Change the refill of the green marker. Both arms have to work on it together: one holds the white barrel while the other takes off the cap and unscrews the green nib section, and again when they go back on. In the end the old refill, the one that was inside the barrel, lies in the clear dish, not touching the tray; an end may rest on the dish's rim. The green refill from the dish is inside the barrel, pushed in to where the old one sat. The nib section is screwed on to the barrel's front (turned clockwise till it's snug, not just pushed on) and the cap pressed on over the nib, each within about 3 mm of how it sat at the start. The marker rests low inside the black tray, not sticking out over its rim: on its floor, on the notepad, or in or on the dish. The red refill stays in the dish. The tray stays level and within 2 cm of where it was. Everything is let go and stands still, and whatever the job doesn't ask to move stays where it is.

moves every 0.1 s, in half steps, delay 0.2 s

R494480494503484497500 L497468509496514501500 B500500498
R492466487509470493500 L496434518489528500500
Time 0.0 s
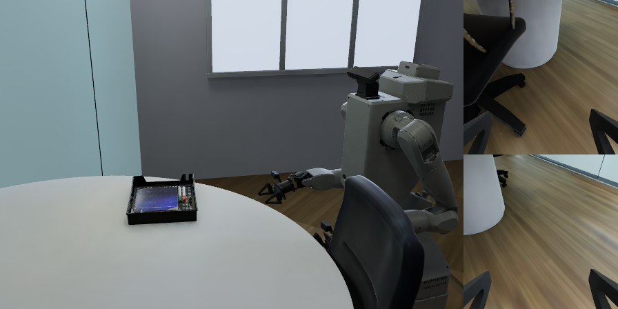C520 R535753784411532469467500594089e686749833 L579761668413538470468500595089e727748725 E500531

R484448490512464496500 L496412518484536503500
R484446490512464496500 L497412514484534503500
R488452487511464493500 L496416518487534502500
R485450488512464496500 L493416521487536502500
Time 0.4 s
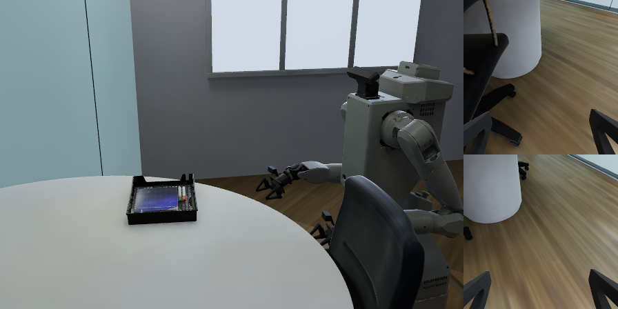C520 R534746782420538453449498586089e676749844 L578749672408536485486504599089e730747714 E500531

R483450488512464496500 L492414516484536503500
R485450488513464494500 L492414516484534503500
R484448490513464494500e379458591 L493416519485534501500
R482450490513462494500e374446593 L493416521485534501500
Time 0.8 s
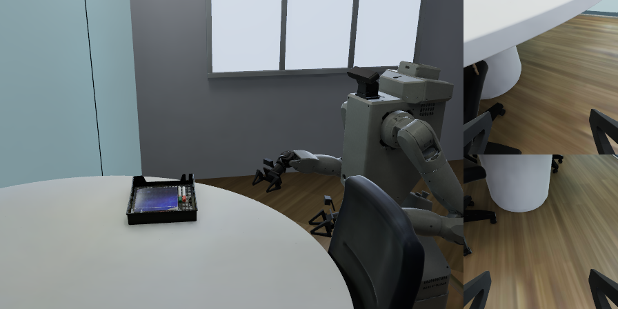C520 R532736778436545437428495570089e658747859 L577732677406534507511511599089e730745694 E500531

R485450488513460492500e366434593 L494414517484534503500
R482446490515456493500e356420589 L494414517486534504500
R484442486516454491500e351406585 L494416517484534503500
R484440486516452491500e346392581 L491416518484534503500
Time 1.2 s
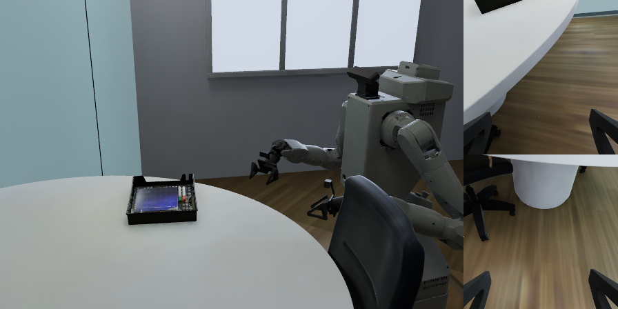C520 R530726776452550428415494552089e638739873 L576716681410534527535519592089e724741673 E500531

R486442486516452491500e354386571 L493418514486530504500
R488444487516454491500e362384561 L493422513488526504500e448450401
R488452492515462495500e387396549 L493442508490518503500e462454421
R490456492512466496500e400402537 L495444509489518502486
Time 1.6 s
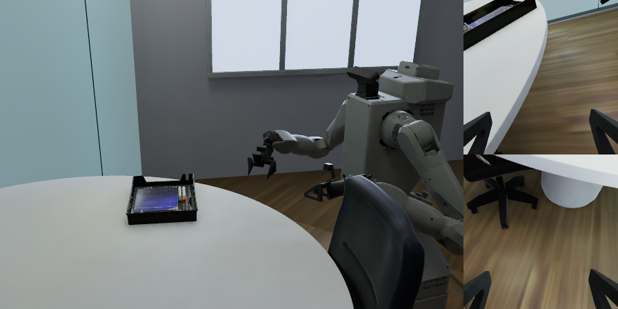C520 R529719772473557422405496530089e618726883 L576699686418535545555526580089e714735654 E500531

R494460492512468496500e410412526 L495436513489518500486
R495466490510472495500e423424515 L493430513491516501493
R507450468514472496494e415436495 L493412513488520504489
R520436450515472499494e405442475 L494402517489524502489e426422417
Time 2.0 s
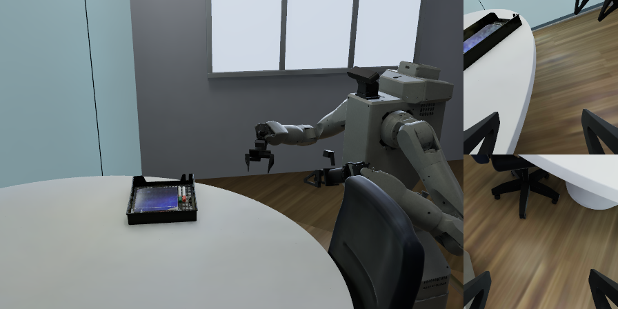C520 R529712770491563423401498510089e602712889 L575687689425537555565530570075e705727641 E500531

R536432434515474499488e407454463 L493404519489524502482e427414417
R547436426516476502492e407458457 L495402515488522504489e431408420
R556436418516476502500e408460448 L495402515489522502495e430406427
R547448434512480502500e425464461 L495428509490516503500e454422444
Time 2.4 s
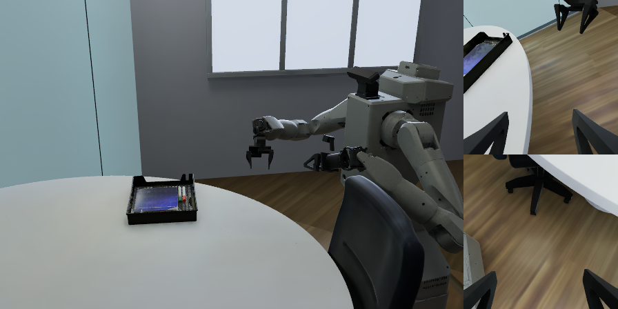C520 R532706765500567426400499499077e592705887 L575673693432538563573533559055e694718630 E500531

R553450428512482502493e423456460 L495426509490516503489e453420447
R559454423512482502493e417424471 L495420509490516503489e447418452
R561456424512482502500e414400478 L495420509490518503494e444424459
R550464437511486504500e424396486 L495434507492514504500e459434466
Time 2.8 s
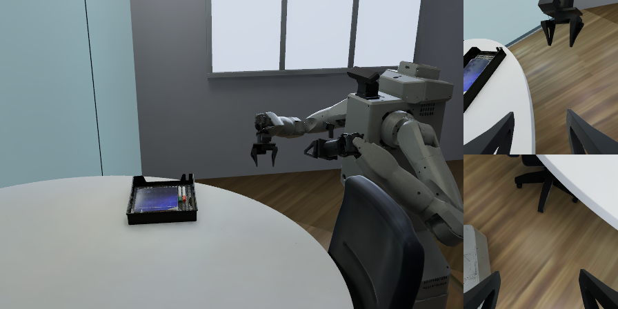C520 R538700756506571430400499490070e583700883 L575661696439540568579536550044e685706622 E500531

R548466441512486502492e426388487 L496438505492512504488e462436470
R547466445512488502492e428382487 L497444503492510504488e469442474
R546470448512490502500e433384485 L497452503494508504494e473450480
R543472451512490502500e438390484 L496462501495506502500
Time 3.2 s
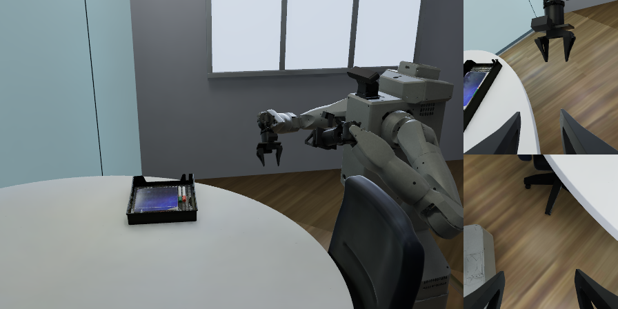C520 R543697749511573432401500484062e576692881 L575651698446542573583537541032e678696617 E500531

R539474456509492503500e445398483 L496474499
R533478461509492503500e451408483 L496480499497502501500
R528480468508494503500e457418485 L497488501e501472490
R523482472508494503500e463428485 L496490501497502501500e505468487
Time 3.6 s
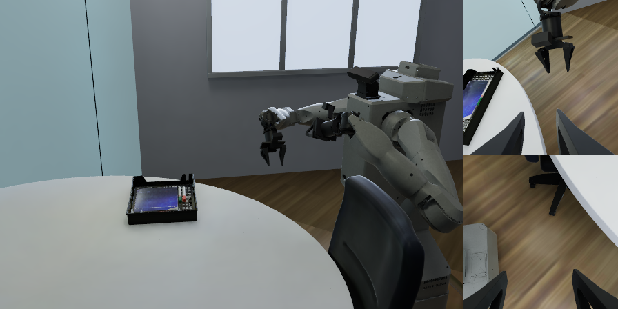C520 R548694744513575435402500480059e570684879 L575644699449543574585540536029e673690614 E500531

R519484475506496502500e469438485 L498484495
R514486477506496502500e473448486 L496480494497500503500
R510488484e482466490 L497492497
R501492492 L495498496e504488495
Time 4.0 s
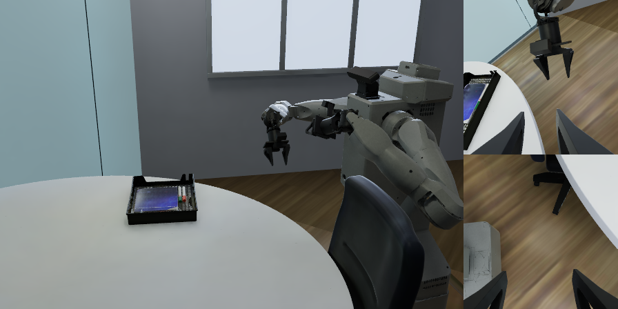C520 R551693740515577437403500478059e566675878 L575642700451543576586539533029e673686613 E500531

R499500496 L497504497e506490496
R501510498 L497504497
R501510498 L496502494
R501510498 L496502494
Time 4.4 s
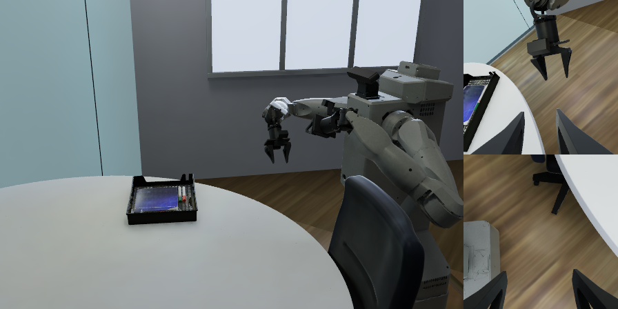C520 R552690739514577438403499477059e564671877 L575642701452544576586539532029e672685612 E500531

R501508498 L497502497
R500506500
hold
hold
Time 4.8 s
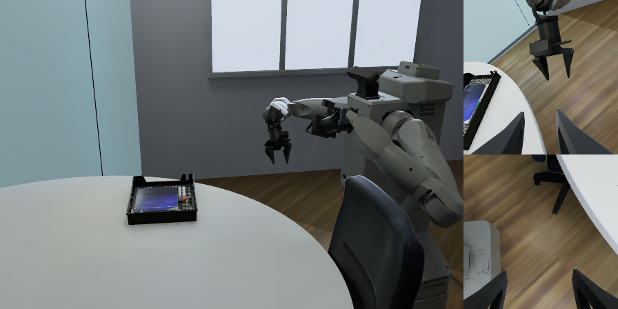C520 R552691739514577438403499477059e564671877 L574642700451544575586539532029e673684612 E500531

hold
Le516476491
Le531450483
L504498495e539436480
L500494494e541432480
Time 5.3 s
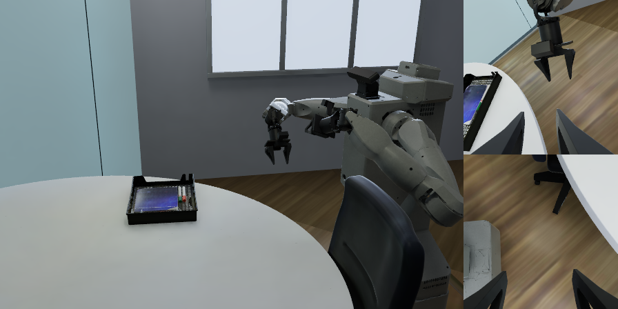C520 R552691739514577438403499477059e564671877 L574642701452544576586539532029e674682611 E500531

L500494500e538430484
Le539432486
L502494494e538436488
L500496494e535440491
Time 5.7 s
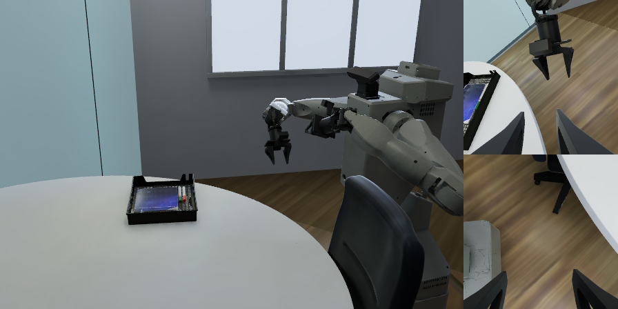C520 R552691739514577438403499477059e564671877 L574642701452545575586539532029e680672608 E500531

L500500494e532444492
Le527450495
L501496496e525454496
L499496496e520458497
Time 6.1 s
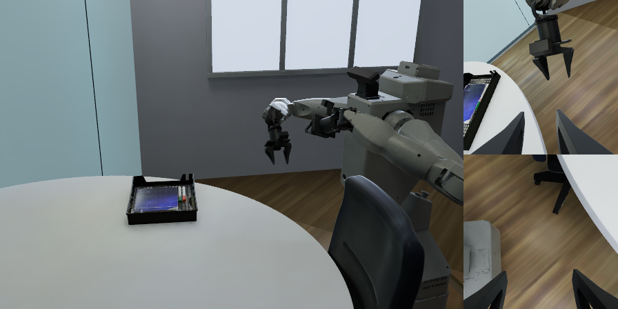C520 R552691739514577438403499477059e564671877 L574642701452545575586540532029e684663607 E500531

Le518462498
Le515466499
Le515468499
Le513470500
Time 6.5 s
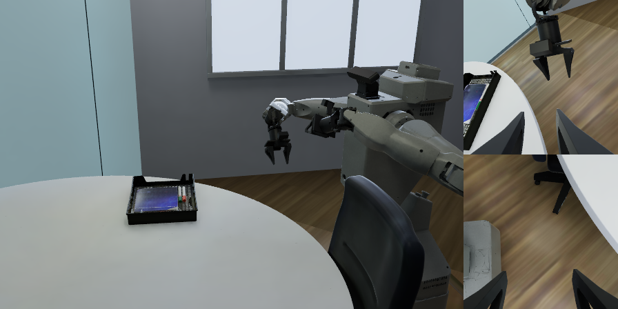C520 R552691739514577438403499477059e564671877 L574642701451545575586540532029e687658607 E500531

Le511472500
Le511472500
Le510474501
Le508474501
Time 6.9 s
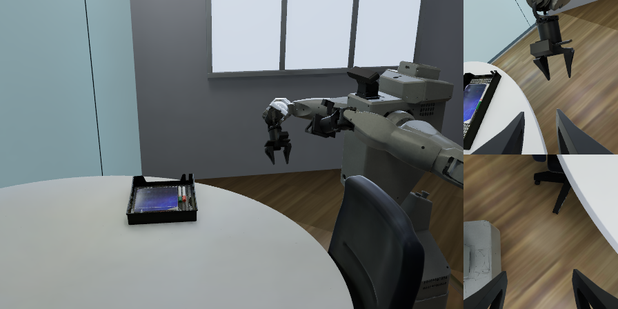C520 R552691739514577438403499477059e564671877 L574641700451545575586540532029e689653606 E500531

Le508476501
Le508476501
Le508476501
Le508476501
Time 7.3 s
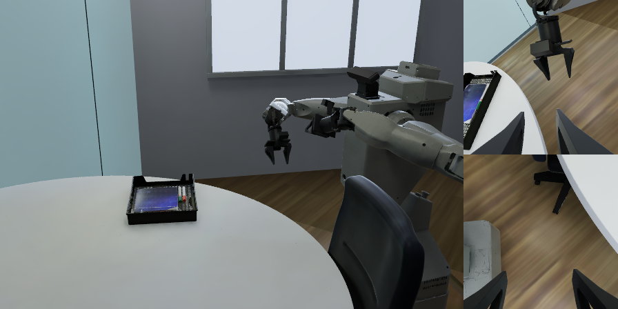C520 R552691739514577438403499477059e564671877 L574641700451545575586540532029e690650606 E500531

Le508476503
Le508476503
Le508476503
Le510458501
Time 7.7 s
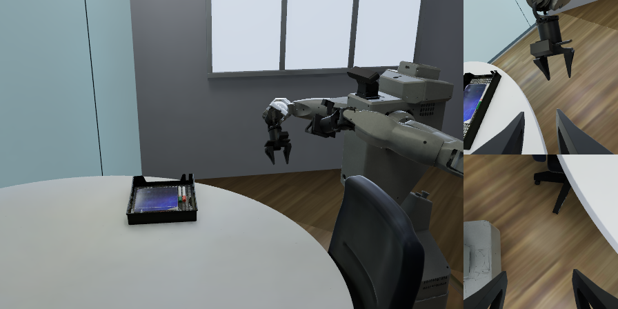C520 R552691739514577438403499477059e564671877 L574641700451545575586540532029e691646607 E500531

Le514444503
Re511462506 Le516438502
R500496500e513450507 Le516434502
R500484500 L504494501e515436501
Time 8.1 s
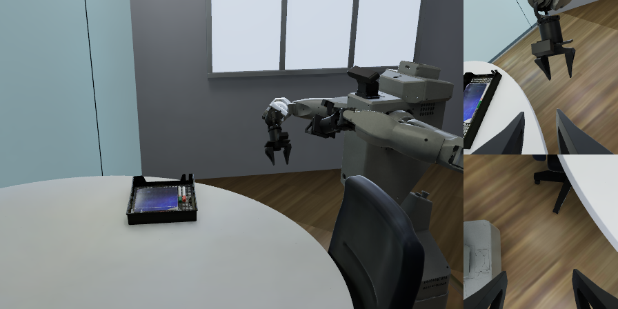C520 R552693739515578439403500477059e564670877 L574642700451544575586540533029e693642607 E500531

R496482501 L501496498e513438500
L501504496e511438500
R504510501 L503506497e511438500
R502508501 L503506499e510436501
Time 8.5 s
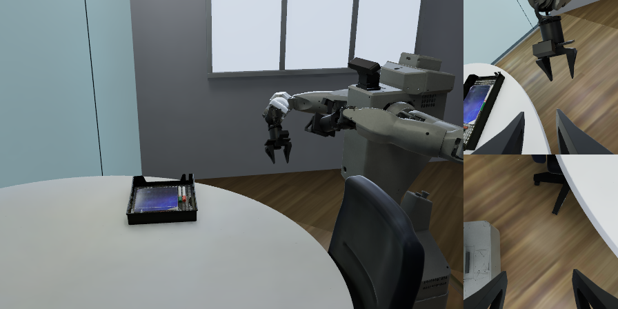C520 R552690739514578438403499476059e565663877 L574640700450544575585542532029e694635607 E500531

Le508436501
R502504501 Le506438500
R503506499 L502506501e506440500
R501506498 L503510499e506440500
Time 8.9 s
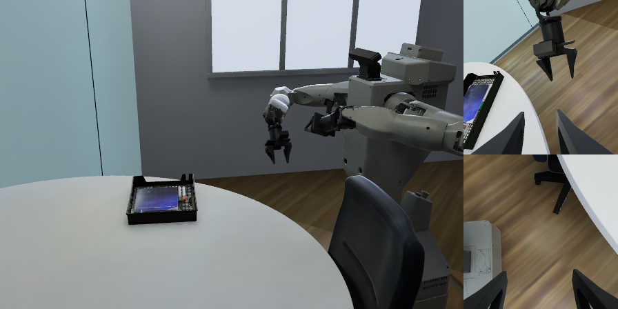C520 R552690739515578439403500477059e567656878 L573640700450544575585541533029e695628607 E500531

R502506501 L502506501e504440499
R503506499 L502506501e502438501
R502506501 L504508501e502438501
R500508500 L502506501e500438500
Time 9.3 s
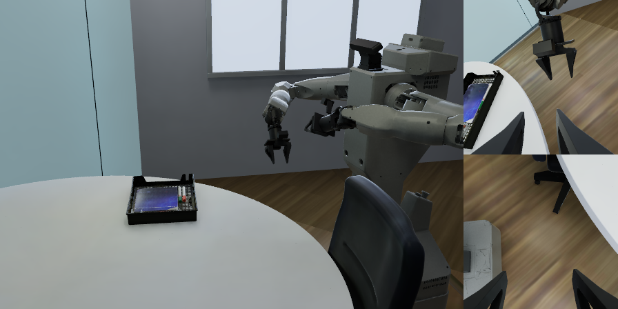C520 R552690739514578439403500477059e568649878 L573640700451544575586540533029e696620607 E500531

R502508501 L502506501e498436499
R502506501 L502506501e496436501
R503506499 L501506503e494436500
R502506501 L501506503e492436499
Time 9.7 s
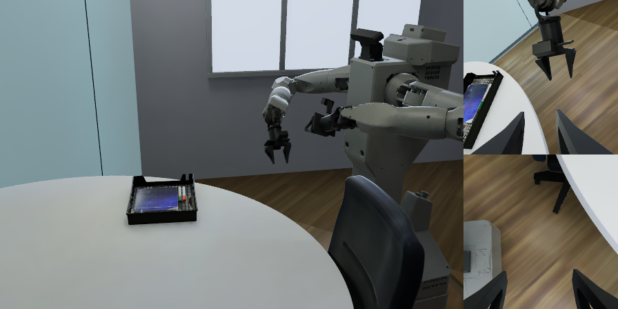C520 R552690739514578439403500477059e569643878 L574640700451544575586540533029e696613607 E500531

R502506501 L502506501e492436499
R502506501 L501508503e489436500
R500506500 L501506503e487436500
R502508501 L501506503e487436500
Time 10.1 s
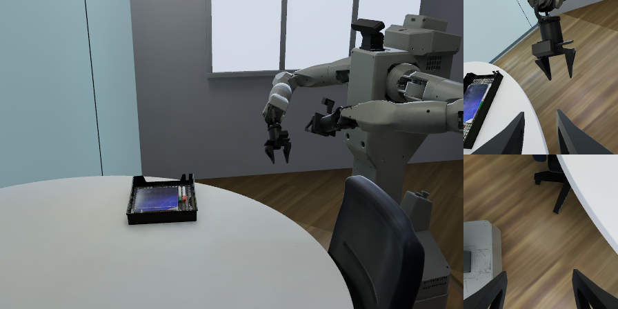C520 R552690739514578439403500477059e570636877 L574640700451544575586540533029e696605607 E500531

R502508501 L502506501e487440500
R502506501 L502508501e489456500
R502506501 L502506501e494470500
R500508500e511500500 L502506501
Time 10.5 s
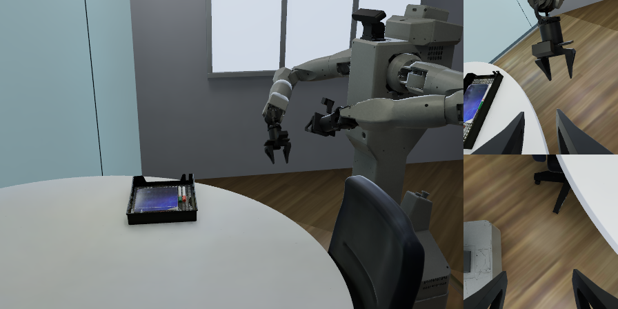C520 R552690739514578439403500477059e571630876 L574640700451544575586540533029e695598607 E500531

R500512500e509510499 L500510500
R506518502 L500512500
R504512501 L500510500
hold
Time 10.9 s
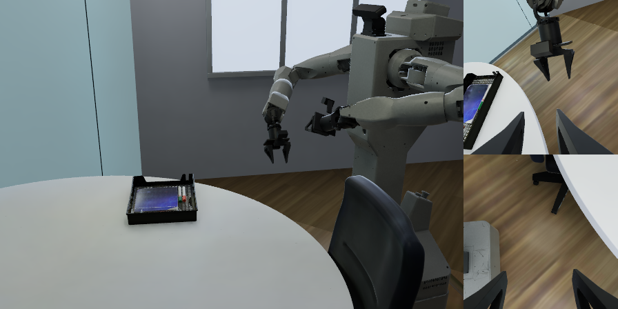C520 R552690739514578439403499477059e571629875 L574640700451544575586540533029e694595607 E500531

R496496499
R498496499
R498496499
hold
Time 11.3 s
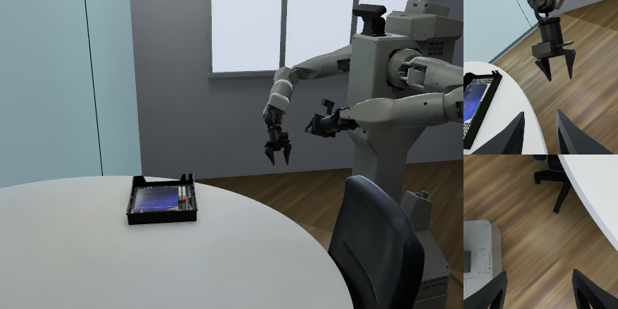C520 R552692739514578439403500477059e572629875 L574641700451544575586540533029e694595607 E500531

hold
R500496500 L500496500
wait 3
B505498500
B510497500
B514495500
B518494500
R500496500 B519493500
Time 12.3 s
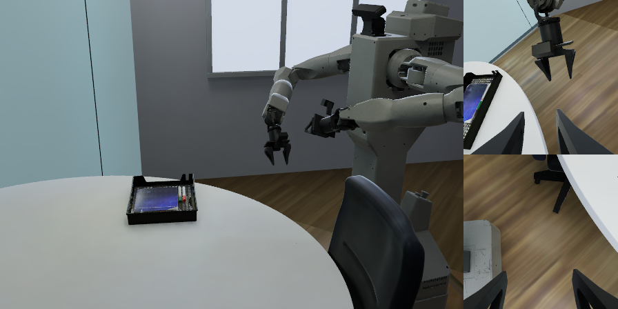C520 R551692739514578439403500477059e570629875 L573641700451544575586540533029e693595607 E500531

B519493500
B519493500
B519493500
B519493500
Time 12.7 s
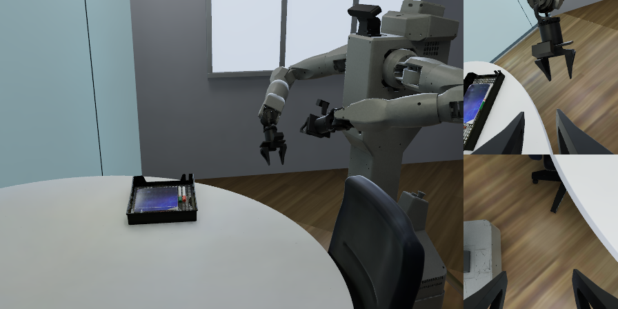C520 R546692738514578439403500477059e566630875 L568641699451544575586540533029e689595607 E500531

B519493500
B519493500
B519493500
B519493500
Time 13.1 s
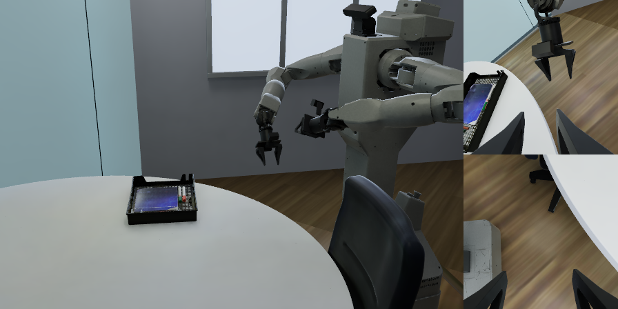C520 R541692738514578439403500477059e561630875 L563641699451544575586540533029e684595606 E500531

B519493500
B519493500
B519493500
B519493500
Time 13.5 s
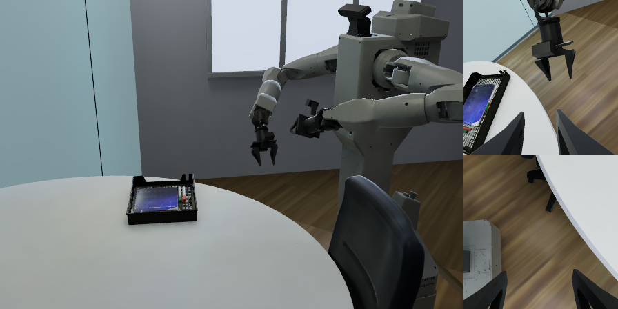C520 R536692738514578439403500477059e556630874 L559641699451544575586540533029e679595606 E500531

B519493500
B520493500
B520493500
B520493500
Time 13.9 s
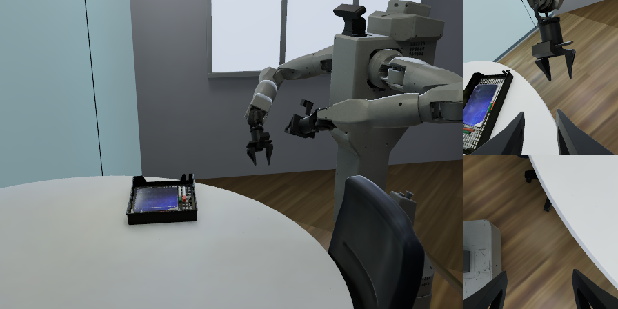C520 R532692738514578439403500477059e551630874 L554641699451544575586540533029e674595606 E500531

B519493500
B519493500
B519493500
B519493500
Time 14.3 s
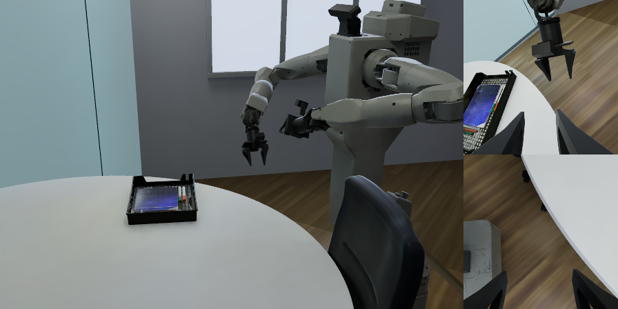C520 R526692737514578439403500477059e546630874 L548641698451544575586540533029e669595605 E500531

B519493500
B519493500
B519493500
B519493500
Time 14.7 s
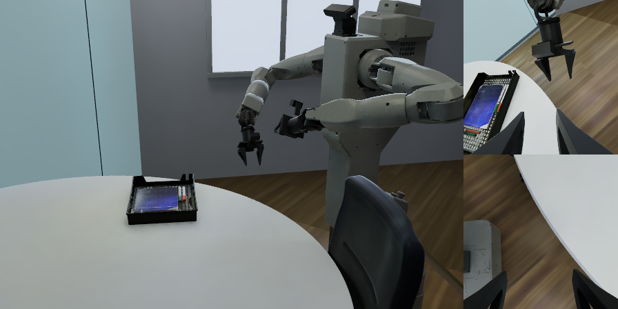C520 R521692737514578439403500477059e541630873 L544641698451544575586540533029e664595605 E500531

B519493500
B519493500
B519493500
B519493500
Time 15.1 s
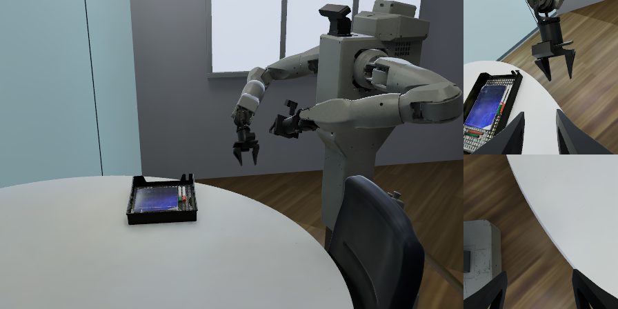C520 R517692737514578439403500477059e536630873 L539641698451544575586540533029e659595605 E500531

B519493500
B519493500
B519493500
B519493500
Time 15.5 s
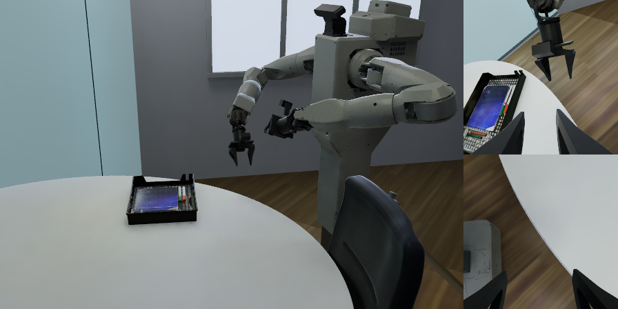C520 R511692737514578439403500477059e531630873 L533641698451544575586540533029e653595605 E500531

B519493500
B520493500
B520493500
B520493500
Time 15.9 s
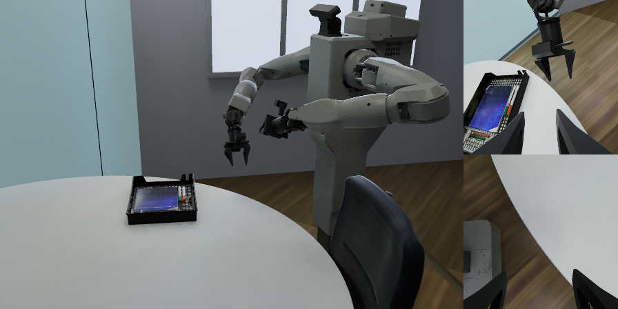C520 R507692736514578439403500477059e526630873 L529641697451544575586540533029e649595604 E500531

B519493500
B519493500
B519493500
B519493500
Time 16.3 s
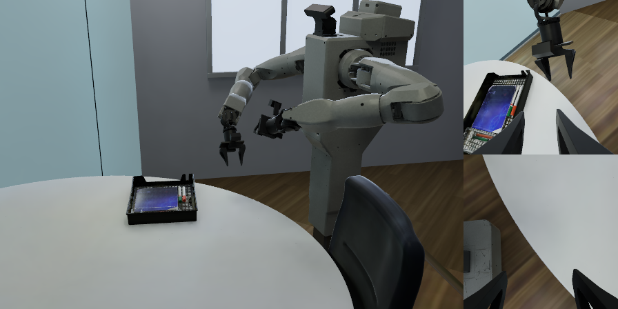C520 R501692736514578439403500477059e521630872 L524641697451544575586540533029e644595604 E500531

B519493500
B519493500
B519493500
B519493500
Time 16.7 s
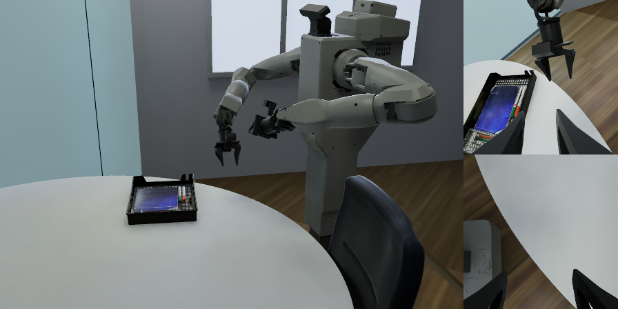C520 R497692736514578439403500477059e516630872 L519641697451544575586540533029e639595604 E500531

B519493500
B519493500
B519493500
B519493500
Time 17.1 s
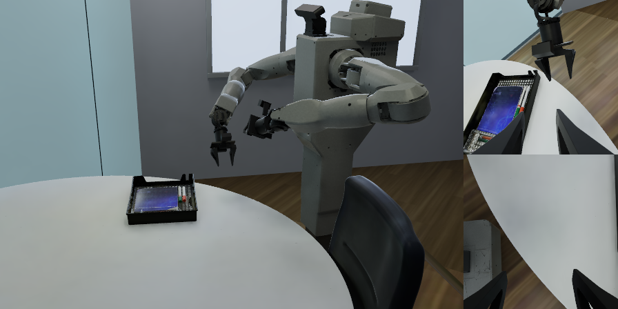C520 R492692735514578439403500477059e511630872 L514641697451544575586540533029e634595604 E500531

B519493500
B519493500
B519493500
B519493500
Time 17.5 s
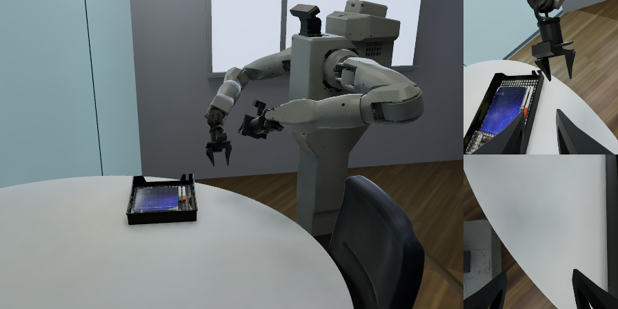C520 R487692735514578439403500477059e506630872 L509641696451544575586540533029e629595603 E500531

B520493500
B520493500
B520493500
B519493500
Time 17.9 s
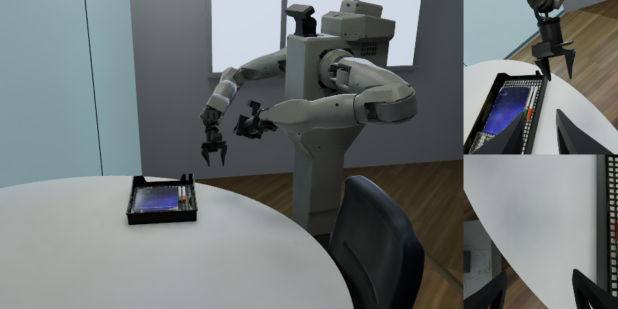C520 R482692735514578439403500477059e501630871 L504641696451544575586540533029e624595603 E500531

B519493500
B519493500
B519493500
B519493500
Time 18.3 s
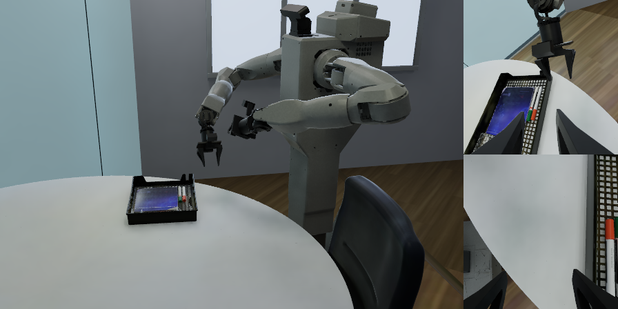C520 R477692735514578439403500477059e496630871 L499641696451544575586540533029e619595603 E500531

B519493501
B519493500
B519493500
B519493500
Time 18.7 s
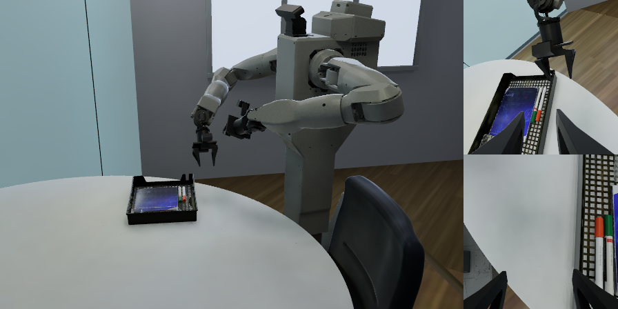C520 R472692734514578439403500477059e491630871 L494641695451544575586540533029e614595603 E500531

B519493500
B519493500
B519493500
B519493500
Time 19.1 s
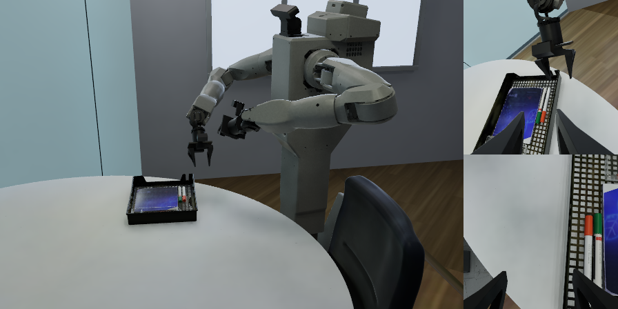C520 R467692734514578439403500477059e487630871 L489641695451544575586540533029e609595602 E500531

B519493500
B519493500
B519493500
B519493500
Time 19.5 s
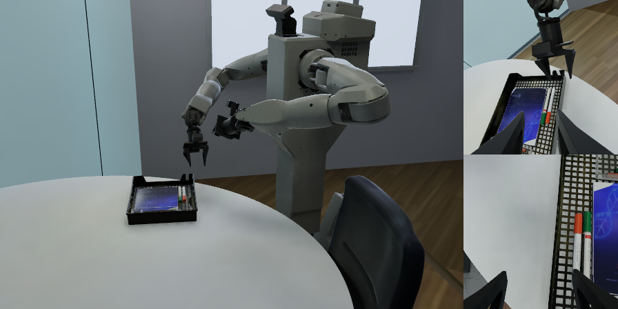C520 R462692734514578439403500477059e482630870 L484641695451544575586540533029e604595602 E500531

B520493500
B520493500
B520493500
B519493500
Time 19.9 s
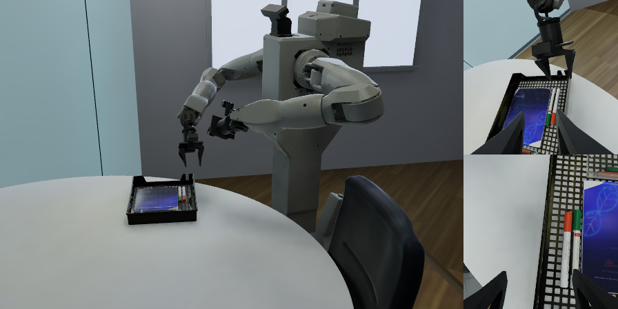C520 R456692734514578439403500477059e476630870 L478641695451544575586540533029e598595602 E500531

B519493500
B519493500
B519493500
B519493500
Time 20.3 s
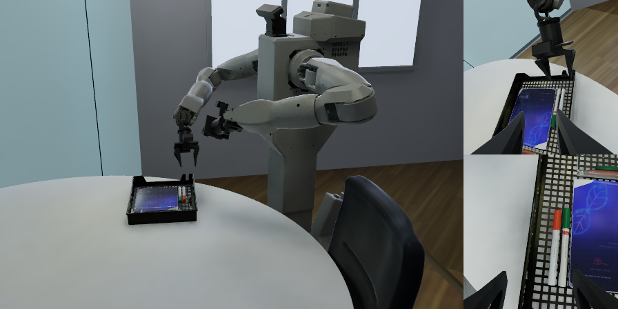C520 R452692733514578439403500477059e472630870 L474641694451544575586540533029e594595601 E500531

B514494500
B510496500
B505497500
hold
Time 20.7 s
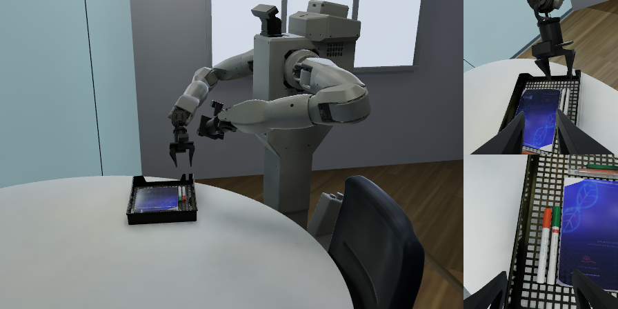C520 R447692733514578439403500477059e467630869 L469641694451544575586540533029e590595601 E500531

hold
hold
R496514482512506502488 L480508484496514501500
R494534464526510505488 L462520470491526501500
R496538446530508506483 L444526459489530502500
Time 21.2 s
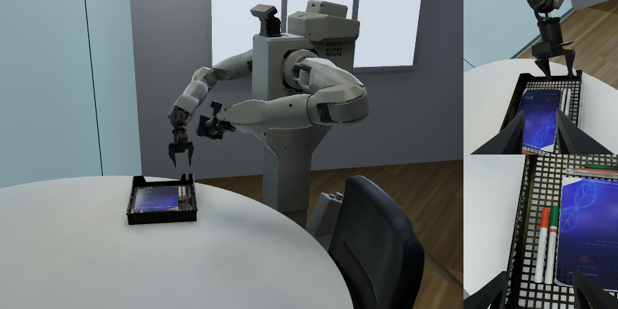C520 R446692733514579440402500478056e466630868 L468642694452544576586540531029e587595601 E500531

R500536439528506506489 L447524464490532503500
R497534448528508506484 L447524464489532500500e427524504
R496538458526508505490e449478416 L447524464489530500500e427534508
R502522475514502503495e457462449 L467522478494522500500e451538508
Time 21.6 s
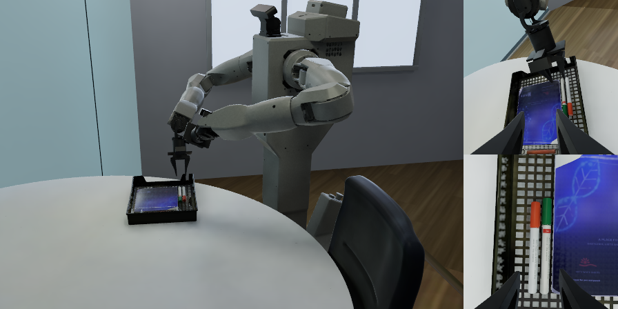C520 R445701725507590457401500486033e460635855 L459647686467549581590543510029e575595601 E500531

R493516485505500504500e469466468 L468540472492522497500e445536510
R476510485500502506500 L471538475495524496500
R487516489 L471528481494520498500
R503516499 L481508493497510501500
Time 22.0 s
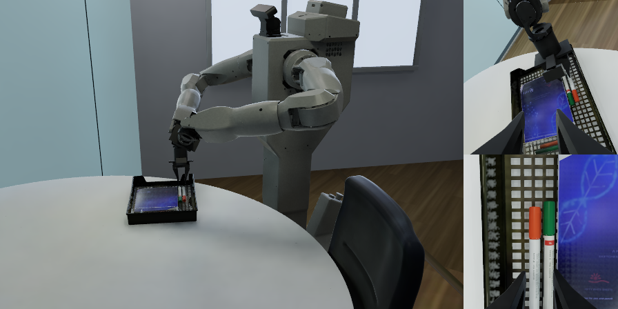C520 R445707721504594465401500488025e454633845 L452650680480553582590544494029e566600602 E500531

R509516499501498498491 L483500494497508501500e480526508
R503516499500500500491 L485502488497510501500e480528510
R501514498 L486514485498510499500e478526509
R503514499e494490494 L494526494498510495500
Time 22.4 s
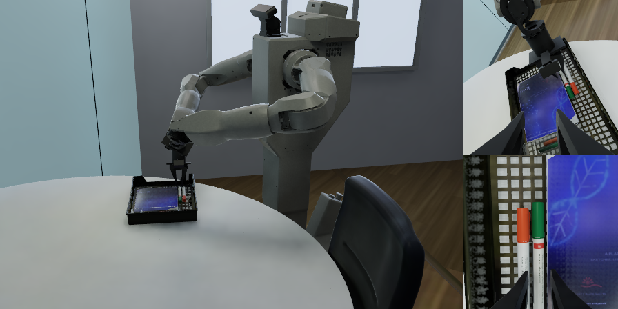C520 R443710720503594465401499488018e453633844 L448651677486555583588545485029e559603604 E500531

R502512501e494488494 L492516497497508497500
R500506500 L488504498498508499500
R493500495 L485496495499508502500
R495502496 L487498493499506502500
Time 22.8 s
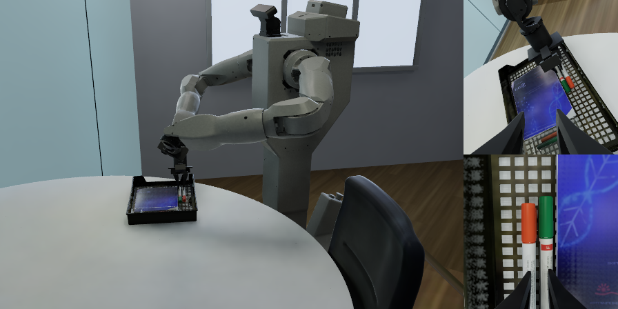C520 R445715721505594466401501488015e453634843 L447656675493557582588543479029e555607605 E500531

L492496497
L497494501
L499494502
L500494500
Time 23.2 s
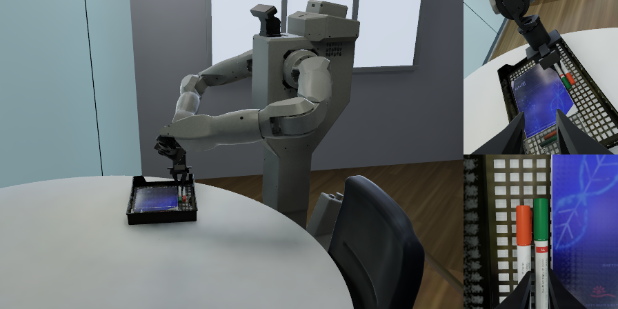C520 R444715721504594466401500488015e453634843 L445656674495557582587543475029e552607606 E500531

L499494502
L499494502
L500494500
L500496500
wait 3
R500504500
R500510500500498500500
R500510500
R504510501
R504508501
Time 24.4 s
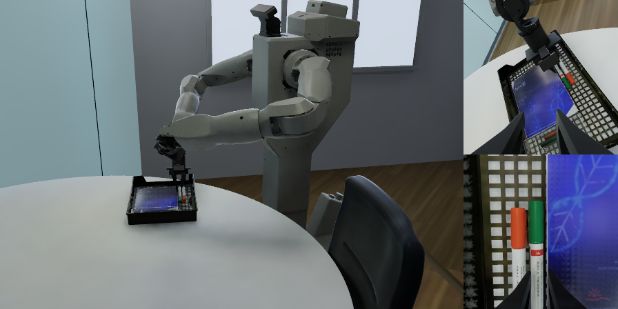C520 R443716720503594465401499488015e453634842 L445656674495557582587543475029e552607606 E500531

R504510501
R505512504
R505514504 L498496499
R507512505
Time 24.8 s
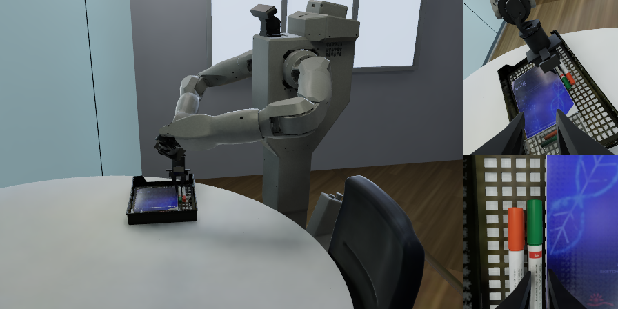C520 R443717720503593465401498488015e453634842 L445656674495557582587543475029e552607606 E500531

R506512506
R506510506
R506510508
R506510508
R506510508
R506508506
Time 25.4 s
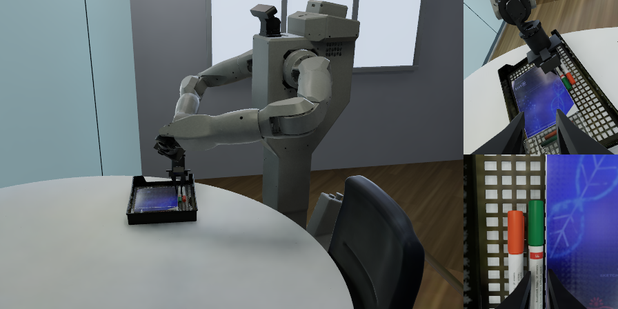C520 R443717719503593464401499488015e453634841 L444656674495557582587543475029e552607606 E500531

R504506506
R502506507
R502504507
R502504507
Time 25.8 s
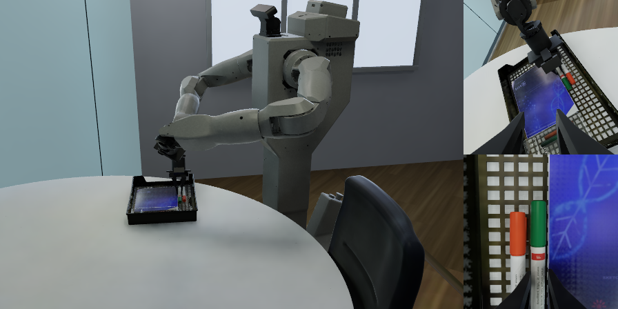C520 R443718719504593464401499487015e453635841 L444656674495557582587543475029e552607606 E500531

R502504505
R502504505
R502504507
R502504505
R502504505
R502504507
R502504507
R502504505
R502498505
R504490506
R508492507
R511494504
R505490498
R498488495
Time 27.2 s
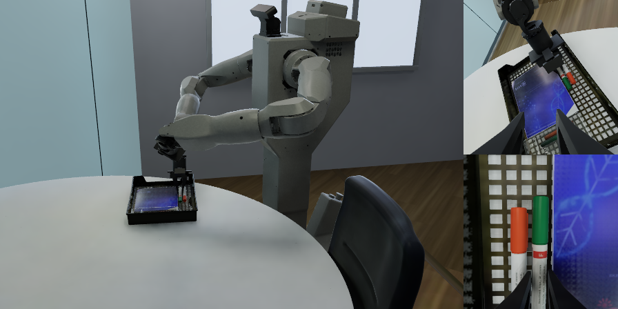C520 R444719720504594465401499487015e453635841 L444656674495557582587543475029e552607606 E500531

R496488494
R498490493
R498490493
R498490493
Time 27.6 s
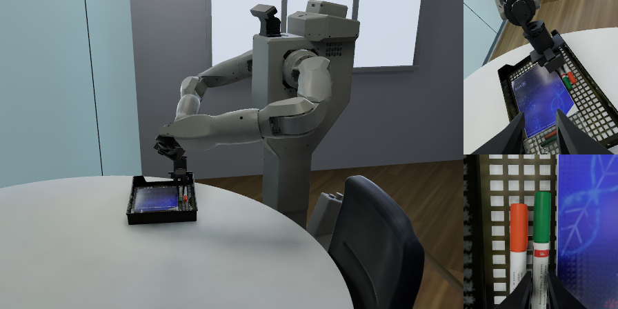C520 R445720721504594466401499488015e454635842 L444656674495557582587543475029e552607606 E500531

R498488495
R498488495
R498488495
R498488495
R498488495
R497490497
R498490495
R498490495
R499492497
R499494497
R500496500
R500494500
R498494499
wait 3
R500498500500500500484
R500498500500500500484
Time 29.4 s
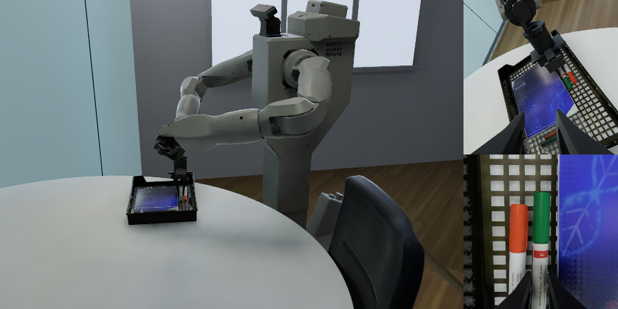C520 R445720720504594466401499487015e454635842 L444656674495557582587543475029e552607606 E500531

R501496498500500500488
R500496500500500500488
R500496500500500500488
hold
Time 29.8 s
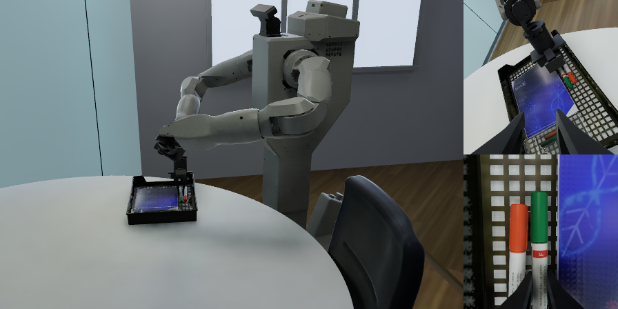C520 R445720720504594466401499487013e454635842 L444656674495557582587543475029e552607606 E500531

hold
R500482500
R500468500
R498442499
R494424500
R494418498
R491430497495498490490
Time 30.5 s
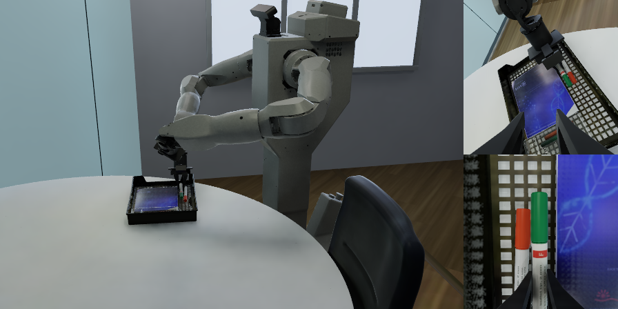C520 R445713720504594465401500488013e453633843 L444656674495557582587543475029e552607606 E500531

R496442494490494480490
R489458496485494476490
R484468498485494471490 Le502508501
R485474501483496469490 Le502508501
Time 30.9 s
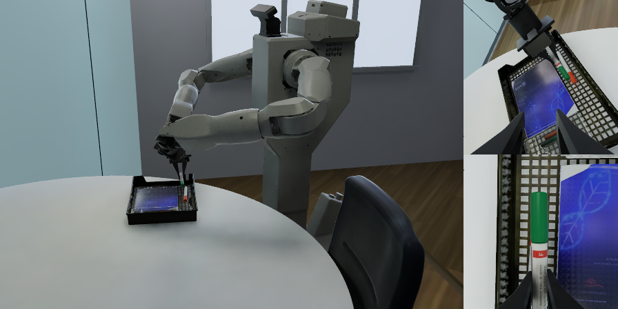C520 R446700718515591461402509484013e451627844 L444656674495557582587543475029e552607606 E500531

R486474497483496469490
R489474496483494469490 L504508501
R487472493483494469490
R486470493483494469490e504516489 L496506524
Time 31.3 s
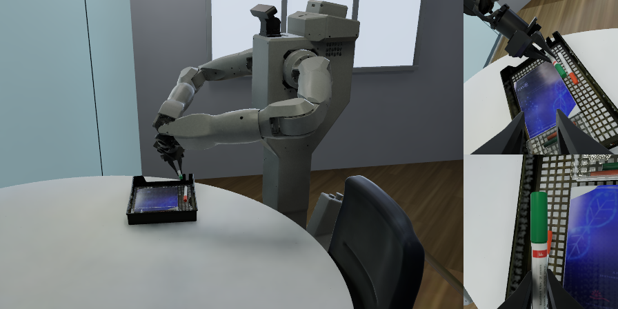C520 R445695718537579452407530477013e451625846 L444655674495557582586544475029e552608606 E500531

R488472492483494469490e505524485 L494522547
R495478490483492469490 L496534560
R502488494486492468490 L499538568
R497482490485494469490 L498532559
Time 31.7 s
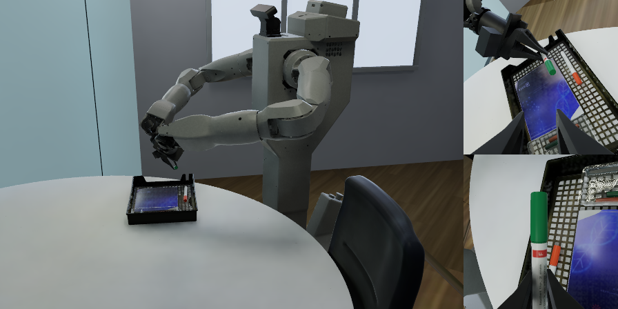C520 R441687716556562445417546467013e451627844 L443658678493557582586544476029e550609607 E500531

R497482490488494474490 L498524548
R496484492490496480490 L497518537
R500490494493498489490e504514489 L499510521
R499492496494498492490 L500508519
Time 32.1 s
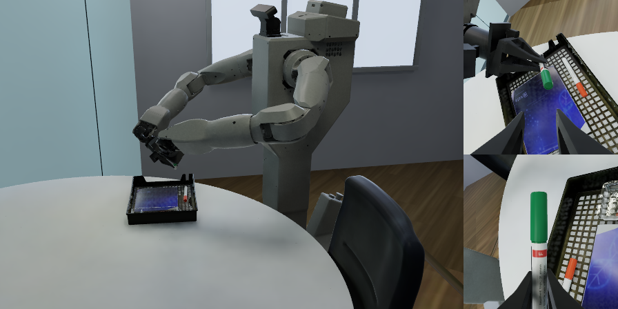C520 R441684715570542443431559458013e451631839 L442665690494557582586544475029e546613609 E500531

R503494499496496488490 L498508516498502499500
R501494496496498488490 L500510519
R501492496495498490490 L500508519e494514506
R501492496494498492490 L499508515e498514506
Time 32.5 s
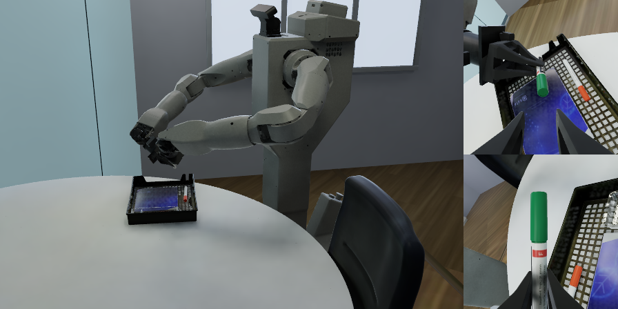C520 R440683715573537443435561455013e451633837 L442666693495557582586544475029e544614610 E500531

R499492497496498492490 L502510513
R501490496496498492490 L502510513
R501492496496498494490 L500504513
R501494496 L499500508
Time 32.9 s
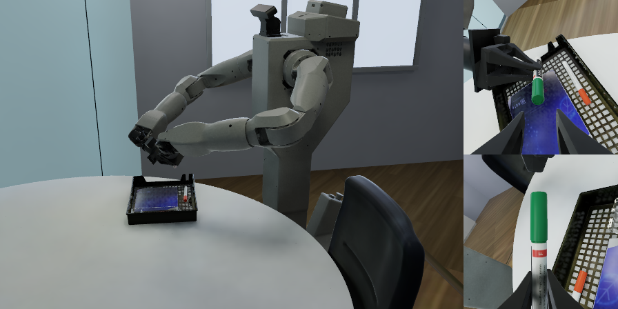C520 R440682715576531443439563453013e451634836 L442668695496558582586543474029e543616611 E500531

L501500504
R503496499
R502496501
hold
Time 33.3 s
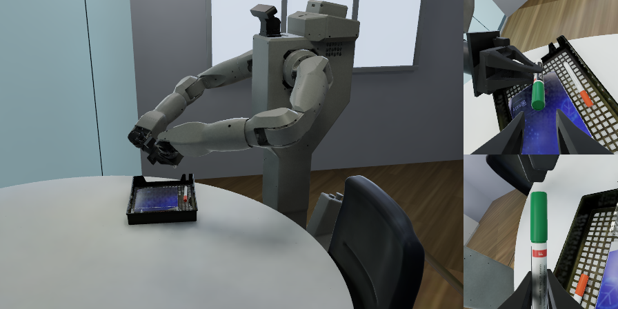C520 R440681714577529443440564452013e451634835 L441669697496558582586543474029e542616611 E500531

hold
hold
L500496500
L500496500
hold
L500496500
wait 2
L499506515
L496514528
L495516538502502501496
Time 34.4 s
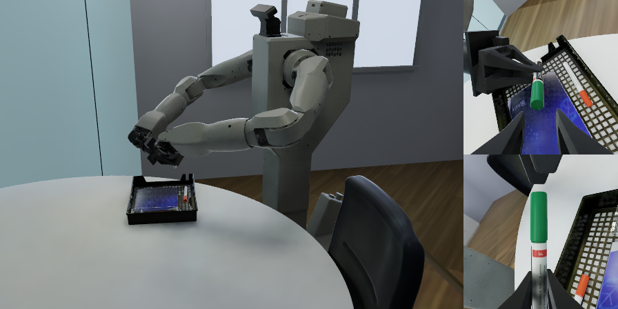C520 R440681714577528443440564451013e451634835 L441669697495558581586543474029e542617612 E500531

L496518541
L498516531
L501512522
L501504509498500499474
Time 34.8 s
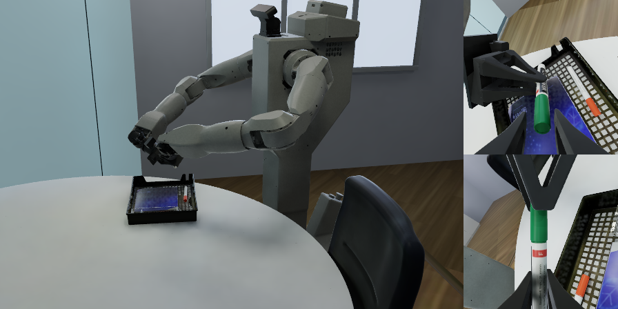C520 R440681714577528443440564451013e451634835 L440673704496557582586544474026e539619613 E500531

L500500500498500499474
L498496499500500500486
L500496500500502500486
L500496500500502500486
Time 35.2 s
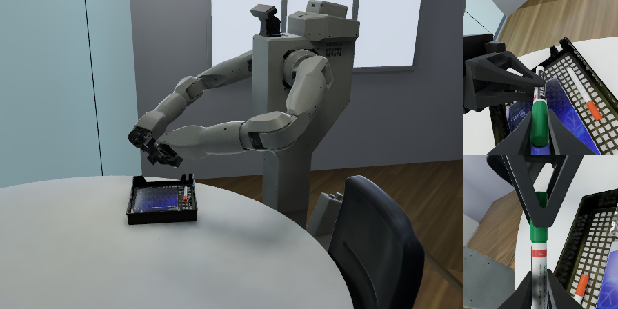C520 R440681714577528443440564451013e451634835 L440674705496558582586543474014e538620614 E500531

L499496502
L499496502
L499492496
L502488488
L502486484
L501484479
L503476463
L504466446
L511472438493500502490
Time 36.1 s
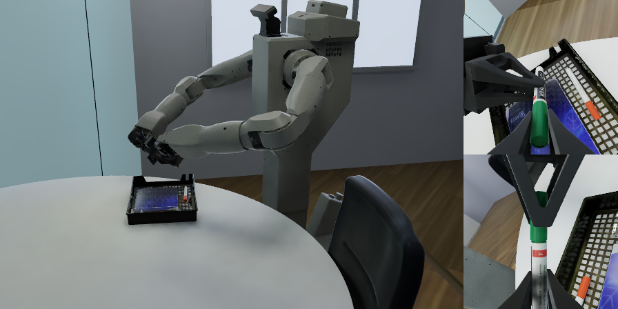C520 R441680714577527443441564451013e451634835 L441673705497558582586543472014e539619614 E500531

R497502503 L516482438489500502490
L533512461478506503490
L546536482469510504490
L553548493466512505490
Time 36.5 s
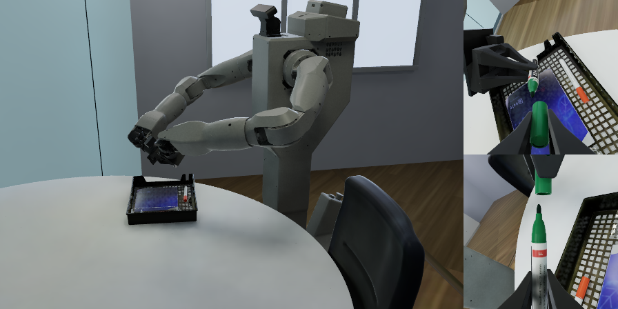C520 R441681714577528443441563450013e451634835 L443670695497562578585543469014e543616611 E500531

L553546495468512506490
R501496498 L534526495480506502490
L533526490480506502490e518512498
L537538490473508505490e519516500
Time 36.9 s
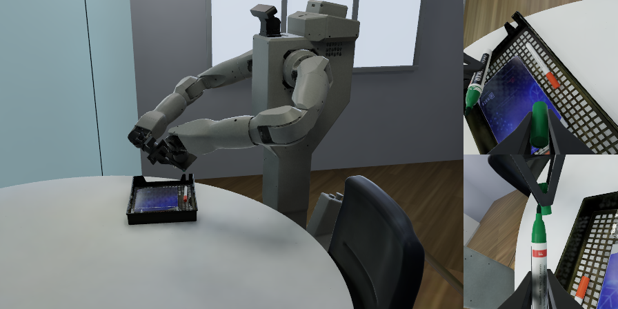C520 R441681714577528443441563451013e451634835 L453680695502578563580536452014e546615610 E500531

L534532495480506502490
L547542498480506497490
L545544493471508503490
L532526494480506503490
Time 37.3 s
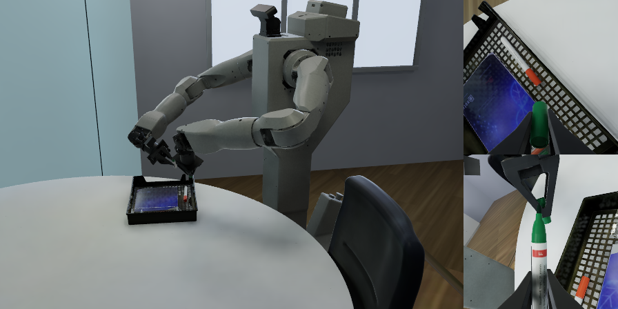C520 R441681714577528443441563451013e451634835 L459687694502587550577530443014e548617610 E500531

L534524499482508502490e514518503
L541542491471508503490e515526505
L535538496480506502490
L549540505482508498490
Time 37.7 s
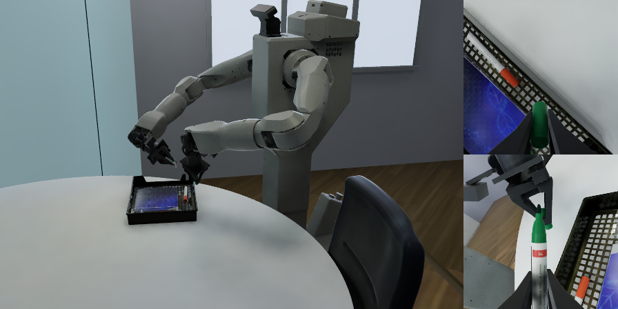C520 R441681714577528443441563451013e451634835 L465693692501594533572522434014e549618610 E500531

L546542497471510503490
L527524497480506503490e508524507
L529524508482508502490e507532511
L542544500474510501490
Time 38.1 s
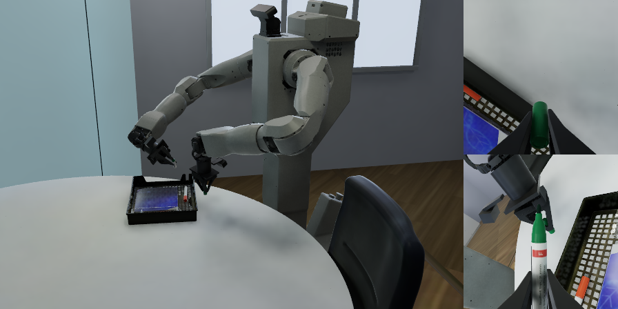C520 R441681714577528443441563451013e451634835 L473702691501599516568511428014e550622611 E500531

L540540501481508500490
L526528509492504499490
L511526498491502501490e515532512
L507520498e517534512
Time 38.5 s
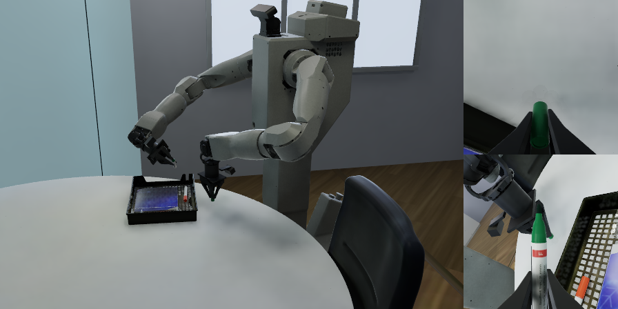C520 R441681714577528443441563451013e451634835 L481710692501600503564502423014e551628613 E500531

L514532503
L517536500
L507526498
L501518498
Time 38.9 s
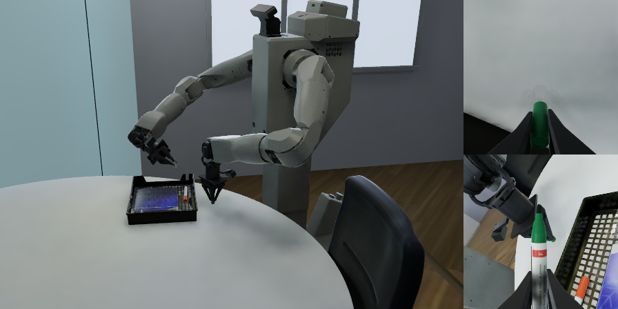C520 R441681714577528443441563451013e451634835 L481714692500600500563500423014e552633614 E500531

L496512499e510516508
L499512497e512518508
L506514500
L511516498
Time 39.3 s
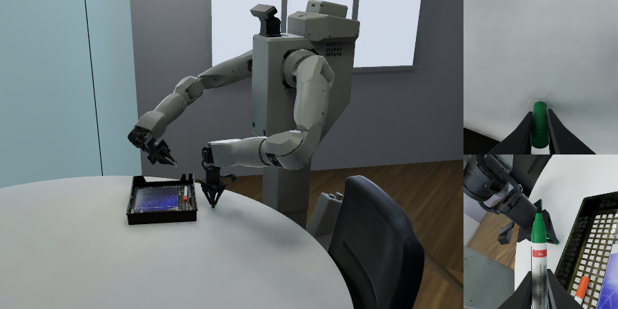C520 R441681714577528443441563451013e451634835 L480717692499600500563501423014e553635615 E500531

L503514497
L499508497
L499502497
hold
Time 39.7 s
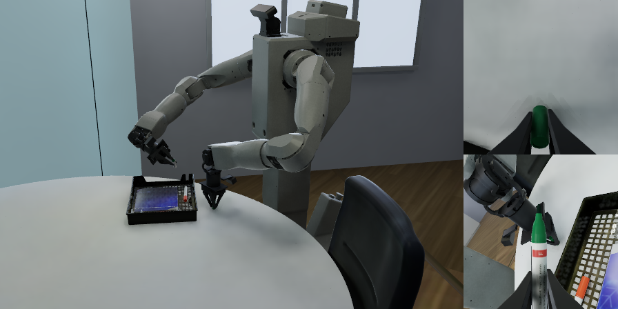C520 R441681714577528443441563451013e451634835 L481720692500600500563500423014e554637616 E500531

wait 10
L500504500
L500508500
L501506498
L503506499
L503506499
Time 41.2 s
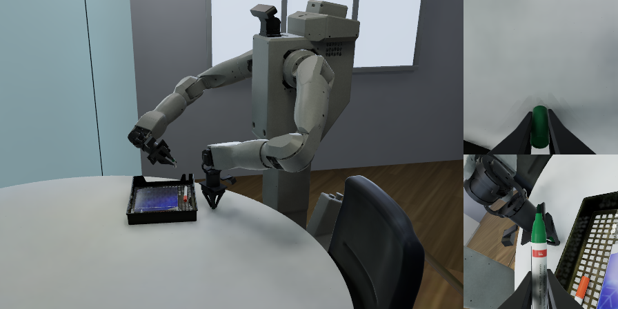C520 R441681714577528443441563451013e451634835 L481720692500600500563500422014e554637616 E500531

L503506499
L503506499
L503506499
L503506499
L503506499
L503506499
L503506499
L503506499
L503506499
L503506499
L503504499500500500514
L501502498
L503500499500500500514
L501490503500500500505
L501446504
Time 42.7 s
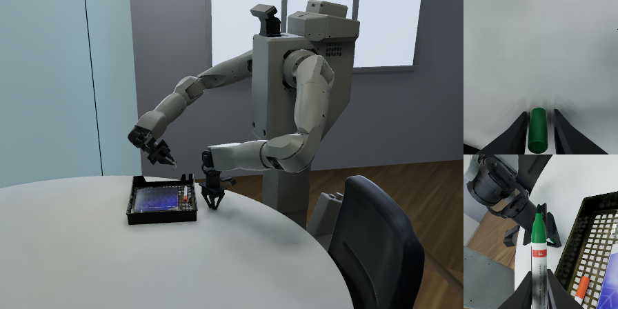C520 R441681714577528443441563451013e451634835 L481721692500600500563500422025e554637616 E500531

L500404506
L489394502504502508500
L470404496506502519500
L476434496510506525500
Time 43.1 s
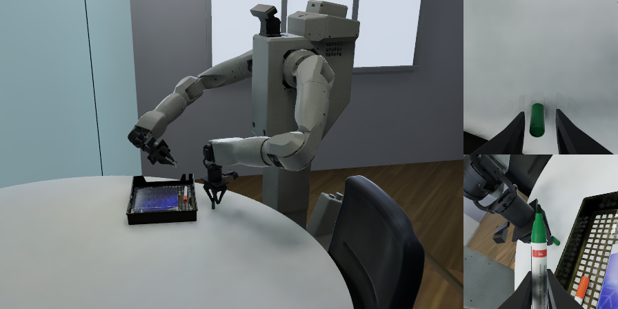C520 R441681714577528443441563451013e451634835 L482712693501600501562501422028e555635615 E500531

L482452498513508528500
L485458499513508528500
L482458498513508530500
L477456498514508532500
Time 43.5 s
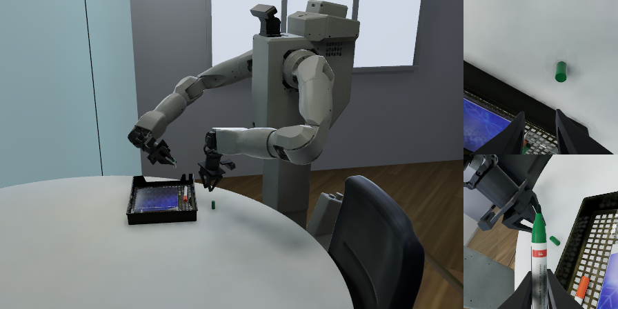C520 R441681714577528443441563451013e451634835 L475700693482598510558519420028e560629611 E500531

L479458499515508531500
L482460498515508529500
L479460499513508530500
L477458498513508530500
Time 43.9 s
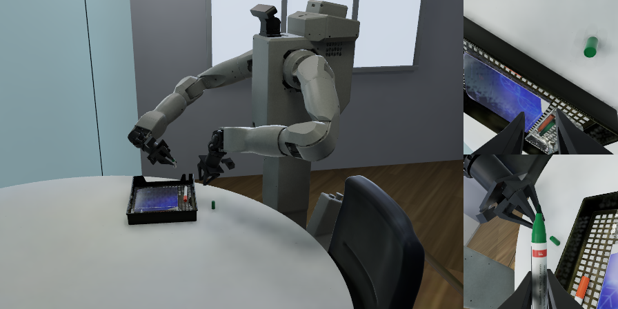C520 R441681714577528443441563451013e451634835 L470693694460589523546541421028e569625608 E500531

L478458501515508531500
L478460501515508531500
L479460499513506530500
L477462498513506530500
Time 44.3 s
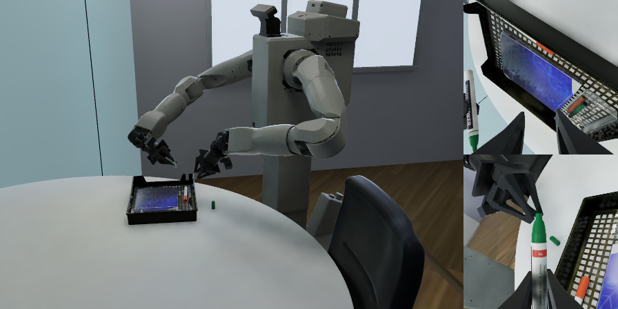C520 R441681714577528443441563451013e451634835 L464685696443574535528558424028e575622606 E500531

L474462501515508531500
L475468500515506531500
L474472501515506531500
L469474510513506528500
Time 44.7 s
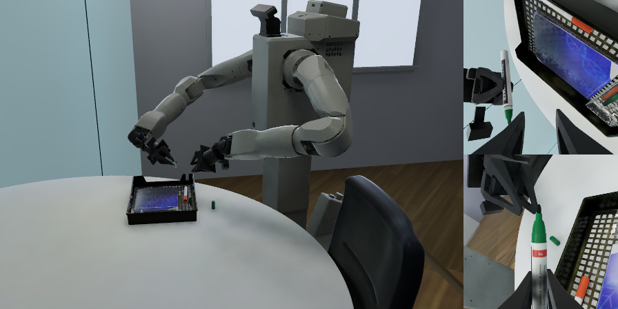C520 R441681714577528443441563451013e451634835 L459678697431555547508571430028e579621606 E500531

L461478514512506526500
L468480518510504519500
L475488523508504513495
L477494522506502513495e473510505
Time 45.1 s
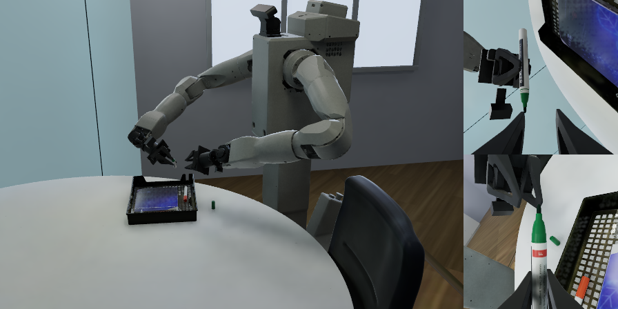C520 R441681714577528443441563451013e451634835 L453675698424536554491577437028e579623607 E500531

L477494522505502510500e473508505
L479492518504502508500
L478480514503502510500
L483488513504502508500
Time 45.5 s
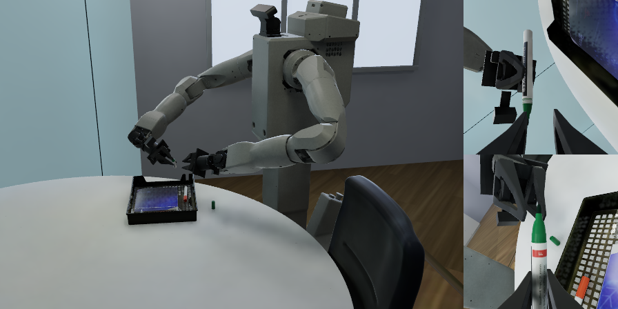C520 R441681714577528443441563451013e451634835 L450676701423528557485579440024e575627608 E500531

L485490514504502508500
L485492514504502508500
L490490511502502505500
L494490506
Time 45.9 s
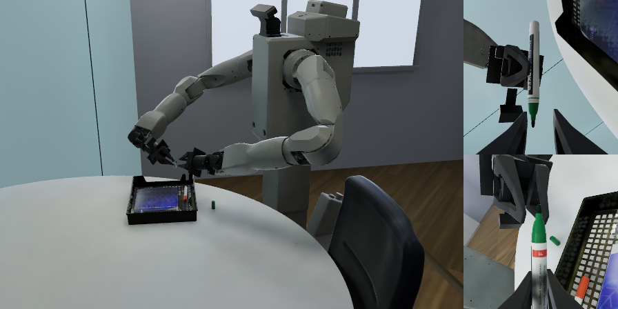C520 R441681714577528443441563451013e451634835 L446675703422523559479579442024e572629609 E500531

L496488505
L497488503
L497488503
L497492503
L499494504
L499494502
L500494500
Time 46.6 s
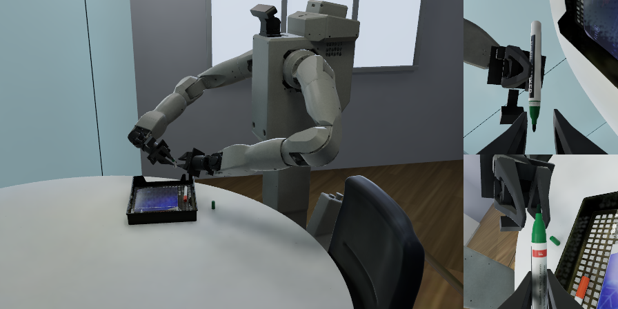C520 R441681714577528443441563451013e451634835 L446675704422521559478579443024e571630610 E500531

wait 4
L492494504
L484492509498498499500
L480492514
L479488518
L480492514
L483500511
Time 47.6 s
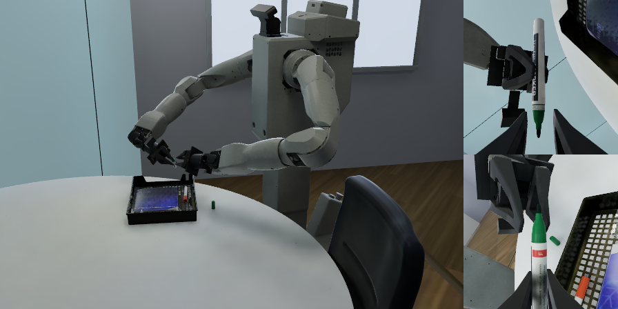C520 R441681714577528443441563451013e451634835 L443674706422522559478579442024e569631610 E500531

L491500507500498500476
L497498503500500500476
L499498502500500500490
L499498502500500500491
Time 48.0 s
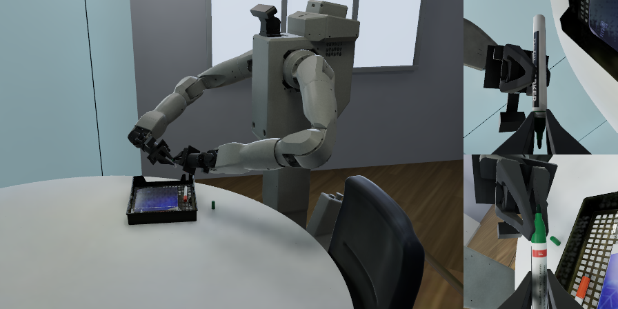C520 R441681714577528443441564450013e451634835 L441674707421522558479578441010e566632611 E500531

L501496503500500500491
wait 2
R500498500500510513490 L498498499500492487491
R500498500498518525490 L500498500502482475491
R501494509498520529490 L502490507504480472491
R501494509498520529490 L503488510504480472491
R500494506498522529490 L502490507502480471491
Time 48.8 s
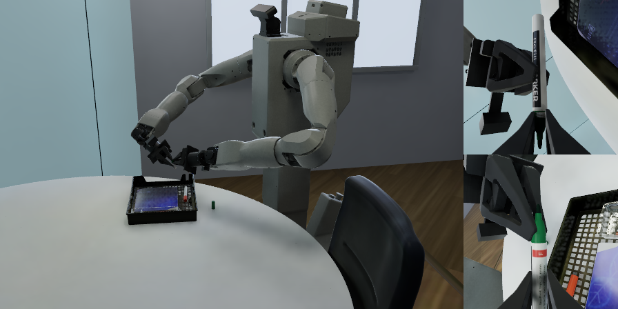C520 R440682713568536436430556456013e452634840 L440675706420531551494580441010e566632611 E500531

R500496506496522528490 L502490507502480471491
R501496509496520528490 L501490509504480470491
R501496509498520529490 L501492509504480470491
R500496506498522531490 L499492508504480472491
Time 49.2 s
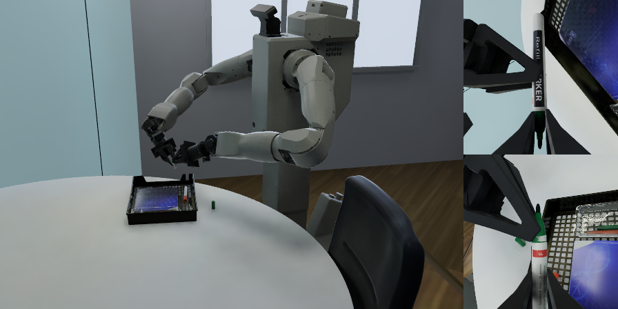C520 R440682713548548427413538468013e456633850 L440675706421549538522579443010e562632612 E500531

R498496506498522531490e528508540 L499490508502480471491
R502496507498520529490e528510535 L501492509502480471491
R504498506498520529490 L501492509502480471491
R504498506498512516490 L500492506503490484491e471488505
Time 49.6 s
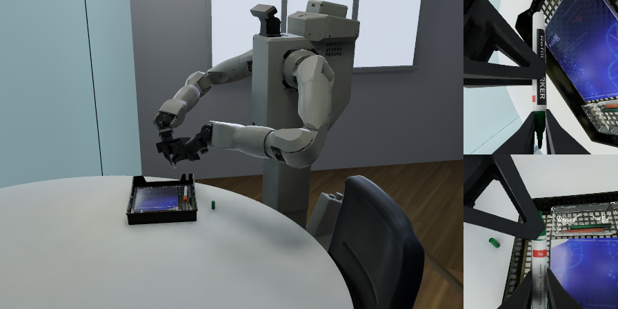C520 R439681713524555420403516482013e460633858 L440675706429565527547573450010e556632613 E500531

R503496503 L499488502e489484496
R503494499 L499482491
R501492496 L500480483
R501494498 L502478477
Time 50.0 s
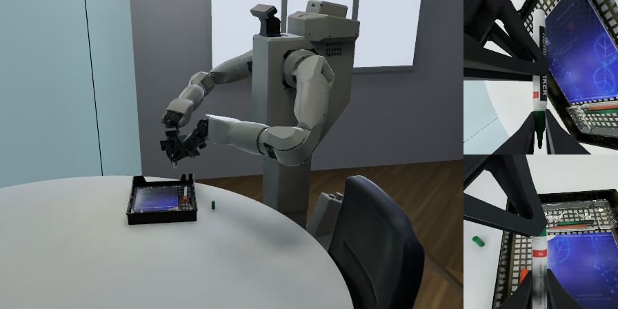C520 R440682715512557419401506490013e463634862 L440675706434572523558568455010e551631614 E500531

R499494497 L502480477
R500496500 L503482480
R500496500 L503488486
L502490488
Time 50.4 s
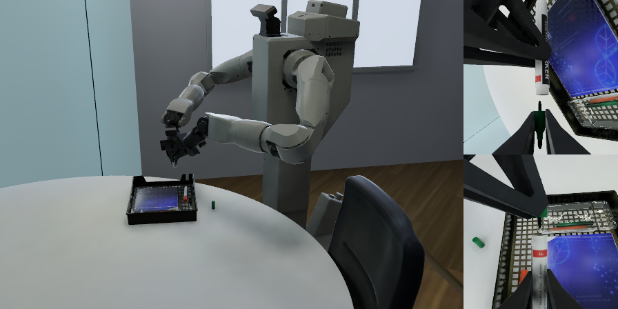C520 R440681714512556418401506490013e463634862 L440672703434571523558568455010e552629613 E500531

L503488486
L503486484
L502486482
L503490486
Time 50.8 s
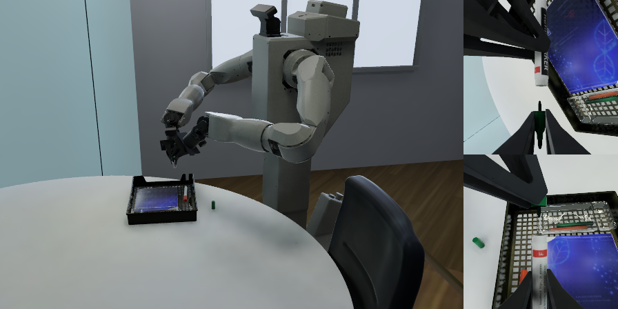C520 R440681714512556418401506490013e463634862 L441670701434572523558568455010e554628612 E500531

L501494492
L501496496
L503496499
L501496498
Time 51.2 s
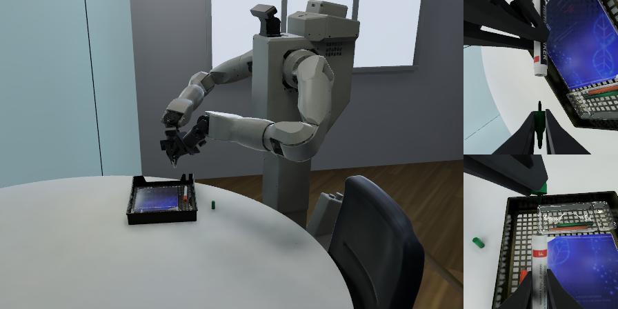C520 R440681714512556418401506490013e463634862 L441669699434572523558568455010e555627611 E500531

L501496498
L501496498
L501496496
L501496498
L500496500
L499496502
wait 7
L522514485505500487491
L542530470511502474491
L536528464507502479491
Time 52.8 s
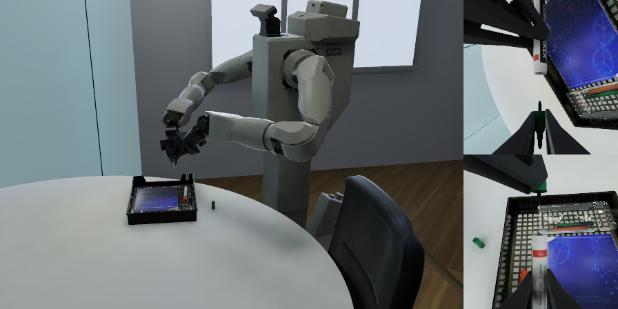C520 R440681714512556418401506489013e463634862 L441669699435572524558568455010e556626611 E500531

L536532458505500479491
L547540462509502474491
L538532471507502479491
L537534460505500479491
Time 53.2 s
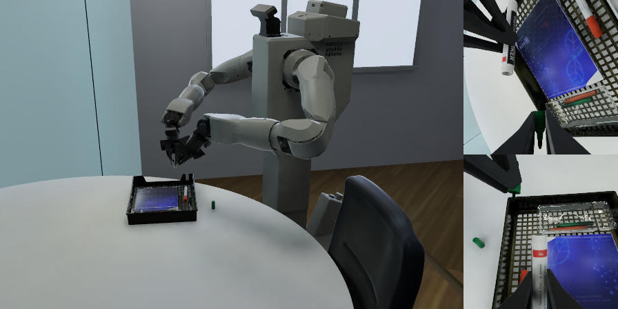C520 R440681714512556418401506490013e463634862 L449674695448579532567561458010e561624609 E500531

L546538461509502474491
L538530469509502480491
L537532460507500479491
L547538463509502474491
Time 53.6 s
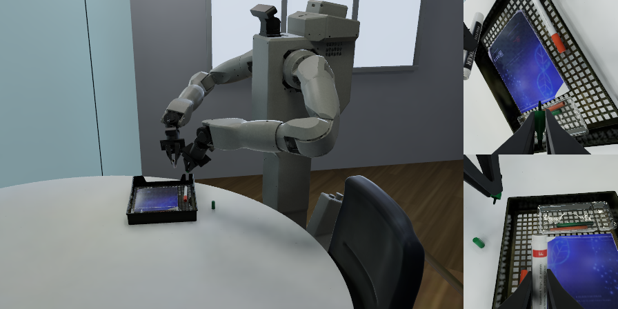C520 R440681714512556418401506490013e463634862 L457680690462584538575552460010e567622607 E500531

L538530469507502479491
L538532465507502479491
L547538463510504472491
L538532469508502477491
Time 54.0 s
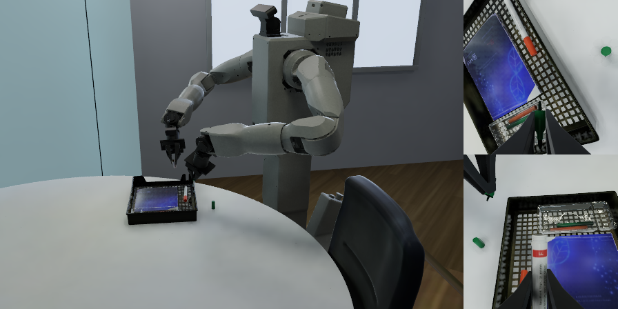C520 R440681714512556418401506490013e463634862 L464686683475586544581543461010e571621606 E500531

L538534465507500479491
L549536464511502474491
L540530472507502479491
L540534465505502479491
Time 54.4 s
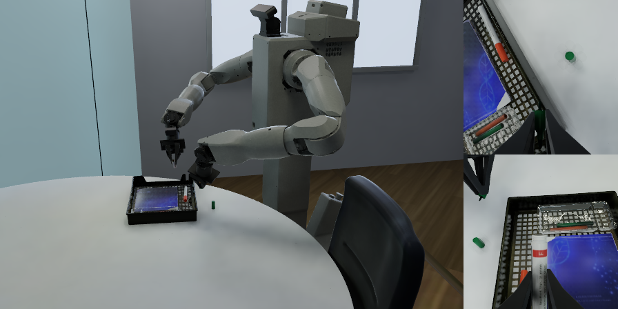C520 R440681714512556418401506490013e463634862 L472692678491585551587532462010e573620606 E500531

L548534466511504474491
L535528472509502480491
L539534467506500477491e498494499
L547536468510502472491e496496501
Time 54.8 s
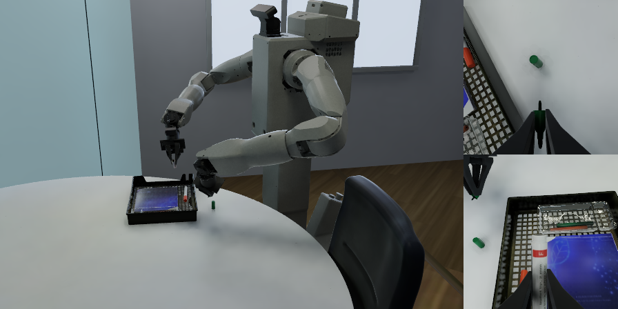C520 R440681714512556418401506490013e463634862 L480699672506582557590521461010e574621606 E500531

L533524473509504482491
L519524469509502482491
L536534477511504474491
L524528485509502482491
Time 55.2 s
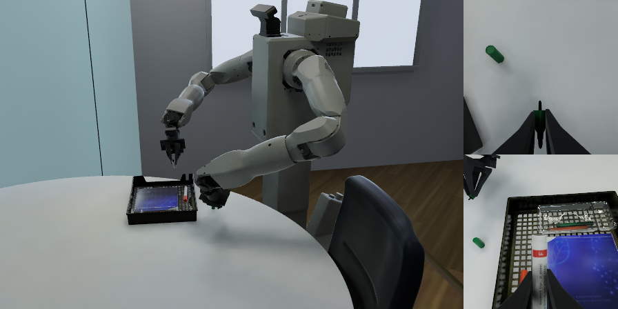C520 R440681714512556418401506490013e463634862 L489706666520576561592507461010e575621606 E500531

L517534493503502492491
L512536496
L509526499
L504524499
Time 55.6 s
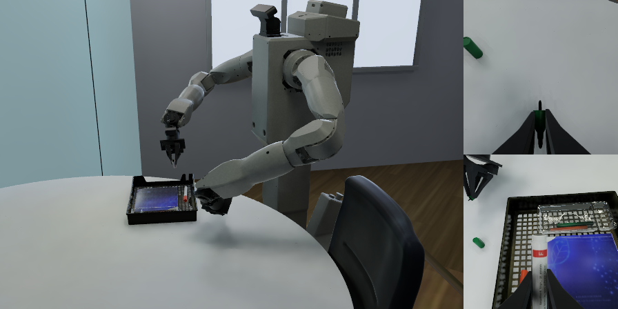C520 R440681714512556418401506490013e463634862 L493711663528571565591501459010e573623607 E500531

L502524501
L501526503
L504522506
L503514503
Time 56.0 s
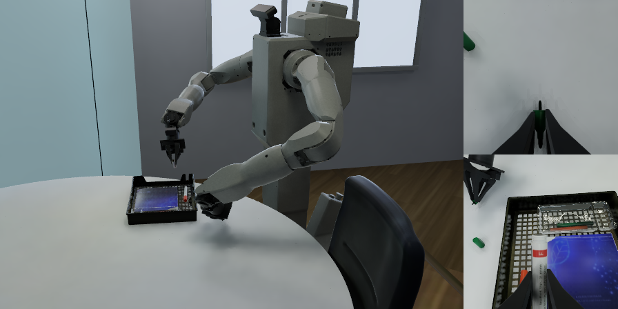C520 R440681714512556418401506490013e463634862 L493716662528571565591501459010e572625608 E500531

L504512501
L502514501
L502512501
L503514503
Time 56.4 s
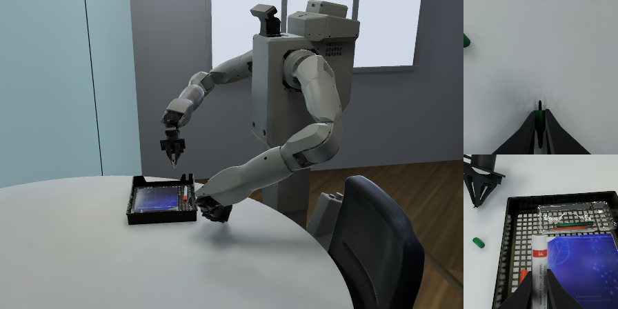C520 R440681714512556418401506490013e463634862 L493718662528571565591501459010e571627608 E500531

L503514503
L504512501
L504510501
L504510501
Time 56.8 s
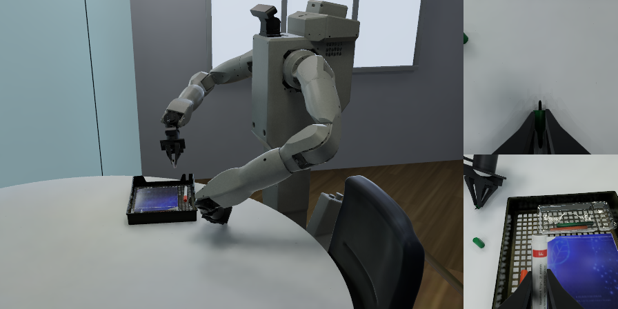C520 R440681714512556418401506490013e463634862 L493720662528570565591501459010e570627609 E500531

L504508501
L506510502
L506510500
L506508500
L506508500
L506508500
L506508502
L506508500
L506508500
L506508500
L506508502
L502502501498500499517
L500496500498500499517
L500496500498500499514
L495496502
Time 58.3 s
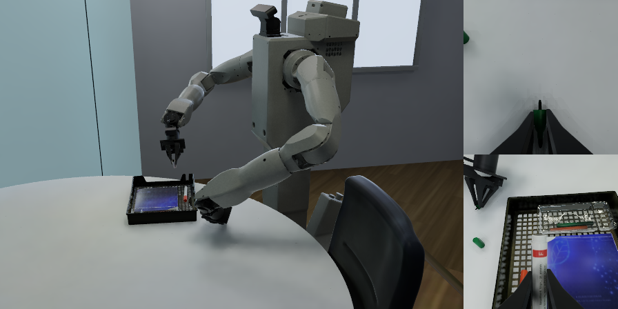C520 R440681714512556418401506490013e463634862 L493720662529570565591501458017e570627609 E500531

L494454504
L492410506
L489382500
L477374488
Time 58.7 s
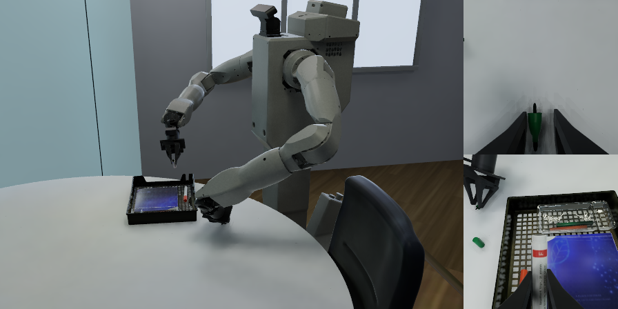C520 R439681715512556418401506490013e464634862 L495717664530571564591499458025e571626608 E500531

L465408492495504509500
L460438501489512513500
L454462511485522518500
L449474518486526521500
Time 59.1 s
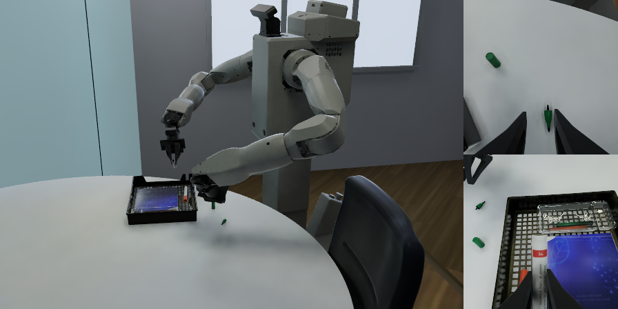C520 R439681715512556418401506490013e464634862 L489698662528573562590502457025e572619606 E500531

L443482518486526523500
L439486517486526523500e445494506
L435488517486526523500e442492507
L426486517483526524500
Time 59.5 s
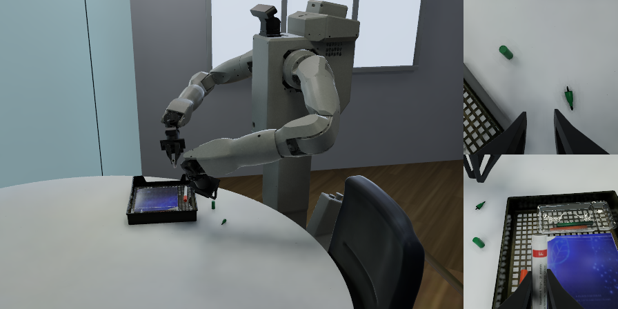C520 R439681715512556418401506490013e463634862 L480696664527584548581507442025e565620607 E500531

L426484519485524524500
L431490521486524523500
L435492517484526522500
L433492517484526522500
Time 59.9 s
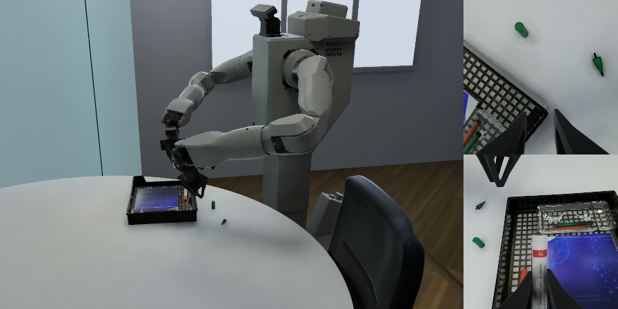C520 R439681715512556418401506490013e464634862 L466696667519593531567511426025e553621609 E500531

L431490521486524523500
L434492519486524523500
L435492517484526522500
L435492517485526520500
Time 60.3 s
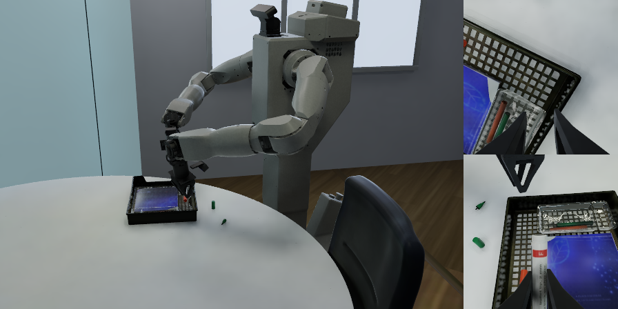C520 R439681715512556418401506490013e464634862 L454697669509598518553511416025e545622612 E500531

L434492519486524521500
L434492519486524523500e456488516
L440496515484524522500e459486513
L439494511482524521500
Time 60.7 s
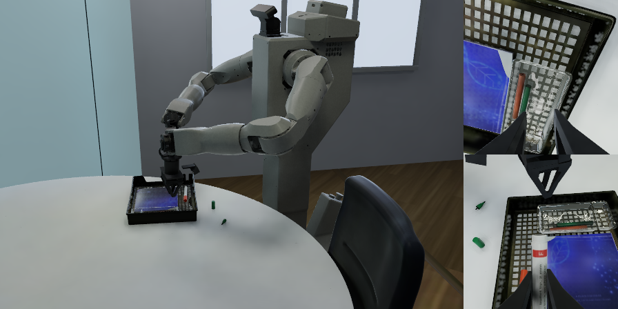C520 R440681715512556418401506490013e464634862 L441697672495600506536508407025e537624616 E500531

L439498511487520519500
L447514511492516512500
L458526506496508505500
L468532501
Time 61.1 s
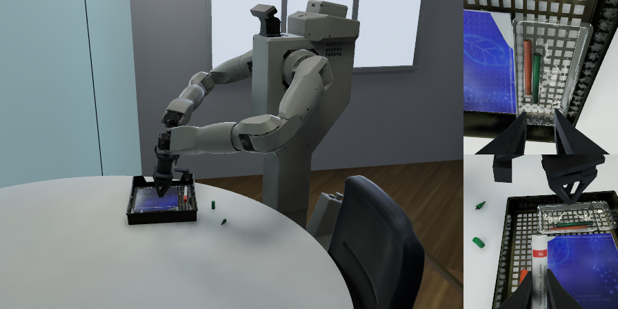C520 R440681715512556418401506490013e464634862 L429699674481598497520501402025e531624619 E500531

L478532501e477502517
L489516500e484496509
L487508500500500500494
L482504496499500502494
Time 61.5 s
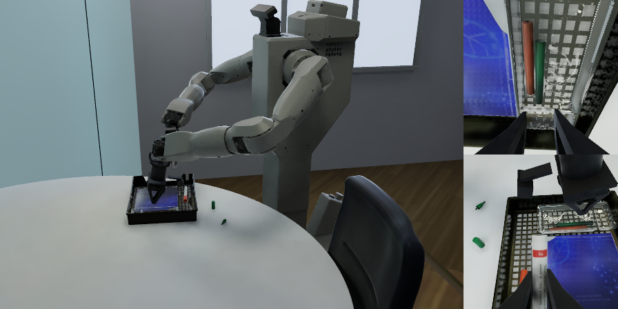C520 R440681715512556418401506490013e464634862 L424707674480598496518500402025e526626623 E500531

L484508499
L491506501
L491506501
L494508500
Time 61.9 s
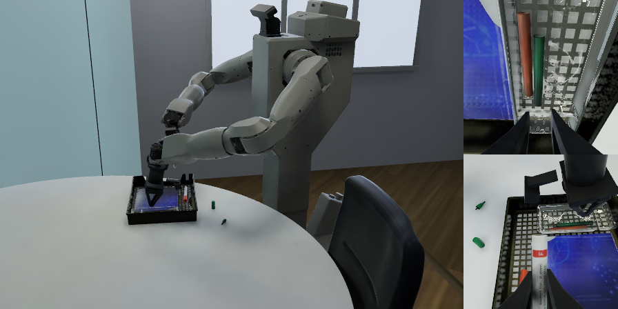C520 R440681715512556418401506490013e464634862 L421709673479598496518500402020e524627625 E500531

L494508500
L493506502
L496500501
L499496502
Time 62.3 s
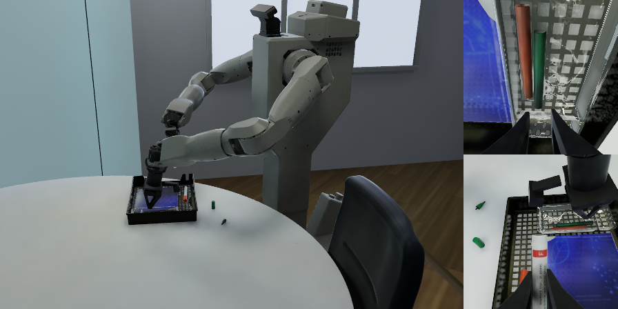C520 R440681715512556418401506490013e464634862 L419711673479598496518500402020e523628626 E500531

L500494500
L500494500
L500494500
L500494500
L500494500
L500496500
hold
hold
L501496498
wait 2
L494506498
L488514498500502500500
L485518499
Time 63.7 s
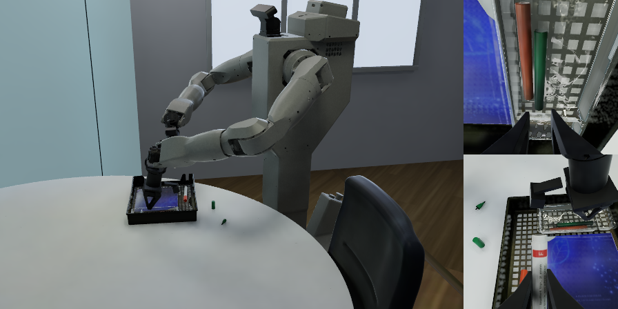C520 R440681715512556418401506490013e464634862 L419712673479598496518500402020e522629627 E500531

L490518505
L494514506500504500500
L494512504
L494510500
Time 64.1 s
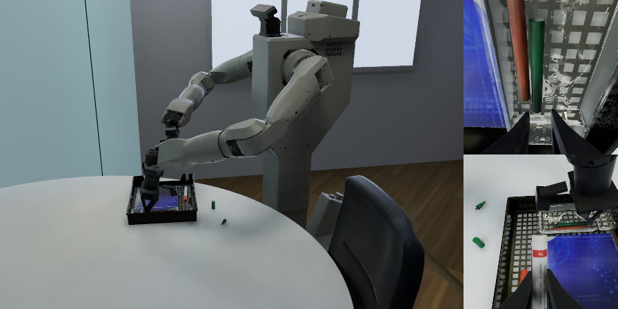C520 R440681715512556418401506490013e464634862 L416715673479598496517500401020e521630628 E500531

L497508501
L501510504
L501512504
L501510504
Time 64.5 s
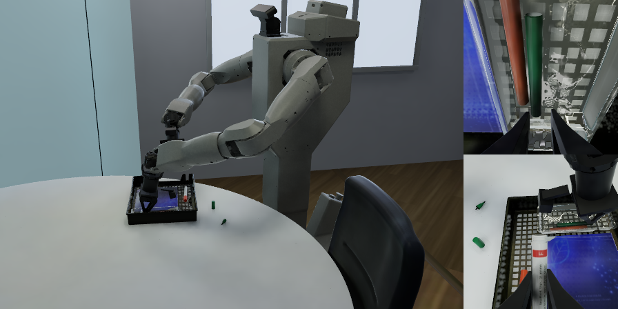C520 R440681715512556418401506490013e464634862 L415717672479598496516500401020e520630629 E500531

L501504504
L499498504
L499498504
L499498504
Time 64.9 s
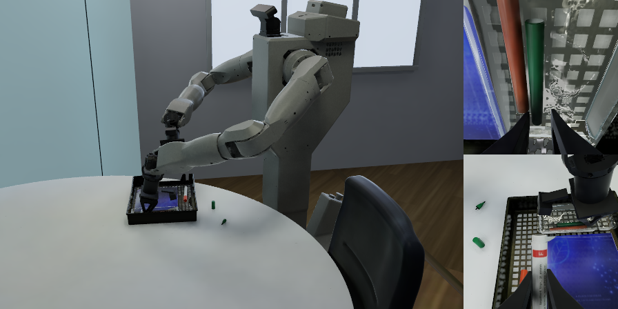C520 R440681715512556418401506490013e464634862 L416718672479598496516500401020e520631629 E500531

hold
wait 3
L502498494
L501500490
L505500485
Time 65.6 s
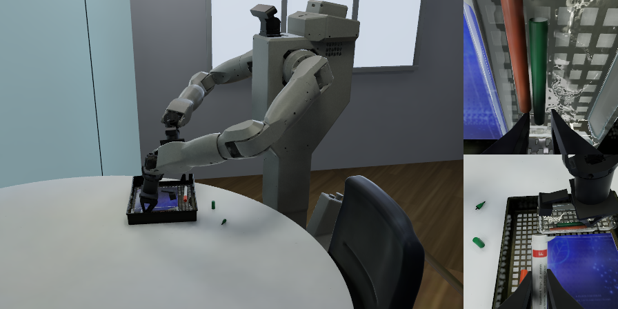C520 R440681715512556418401506490013e464634862 L415718673479598496515500401020e520631630 E500531

L507498481
L513498486501498496500
L518498490500498494500
L521498495501500492500
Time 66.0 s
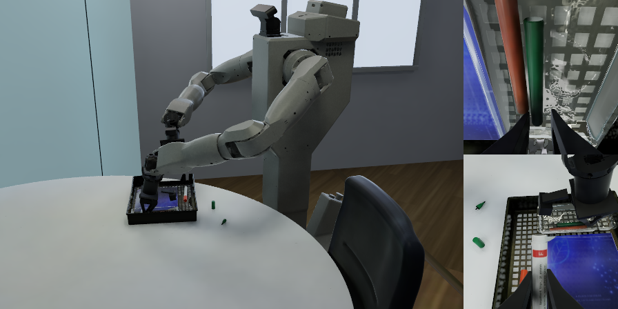C520 R440681715512556418401506490013e464634862 L416719672479598497515500401020e520631629 E500531

L520496498501500492500
L512496496501498496480
L505496493501498498480
L503496492500500500492
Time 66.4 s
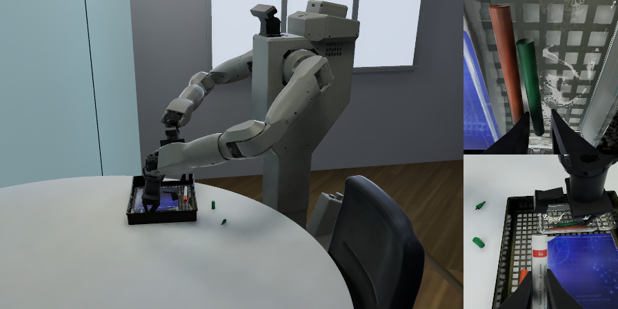C520 R440681715512556418401506490013e464634862 L419719672483599498515500401014e521631629 E500531

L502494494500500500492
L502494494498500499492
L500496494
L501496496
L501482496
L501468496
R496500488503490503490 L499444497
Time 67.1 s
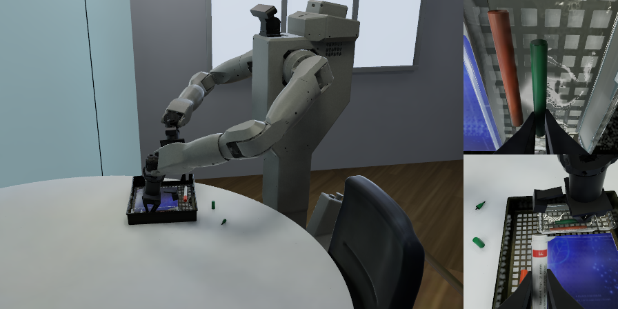C520 R440681715512556418401506490013e463634862 L420719671484599498515500401009e521630628 E500531

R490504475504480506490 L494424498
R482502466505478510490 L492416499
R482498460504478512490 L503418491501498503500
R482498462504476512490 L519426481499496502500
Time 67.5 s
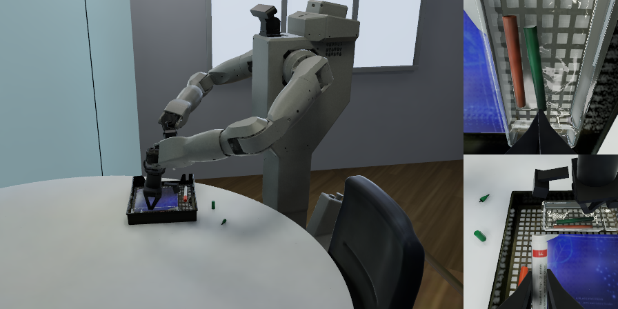C520 R439684713518559421402505481013e461634858 L421710671485599497515500401000e523627625 E500531

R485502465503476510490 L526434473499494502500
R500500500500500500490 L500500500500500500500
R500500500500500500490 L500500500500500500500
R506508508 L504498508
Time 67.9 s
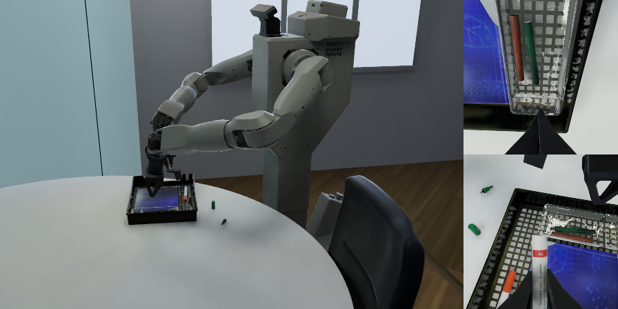C520 R436684706525561425405499467013e456632849 L423697669484599498517500402000e526621621 E500531

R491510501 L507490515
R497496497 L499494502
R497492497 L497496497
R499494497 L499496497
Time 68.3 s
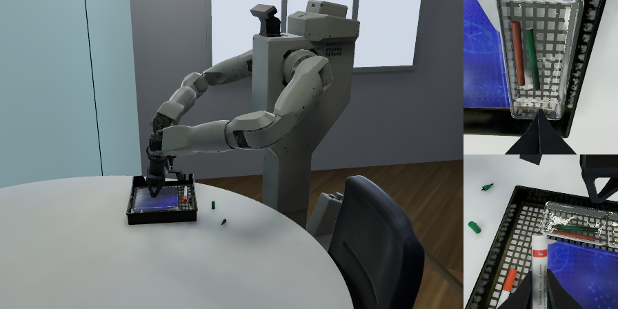C520 R437686707527562426406501466013e455633849 L425698670485599498517500401000e527621621 E500531

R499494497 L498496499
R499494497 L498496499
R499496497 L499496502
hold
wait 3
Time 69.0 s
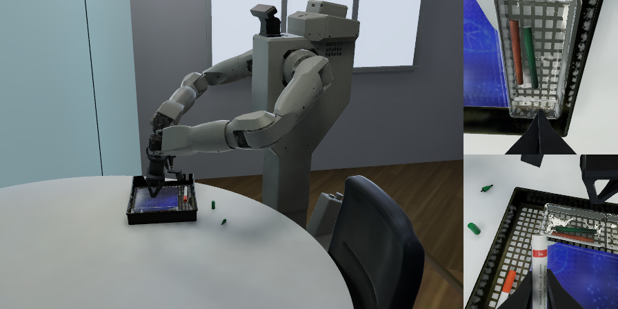C520 R437685707527562426406500466013e455632849 L424698669485599498517500401000e526622621 E500531

L494522504500494500514
L490548509500488500512
L489560513500488500520
L498560523501492498511
L502544520503496499506
L500532513
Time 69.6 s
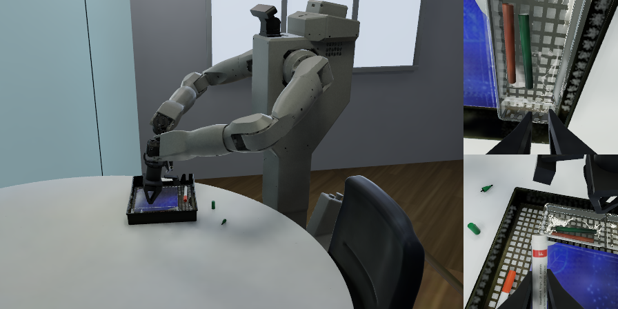C520 R436685707527562426406500466013e455632849 L422705668484599495525500403018e525624623 E500531

L501528504
L499524502
L499514508
L499510508
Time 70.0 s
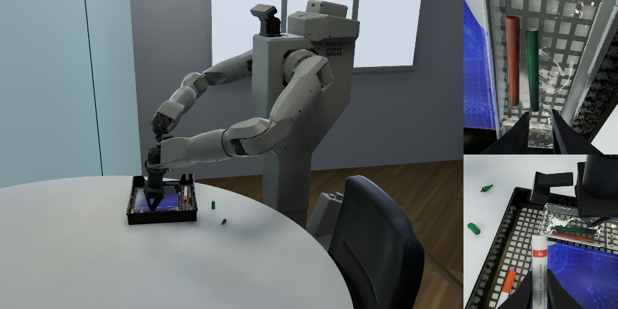C520 R436685707527562426406500466013e455632849 L422712670484599496526500404020e524628625 E500531

L502514507
L502518505
L504520508
L502518507
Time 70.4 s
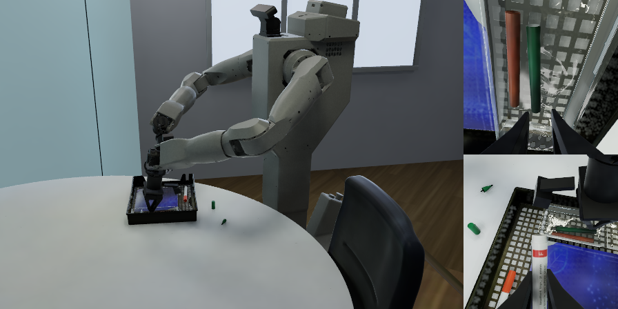C520 R436685707527562426406500466013e455632849 L421714670484599496526501404020e524629626 E500531

L502512507
L502504507
L502502507
L501502504
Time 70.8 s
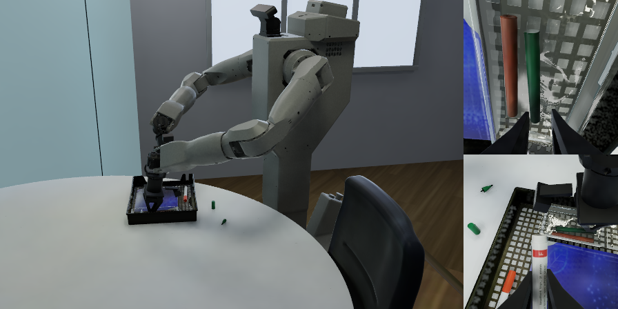C520 R437685707527562426406500466013e455632849 L421716670484599496526501404020e523630627 E500531

L500500506
L502502507
L502500505
hold
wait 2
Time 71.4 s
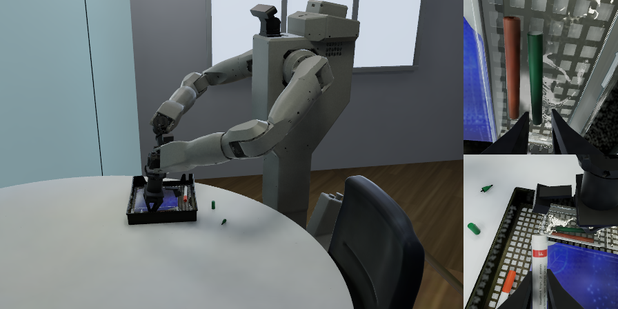C520 R437685707527562426406500466013e455632849 L421717671484599496526501404020e523630627 E500531

hold
L503502503
L506504508
L504504506
L503506503
L501506503
L501506504
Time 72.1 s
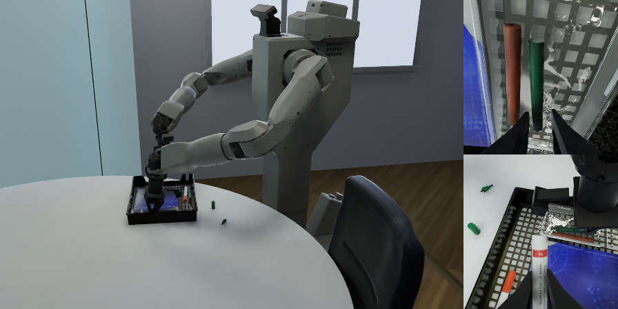C520 R437685707527562426406500466013e455632849 L422718671484599496527501404020e524631627 E500531

L501506503
L499504502
Le502508505
hold
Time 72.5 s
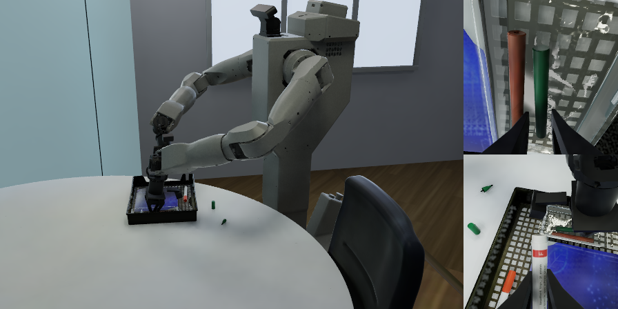C520 R437685707527562426406500466013e455632849 L422719672484599497526501403020e524631628 E500531

hold
hold
hold
hold
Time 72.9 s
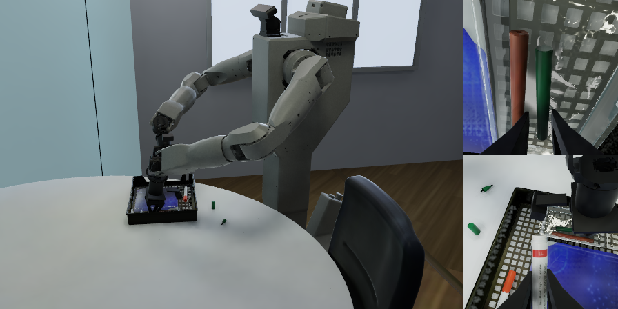C520 R437685707527562426406500466013e455632849 L422720672484599497527502404020e524633628 E500531

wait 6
L500496500500500500479
L500496500498500499479
L499496502500500500492
L501498503500500500492
L502498501500498500492
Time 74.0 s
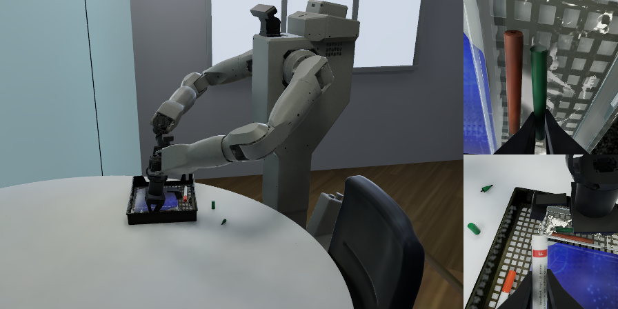C520 R437685707527562426406500466013e455632849 L422720672484599496526501404009e524633628 E500531

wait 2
L499482497
L499468497
R494502487503490503490 L500444500
R490504475504480508490 L498424495
R485502465503476510490 L494416492
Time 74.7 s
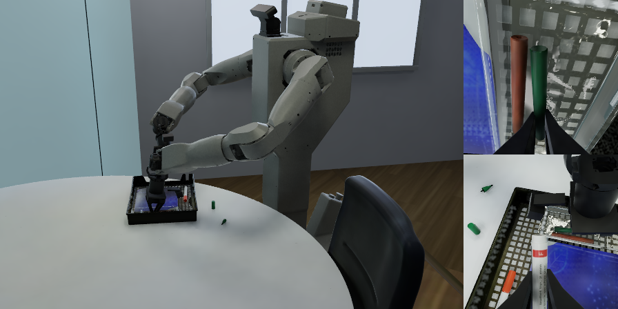C520 R437685707527562427406500465013e455632848 L423718673485599496526500404009e524632628 E500531

R487500464506476508490 L507420481
R487504466506476508490 L521428476
R487502466505476510490 L527434471500496500492
R487504466505476510490 L539452461499490502492e541460461
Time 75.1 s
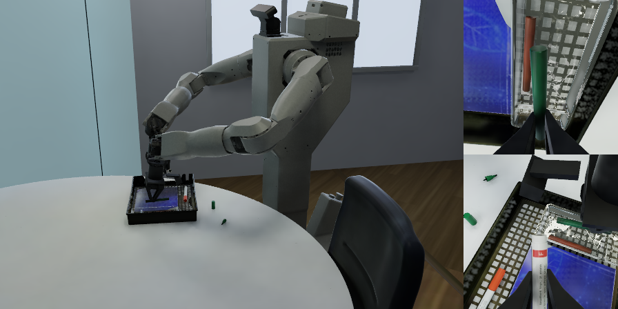C520 R434687701534567434413496451013e450630838 L423703673484599496526501403009e525626624 E500531

R488504466506476508490 L552468455499486502492e555466458
R487504466506476508490 L558474448499486502492
R488504466506476508490 L562484445499486502492
R487504466506476508490e493500436 L566490445497486501492
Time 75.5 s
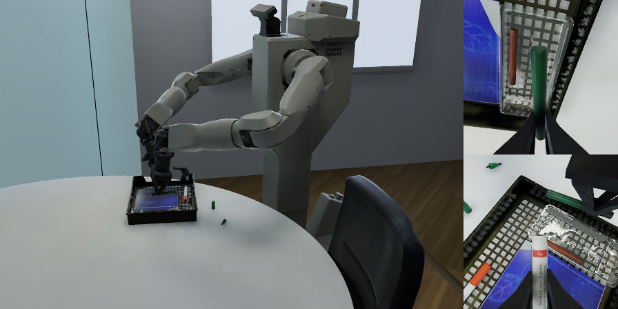C520 R431688695540571443423493437013e446628826 L431694667483598495531500405009e533620617 E500531

R488504466506476508490e497502435 L567492449498486499492
R489506464504478508490 L564490450500488500492
R492510468506476508490 L564490450499488502492
R490510469506476508490 L565488448499486502492
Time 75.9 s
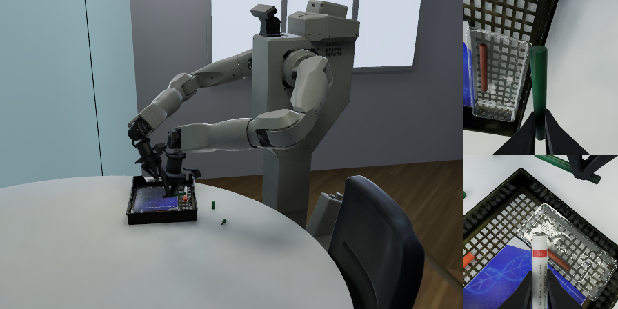C520 R427689689544576452435490425013e445627813 L443692657483598492539500408009e546617610 E500531

R487500466506476508490 L565488448499486502492
R487502466506476508490 L563488448499486502492
R488504466505476510490e511502427 L564490450499486502492
R490508469505476510490e514506429 L564490450499486502492
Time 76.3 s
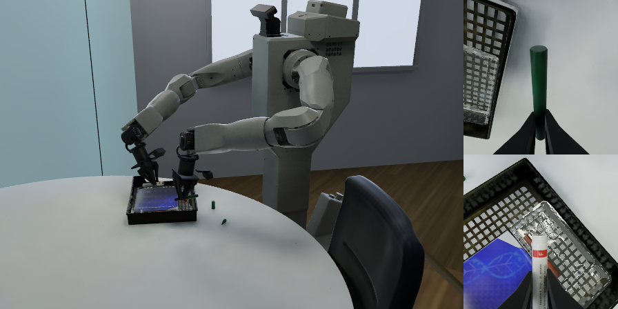C520 R425692683547580463449490414013e444626800 L455691649483598491547500412009e559613606 E500531

R494510468506476506490 L564488450499488502492
R495514473508476507490 L564488450499488502492
R492514468507472511490 L539492467500490500492
R488512466506466513490 L516496484
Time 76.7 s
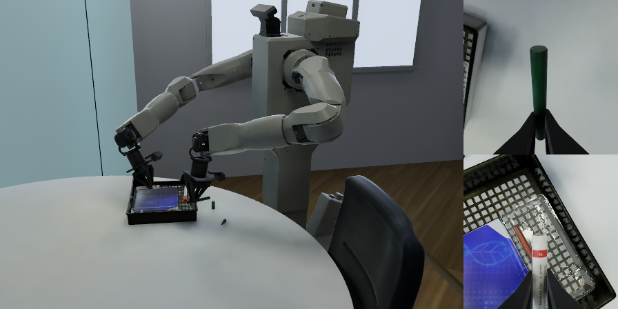C520 R422694678547584474465491407013e447626786 L467689640483598489554500416009e572610603 E500531

R490526467507478522490
R497536471506492525490 L499496504
R500534483505498521490e517520483 L499496504
R496530499505500517490e514526496
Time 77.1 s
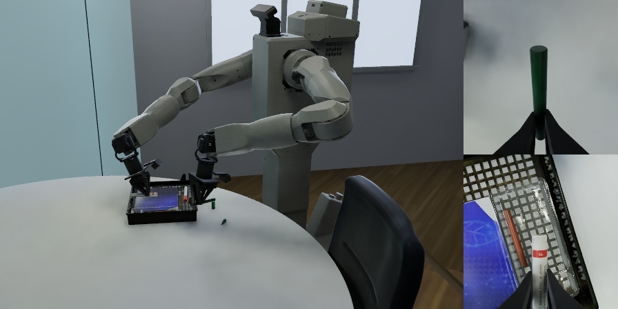C520 R420698671540591486483492402013e451625771 L471689636483598488557500418009e578608603 E500531

R505534504503500510490
R503532510504500508490
R502522507504500508490
R501516503501500509490
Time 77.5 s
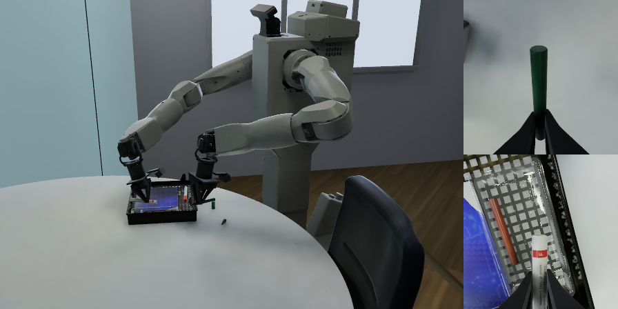C520 R419704669529595488485492401013e453627770 L471689636483598488557500418009e578608603 E500531

R501516504502500507490e506518506
R500516506504500508490e509520505
R504522508502500505490
R506520508
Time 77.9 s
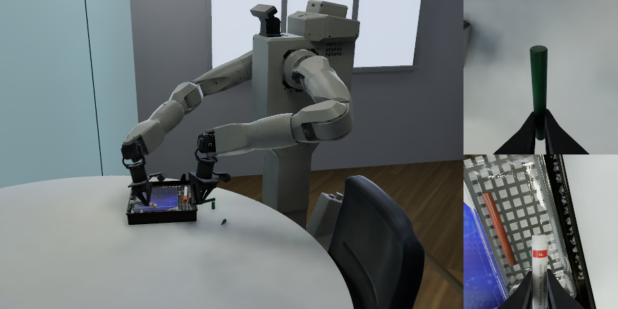C520 R418706669523597488485491401013e453629770 L471689636483598488557500418009e578608603 E500531

R502508507
R500502506
R500502506
R498500506
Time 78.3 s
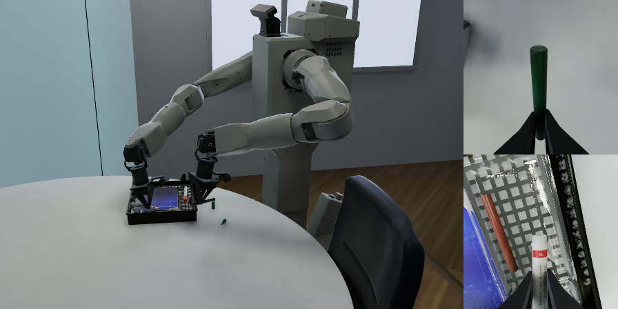C520 R419709669522597489486492401013e454631771 L471689636483598488557500418009e578608603 E500531

R498500506
R499500504
hold
hold
hold
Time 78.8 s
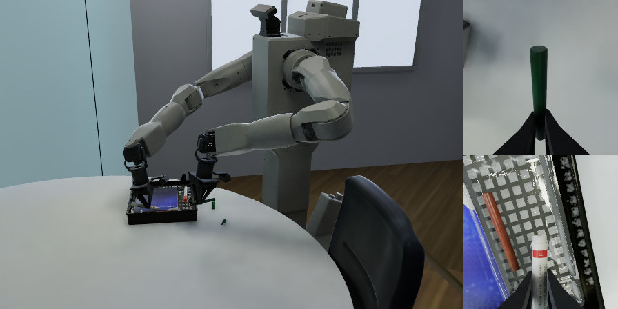C520 R419710670521597489486492401013e454631771 L471689636483598488557500418009e578608603 E500531

R502496501502500511490
R501496503504500525490
R506492500505500529490
R503488499503500529490e495504520
R502488501503498529490e500510517
R508494503504500525490
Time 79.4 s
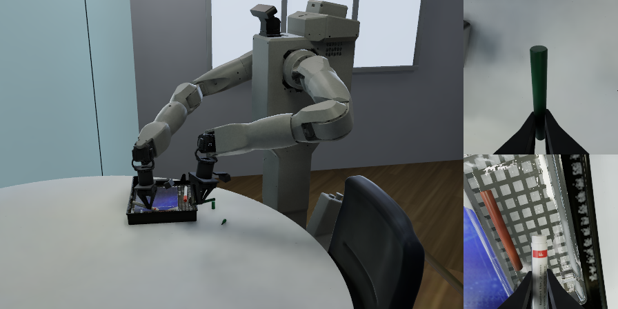C520 R419710670504600493486494401013e452630774 L471689636483598488557500418009e578608603 E500531

R511504506504500512490
R506500500
R501494498
R500496500
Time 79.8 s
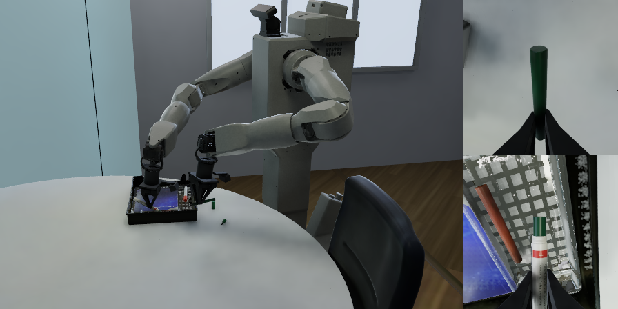C520 R421710670490599495488493401013e452631776 L471689636483598488557500418009e578608603 E500531

R489494500499500497490
R480494502498500493490
R473494503499500491490e508510496
R473494503499500491490e510512495
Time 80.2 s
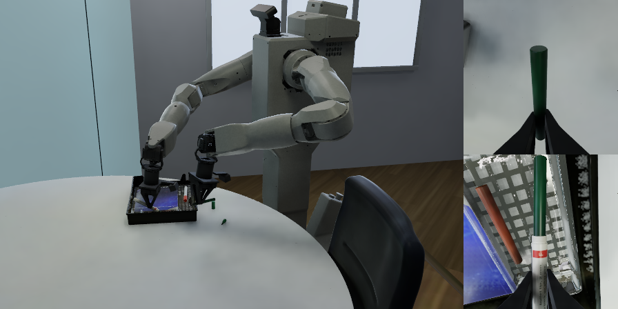C520 R420710671491599494488493401013e452632776 L471689636483598488557500418009e578608603 E500531

R477500505499502491490
R483506505499500491490
R482494502499500491490
R478480501499500491490
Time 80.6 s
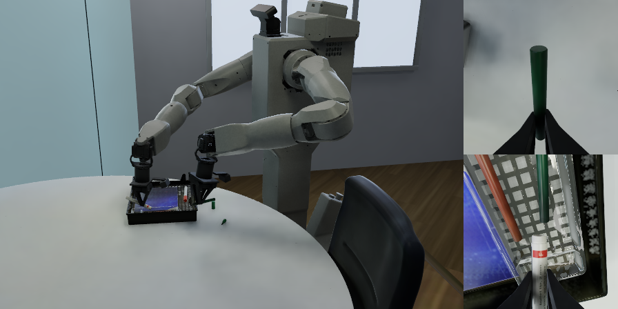C520 R413708672497600493486493401013e453632775 L471689636483598488557500418009e578608603 E500531

R478468501498500493490
R479456499498500493490
R485468499
R492484499
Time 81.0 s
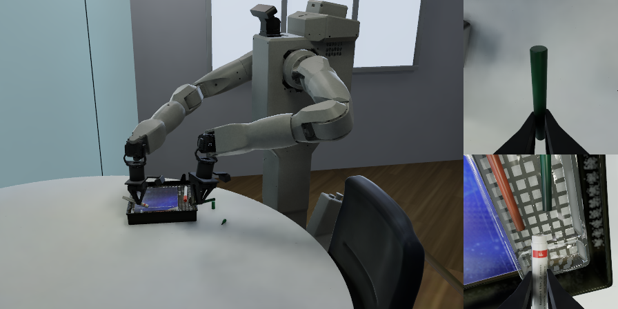C520 R409706673503600493486493401013e453632774 L471689636483598488557500418009e578608603 E500531

R500496500
R503500499
hold
R503474499496512492490
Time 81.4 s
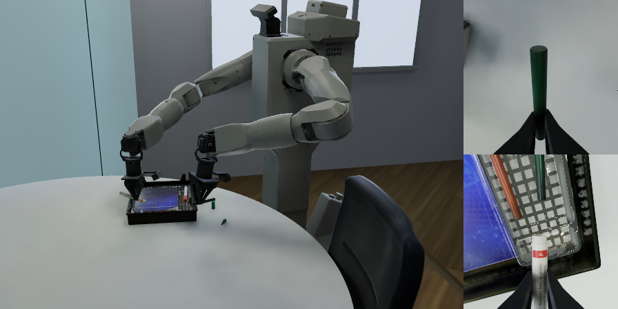C520 R407702672504600492486492401013e452630774 L471689636483598488557500418009e578608603 E500531

R504448499493522483490
R503434499490528480490
R494434504490530480490
R501444509490528480490
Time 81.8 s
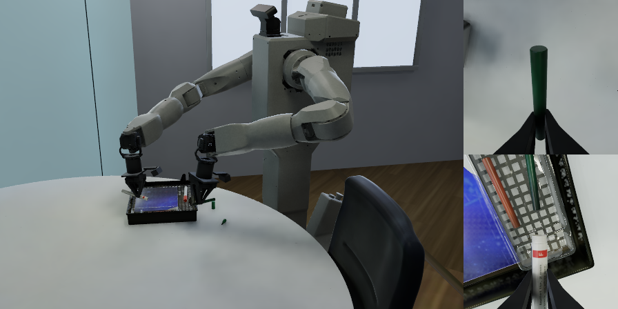C520 R410697672512599488476491403013e451630775 L471689636483598488557500418009e578608603 E500531

R511450510492528480490
R514466509492526480490 L475478500502496513492
R512486508492524480490 L451458502503494527492
R508500507495518485490 L460462499500494523492
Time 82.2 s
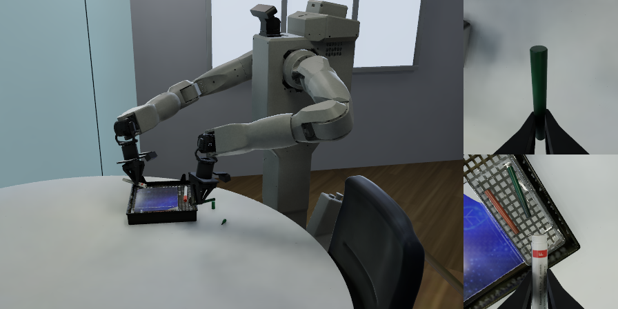C520 R410685672522595478455489411013e449629780 L470688636482598488557501418009e578608603 E500531

R506498506496518486490 L463464496501494522492
R509490503493522483490 L453456496503492527492
R508488501494516487490 L464466494501492522492
R506494506494518487490 L460460492500492523492
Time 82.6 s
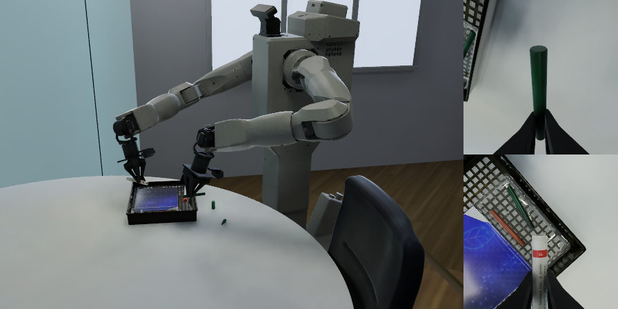C520 R413684673529591470442492419013e450632784 L461682638466593490560513421009e578608603 E500531

R509490503493524485490 L451454495503492529492
R509494503494518487490 L463464496502494520492
R508496507494516487490 L462462495501492522492
R511490504491522482490 L450456497503492529492
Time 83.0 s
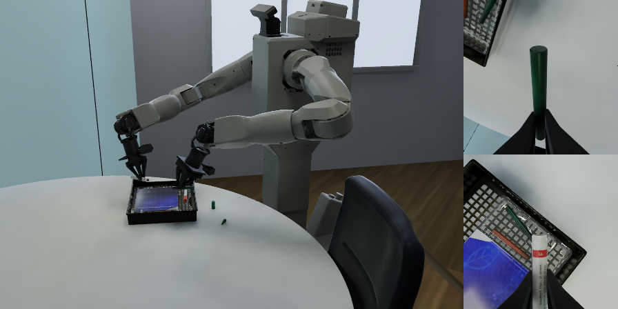C520 R414682674534586462431495428013e450636789 L452674638450586489560526424009e578607602 E500531

R509492505494518487490 L462466499503494522492
R509500510494518487490 L460462501503494522492
R513494507493522483490 L449456501503492529492
R513496505495518485490 L459466502501494522492
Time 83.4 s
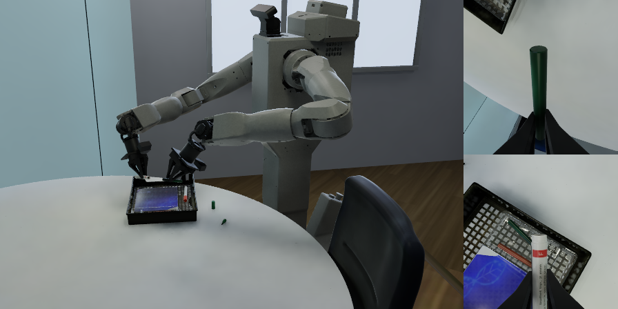C520 R416681674536581453422499438013e452640793 L443666637437577488559537428009e577607602 E500531

R510498508494518487490 L458466504502494520492
R515492505493522485490 L449458501503492527492
R513494507494516487490 L460464501503494522492
R512500508495518485490 L459466502501496522492
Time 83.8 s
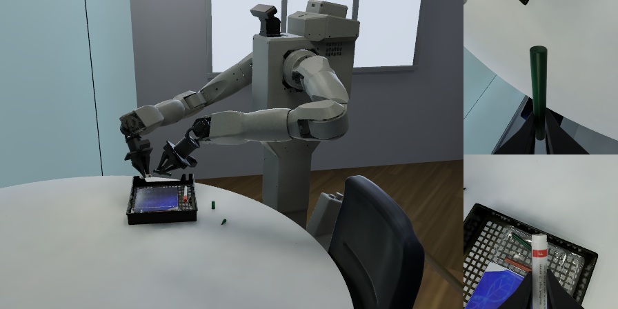C520 R419679675537574444414505449013e454645798 L434659638425565485555548432009e574608603 E500531

R513494505493524483490 L451460502501492526492
R513496505494516487490 L460470501502494520492
R514500507495518485490 L464472513504496525492
R517492506492524480490 L461472514504492531492
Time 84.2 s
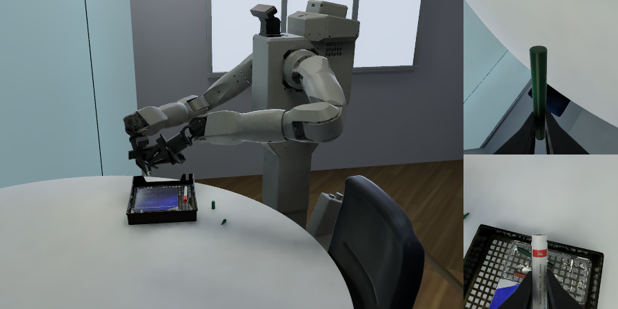C520 R421678675536567436409512461013e458651802 L425651638416551482550559436009e570610604 E500531

R523492508491526478490 L477502536502492520492
R522502510493526478490 L490524560500498506492
R519506507496516486490 L497520552
R516502503497512490490 L504520537
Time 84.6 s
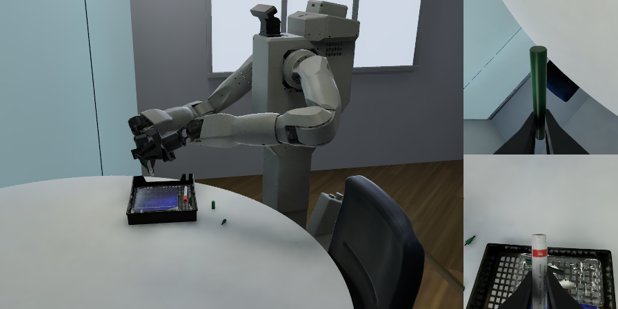C520 R423676677532559426405522476013e464659806 L419648642410537478542567439009e565614605 E500531

R508492501495512490490 L508518526
R508488501493512489490e514510514 L508518524
R511496500496510492490e510506514 L507518522
R512498502499506496490 L507516524
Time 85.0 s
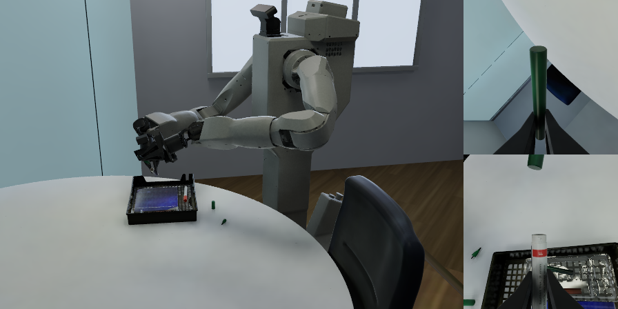C520 R425676678529554421406530485013e470665809 L420652650409537479542567439009e562617606 E500531

R502500505499506496490 L504508514
R502496505497512490490 L503504510
R508492503494516487490 L503506510
R518496502493518485490e536526513 L504508512
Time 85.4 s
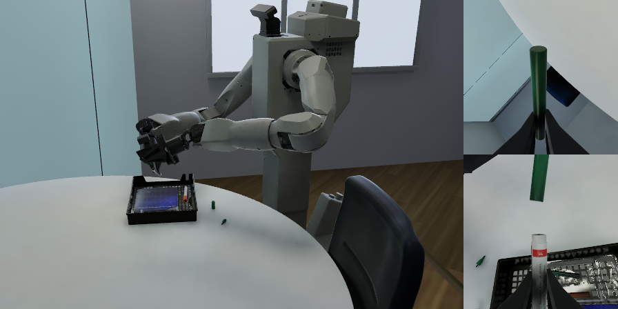C520 R426675678527551418406533490013e473667810 L420655653409537479542567439009e561618607 E500531

R522500497497510490490e514510514 L504508512e494492500
R513502500 L504506512e494492500
R497498503 L500498506
R490492503 L496486501
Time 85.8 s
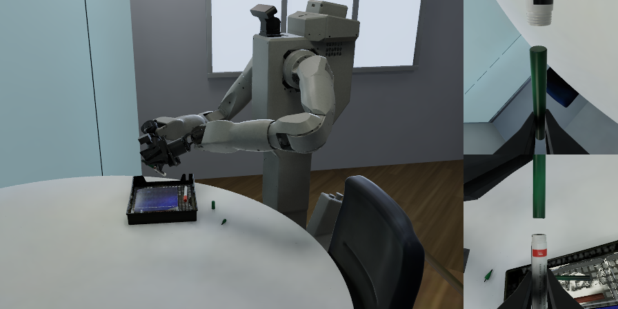C520 R430675678523546414409541497013e478671812 L422658656410538479542567439009e560619607 E500531

R493492502 L498490499
R493494502 L498494499
R495494502 L499496497
R497496501
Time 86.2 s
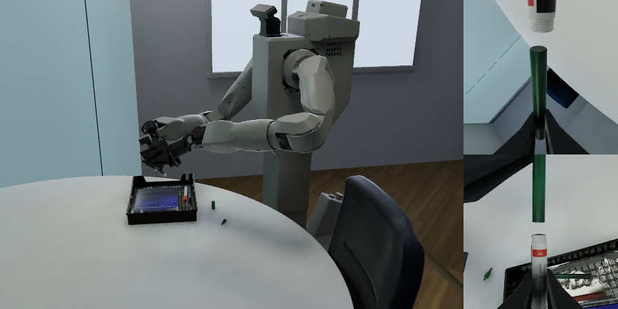C520 R429675678523547415409540497013e478671812 L422658656410538479542567439009e560619607 E500531

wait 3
L499500502
L499502504
L498502506
L499502508
L500502506
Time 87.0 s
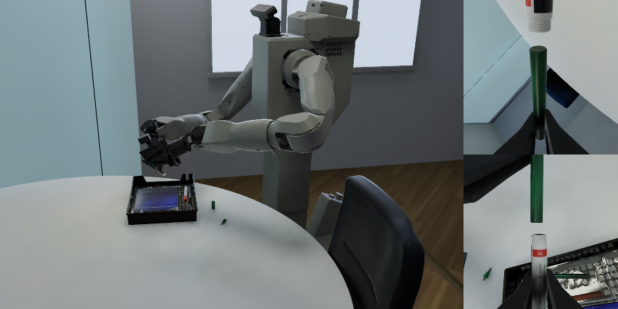C520 R429675678523547414408540498013e477671812 L422658657410537479542567439009e559619607 E500531

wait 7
R500496500
hold
hold
L503502499
L505508498
L504508499
L504508501
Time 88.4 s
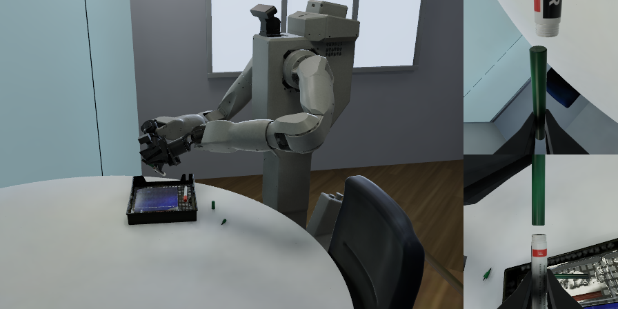C520 R429675678523547414408540498013e477671812 L421658658409537479541567439009e559619607 E500531

hold
hold
hold
hold
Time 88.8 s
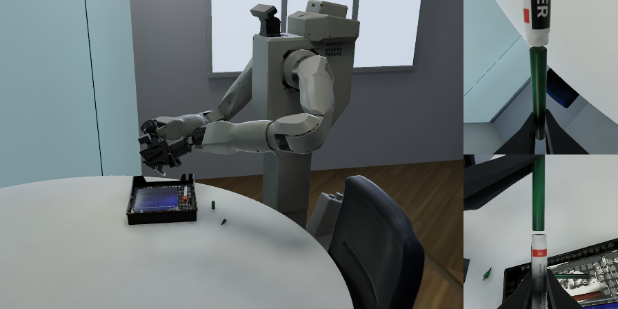C520 R429675678523547414408540498013e477671812 L422659658410537479542567439009e559619608 E500531

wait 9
L501498504
L501500509
L502504513
L504506514
L506506513
L506506513
L504502508
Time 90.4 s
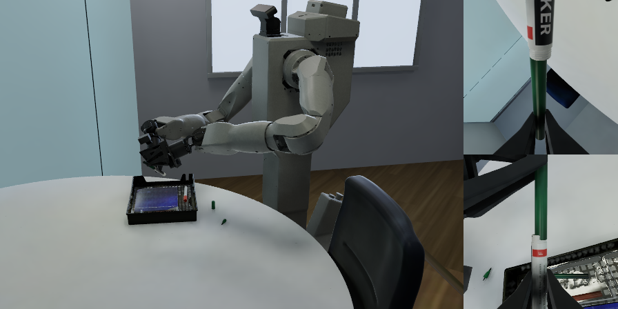C520 R429675678523547414408540498013e477671812 L422660659409537479541567439009e558620608 E500531

L502502507
L502500505
L502500505
L502500505
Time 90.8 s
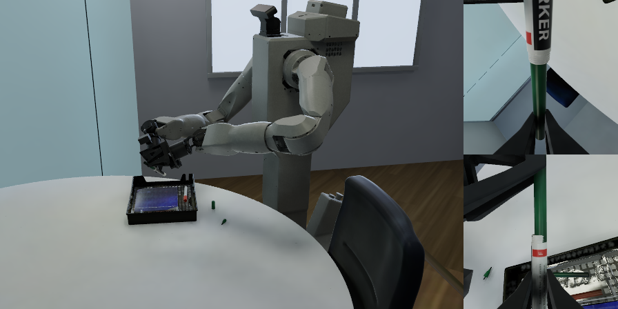C520 R429675679523547415409541498013e477671812 L422661660409536478542567439009e558621608 E500531

L501500504
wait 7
L502498501
L504496501
L506496502
L505496504
L504496499
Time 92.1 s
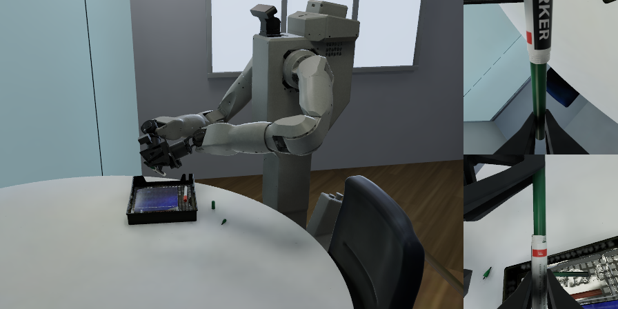C520 R429675679523547415409541498013e477671812 L422661660409536478542567439009e557621608 E500531

L500492494
L499490491
L499492491
L498490493
L500492494
L499494496
L499494497
L499494497
hold
L501504504
L500510511
L503510516
L503512520
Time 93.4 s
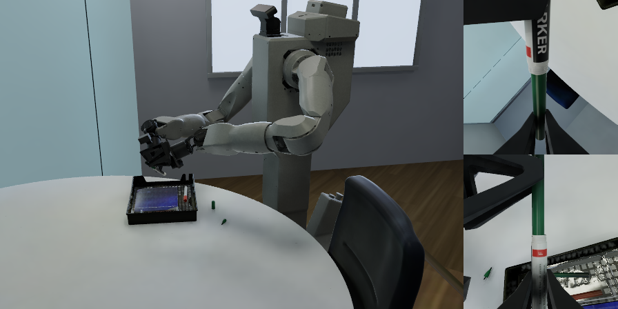C520 R429675679523547415409540498013e477671812 L423662662409537479542567439009e557621608 E500531

R501496498 L504512518
R501496498 L502508513
R502496501 L502508511
R502496501 L502506511
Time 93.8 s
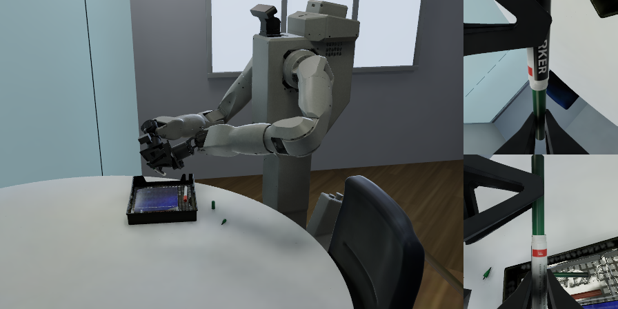C520 R429675679522547415408540498013e477671812 L424664664409537479542567439009e556622609 E500531

L504508514
L503506510e502512505
L500502506e503510503
L501506503
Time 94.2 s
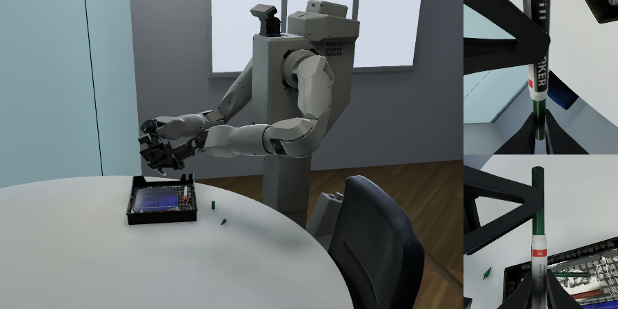C520 R429675679522547415408540498013e477671812 L425665666409537479542567439009e556623610 E500531

L501504503
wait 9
L500498500500500500516
L500498500500500500516
L500496500500500500513
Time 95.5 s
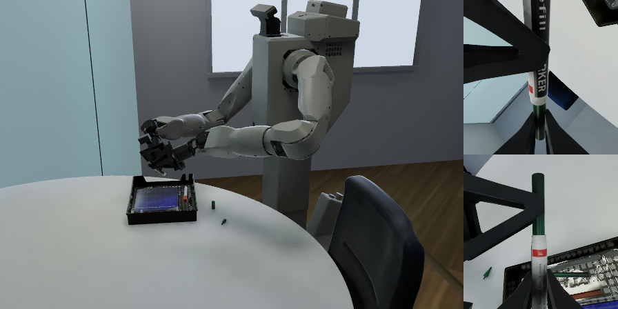C520 R429675679523547415408540498013e477671812 L425666667409537479542567439009e556625610 E500531

hold
hold
hold
hold
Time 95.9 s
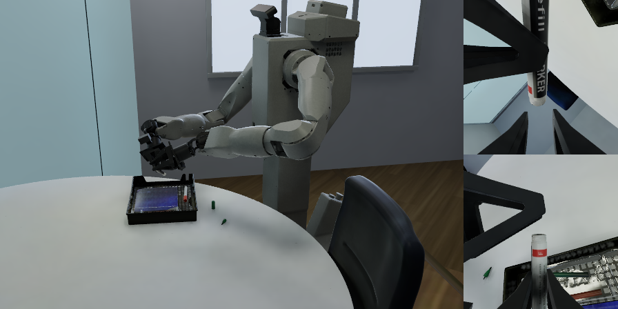C520 R429675679523547415408540498013e477671812 L425666667410537479542567439023e556625610 E500531

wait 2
L525482496
L551468493
L564460486
Re483482513 L557478477506500489500
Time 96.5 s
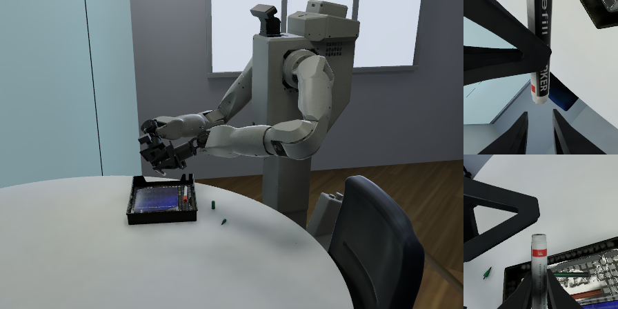C520 R429675679522547415408540498013e477671813 L427665669409538480541567439023e558624609 E500531

Re477478517 L551496482514502479500
R494498504 L545510486518504472500
R490494503 L543516487518504472500
R503496497 L542520489518504472500
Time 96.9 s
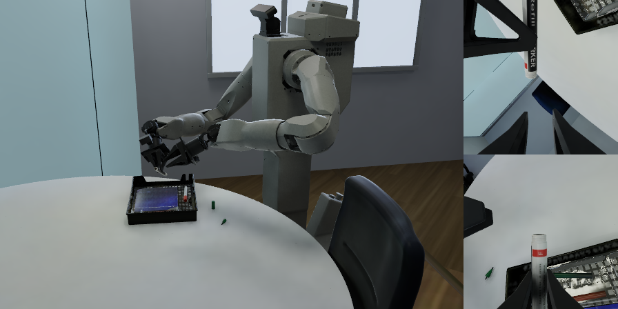C520 R430675679523547415409541498013e475669814 L439663667414549485548566443023e567619606 E500531

R505500498e480478516 L542522489518504472500
R507502509499498502490e477474530 L542522489519504471500
R502500526502498507490 L541520487519504471500
R497500533501500509490 L541522487518504472500
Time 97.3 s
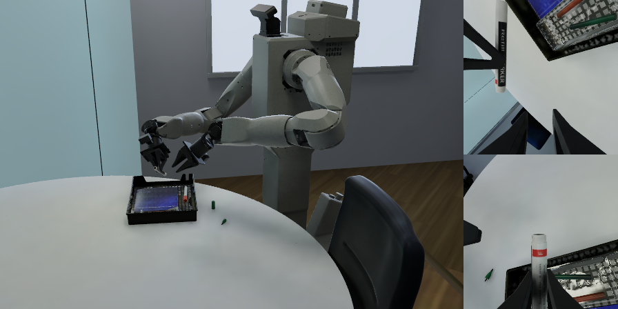C520 R430675678523547415409541497013e474668816 L447669667426567497559563450023e574615604 E500531

R507504528502498507490 L541522485518504472500
R512506525500498506490e489480543 L541524485519504471500
R516510527500498506490e488478547 L541522487519502471500
R510510531502498507490 L538522488518502472500
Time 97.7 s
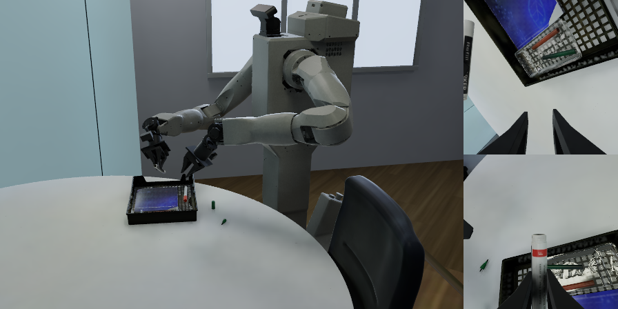C520 R429675684521548415406535497013e472665822 L456675667443581511570556455023e578612603 E500531

R502502530502500507490 L540524489518504472500
R507502528502500507490 L541524487519504471500
R512504527500498506490e492478540 L541524487519504471500
R513508528500498506490e492476542 L540524489519504471500
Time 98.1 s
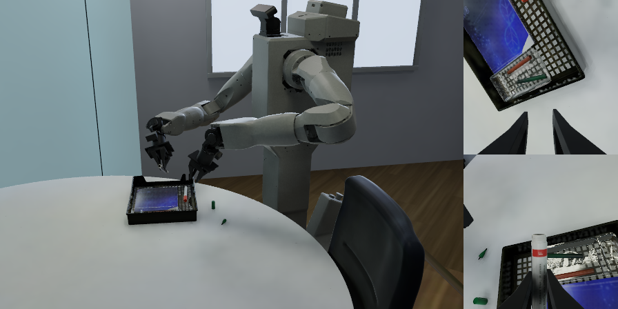C520 R432677689520551416405530496013e471663830 L465680666462589525579546459023e580610603 E500531

R510512531502498507490 L540526489519504471500
R505502529502500507490 L539526490519504471500
R510504527502500507490 L541528493519504471500
R513506528502498507490 L542528496519504471500
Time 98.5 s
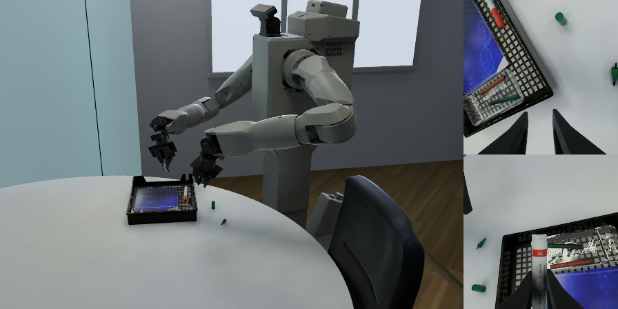C520 R434678694519552417403525494013e471660837 L473685664482590539586533462023e581610603 E500531

R513510528500498506490e499480538 L539526499519504471500
R513512530501498504490 L539528499521504471500
R510510531502500505490 L537528498521506471500
R509502529500500506490 L535530497519506471500
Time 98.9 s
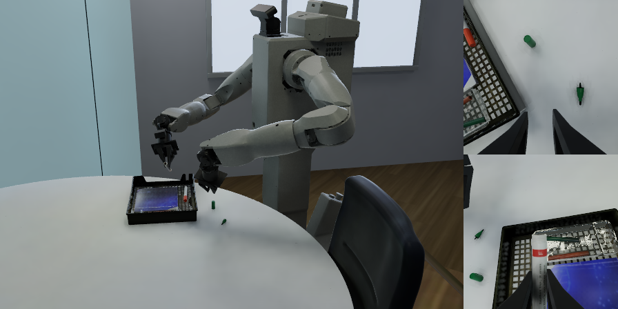C520 R435679699517554417402519493013e471658843 L482690663503586551591519462023e579612604 E500531

R512504527500498506490 L528528499519504471500
R513510530502498505490 L525532502517504474500
R511510529502500505490 L525538502514504479500
R514510526501500504490 L520548503508502488500
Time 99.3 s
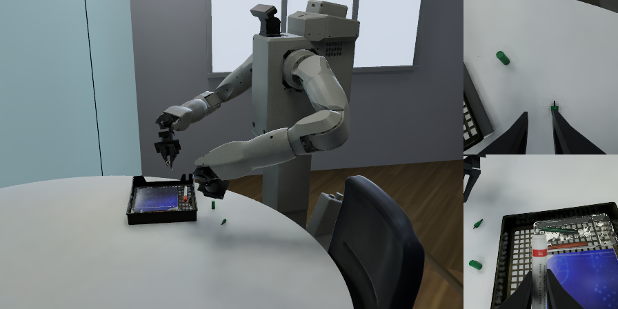C520 R436679705514555418401513492013e472656849 L489696663522575562592506460023e575616605 E500531

R515510524501498504490 L512548502
R512508519 L510542501
R509504512 L504524501
R507504509500500500490 L502518501
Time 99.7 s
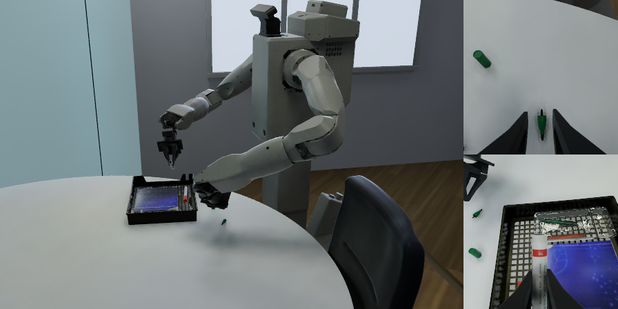C520 R438681709512556418401509491013e474655853 L493705663529569566591501459023e573620606 E500531

R510504508 L499520502
R509504510 L499520502
R508504507500500500490 L499518502
R508504507 L499516502
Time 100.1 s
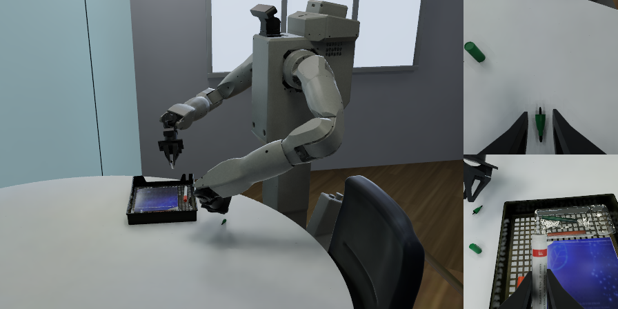C520 R438681711512557419401507490013e474654855 L493709663529570566591501459023e572622607 E500531

R508504507 L500514500
R508504507500500500490 L501514503
R506504506 L500514500
R507504505 L499508502
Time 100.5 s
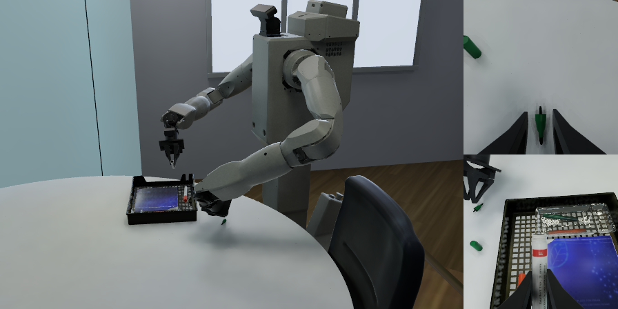C520 R439681712512557419401506490013e475653857 L493713663529569566591501459023e571623607 E500531

R506504502
R506504500
R506502500
R506502500
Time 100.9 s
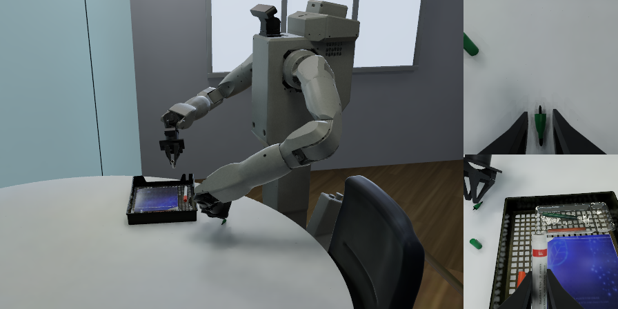C520 R439681713511557419401506490013e475653857 L493714663529569566591500459023e570624607 E500531

R504500499
hold
hold
hold
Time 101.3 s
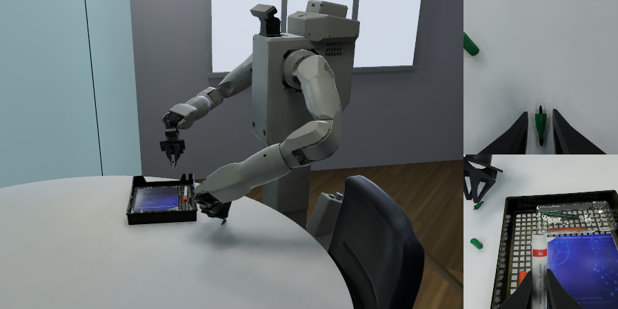C520 R439682713512557419401506490013e475653858 L493714663529569566591501459023e570624608 E500531

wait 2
L500506500500498500500
L501516498
L503520499500498500500
L502518501
L500514500
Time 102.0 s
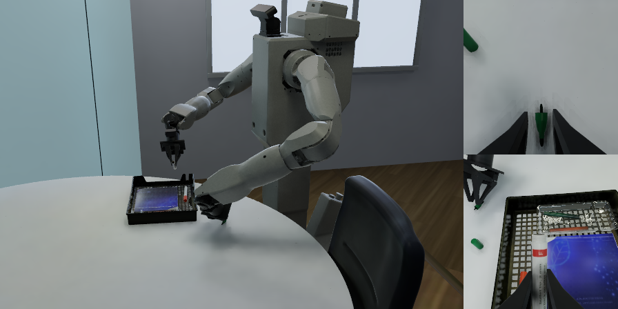C520 R440682713512557419401506490013e475653858 L493716663528570566592501460023e570625608 E500531

L500514500
L500508500500498500477
L500502500500498500477
L503498499498500499490
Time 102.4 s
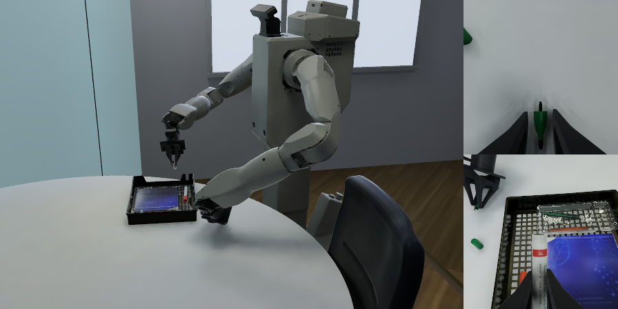C520 R440682713512557419401506490013e475653858 L492720663527570567592501461017e570626608 E500531

L503498499498502499490
L503498497498502499490
L503500497
L503498497
L503484497
L503470499
L498430499
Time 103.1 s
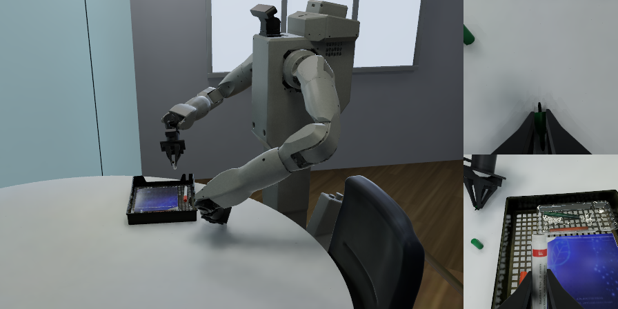C520 R440682713512557419401506490013e475653858 L492720663527570566592501461011e570626608 E500531

L495394496
L477386498499496508490
L463396502498494512490
L461422516493496521490
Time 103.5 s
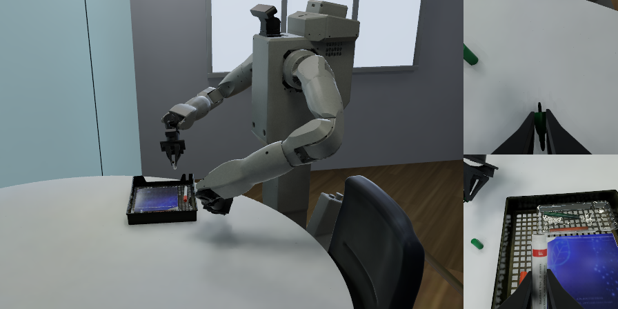C520 R440682713512557419401506490013e475653858 L494708664529570565592500460011e572622607 E500531

L456440523489496532490
L450448529486496535490
L448450526486494533490
L443452529488494534490
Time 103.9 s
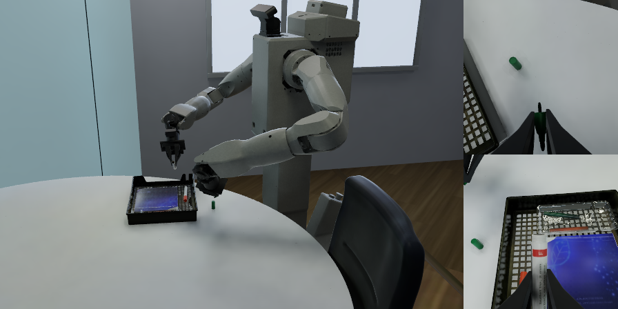C520 R440682713512557419401506490013e475653858 L485694668514578561591513462011e575616605 E500531

L441448530487496536490
L441448530486496535490
L442450533486496535490
L441450535488496534490
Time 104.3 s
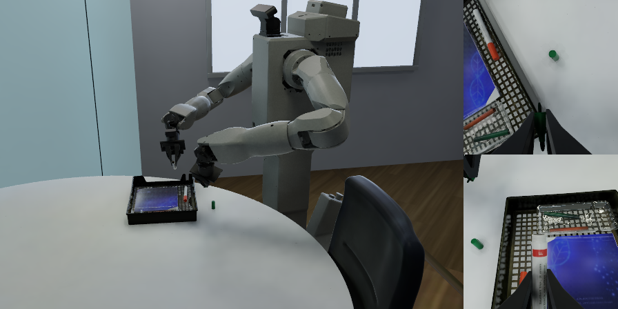C520 R440682713512557419401506490013e475653858 L474687673493585552588530463011e575614604 E500531

L441450536488496534490
L439450540487496536490
L441448541487498536490
L443450542488498534490
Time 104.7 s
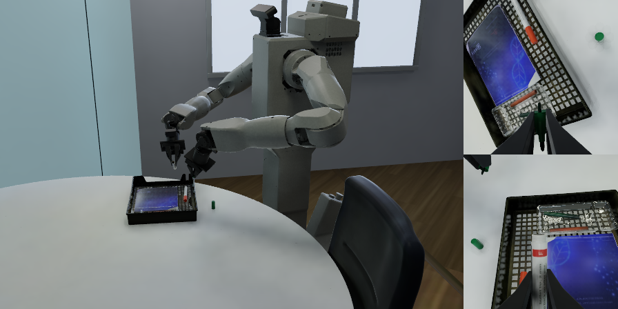C520 R440682713512557419401506490013e475653858 L462679678469586541580547462011e573614604 E500531

L440448538488496534490
L441452541488498534490e458498504
L445454542488498534490e458498506
L467466529493500521490
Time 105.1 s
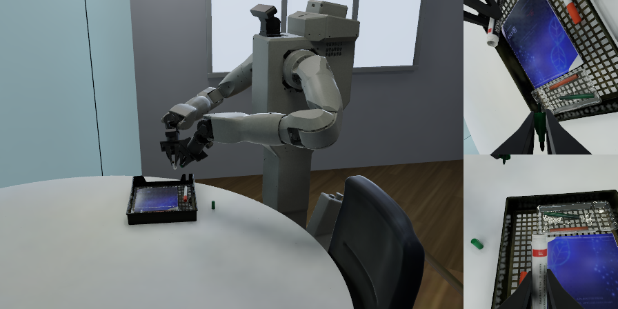C520 R440682713512557419401506490013e475653858 L450670684448580530568561458011e567615605 E500531

L477480536498500512490
L480496540499500508490
L480498540499500508490
L489504538
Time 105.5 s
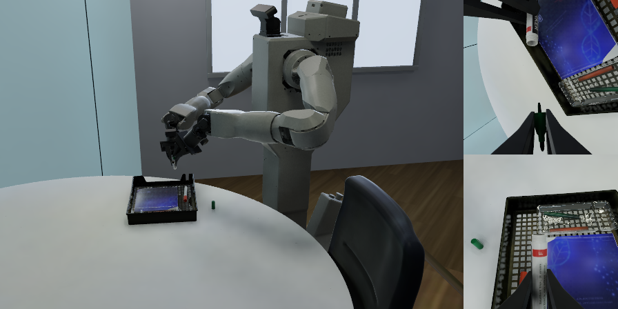C520 R440682713512557419401506490013e475653858 L442665691435572524559567455011e560617606 E500531

L496508528
L498508523
L498506518
L498504516
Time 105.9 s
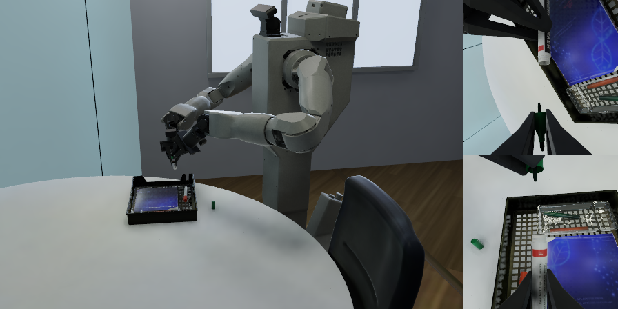C520 R440682713512557419401506490013e475653858 L441667696435571525557568455011e556619608 E500531

L497502516
L498504516
L498504516
L499500510
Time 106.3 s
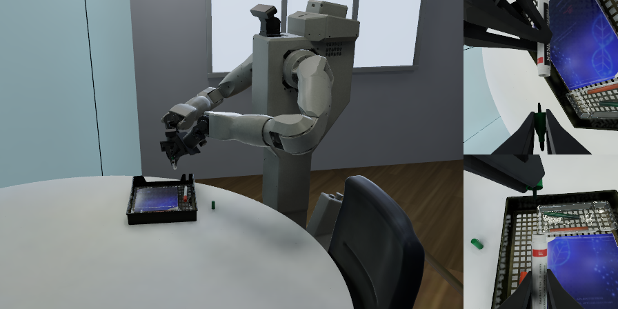C520 R440682713512557419401506490013e475653858 L441669699434571525557568455011e554621609 E500531

L498496506
L497494501
L497494501
L497494501
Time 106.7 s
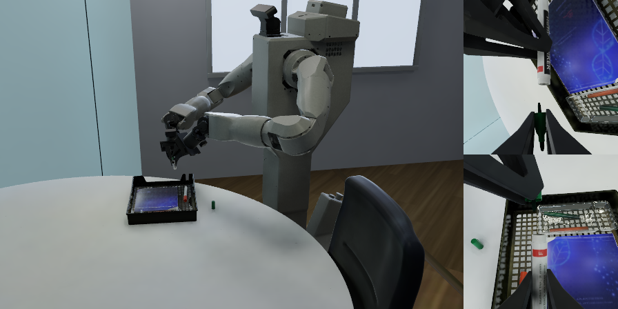C520 R440682713512557419401506490013e475653858 L441670700435571525557568455011e553622610 E500531

L499496502
L499496502
L499496502
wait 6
L497502501496502499490
L497508501494504498490
L497512503493506495490
L499512504493506495490
L495506507
L499502510
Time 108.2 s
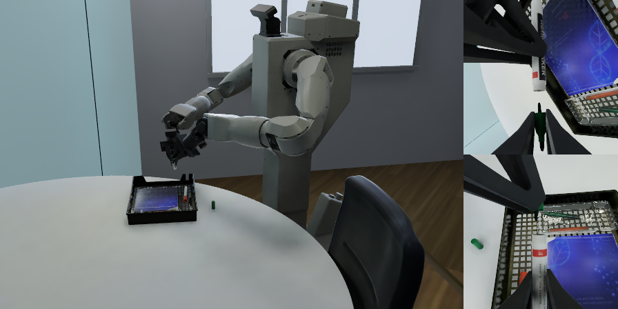C520 R440682713512557419401506490013e475653858 L441672701436573525558566452011e551622610 E500531

L501504509
L501506509
L501504504
hold
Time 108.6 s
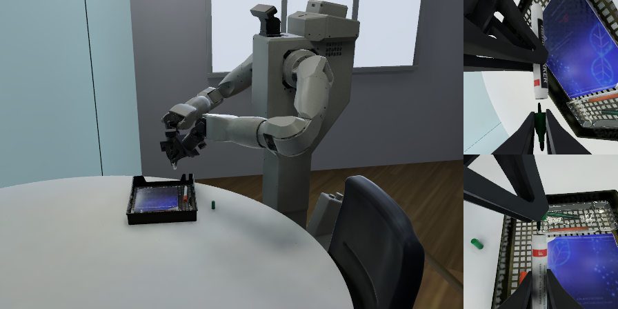C520 R440682713512557419401506490013e475653858 L440673703437573525557566450011e550623611 E500531

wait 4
L501500503
L501504504
L500506506
L500506506
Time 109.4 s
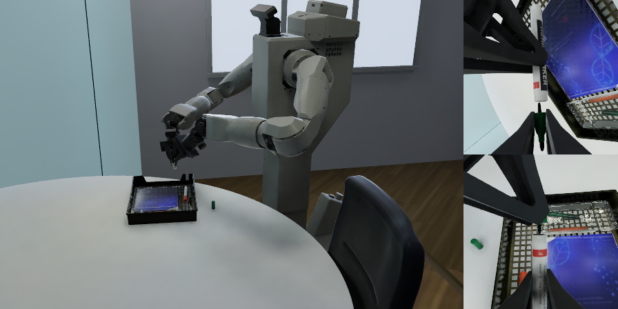C520 R440682713512557419401506490013e475653858 L440674703437574524557565450011e549623611 E500531

L501506509
L500506511
L499506508
L499506508
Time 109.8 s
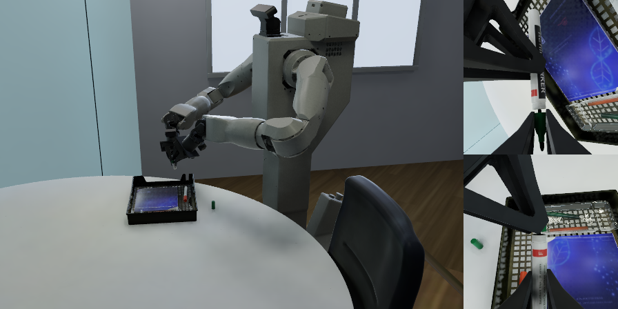C520 R440682713512557419401506490013e475653858 L440676705437574524557565450011e548624612 E500531

R500496500 L500506511
R500496500 L503506510
R501494498 L504504508
R501494498 L503502503
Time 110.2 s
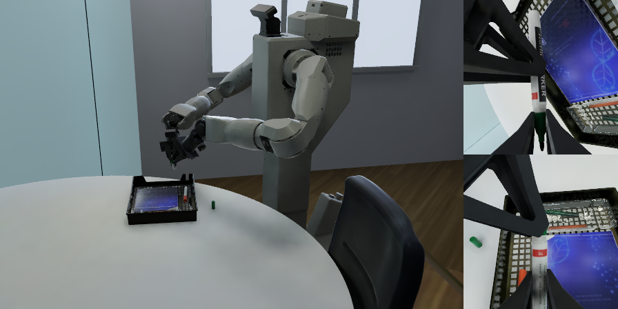C520 R439683714511558419401506491013e475653858 L440676706436573523557565450011e547625613 E500531

R503496499 L503502503
R503496499 L505502504
R501494498 L503502503
R501494498 L503502503
R503496499
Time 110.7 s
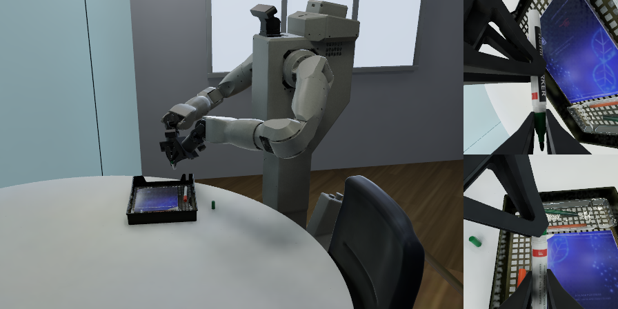C520 R439683714511558419401506491013e475653858 L439676706436573523557565450011e547625613 E500531

R503496499
R501494498
R501494498
R501494498
R501494498
R501496498
R501496498
R501494498498494493490 L499496502499510515490
R503496499499488485490 L499496502499520527490
R503494497500486481490 L501498496499524534490
R505492493500486481490 L503498491497522533490
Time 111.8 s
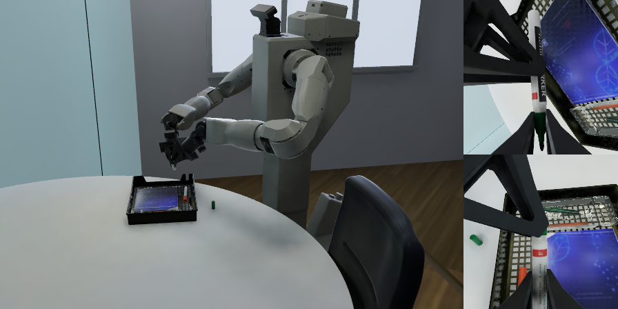C520 R439684715514558420401509489013e475653858 L439677707433569526550569447011e548625612 E500531

R505494493500486481490 L501498490497522533490
R504496495501486479490 L501498490497522533490
R502496494501486479490 L501498490497520533490
R501496496500486481490 L500498487495520532490
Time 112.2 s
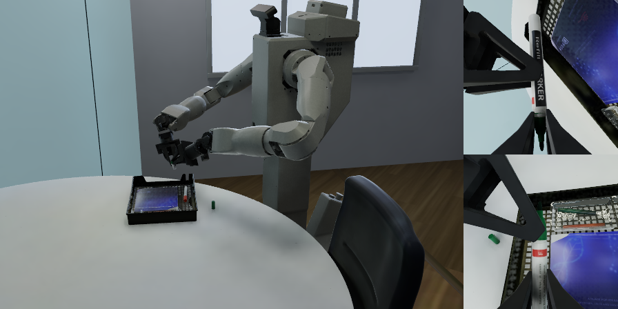C520 R439683714529555422405523480013e471651854 L439677707424552539522577440010e556626610 E500531

R501498496502486482490 L498498489495522532490e530512500
R503496497500486481490 L498496489497522533490e527514503
R501496496501488479490 L501502490497520533490
R505500498503488480490 L501502490495520532490
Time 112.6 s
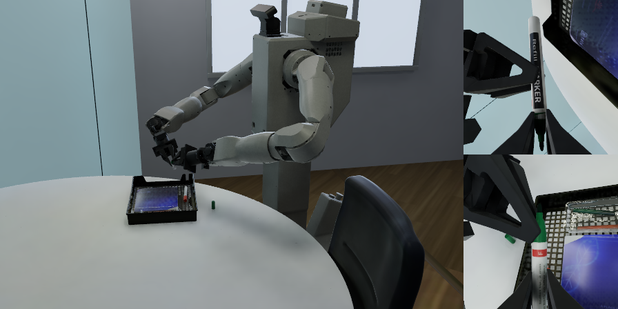C520 R439683714544550426411535471013e468651850 L439677707421534552493578438010e560627610 E500531

R501498496503488480490 L497498490495520532490
R501496498503486480490 L495496490496520535490
R498498499503486480490 L494496494496522535490
R498500499502488482490 L493496495496522535490
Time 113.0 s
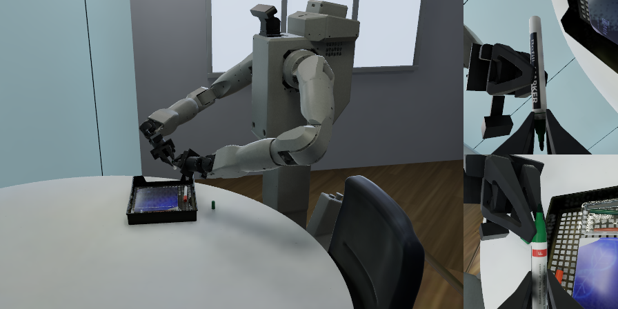C520 R440683714557543430420547463013e465650844 L440676707425516564465572441010e562629611 E500531

R498500499502488482490 L493494495496520535490e491522514
R498500499503488480490 L493496495496520535490e488524515
R498500499503488480490 L497500497496520535490
R500500500503488480490 L496500499494522534490
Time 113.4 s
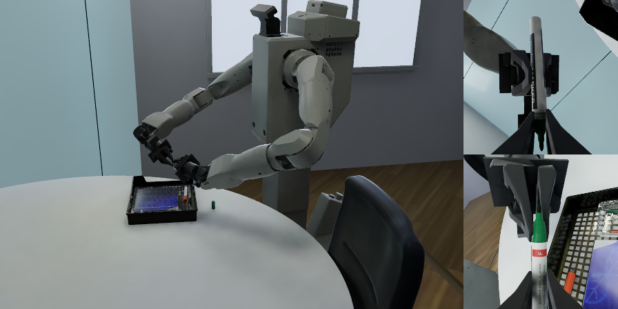C520 R440682714569535437430557456013e462650838 L440676707435500576439560448010e560633613 E500531

R498498499503492486490 L492496499495512521490
R496498499 L490494499497502509490
R502496501 L494490498
R502496501 L496492499
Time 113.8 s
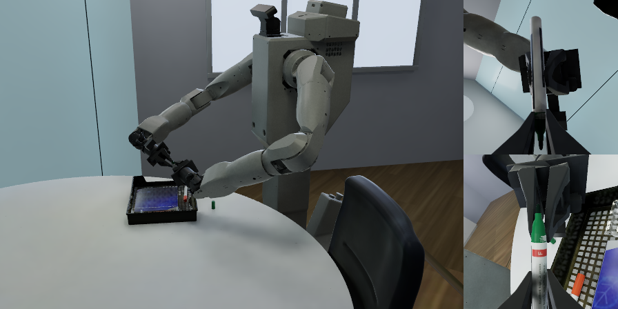C520 R440683714576529442439563452013e460649833 L440677707445490583425548455010e557636615 E500531

R502496501 L497492497
R502496501 L497492497
R502496501 L496494499
R502496501 L496494499
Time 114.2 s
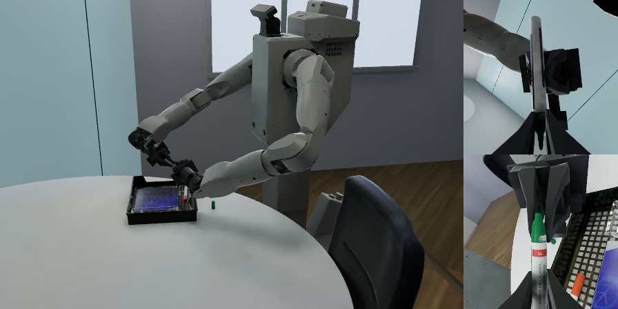C520 R440683714576529442439563452013e460649833 L440677707445490583424547455010e557636615 E500531

R502496501 L497496497
L499496497
L498496499
L499496497
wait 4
L498498499501500498517
L498498499501500498517
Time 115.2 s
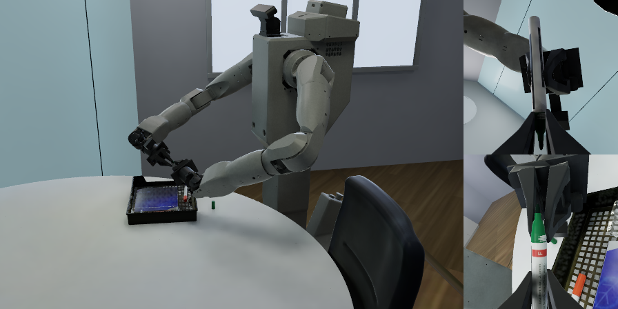C520 R440683714576528442440564452013e460649833 L440677707445490583424546455010e556636615 E500531

L498498499500500500513
R496504499 L504496501
R496504499 L503496503
R496502499 L501496503
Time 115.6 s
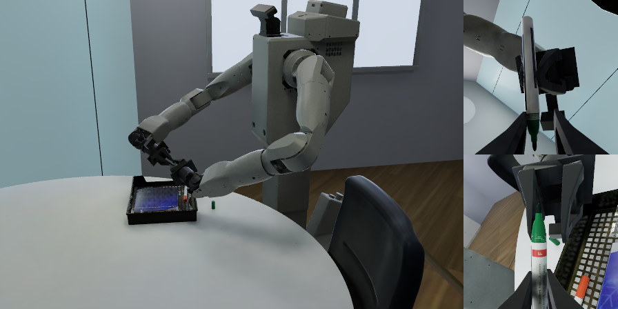C520 R441682714577527442441565451013e460649833 L439677706444490582424546454025e557636615 E500531

L502496501
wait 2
R498500499501506509490 L500498500501490485500
R498500499500512517490 L500496500502480471500
R501494503498514518490 L508490503503478467500
R502498511498512516490 L508492496502480469500
R497506516500514517490 L505496487503478467500
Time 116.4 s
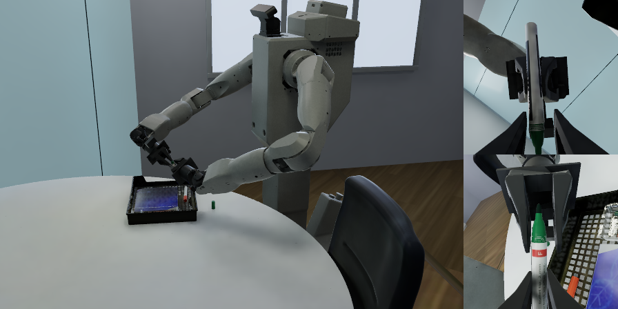C520 R440682711571534438433558454013e461649835 L439677708437498578435556449025e559635614 E500531

R495504515500514517490 L503496484501476466500
R495500513500514517490 L502492488500476468500
R498500512500512517490 L503488492502478469500
R498500512500512517490 L501490492502478469500
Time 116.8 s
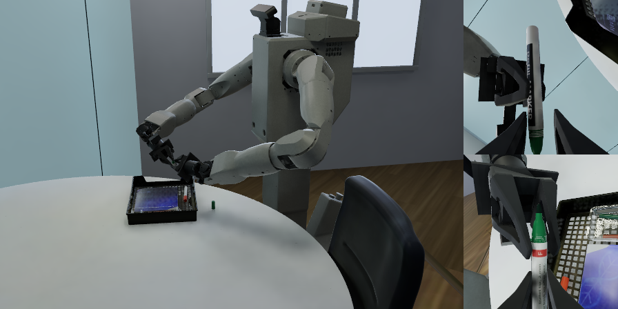C520 R440682711560541432422549461013e463650841 L440678707426514566460570441025e562632612 E500531

R498502512500514519490 L501492490500476468500
R498500512500508511490 L503492492500486483500
R500502513 L501490496
R495500509 L501496492
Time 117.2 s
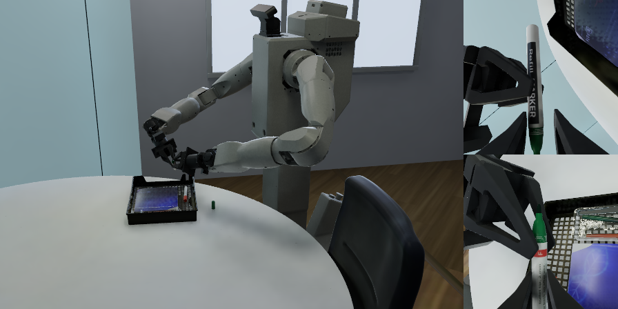C520 R441682712549547427414538467013e466651846 L440677707422530555486577438025e563630611 E500531

R493500508 L500500489
R493500508 L500500489
R495500507 L499498491
R499498504 L499498496
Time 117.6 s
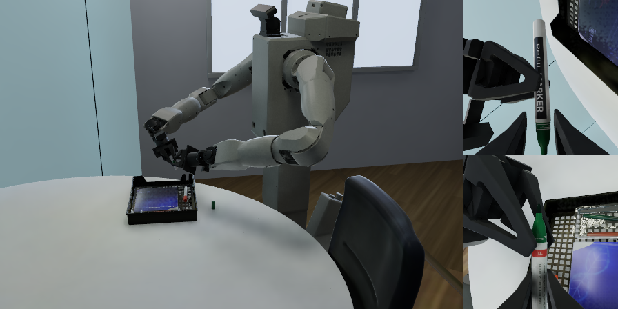C520 R441682712548548427413538468013e467651847 L440676707422530554487577438025e563630611 E500531

R499498504
hold
R497496501
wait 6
L498494499506498500500
L499490497512496502500
L501494498508496501475
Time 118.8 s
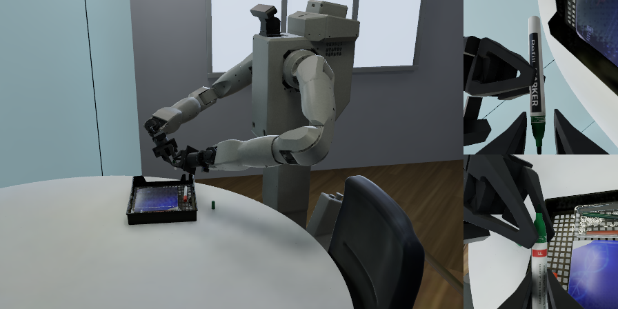C520 R441682713548548427413538468013e467650848 L440676706421530554487577438025e564630610 E500531

L503500499503498499475
L502498501500500500488
L501498503500500500489
L501498503500500500489
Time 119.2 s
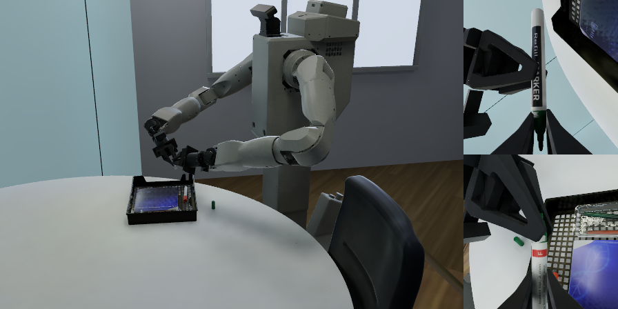C520 R441682713549548427414538468013e467650848 L440675706420527554487579440011e564630611 E500531

L502498501503500499489
L500498500
hold
L501500504
L502500507
L501502509
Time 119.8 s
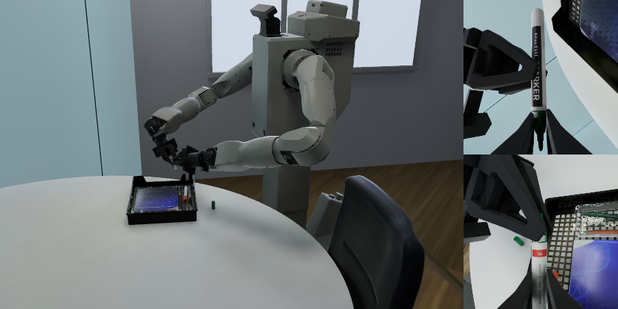C520 R441682713549548427414539468013e467650847 L440676706420527554487579441011e564630611 E500531

L499502508
R502498501501496492490 L499502508499510515490
R502498501502490484490 L499500508496520528490
R498498499500488481490 L499500504497524533490
R496494494500488481490 L498500499498524531490
R497494497500488481490 L497500501497524533490
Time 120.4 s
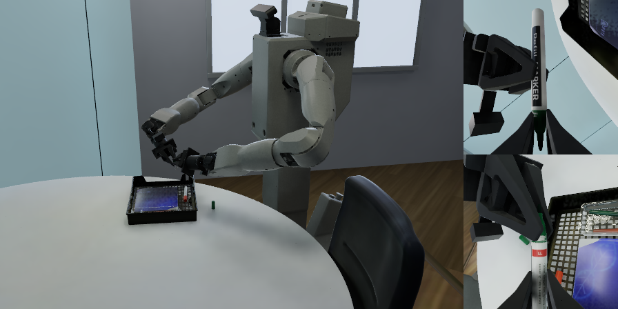C520 R441683714555545429418544464013e466650846 L440676707423518561472577442011e564631611 E500531

R499494497500486481490 L497500503496524535490
R501494498501486479490 L497500503497524533490
R503492499501486479490 L496498505497524533490
R503490499501486479490 L497498503497524533490
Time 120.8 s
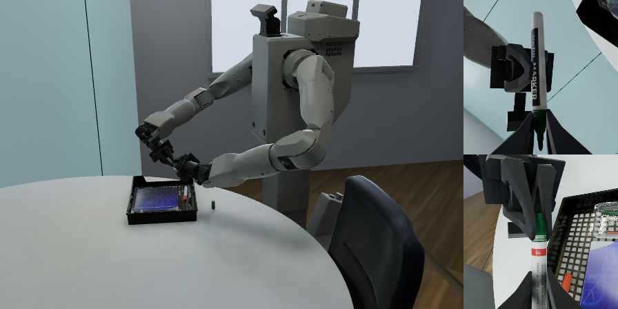C520 R441683713566538435427554457013e463650839 L440676706432502573446566448011e562633613 E500531

R503490499501486479490 L495498502499524534490
R499492497500492487490 L493500502499514521490
R499490497 L495500502498504506490
R504486499 L500496506
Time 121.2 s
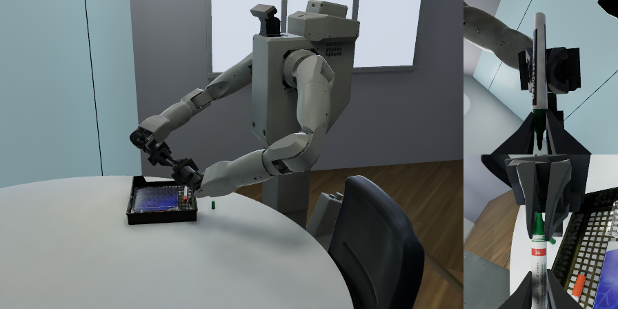C520 R440684713575530441438563453013e460650834 L440677706445489583426552458011e557636615 E500531

R506486500 L501496504
R506486500 L501498504
R504486499 L501498504
R504488499
R504490499
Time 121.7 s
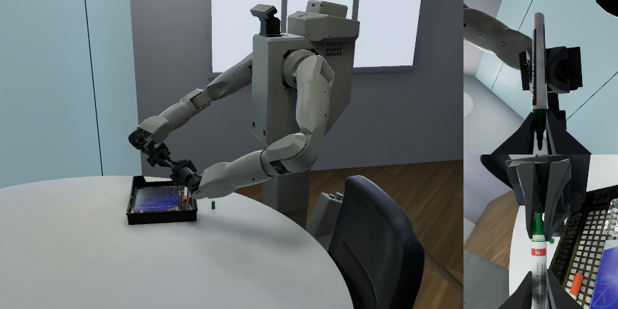C520 R440684713575530441439563453013e460650833 L439677706446489583425550458011e556637616 E500531

R504492501
R504494501
R503494499
R503496499
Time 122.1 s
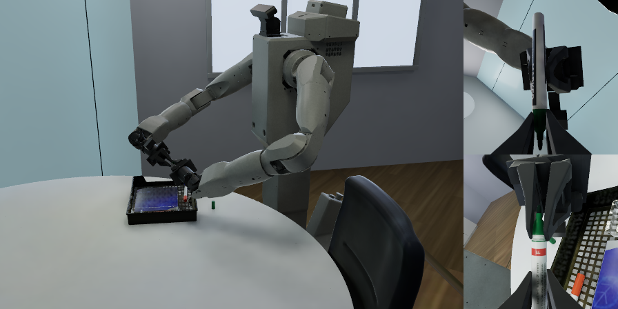C520 R440683714576529442439564453013e460649833 L439676707446488583424550458011e556637616 E500531

R503496499
R501496498
R501496498
R501496498
R501496498
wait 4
L500496500500500500516
L500496500500500500516
L500498500500500500513
R494506500
R496504501
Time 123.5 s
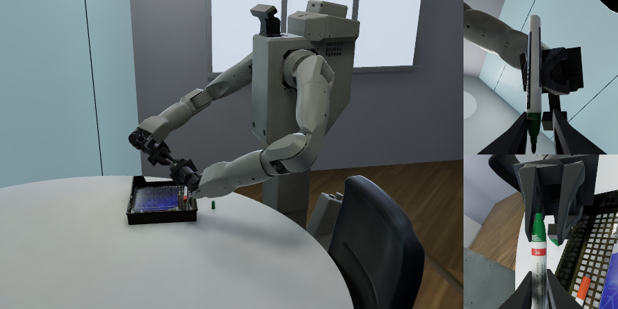C520 R441682714577526443442565451013e460649833 L440676707447488584423549458024e556637616 E500531

R496504501 L500496500
R497502503 L500496500
R497502503 L500496500
L500496500
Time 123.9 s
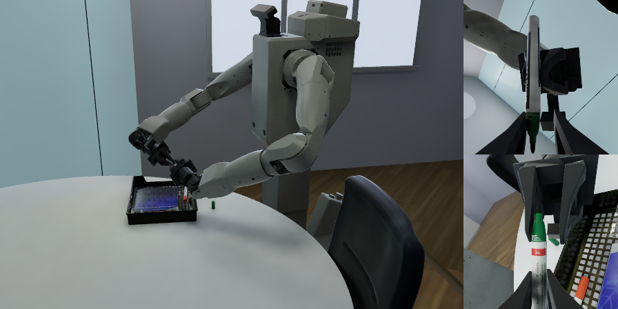C520 R441682713577527442441564451013e460649833 L439676706447488584424549458025e556637615 E500531

L514494473
L529492447
L535492430
L532498439493490489500
L533504461489484477500
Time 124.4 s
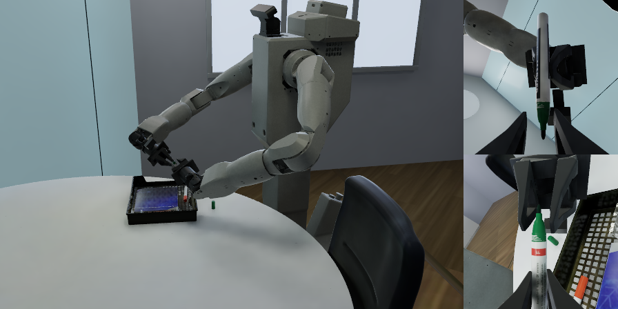C520 R441682713577528442440564452013e460649833 L443675703448488585423549460025e559635614 E500531

L538498483488486473500
L537500490488486473500
L531496490488484473500
L533498490488484473500
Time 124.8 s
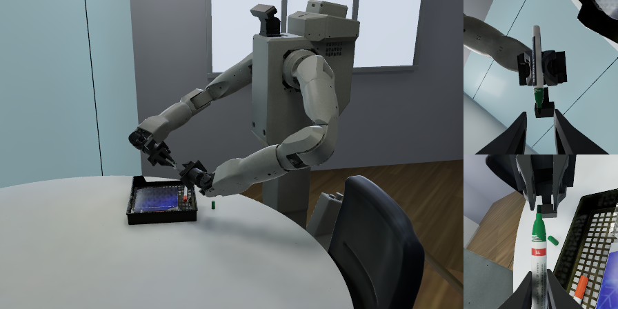C520 R441682713577528442440564452013e460649833 L450678696440504580436557449025e569628609 E500531

L532496492486484474500
L534500493486484472500
L536498494488484473500
L534498493488484473500
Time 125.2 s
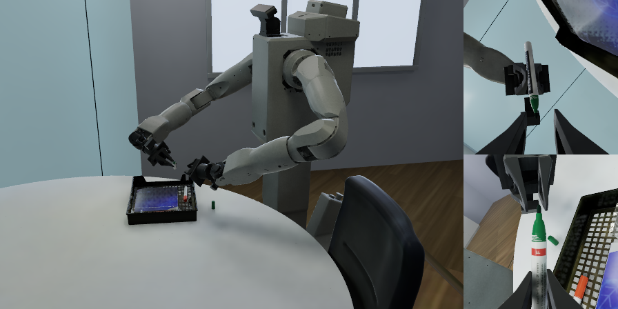C520 R441683713577528442440564452013e460649833 L455680696433525570456563436025e577622606 E500531

L534500495486484472500
L534500495486484472500
L533496497488486473500
L533498497488486473500
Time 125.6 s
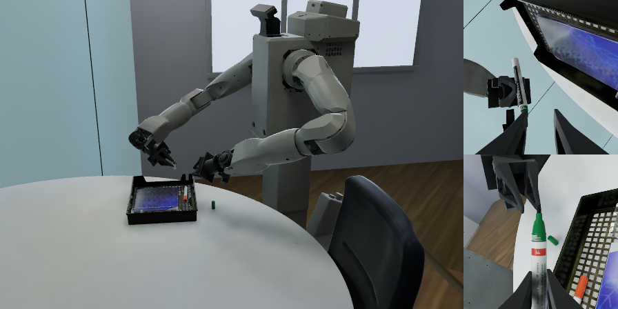C520 R441683713577528442440564452013e460649833 L462682695433546559478563426025e582617605 E500531

L529500495488484473500
L528500497488484473500
L527502497488486473500
L523500500488486475500
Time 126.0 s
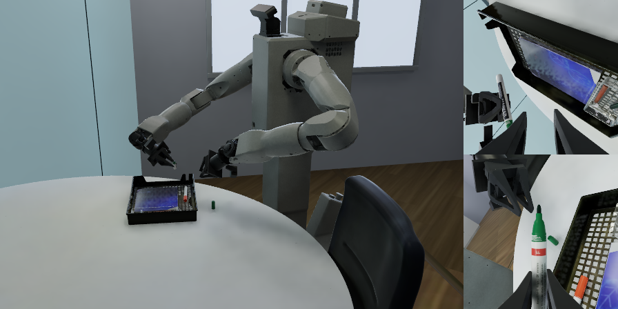C520 R441683713577528442440564452013e460649833 L469684694439565546501559419025e583615604 E500531

L519504500488484475500
L517506506488486473500
L516510508488486473500
L513512506488486475500
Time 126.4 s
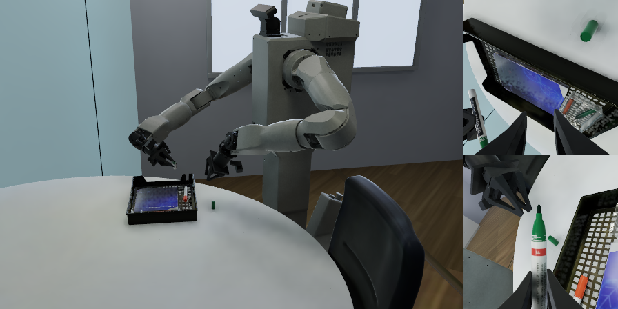C520 R441683713577528442440564452013e460649833 L476688692451581532523547415025e581615604 E500531

L513522506490486475500
L510532508490484473500
L504538506488484473500
L501544504488484473500
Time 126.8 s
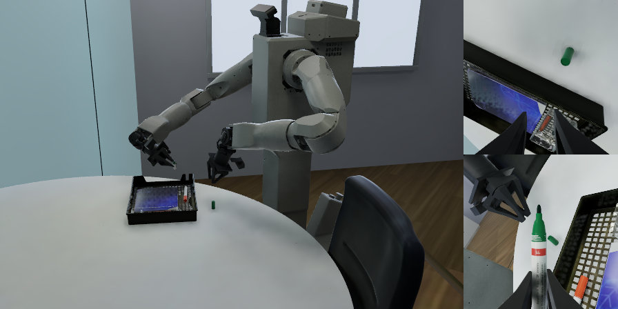C520 R441683713577528442440564452013e460649833 L480692692466592519540533414025e572619606 E500531

L497542508490486475500e447540524
L495536507491488478500e456538523
L499532508493490483500
L502520507497494490500
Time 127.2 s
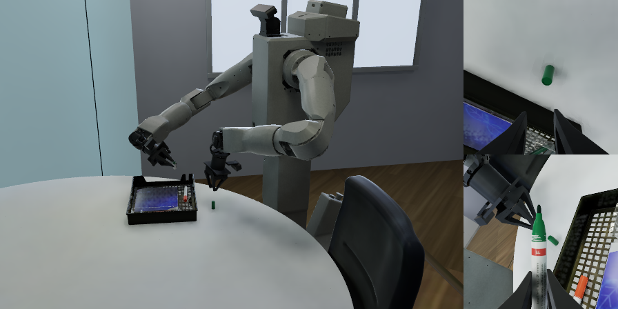C520 R441683713577528442440564452013e460649833 L480700692483598508554516417025e562625609 E500531

L499514504498496493505
L500514500497494490505
L498516499495492490500
L498514506497494490500
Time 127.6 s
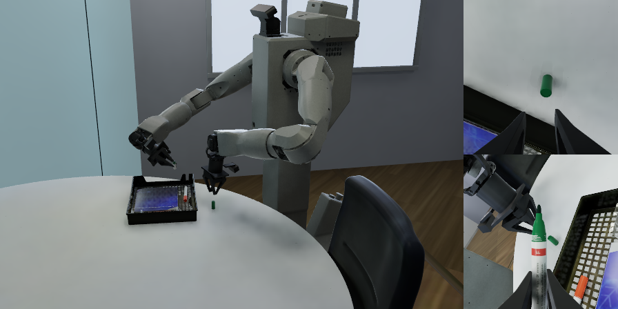C520 R441683713577528442440564452013e460649833 L480705692490599504558509419028e557629611 E500531

L498512506498496493500
L499512502496494492500
L500512500496494492500
L499506502
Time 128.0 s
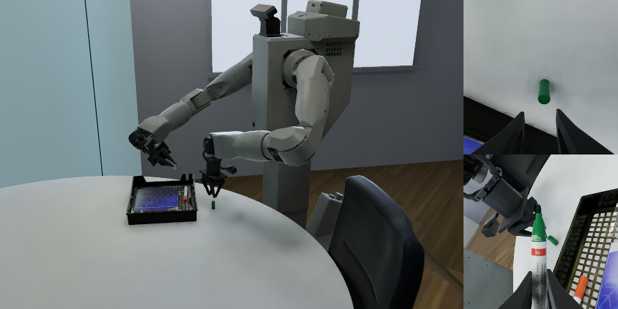C520 R441683713577528442440564452013e460649833 L480708692496600501562503421029e554631613 E500531

hold
hold
hold
hold
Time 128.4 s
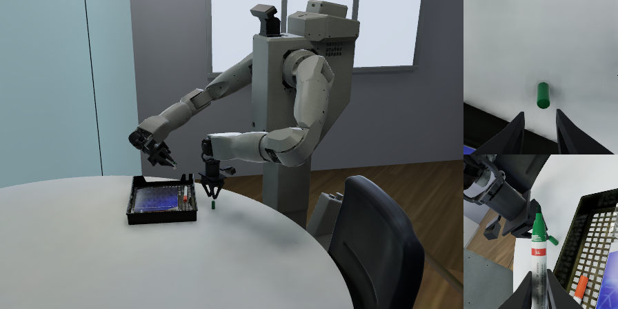C520 R441683713577528442440564452013e460649833 L480709693499600500563501422029e552632614 E500531

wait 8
L502510501
L503520499
L503528499
L499530502
L499528504502502501496
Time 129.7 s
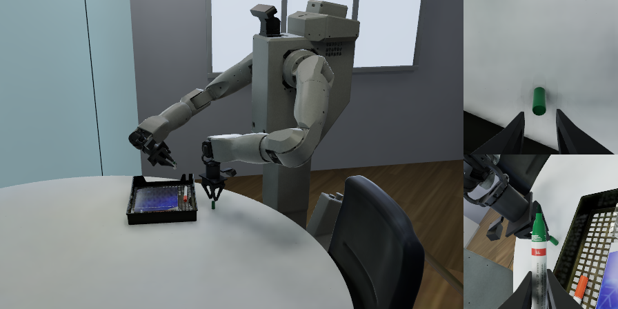C520 R441683713577528442440564452013e460649833 L481712692500600500564500423029e553633614 E500531

L499528504e507520509
L499522502e507518509
L502520505
L501508504500502500474
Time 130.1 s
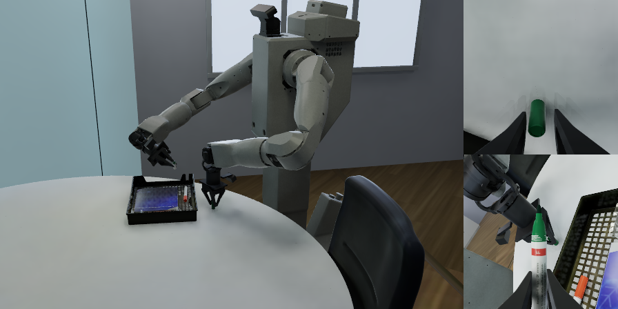C520 R441683713577528442440564452013e460649833 L481718692500600500564500423026e553635615 E500531

L495498502499502502474
L495496502499502502487
L497496503501500503487
L497496503501500503487
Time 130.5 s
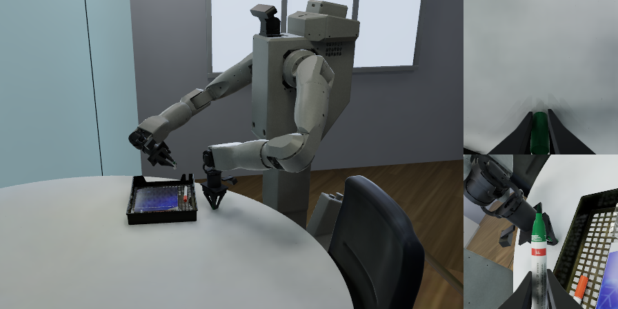C520 R441683713577528442440564452013e460649833 L482721692501600500564499423014e554637616 E500531

L496496501
L496496499
L497482501
L499466502
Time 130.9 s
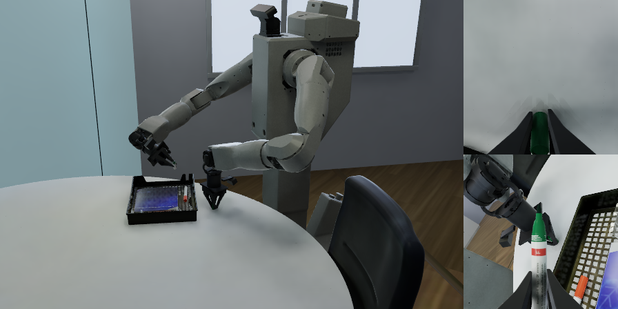C520 R441683713577528442440564452013e460649833 L482721692500600500564500423014e554637616 E500531

L498426499
L496394494
L481394489508496501490
L468410489517494500490
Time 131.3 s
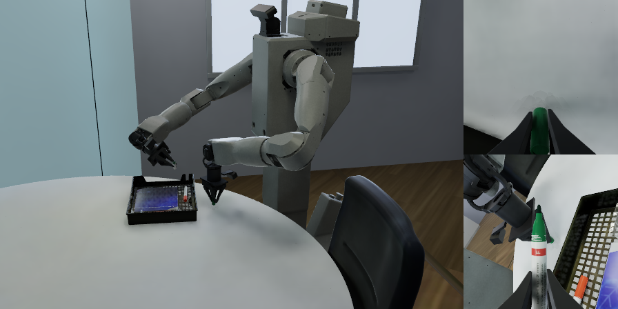C520 R441683713577528442440564452013e460649833 L482712693500600501563500422014e554635615 E500531

L460434486525490496490
L455444484531486496490
L449450482534484495490
L450450480534486495490
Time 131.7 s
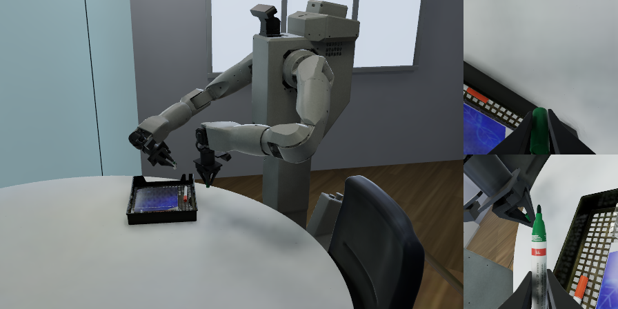C520 R441683713577528442440564452013e460649833 L475694693501599516567511426014e554628612 E500531

L447450482534486495490
L446448483534486495490
L446450483534486495490
L446450485535486495490e491482497
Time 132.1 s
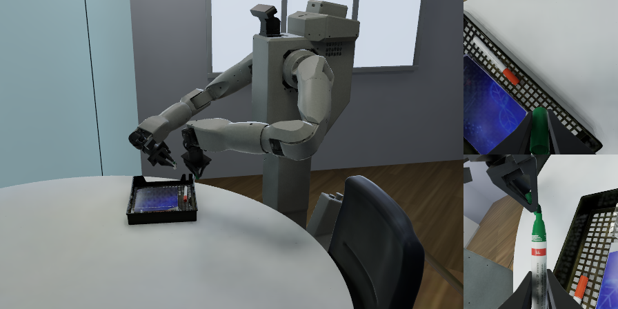C520 R441683713577528442440564452013e460649833 L465684691503591540574525438014e554625611 E500531

L445448487535486495490e488484498
L444444485533486497490
L443446488533486497490
L445450494535486495490
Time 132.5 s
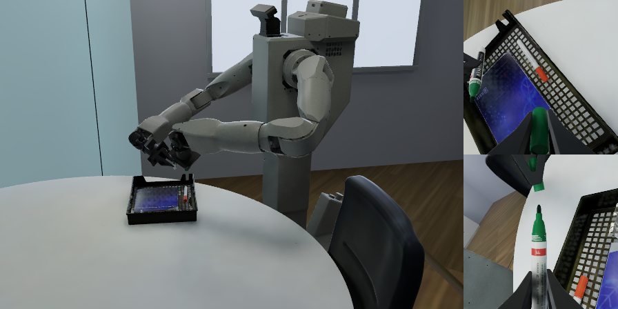C520 R441683713577528442440564452013e460649833 L454674688501578563581536453014e553623610 E500531

L451464508533488497490
L459478515527490497490
L478492516516496497490
L492506523507500498490
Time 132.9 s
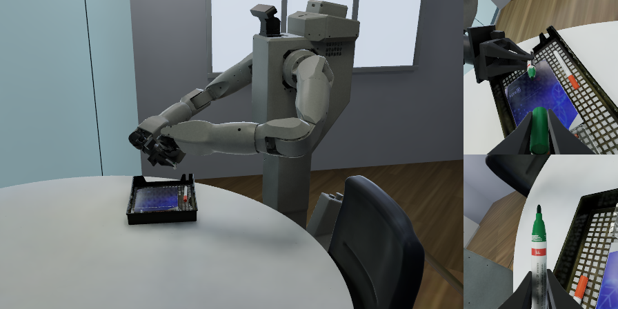C520 R441683713577528442440564452013e460649833 L443664687496562579585543471014e549624612 E500531

L498510525
L498510523
L502510520
L500508517
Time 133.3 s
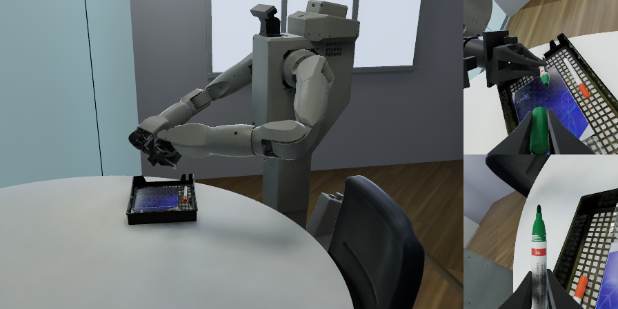C520 R441683713577528442440564452013e460649833 L441665690495557582586544474014e547626613 E500531

L500508517
L499508516
L500508517
L500506511
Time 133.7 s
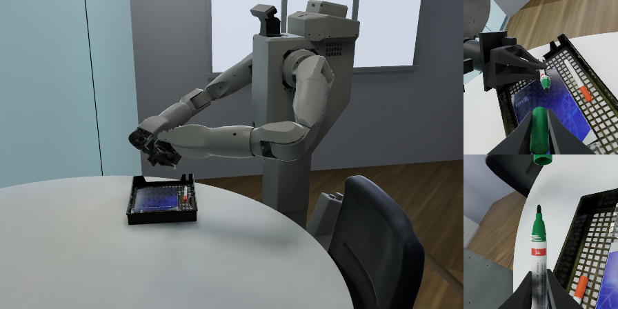C520 R441683713577528442440564452013e460649833 L441666693495557582586544474014e546628614 E500531

L502502507
hold
hold
hold
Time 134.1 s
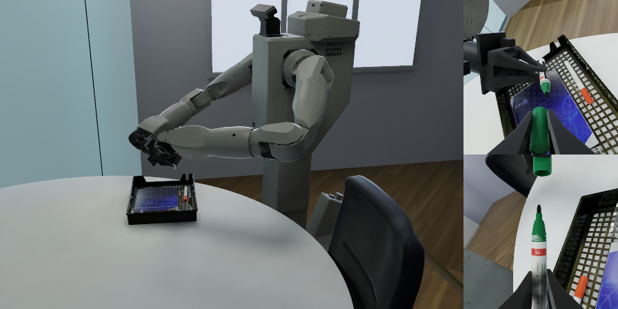C520 R441683713577528442440564452013e460649833 L441668695496557582586544474014e546628614 E500531

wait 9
L502502505
L504506508500498500490
L507508511500496500490
L507508511
L507508509500496500490
L506506506
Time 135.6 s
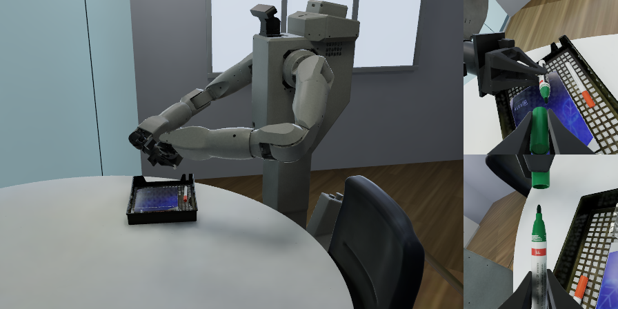C520 R441683713577528442440564452013e460649833 L441669697494557582586544476014e546629615 E500531

L506506508
L502508505
L500506506
L500504506
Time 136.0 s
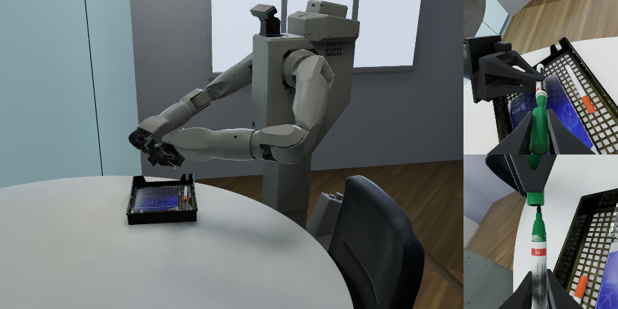C520 R441683713577528442440564452013e460649833 L442671700493557582587544477014e547630615 E500531

L499504508
L499502508
L499502508
hold
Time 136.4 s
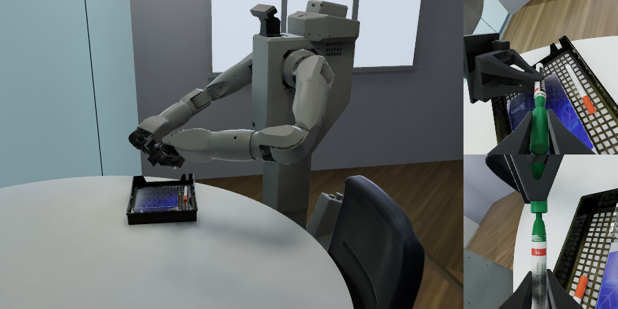C520 R441683713577528442440564452013e460649833 L442672701493557582587544477014e547631615 E500531

hold
hold
hold
hold
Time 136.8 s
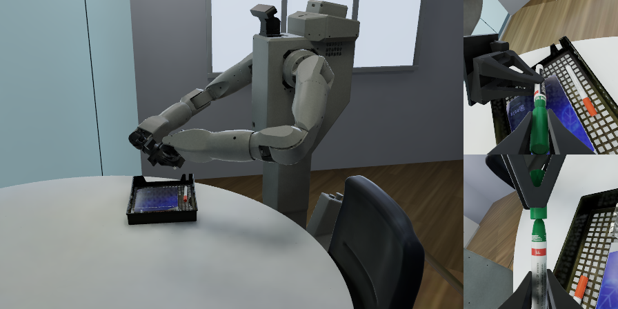C520 R441683713577528442440564452013e460649833 L442673702493557582587544477014e546631616 E500531

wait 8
L499500502
L499502504
L499504508
L500504511
L500504511
L499504510
L499504510
L500506511
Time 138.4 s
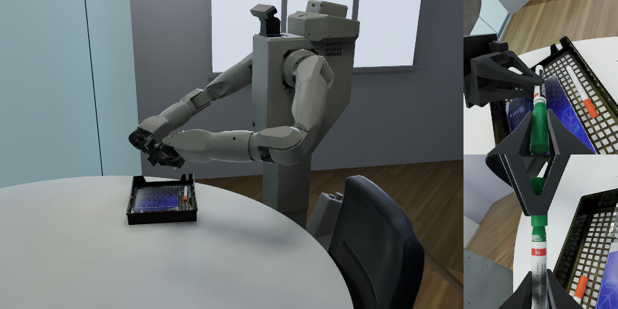C520 R441683713577528442440564452013e460649833 L442674703493557582587544477014e546632616 E500531

L502504507
hold
R500496500
R500496500
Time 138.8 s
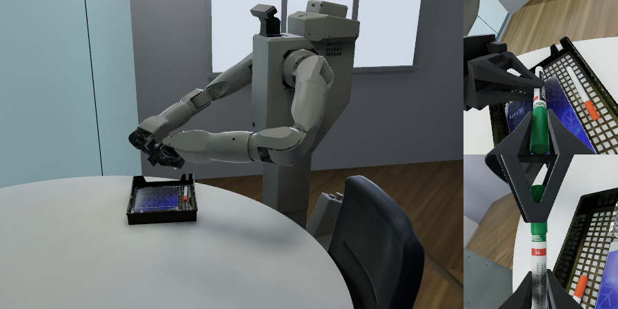C520 R441683714577528442440564452013e460649833 L442675704493557582587544477014e545633617 E500531

hold
hold
R500496500
hold
R500496500
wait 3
L500500506
L499504510
L500506513
R501496498 L501506515
R501494496 L501506515
R501496496 L501506515
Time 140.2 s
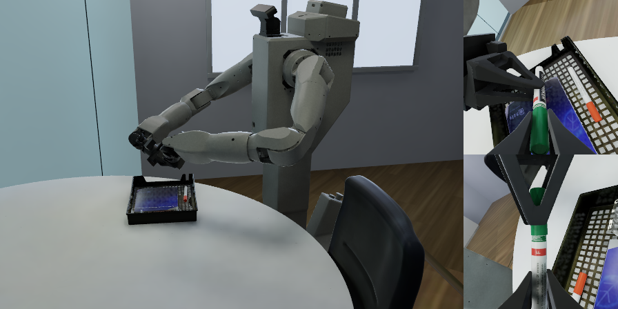C520 R440683714576528442440564453013e460649833 L441676706492557582587544478014e545633617 E500531

R501492496 L502504511
R501492496 L502502511
R503492497 L502500511
R503492497 L502500511
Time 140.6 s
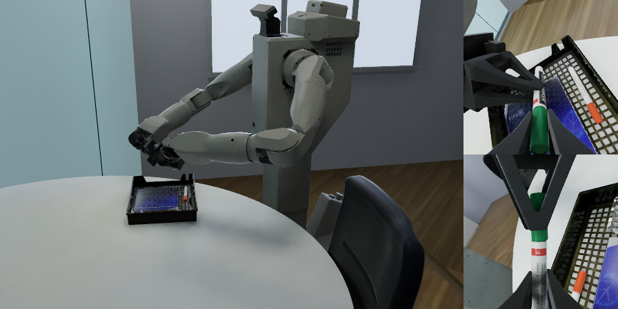C520 R440684715576529442440565453013e460649833 L441677706492557582587544478014e544634618 E500531

R503492497 L503500510
R503492497 L503500510
R503492497 L503500510
R501494496 L503498510
R501494496 L503498510
R501494496 L503500510
R501494496 L503500510
R501494496 L503498510
R501494498 L505500510
R501494498 L503500510
R501494498 L504492501
R503494497 L505488493
R501494498 L504490495502500501518
L503494497502500501518
L503496499500500500515
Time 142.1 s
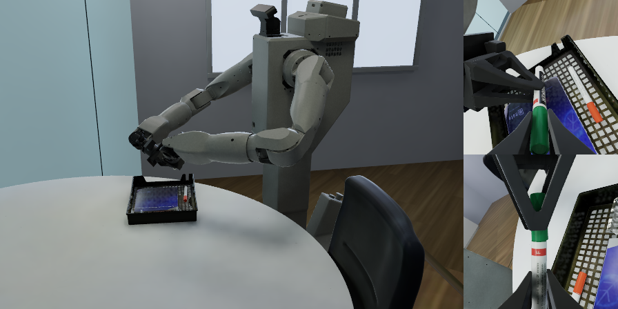C520 R440683714576528442440565453013e460649833 L441677706492557582587544477015e544634618 E500531

R492514510505500504490 L500494494
R493516514 L496490492
R494510513 L496490492
R495506507 L498494495
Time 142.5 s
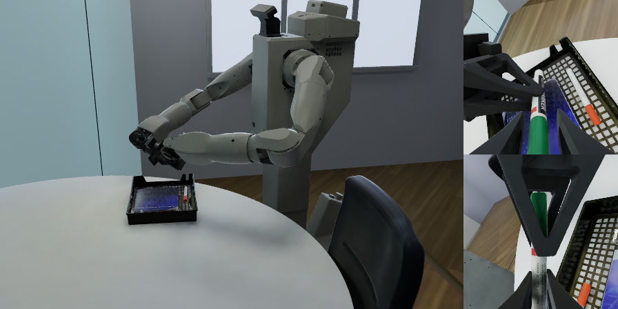C520 R442681712577527443441564451013e460650832 L442677707493557582587544477030e545634618 E500531

R499502504 L499496496
R502500501 L499496496
L501478473
L503462448
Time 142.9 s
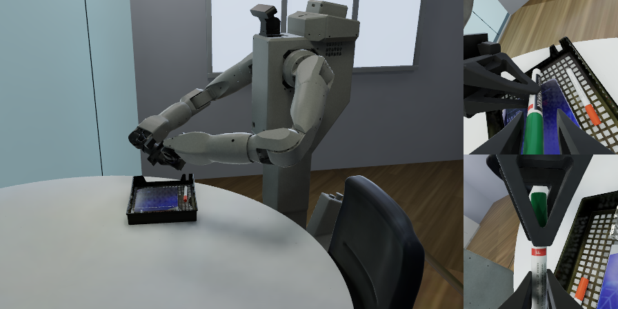C520 R441682713577528442441564452013e460649832 L442677707493557582587544477030e545633617 E500531

L503454429
L499468449
R496506499503500510490e488478504 L510478453
R491514495507500522490e482472504 L523478447
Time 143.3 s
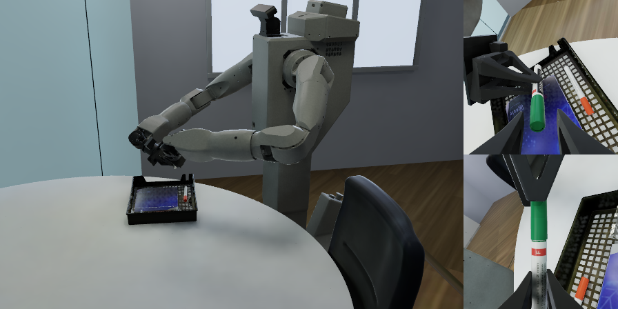C520 R441682713577528442441564452013e460649832 L443671699493556582587544477030e548630615 E500531

R479510495508500526490 L531474435
R483490494503500516490 L520486448
R486498493503500516490 L522486450
R489512496507498522490 L532486450
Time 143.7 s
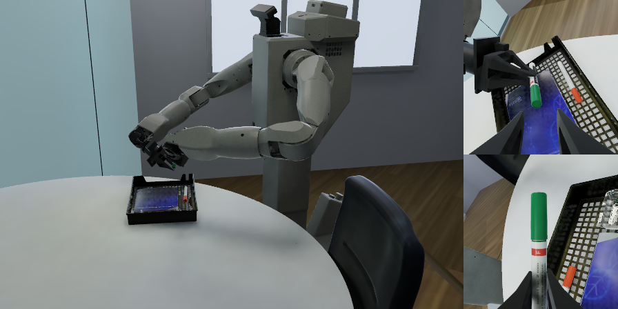C520 R439686713573539444434559454013e458646833 L447667689493557582587544477030e553626611 E500531

R487516495509498524490 L542482441
R491502495504500514490 L525490452
R487498494503500516490 L526490450
R485506495505500521490 L535488449
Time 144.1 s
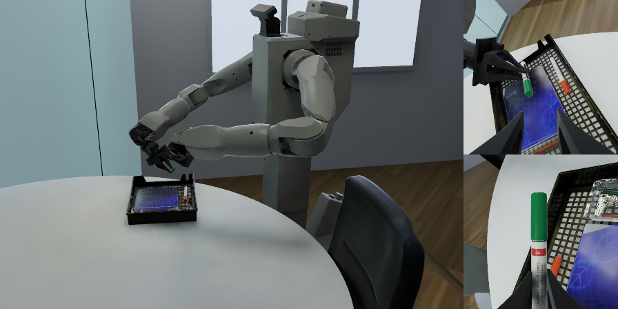C520 R437689712568551448427552456013e456644832 L452664680493557582587544477030e561622608 E500531

R483510494508500526490 L543484439
R489502496505500515490 L528490450
R487506495506500519490 L509496475
R480518491510498531490
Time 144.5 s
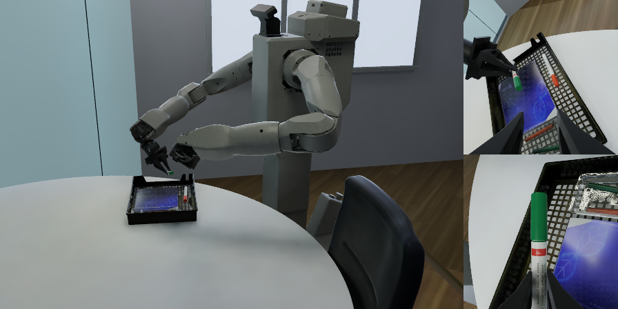C520 R435691711560562450420543457013e454642832 L458662670493557582587544477030e568618606 E500531

R478520490512498538490 L500498506
R479514488510498537490 L500498506
R481512489511498536490 L501498504
R481516489513498536490
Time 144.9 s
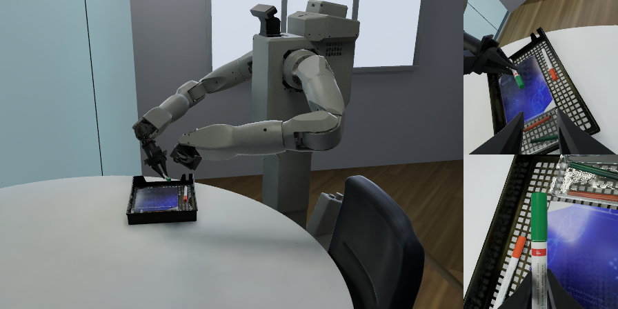C520 R431696711546577456413528460013e453639831 L459661667491557582587544478030e570617605 E500531

R483516488511496536490
R486514486511496536490
R486522486509498529490
R488528487505498521490
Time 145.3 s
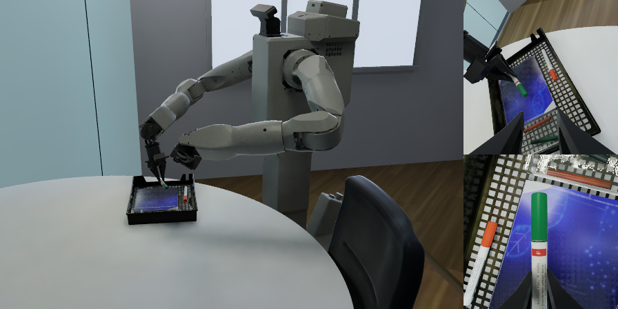C520 R426702710524590465409509460013e451637830 L458661668491557582587544478030e570617605 E500531

R493534489501500509490
R498536495
R496534499
R501522498
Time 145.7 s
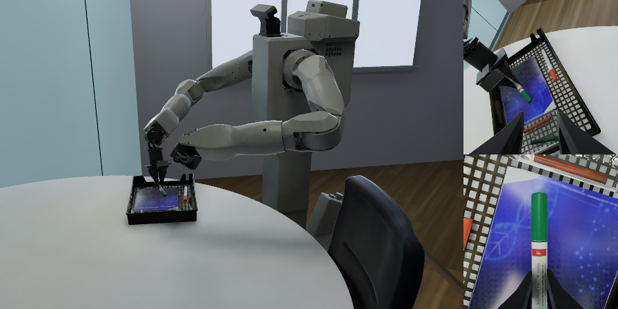C520 R425707708514594468409500459013e451637827 L459661668492557582587544478030e570617605 E500531

R499516496
R499514496
R499514496
R501514498
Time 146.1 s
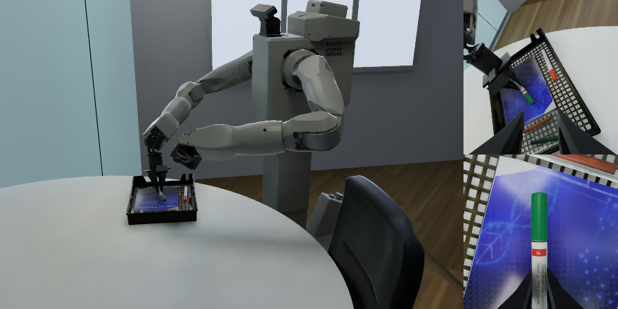C520 R424712708514594468408500460013e452639826 L459661668492557582587544478030e570617605 E500531

R501514496
R501514496
R501512496
R501506496
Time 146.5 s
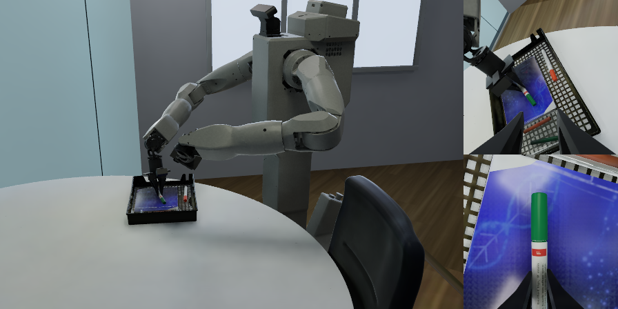C520 R424715708514594468408500460013e452641825 L459661668492557582587544478030e570617605 E500531

hold
hold
hold
hold
R500498500499500502516
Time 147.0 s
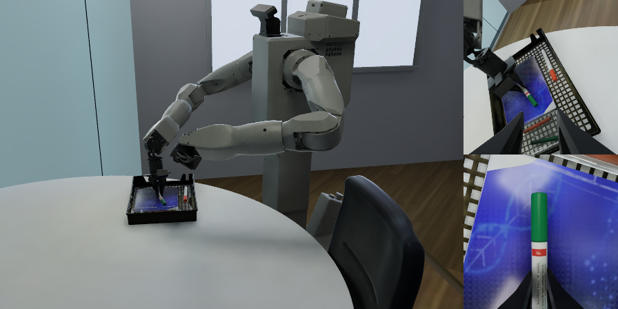C520 R424716708514594468408500460013e453641825 L459661668492557582587544478030e570617605 E500531

R500498500499500502516
R500498500502500501513
hold
R501494498
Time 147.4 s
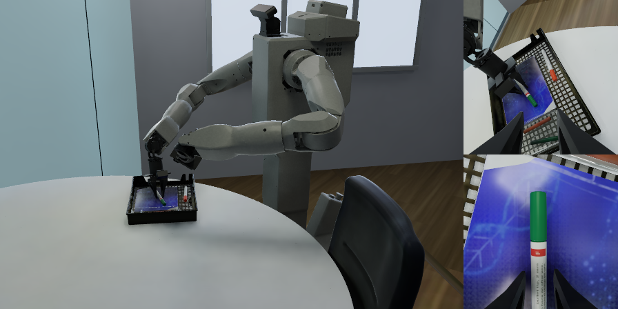C520 R424717708513594468408499460026e453641825 L459661668492557582587544478030e570617605 E500531

R502496501
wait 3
R499478502
R499458502
R497422497
R494398500
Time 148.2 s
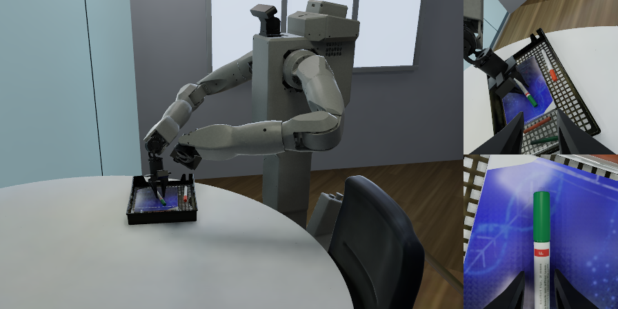C520 R425716708514594469409500459027e452640825 L459661668492557582587544478030e570617605 E500531

R488382498
R488380498
R492426499
R494470500
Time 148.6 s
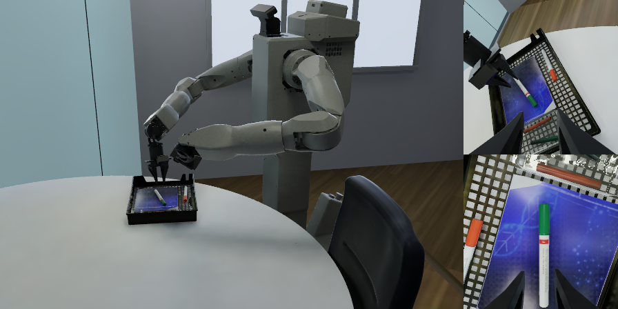C520 R426698708514594469409500459027e449634827 L459661668492557582587544478030e570617605 E500531

hold
R503506503
hold
R496496501
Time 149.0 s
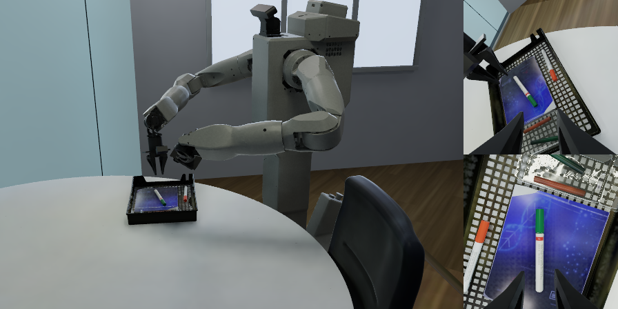C520 R425691707513594468409499459027e447630828 L459661668492557582587544478030e570617605 E500531

R496494499
R498494499
R500494500
R500496500
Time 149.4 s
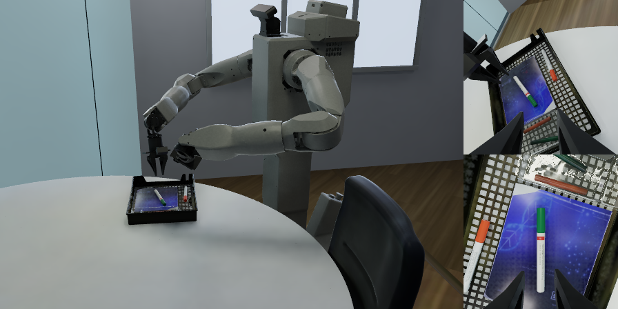C520 R425691707513594468409499459027e448631828 L459661668492557582587544478030e570617605 E500531

hold
hold
hold
hold
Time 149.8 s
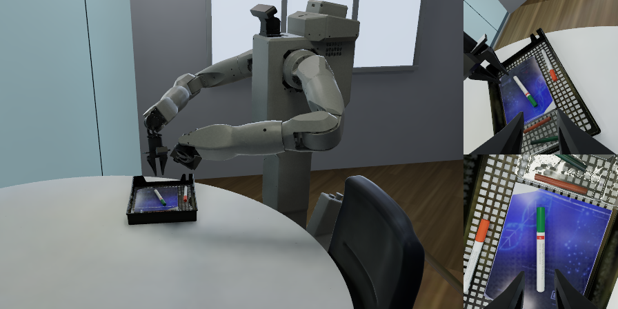C520 R425692707513594468409499459027e448630828 L459661668492557582587544478030e570617605 E500531

hold
hold
hold
hold
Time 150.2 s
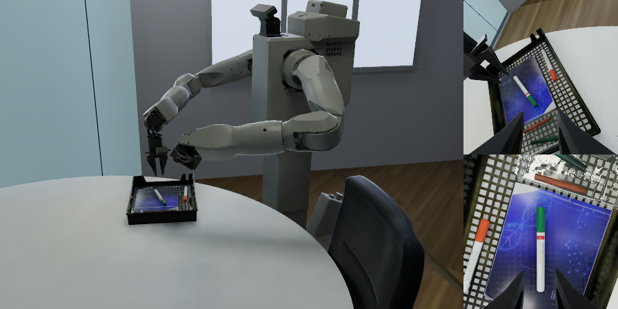C520 R425692707513594468409499459027e448630828 L459661668492557582587544478030e570617605 E500531

hold
hold
hold
hold
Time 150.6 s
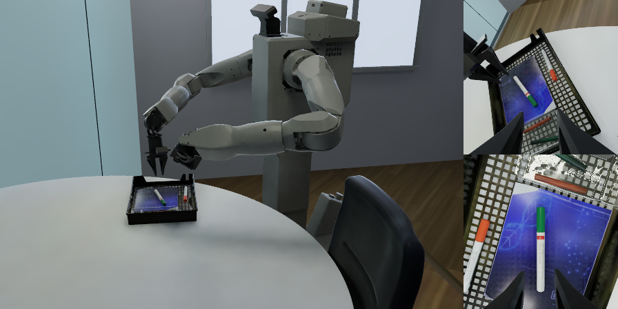C520 R425692707513594468409499459027e448630828 L459661668492557582587544478030e570617605 E500531

done
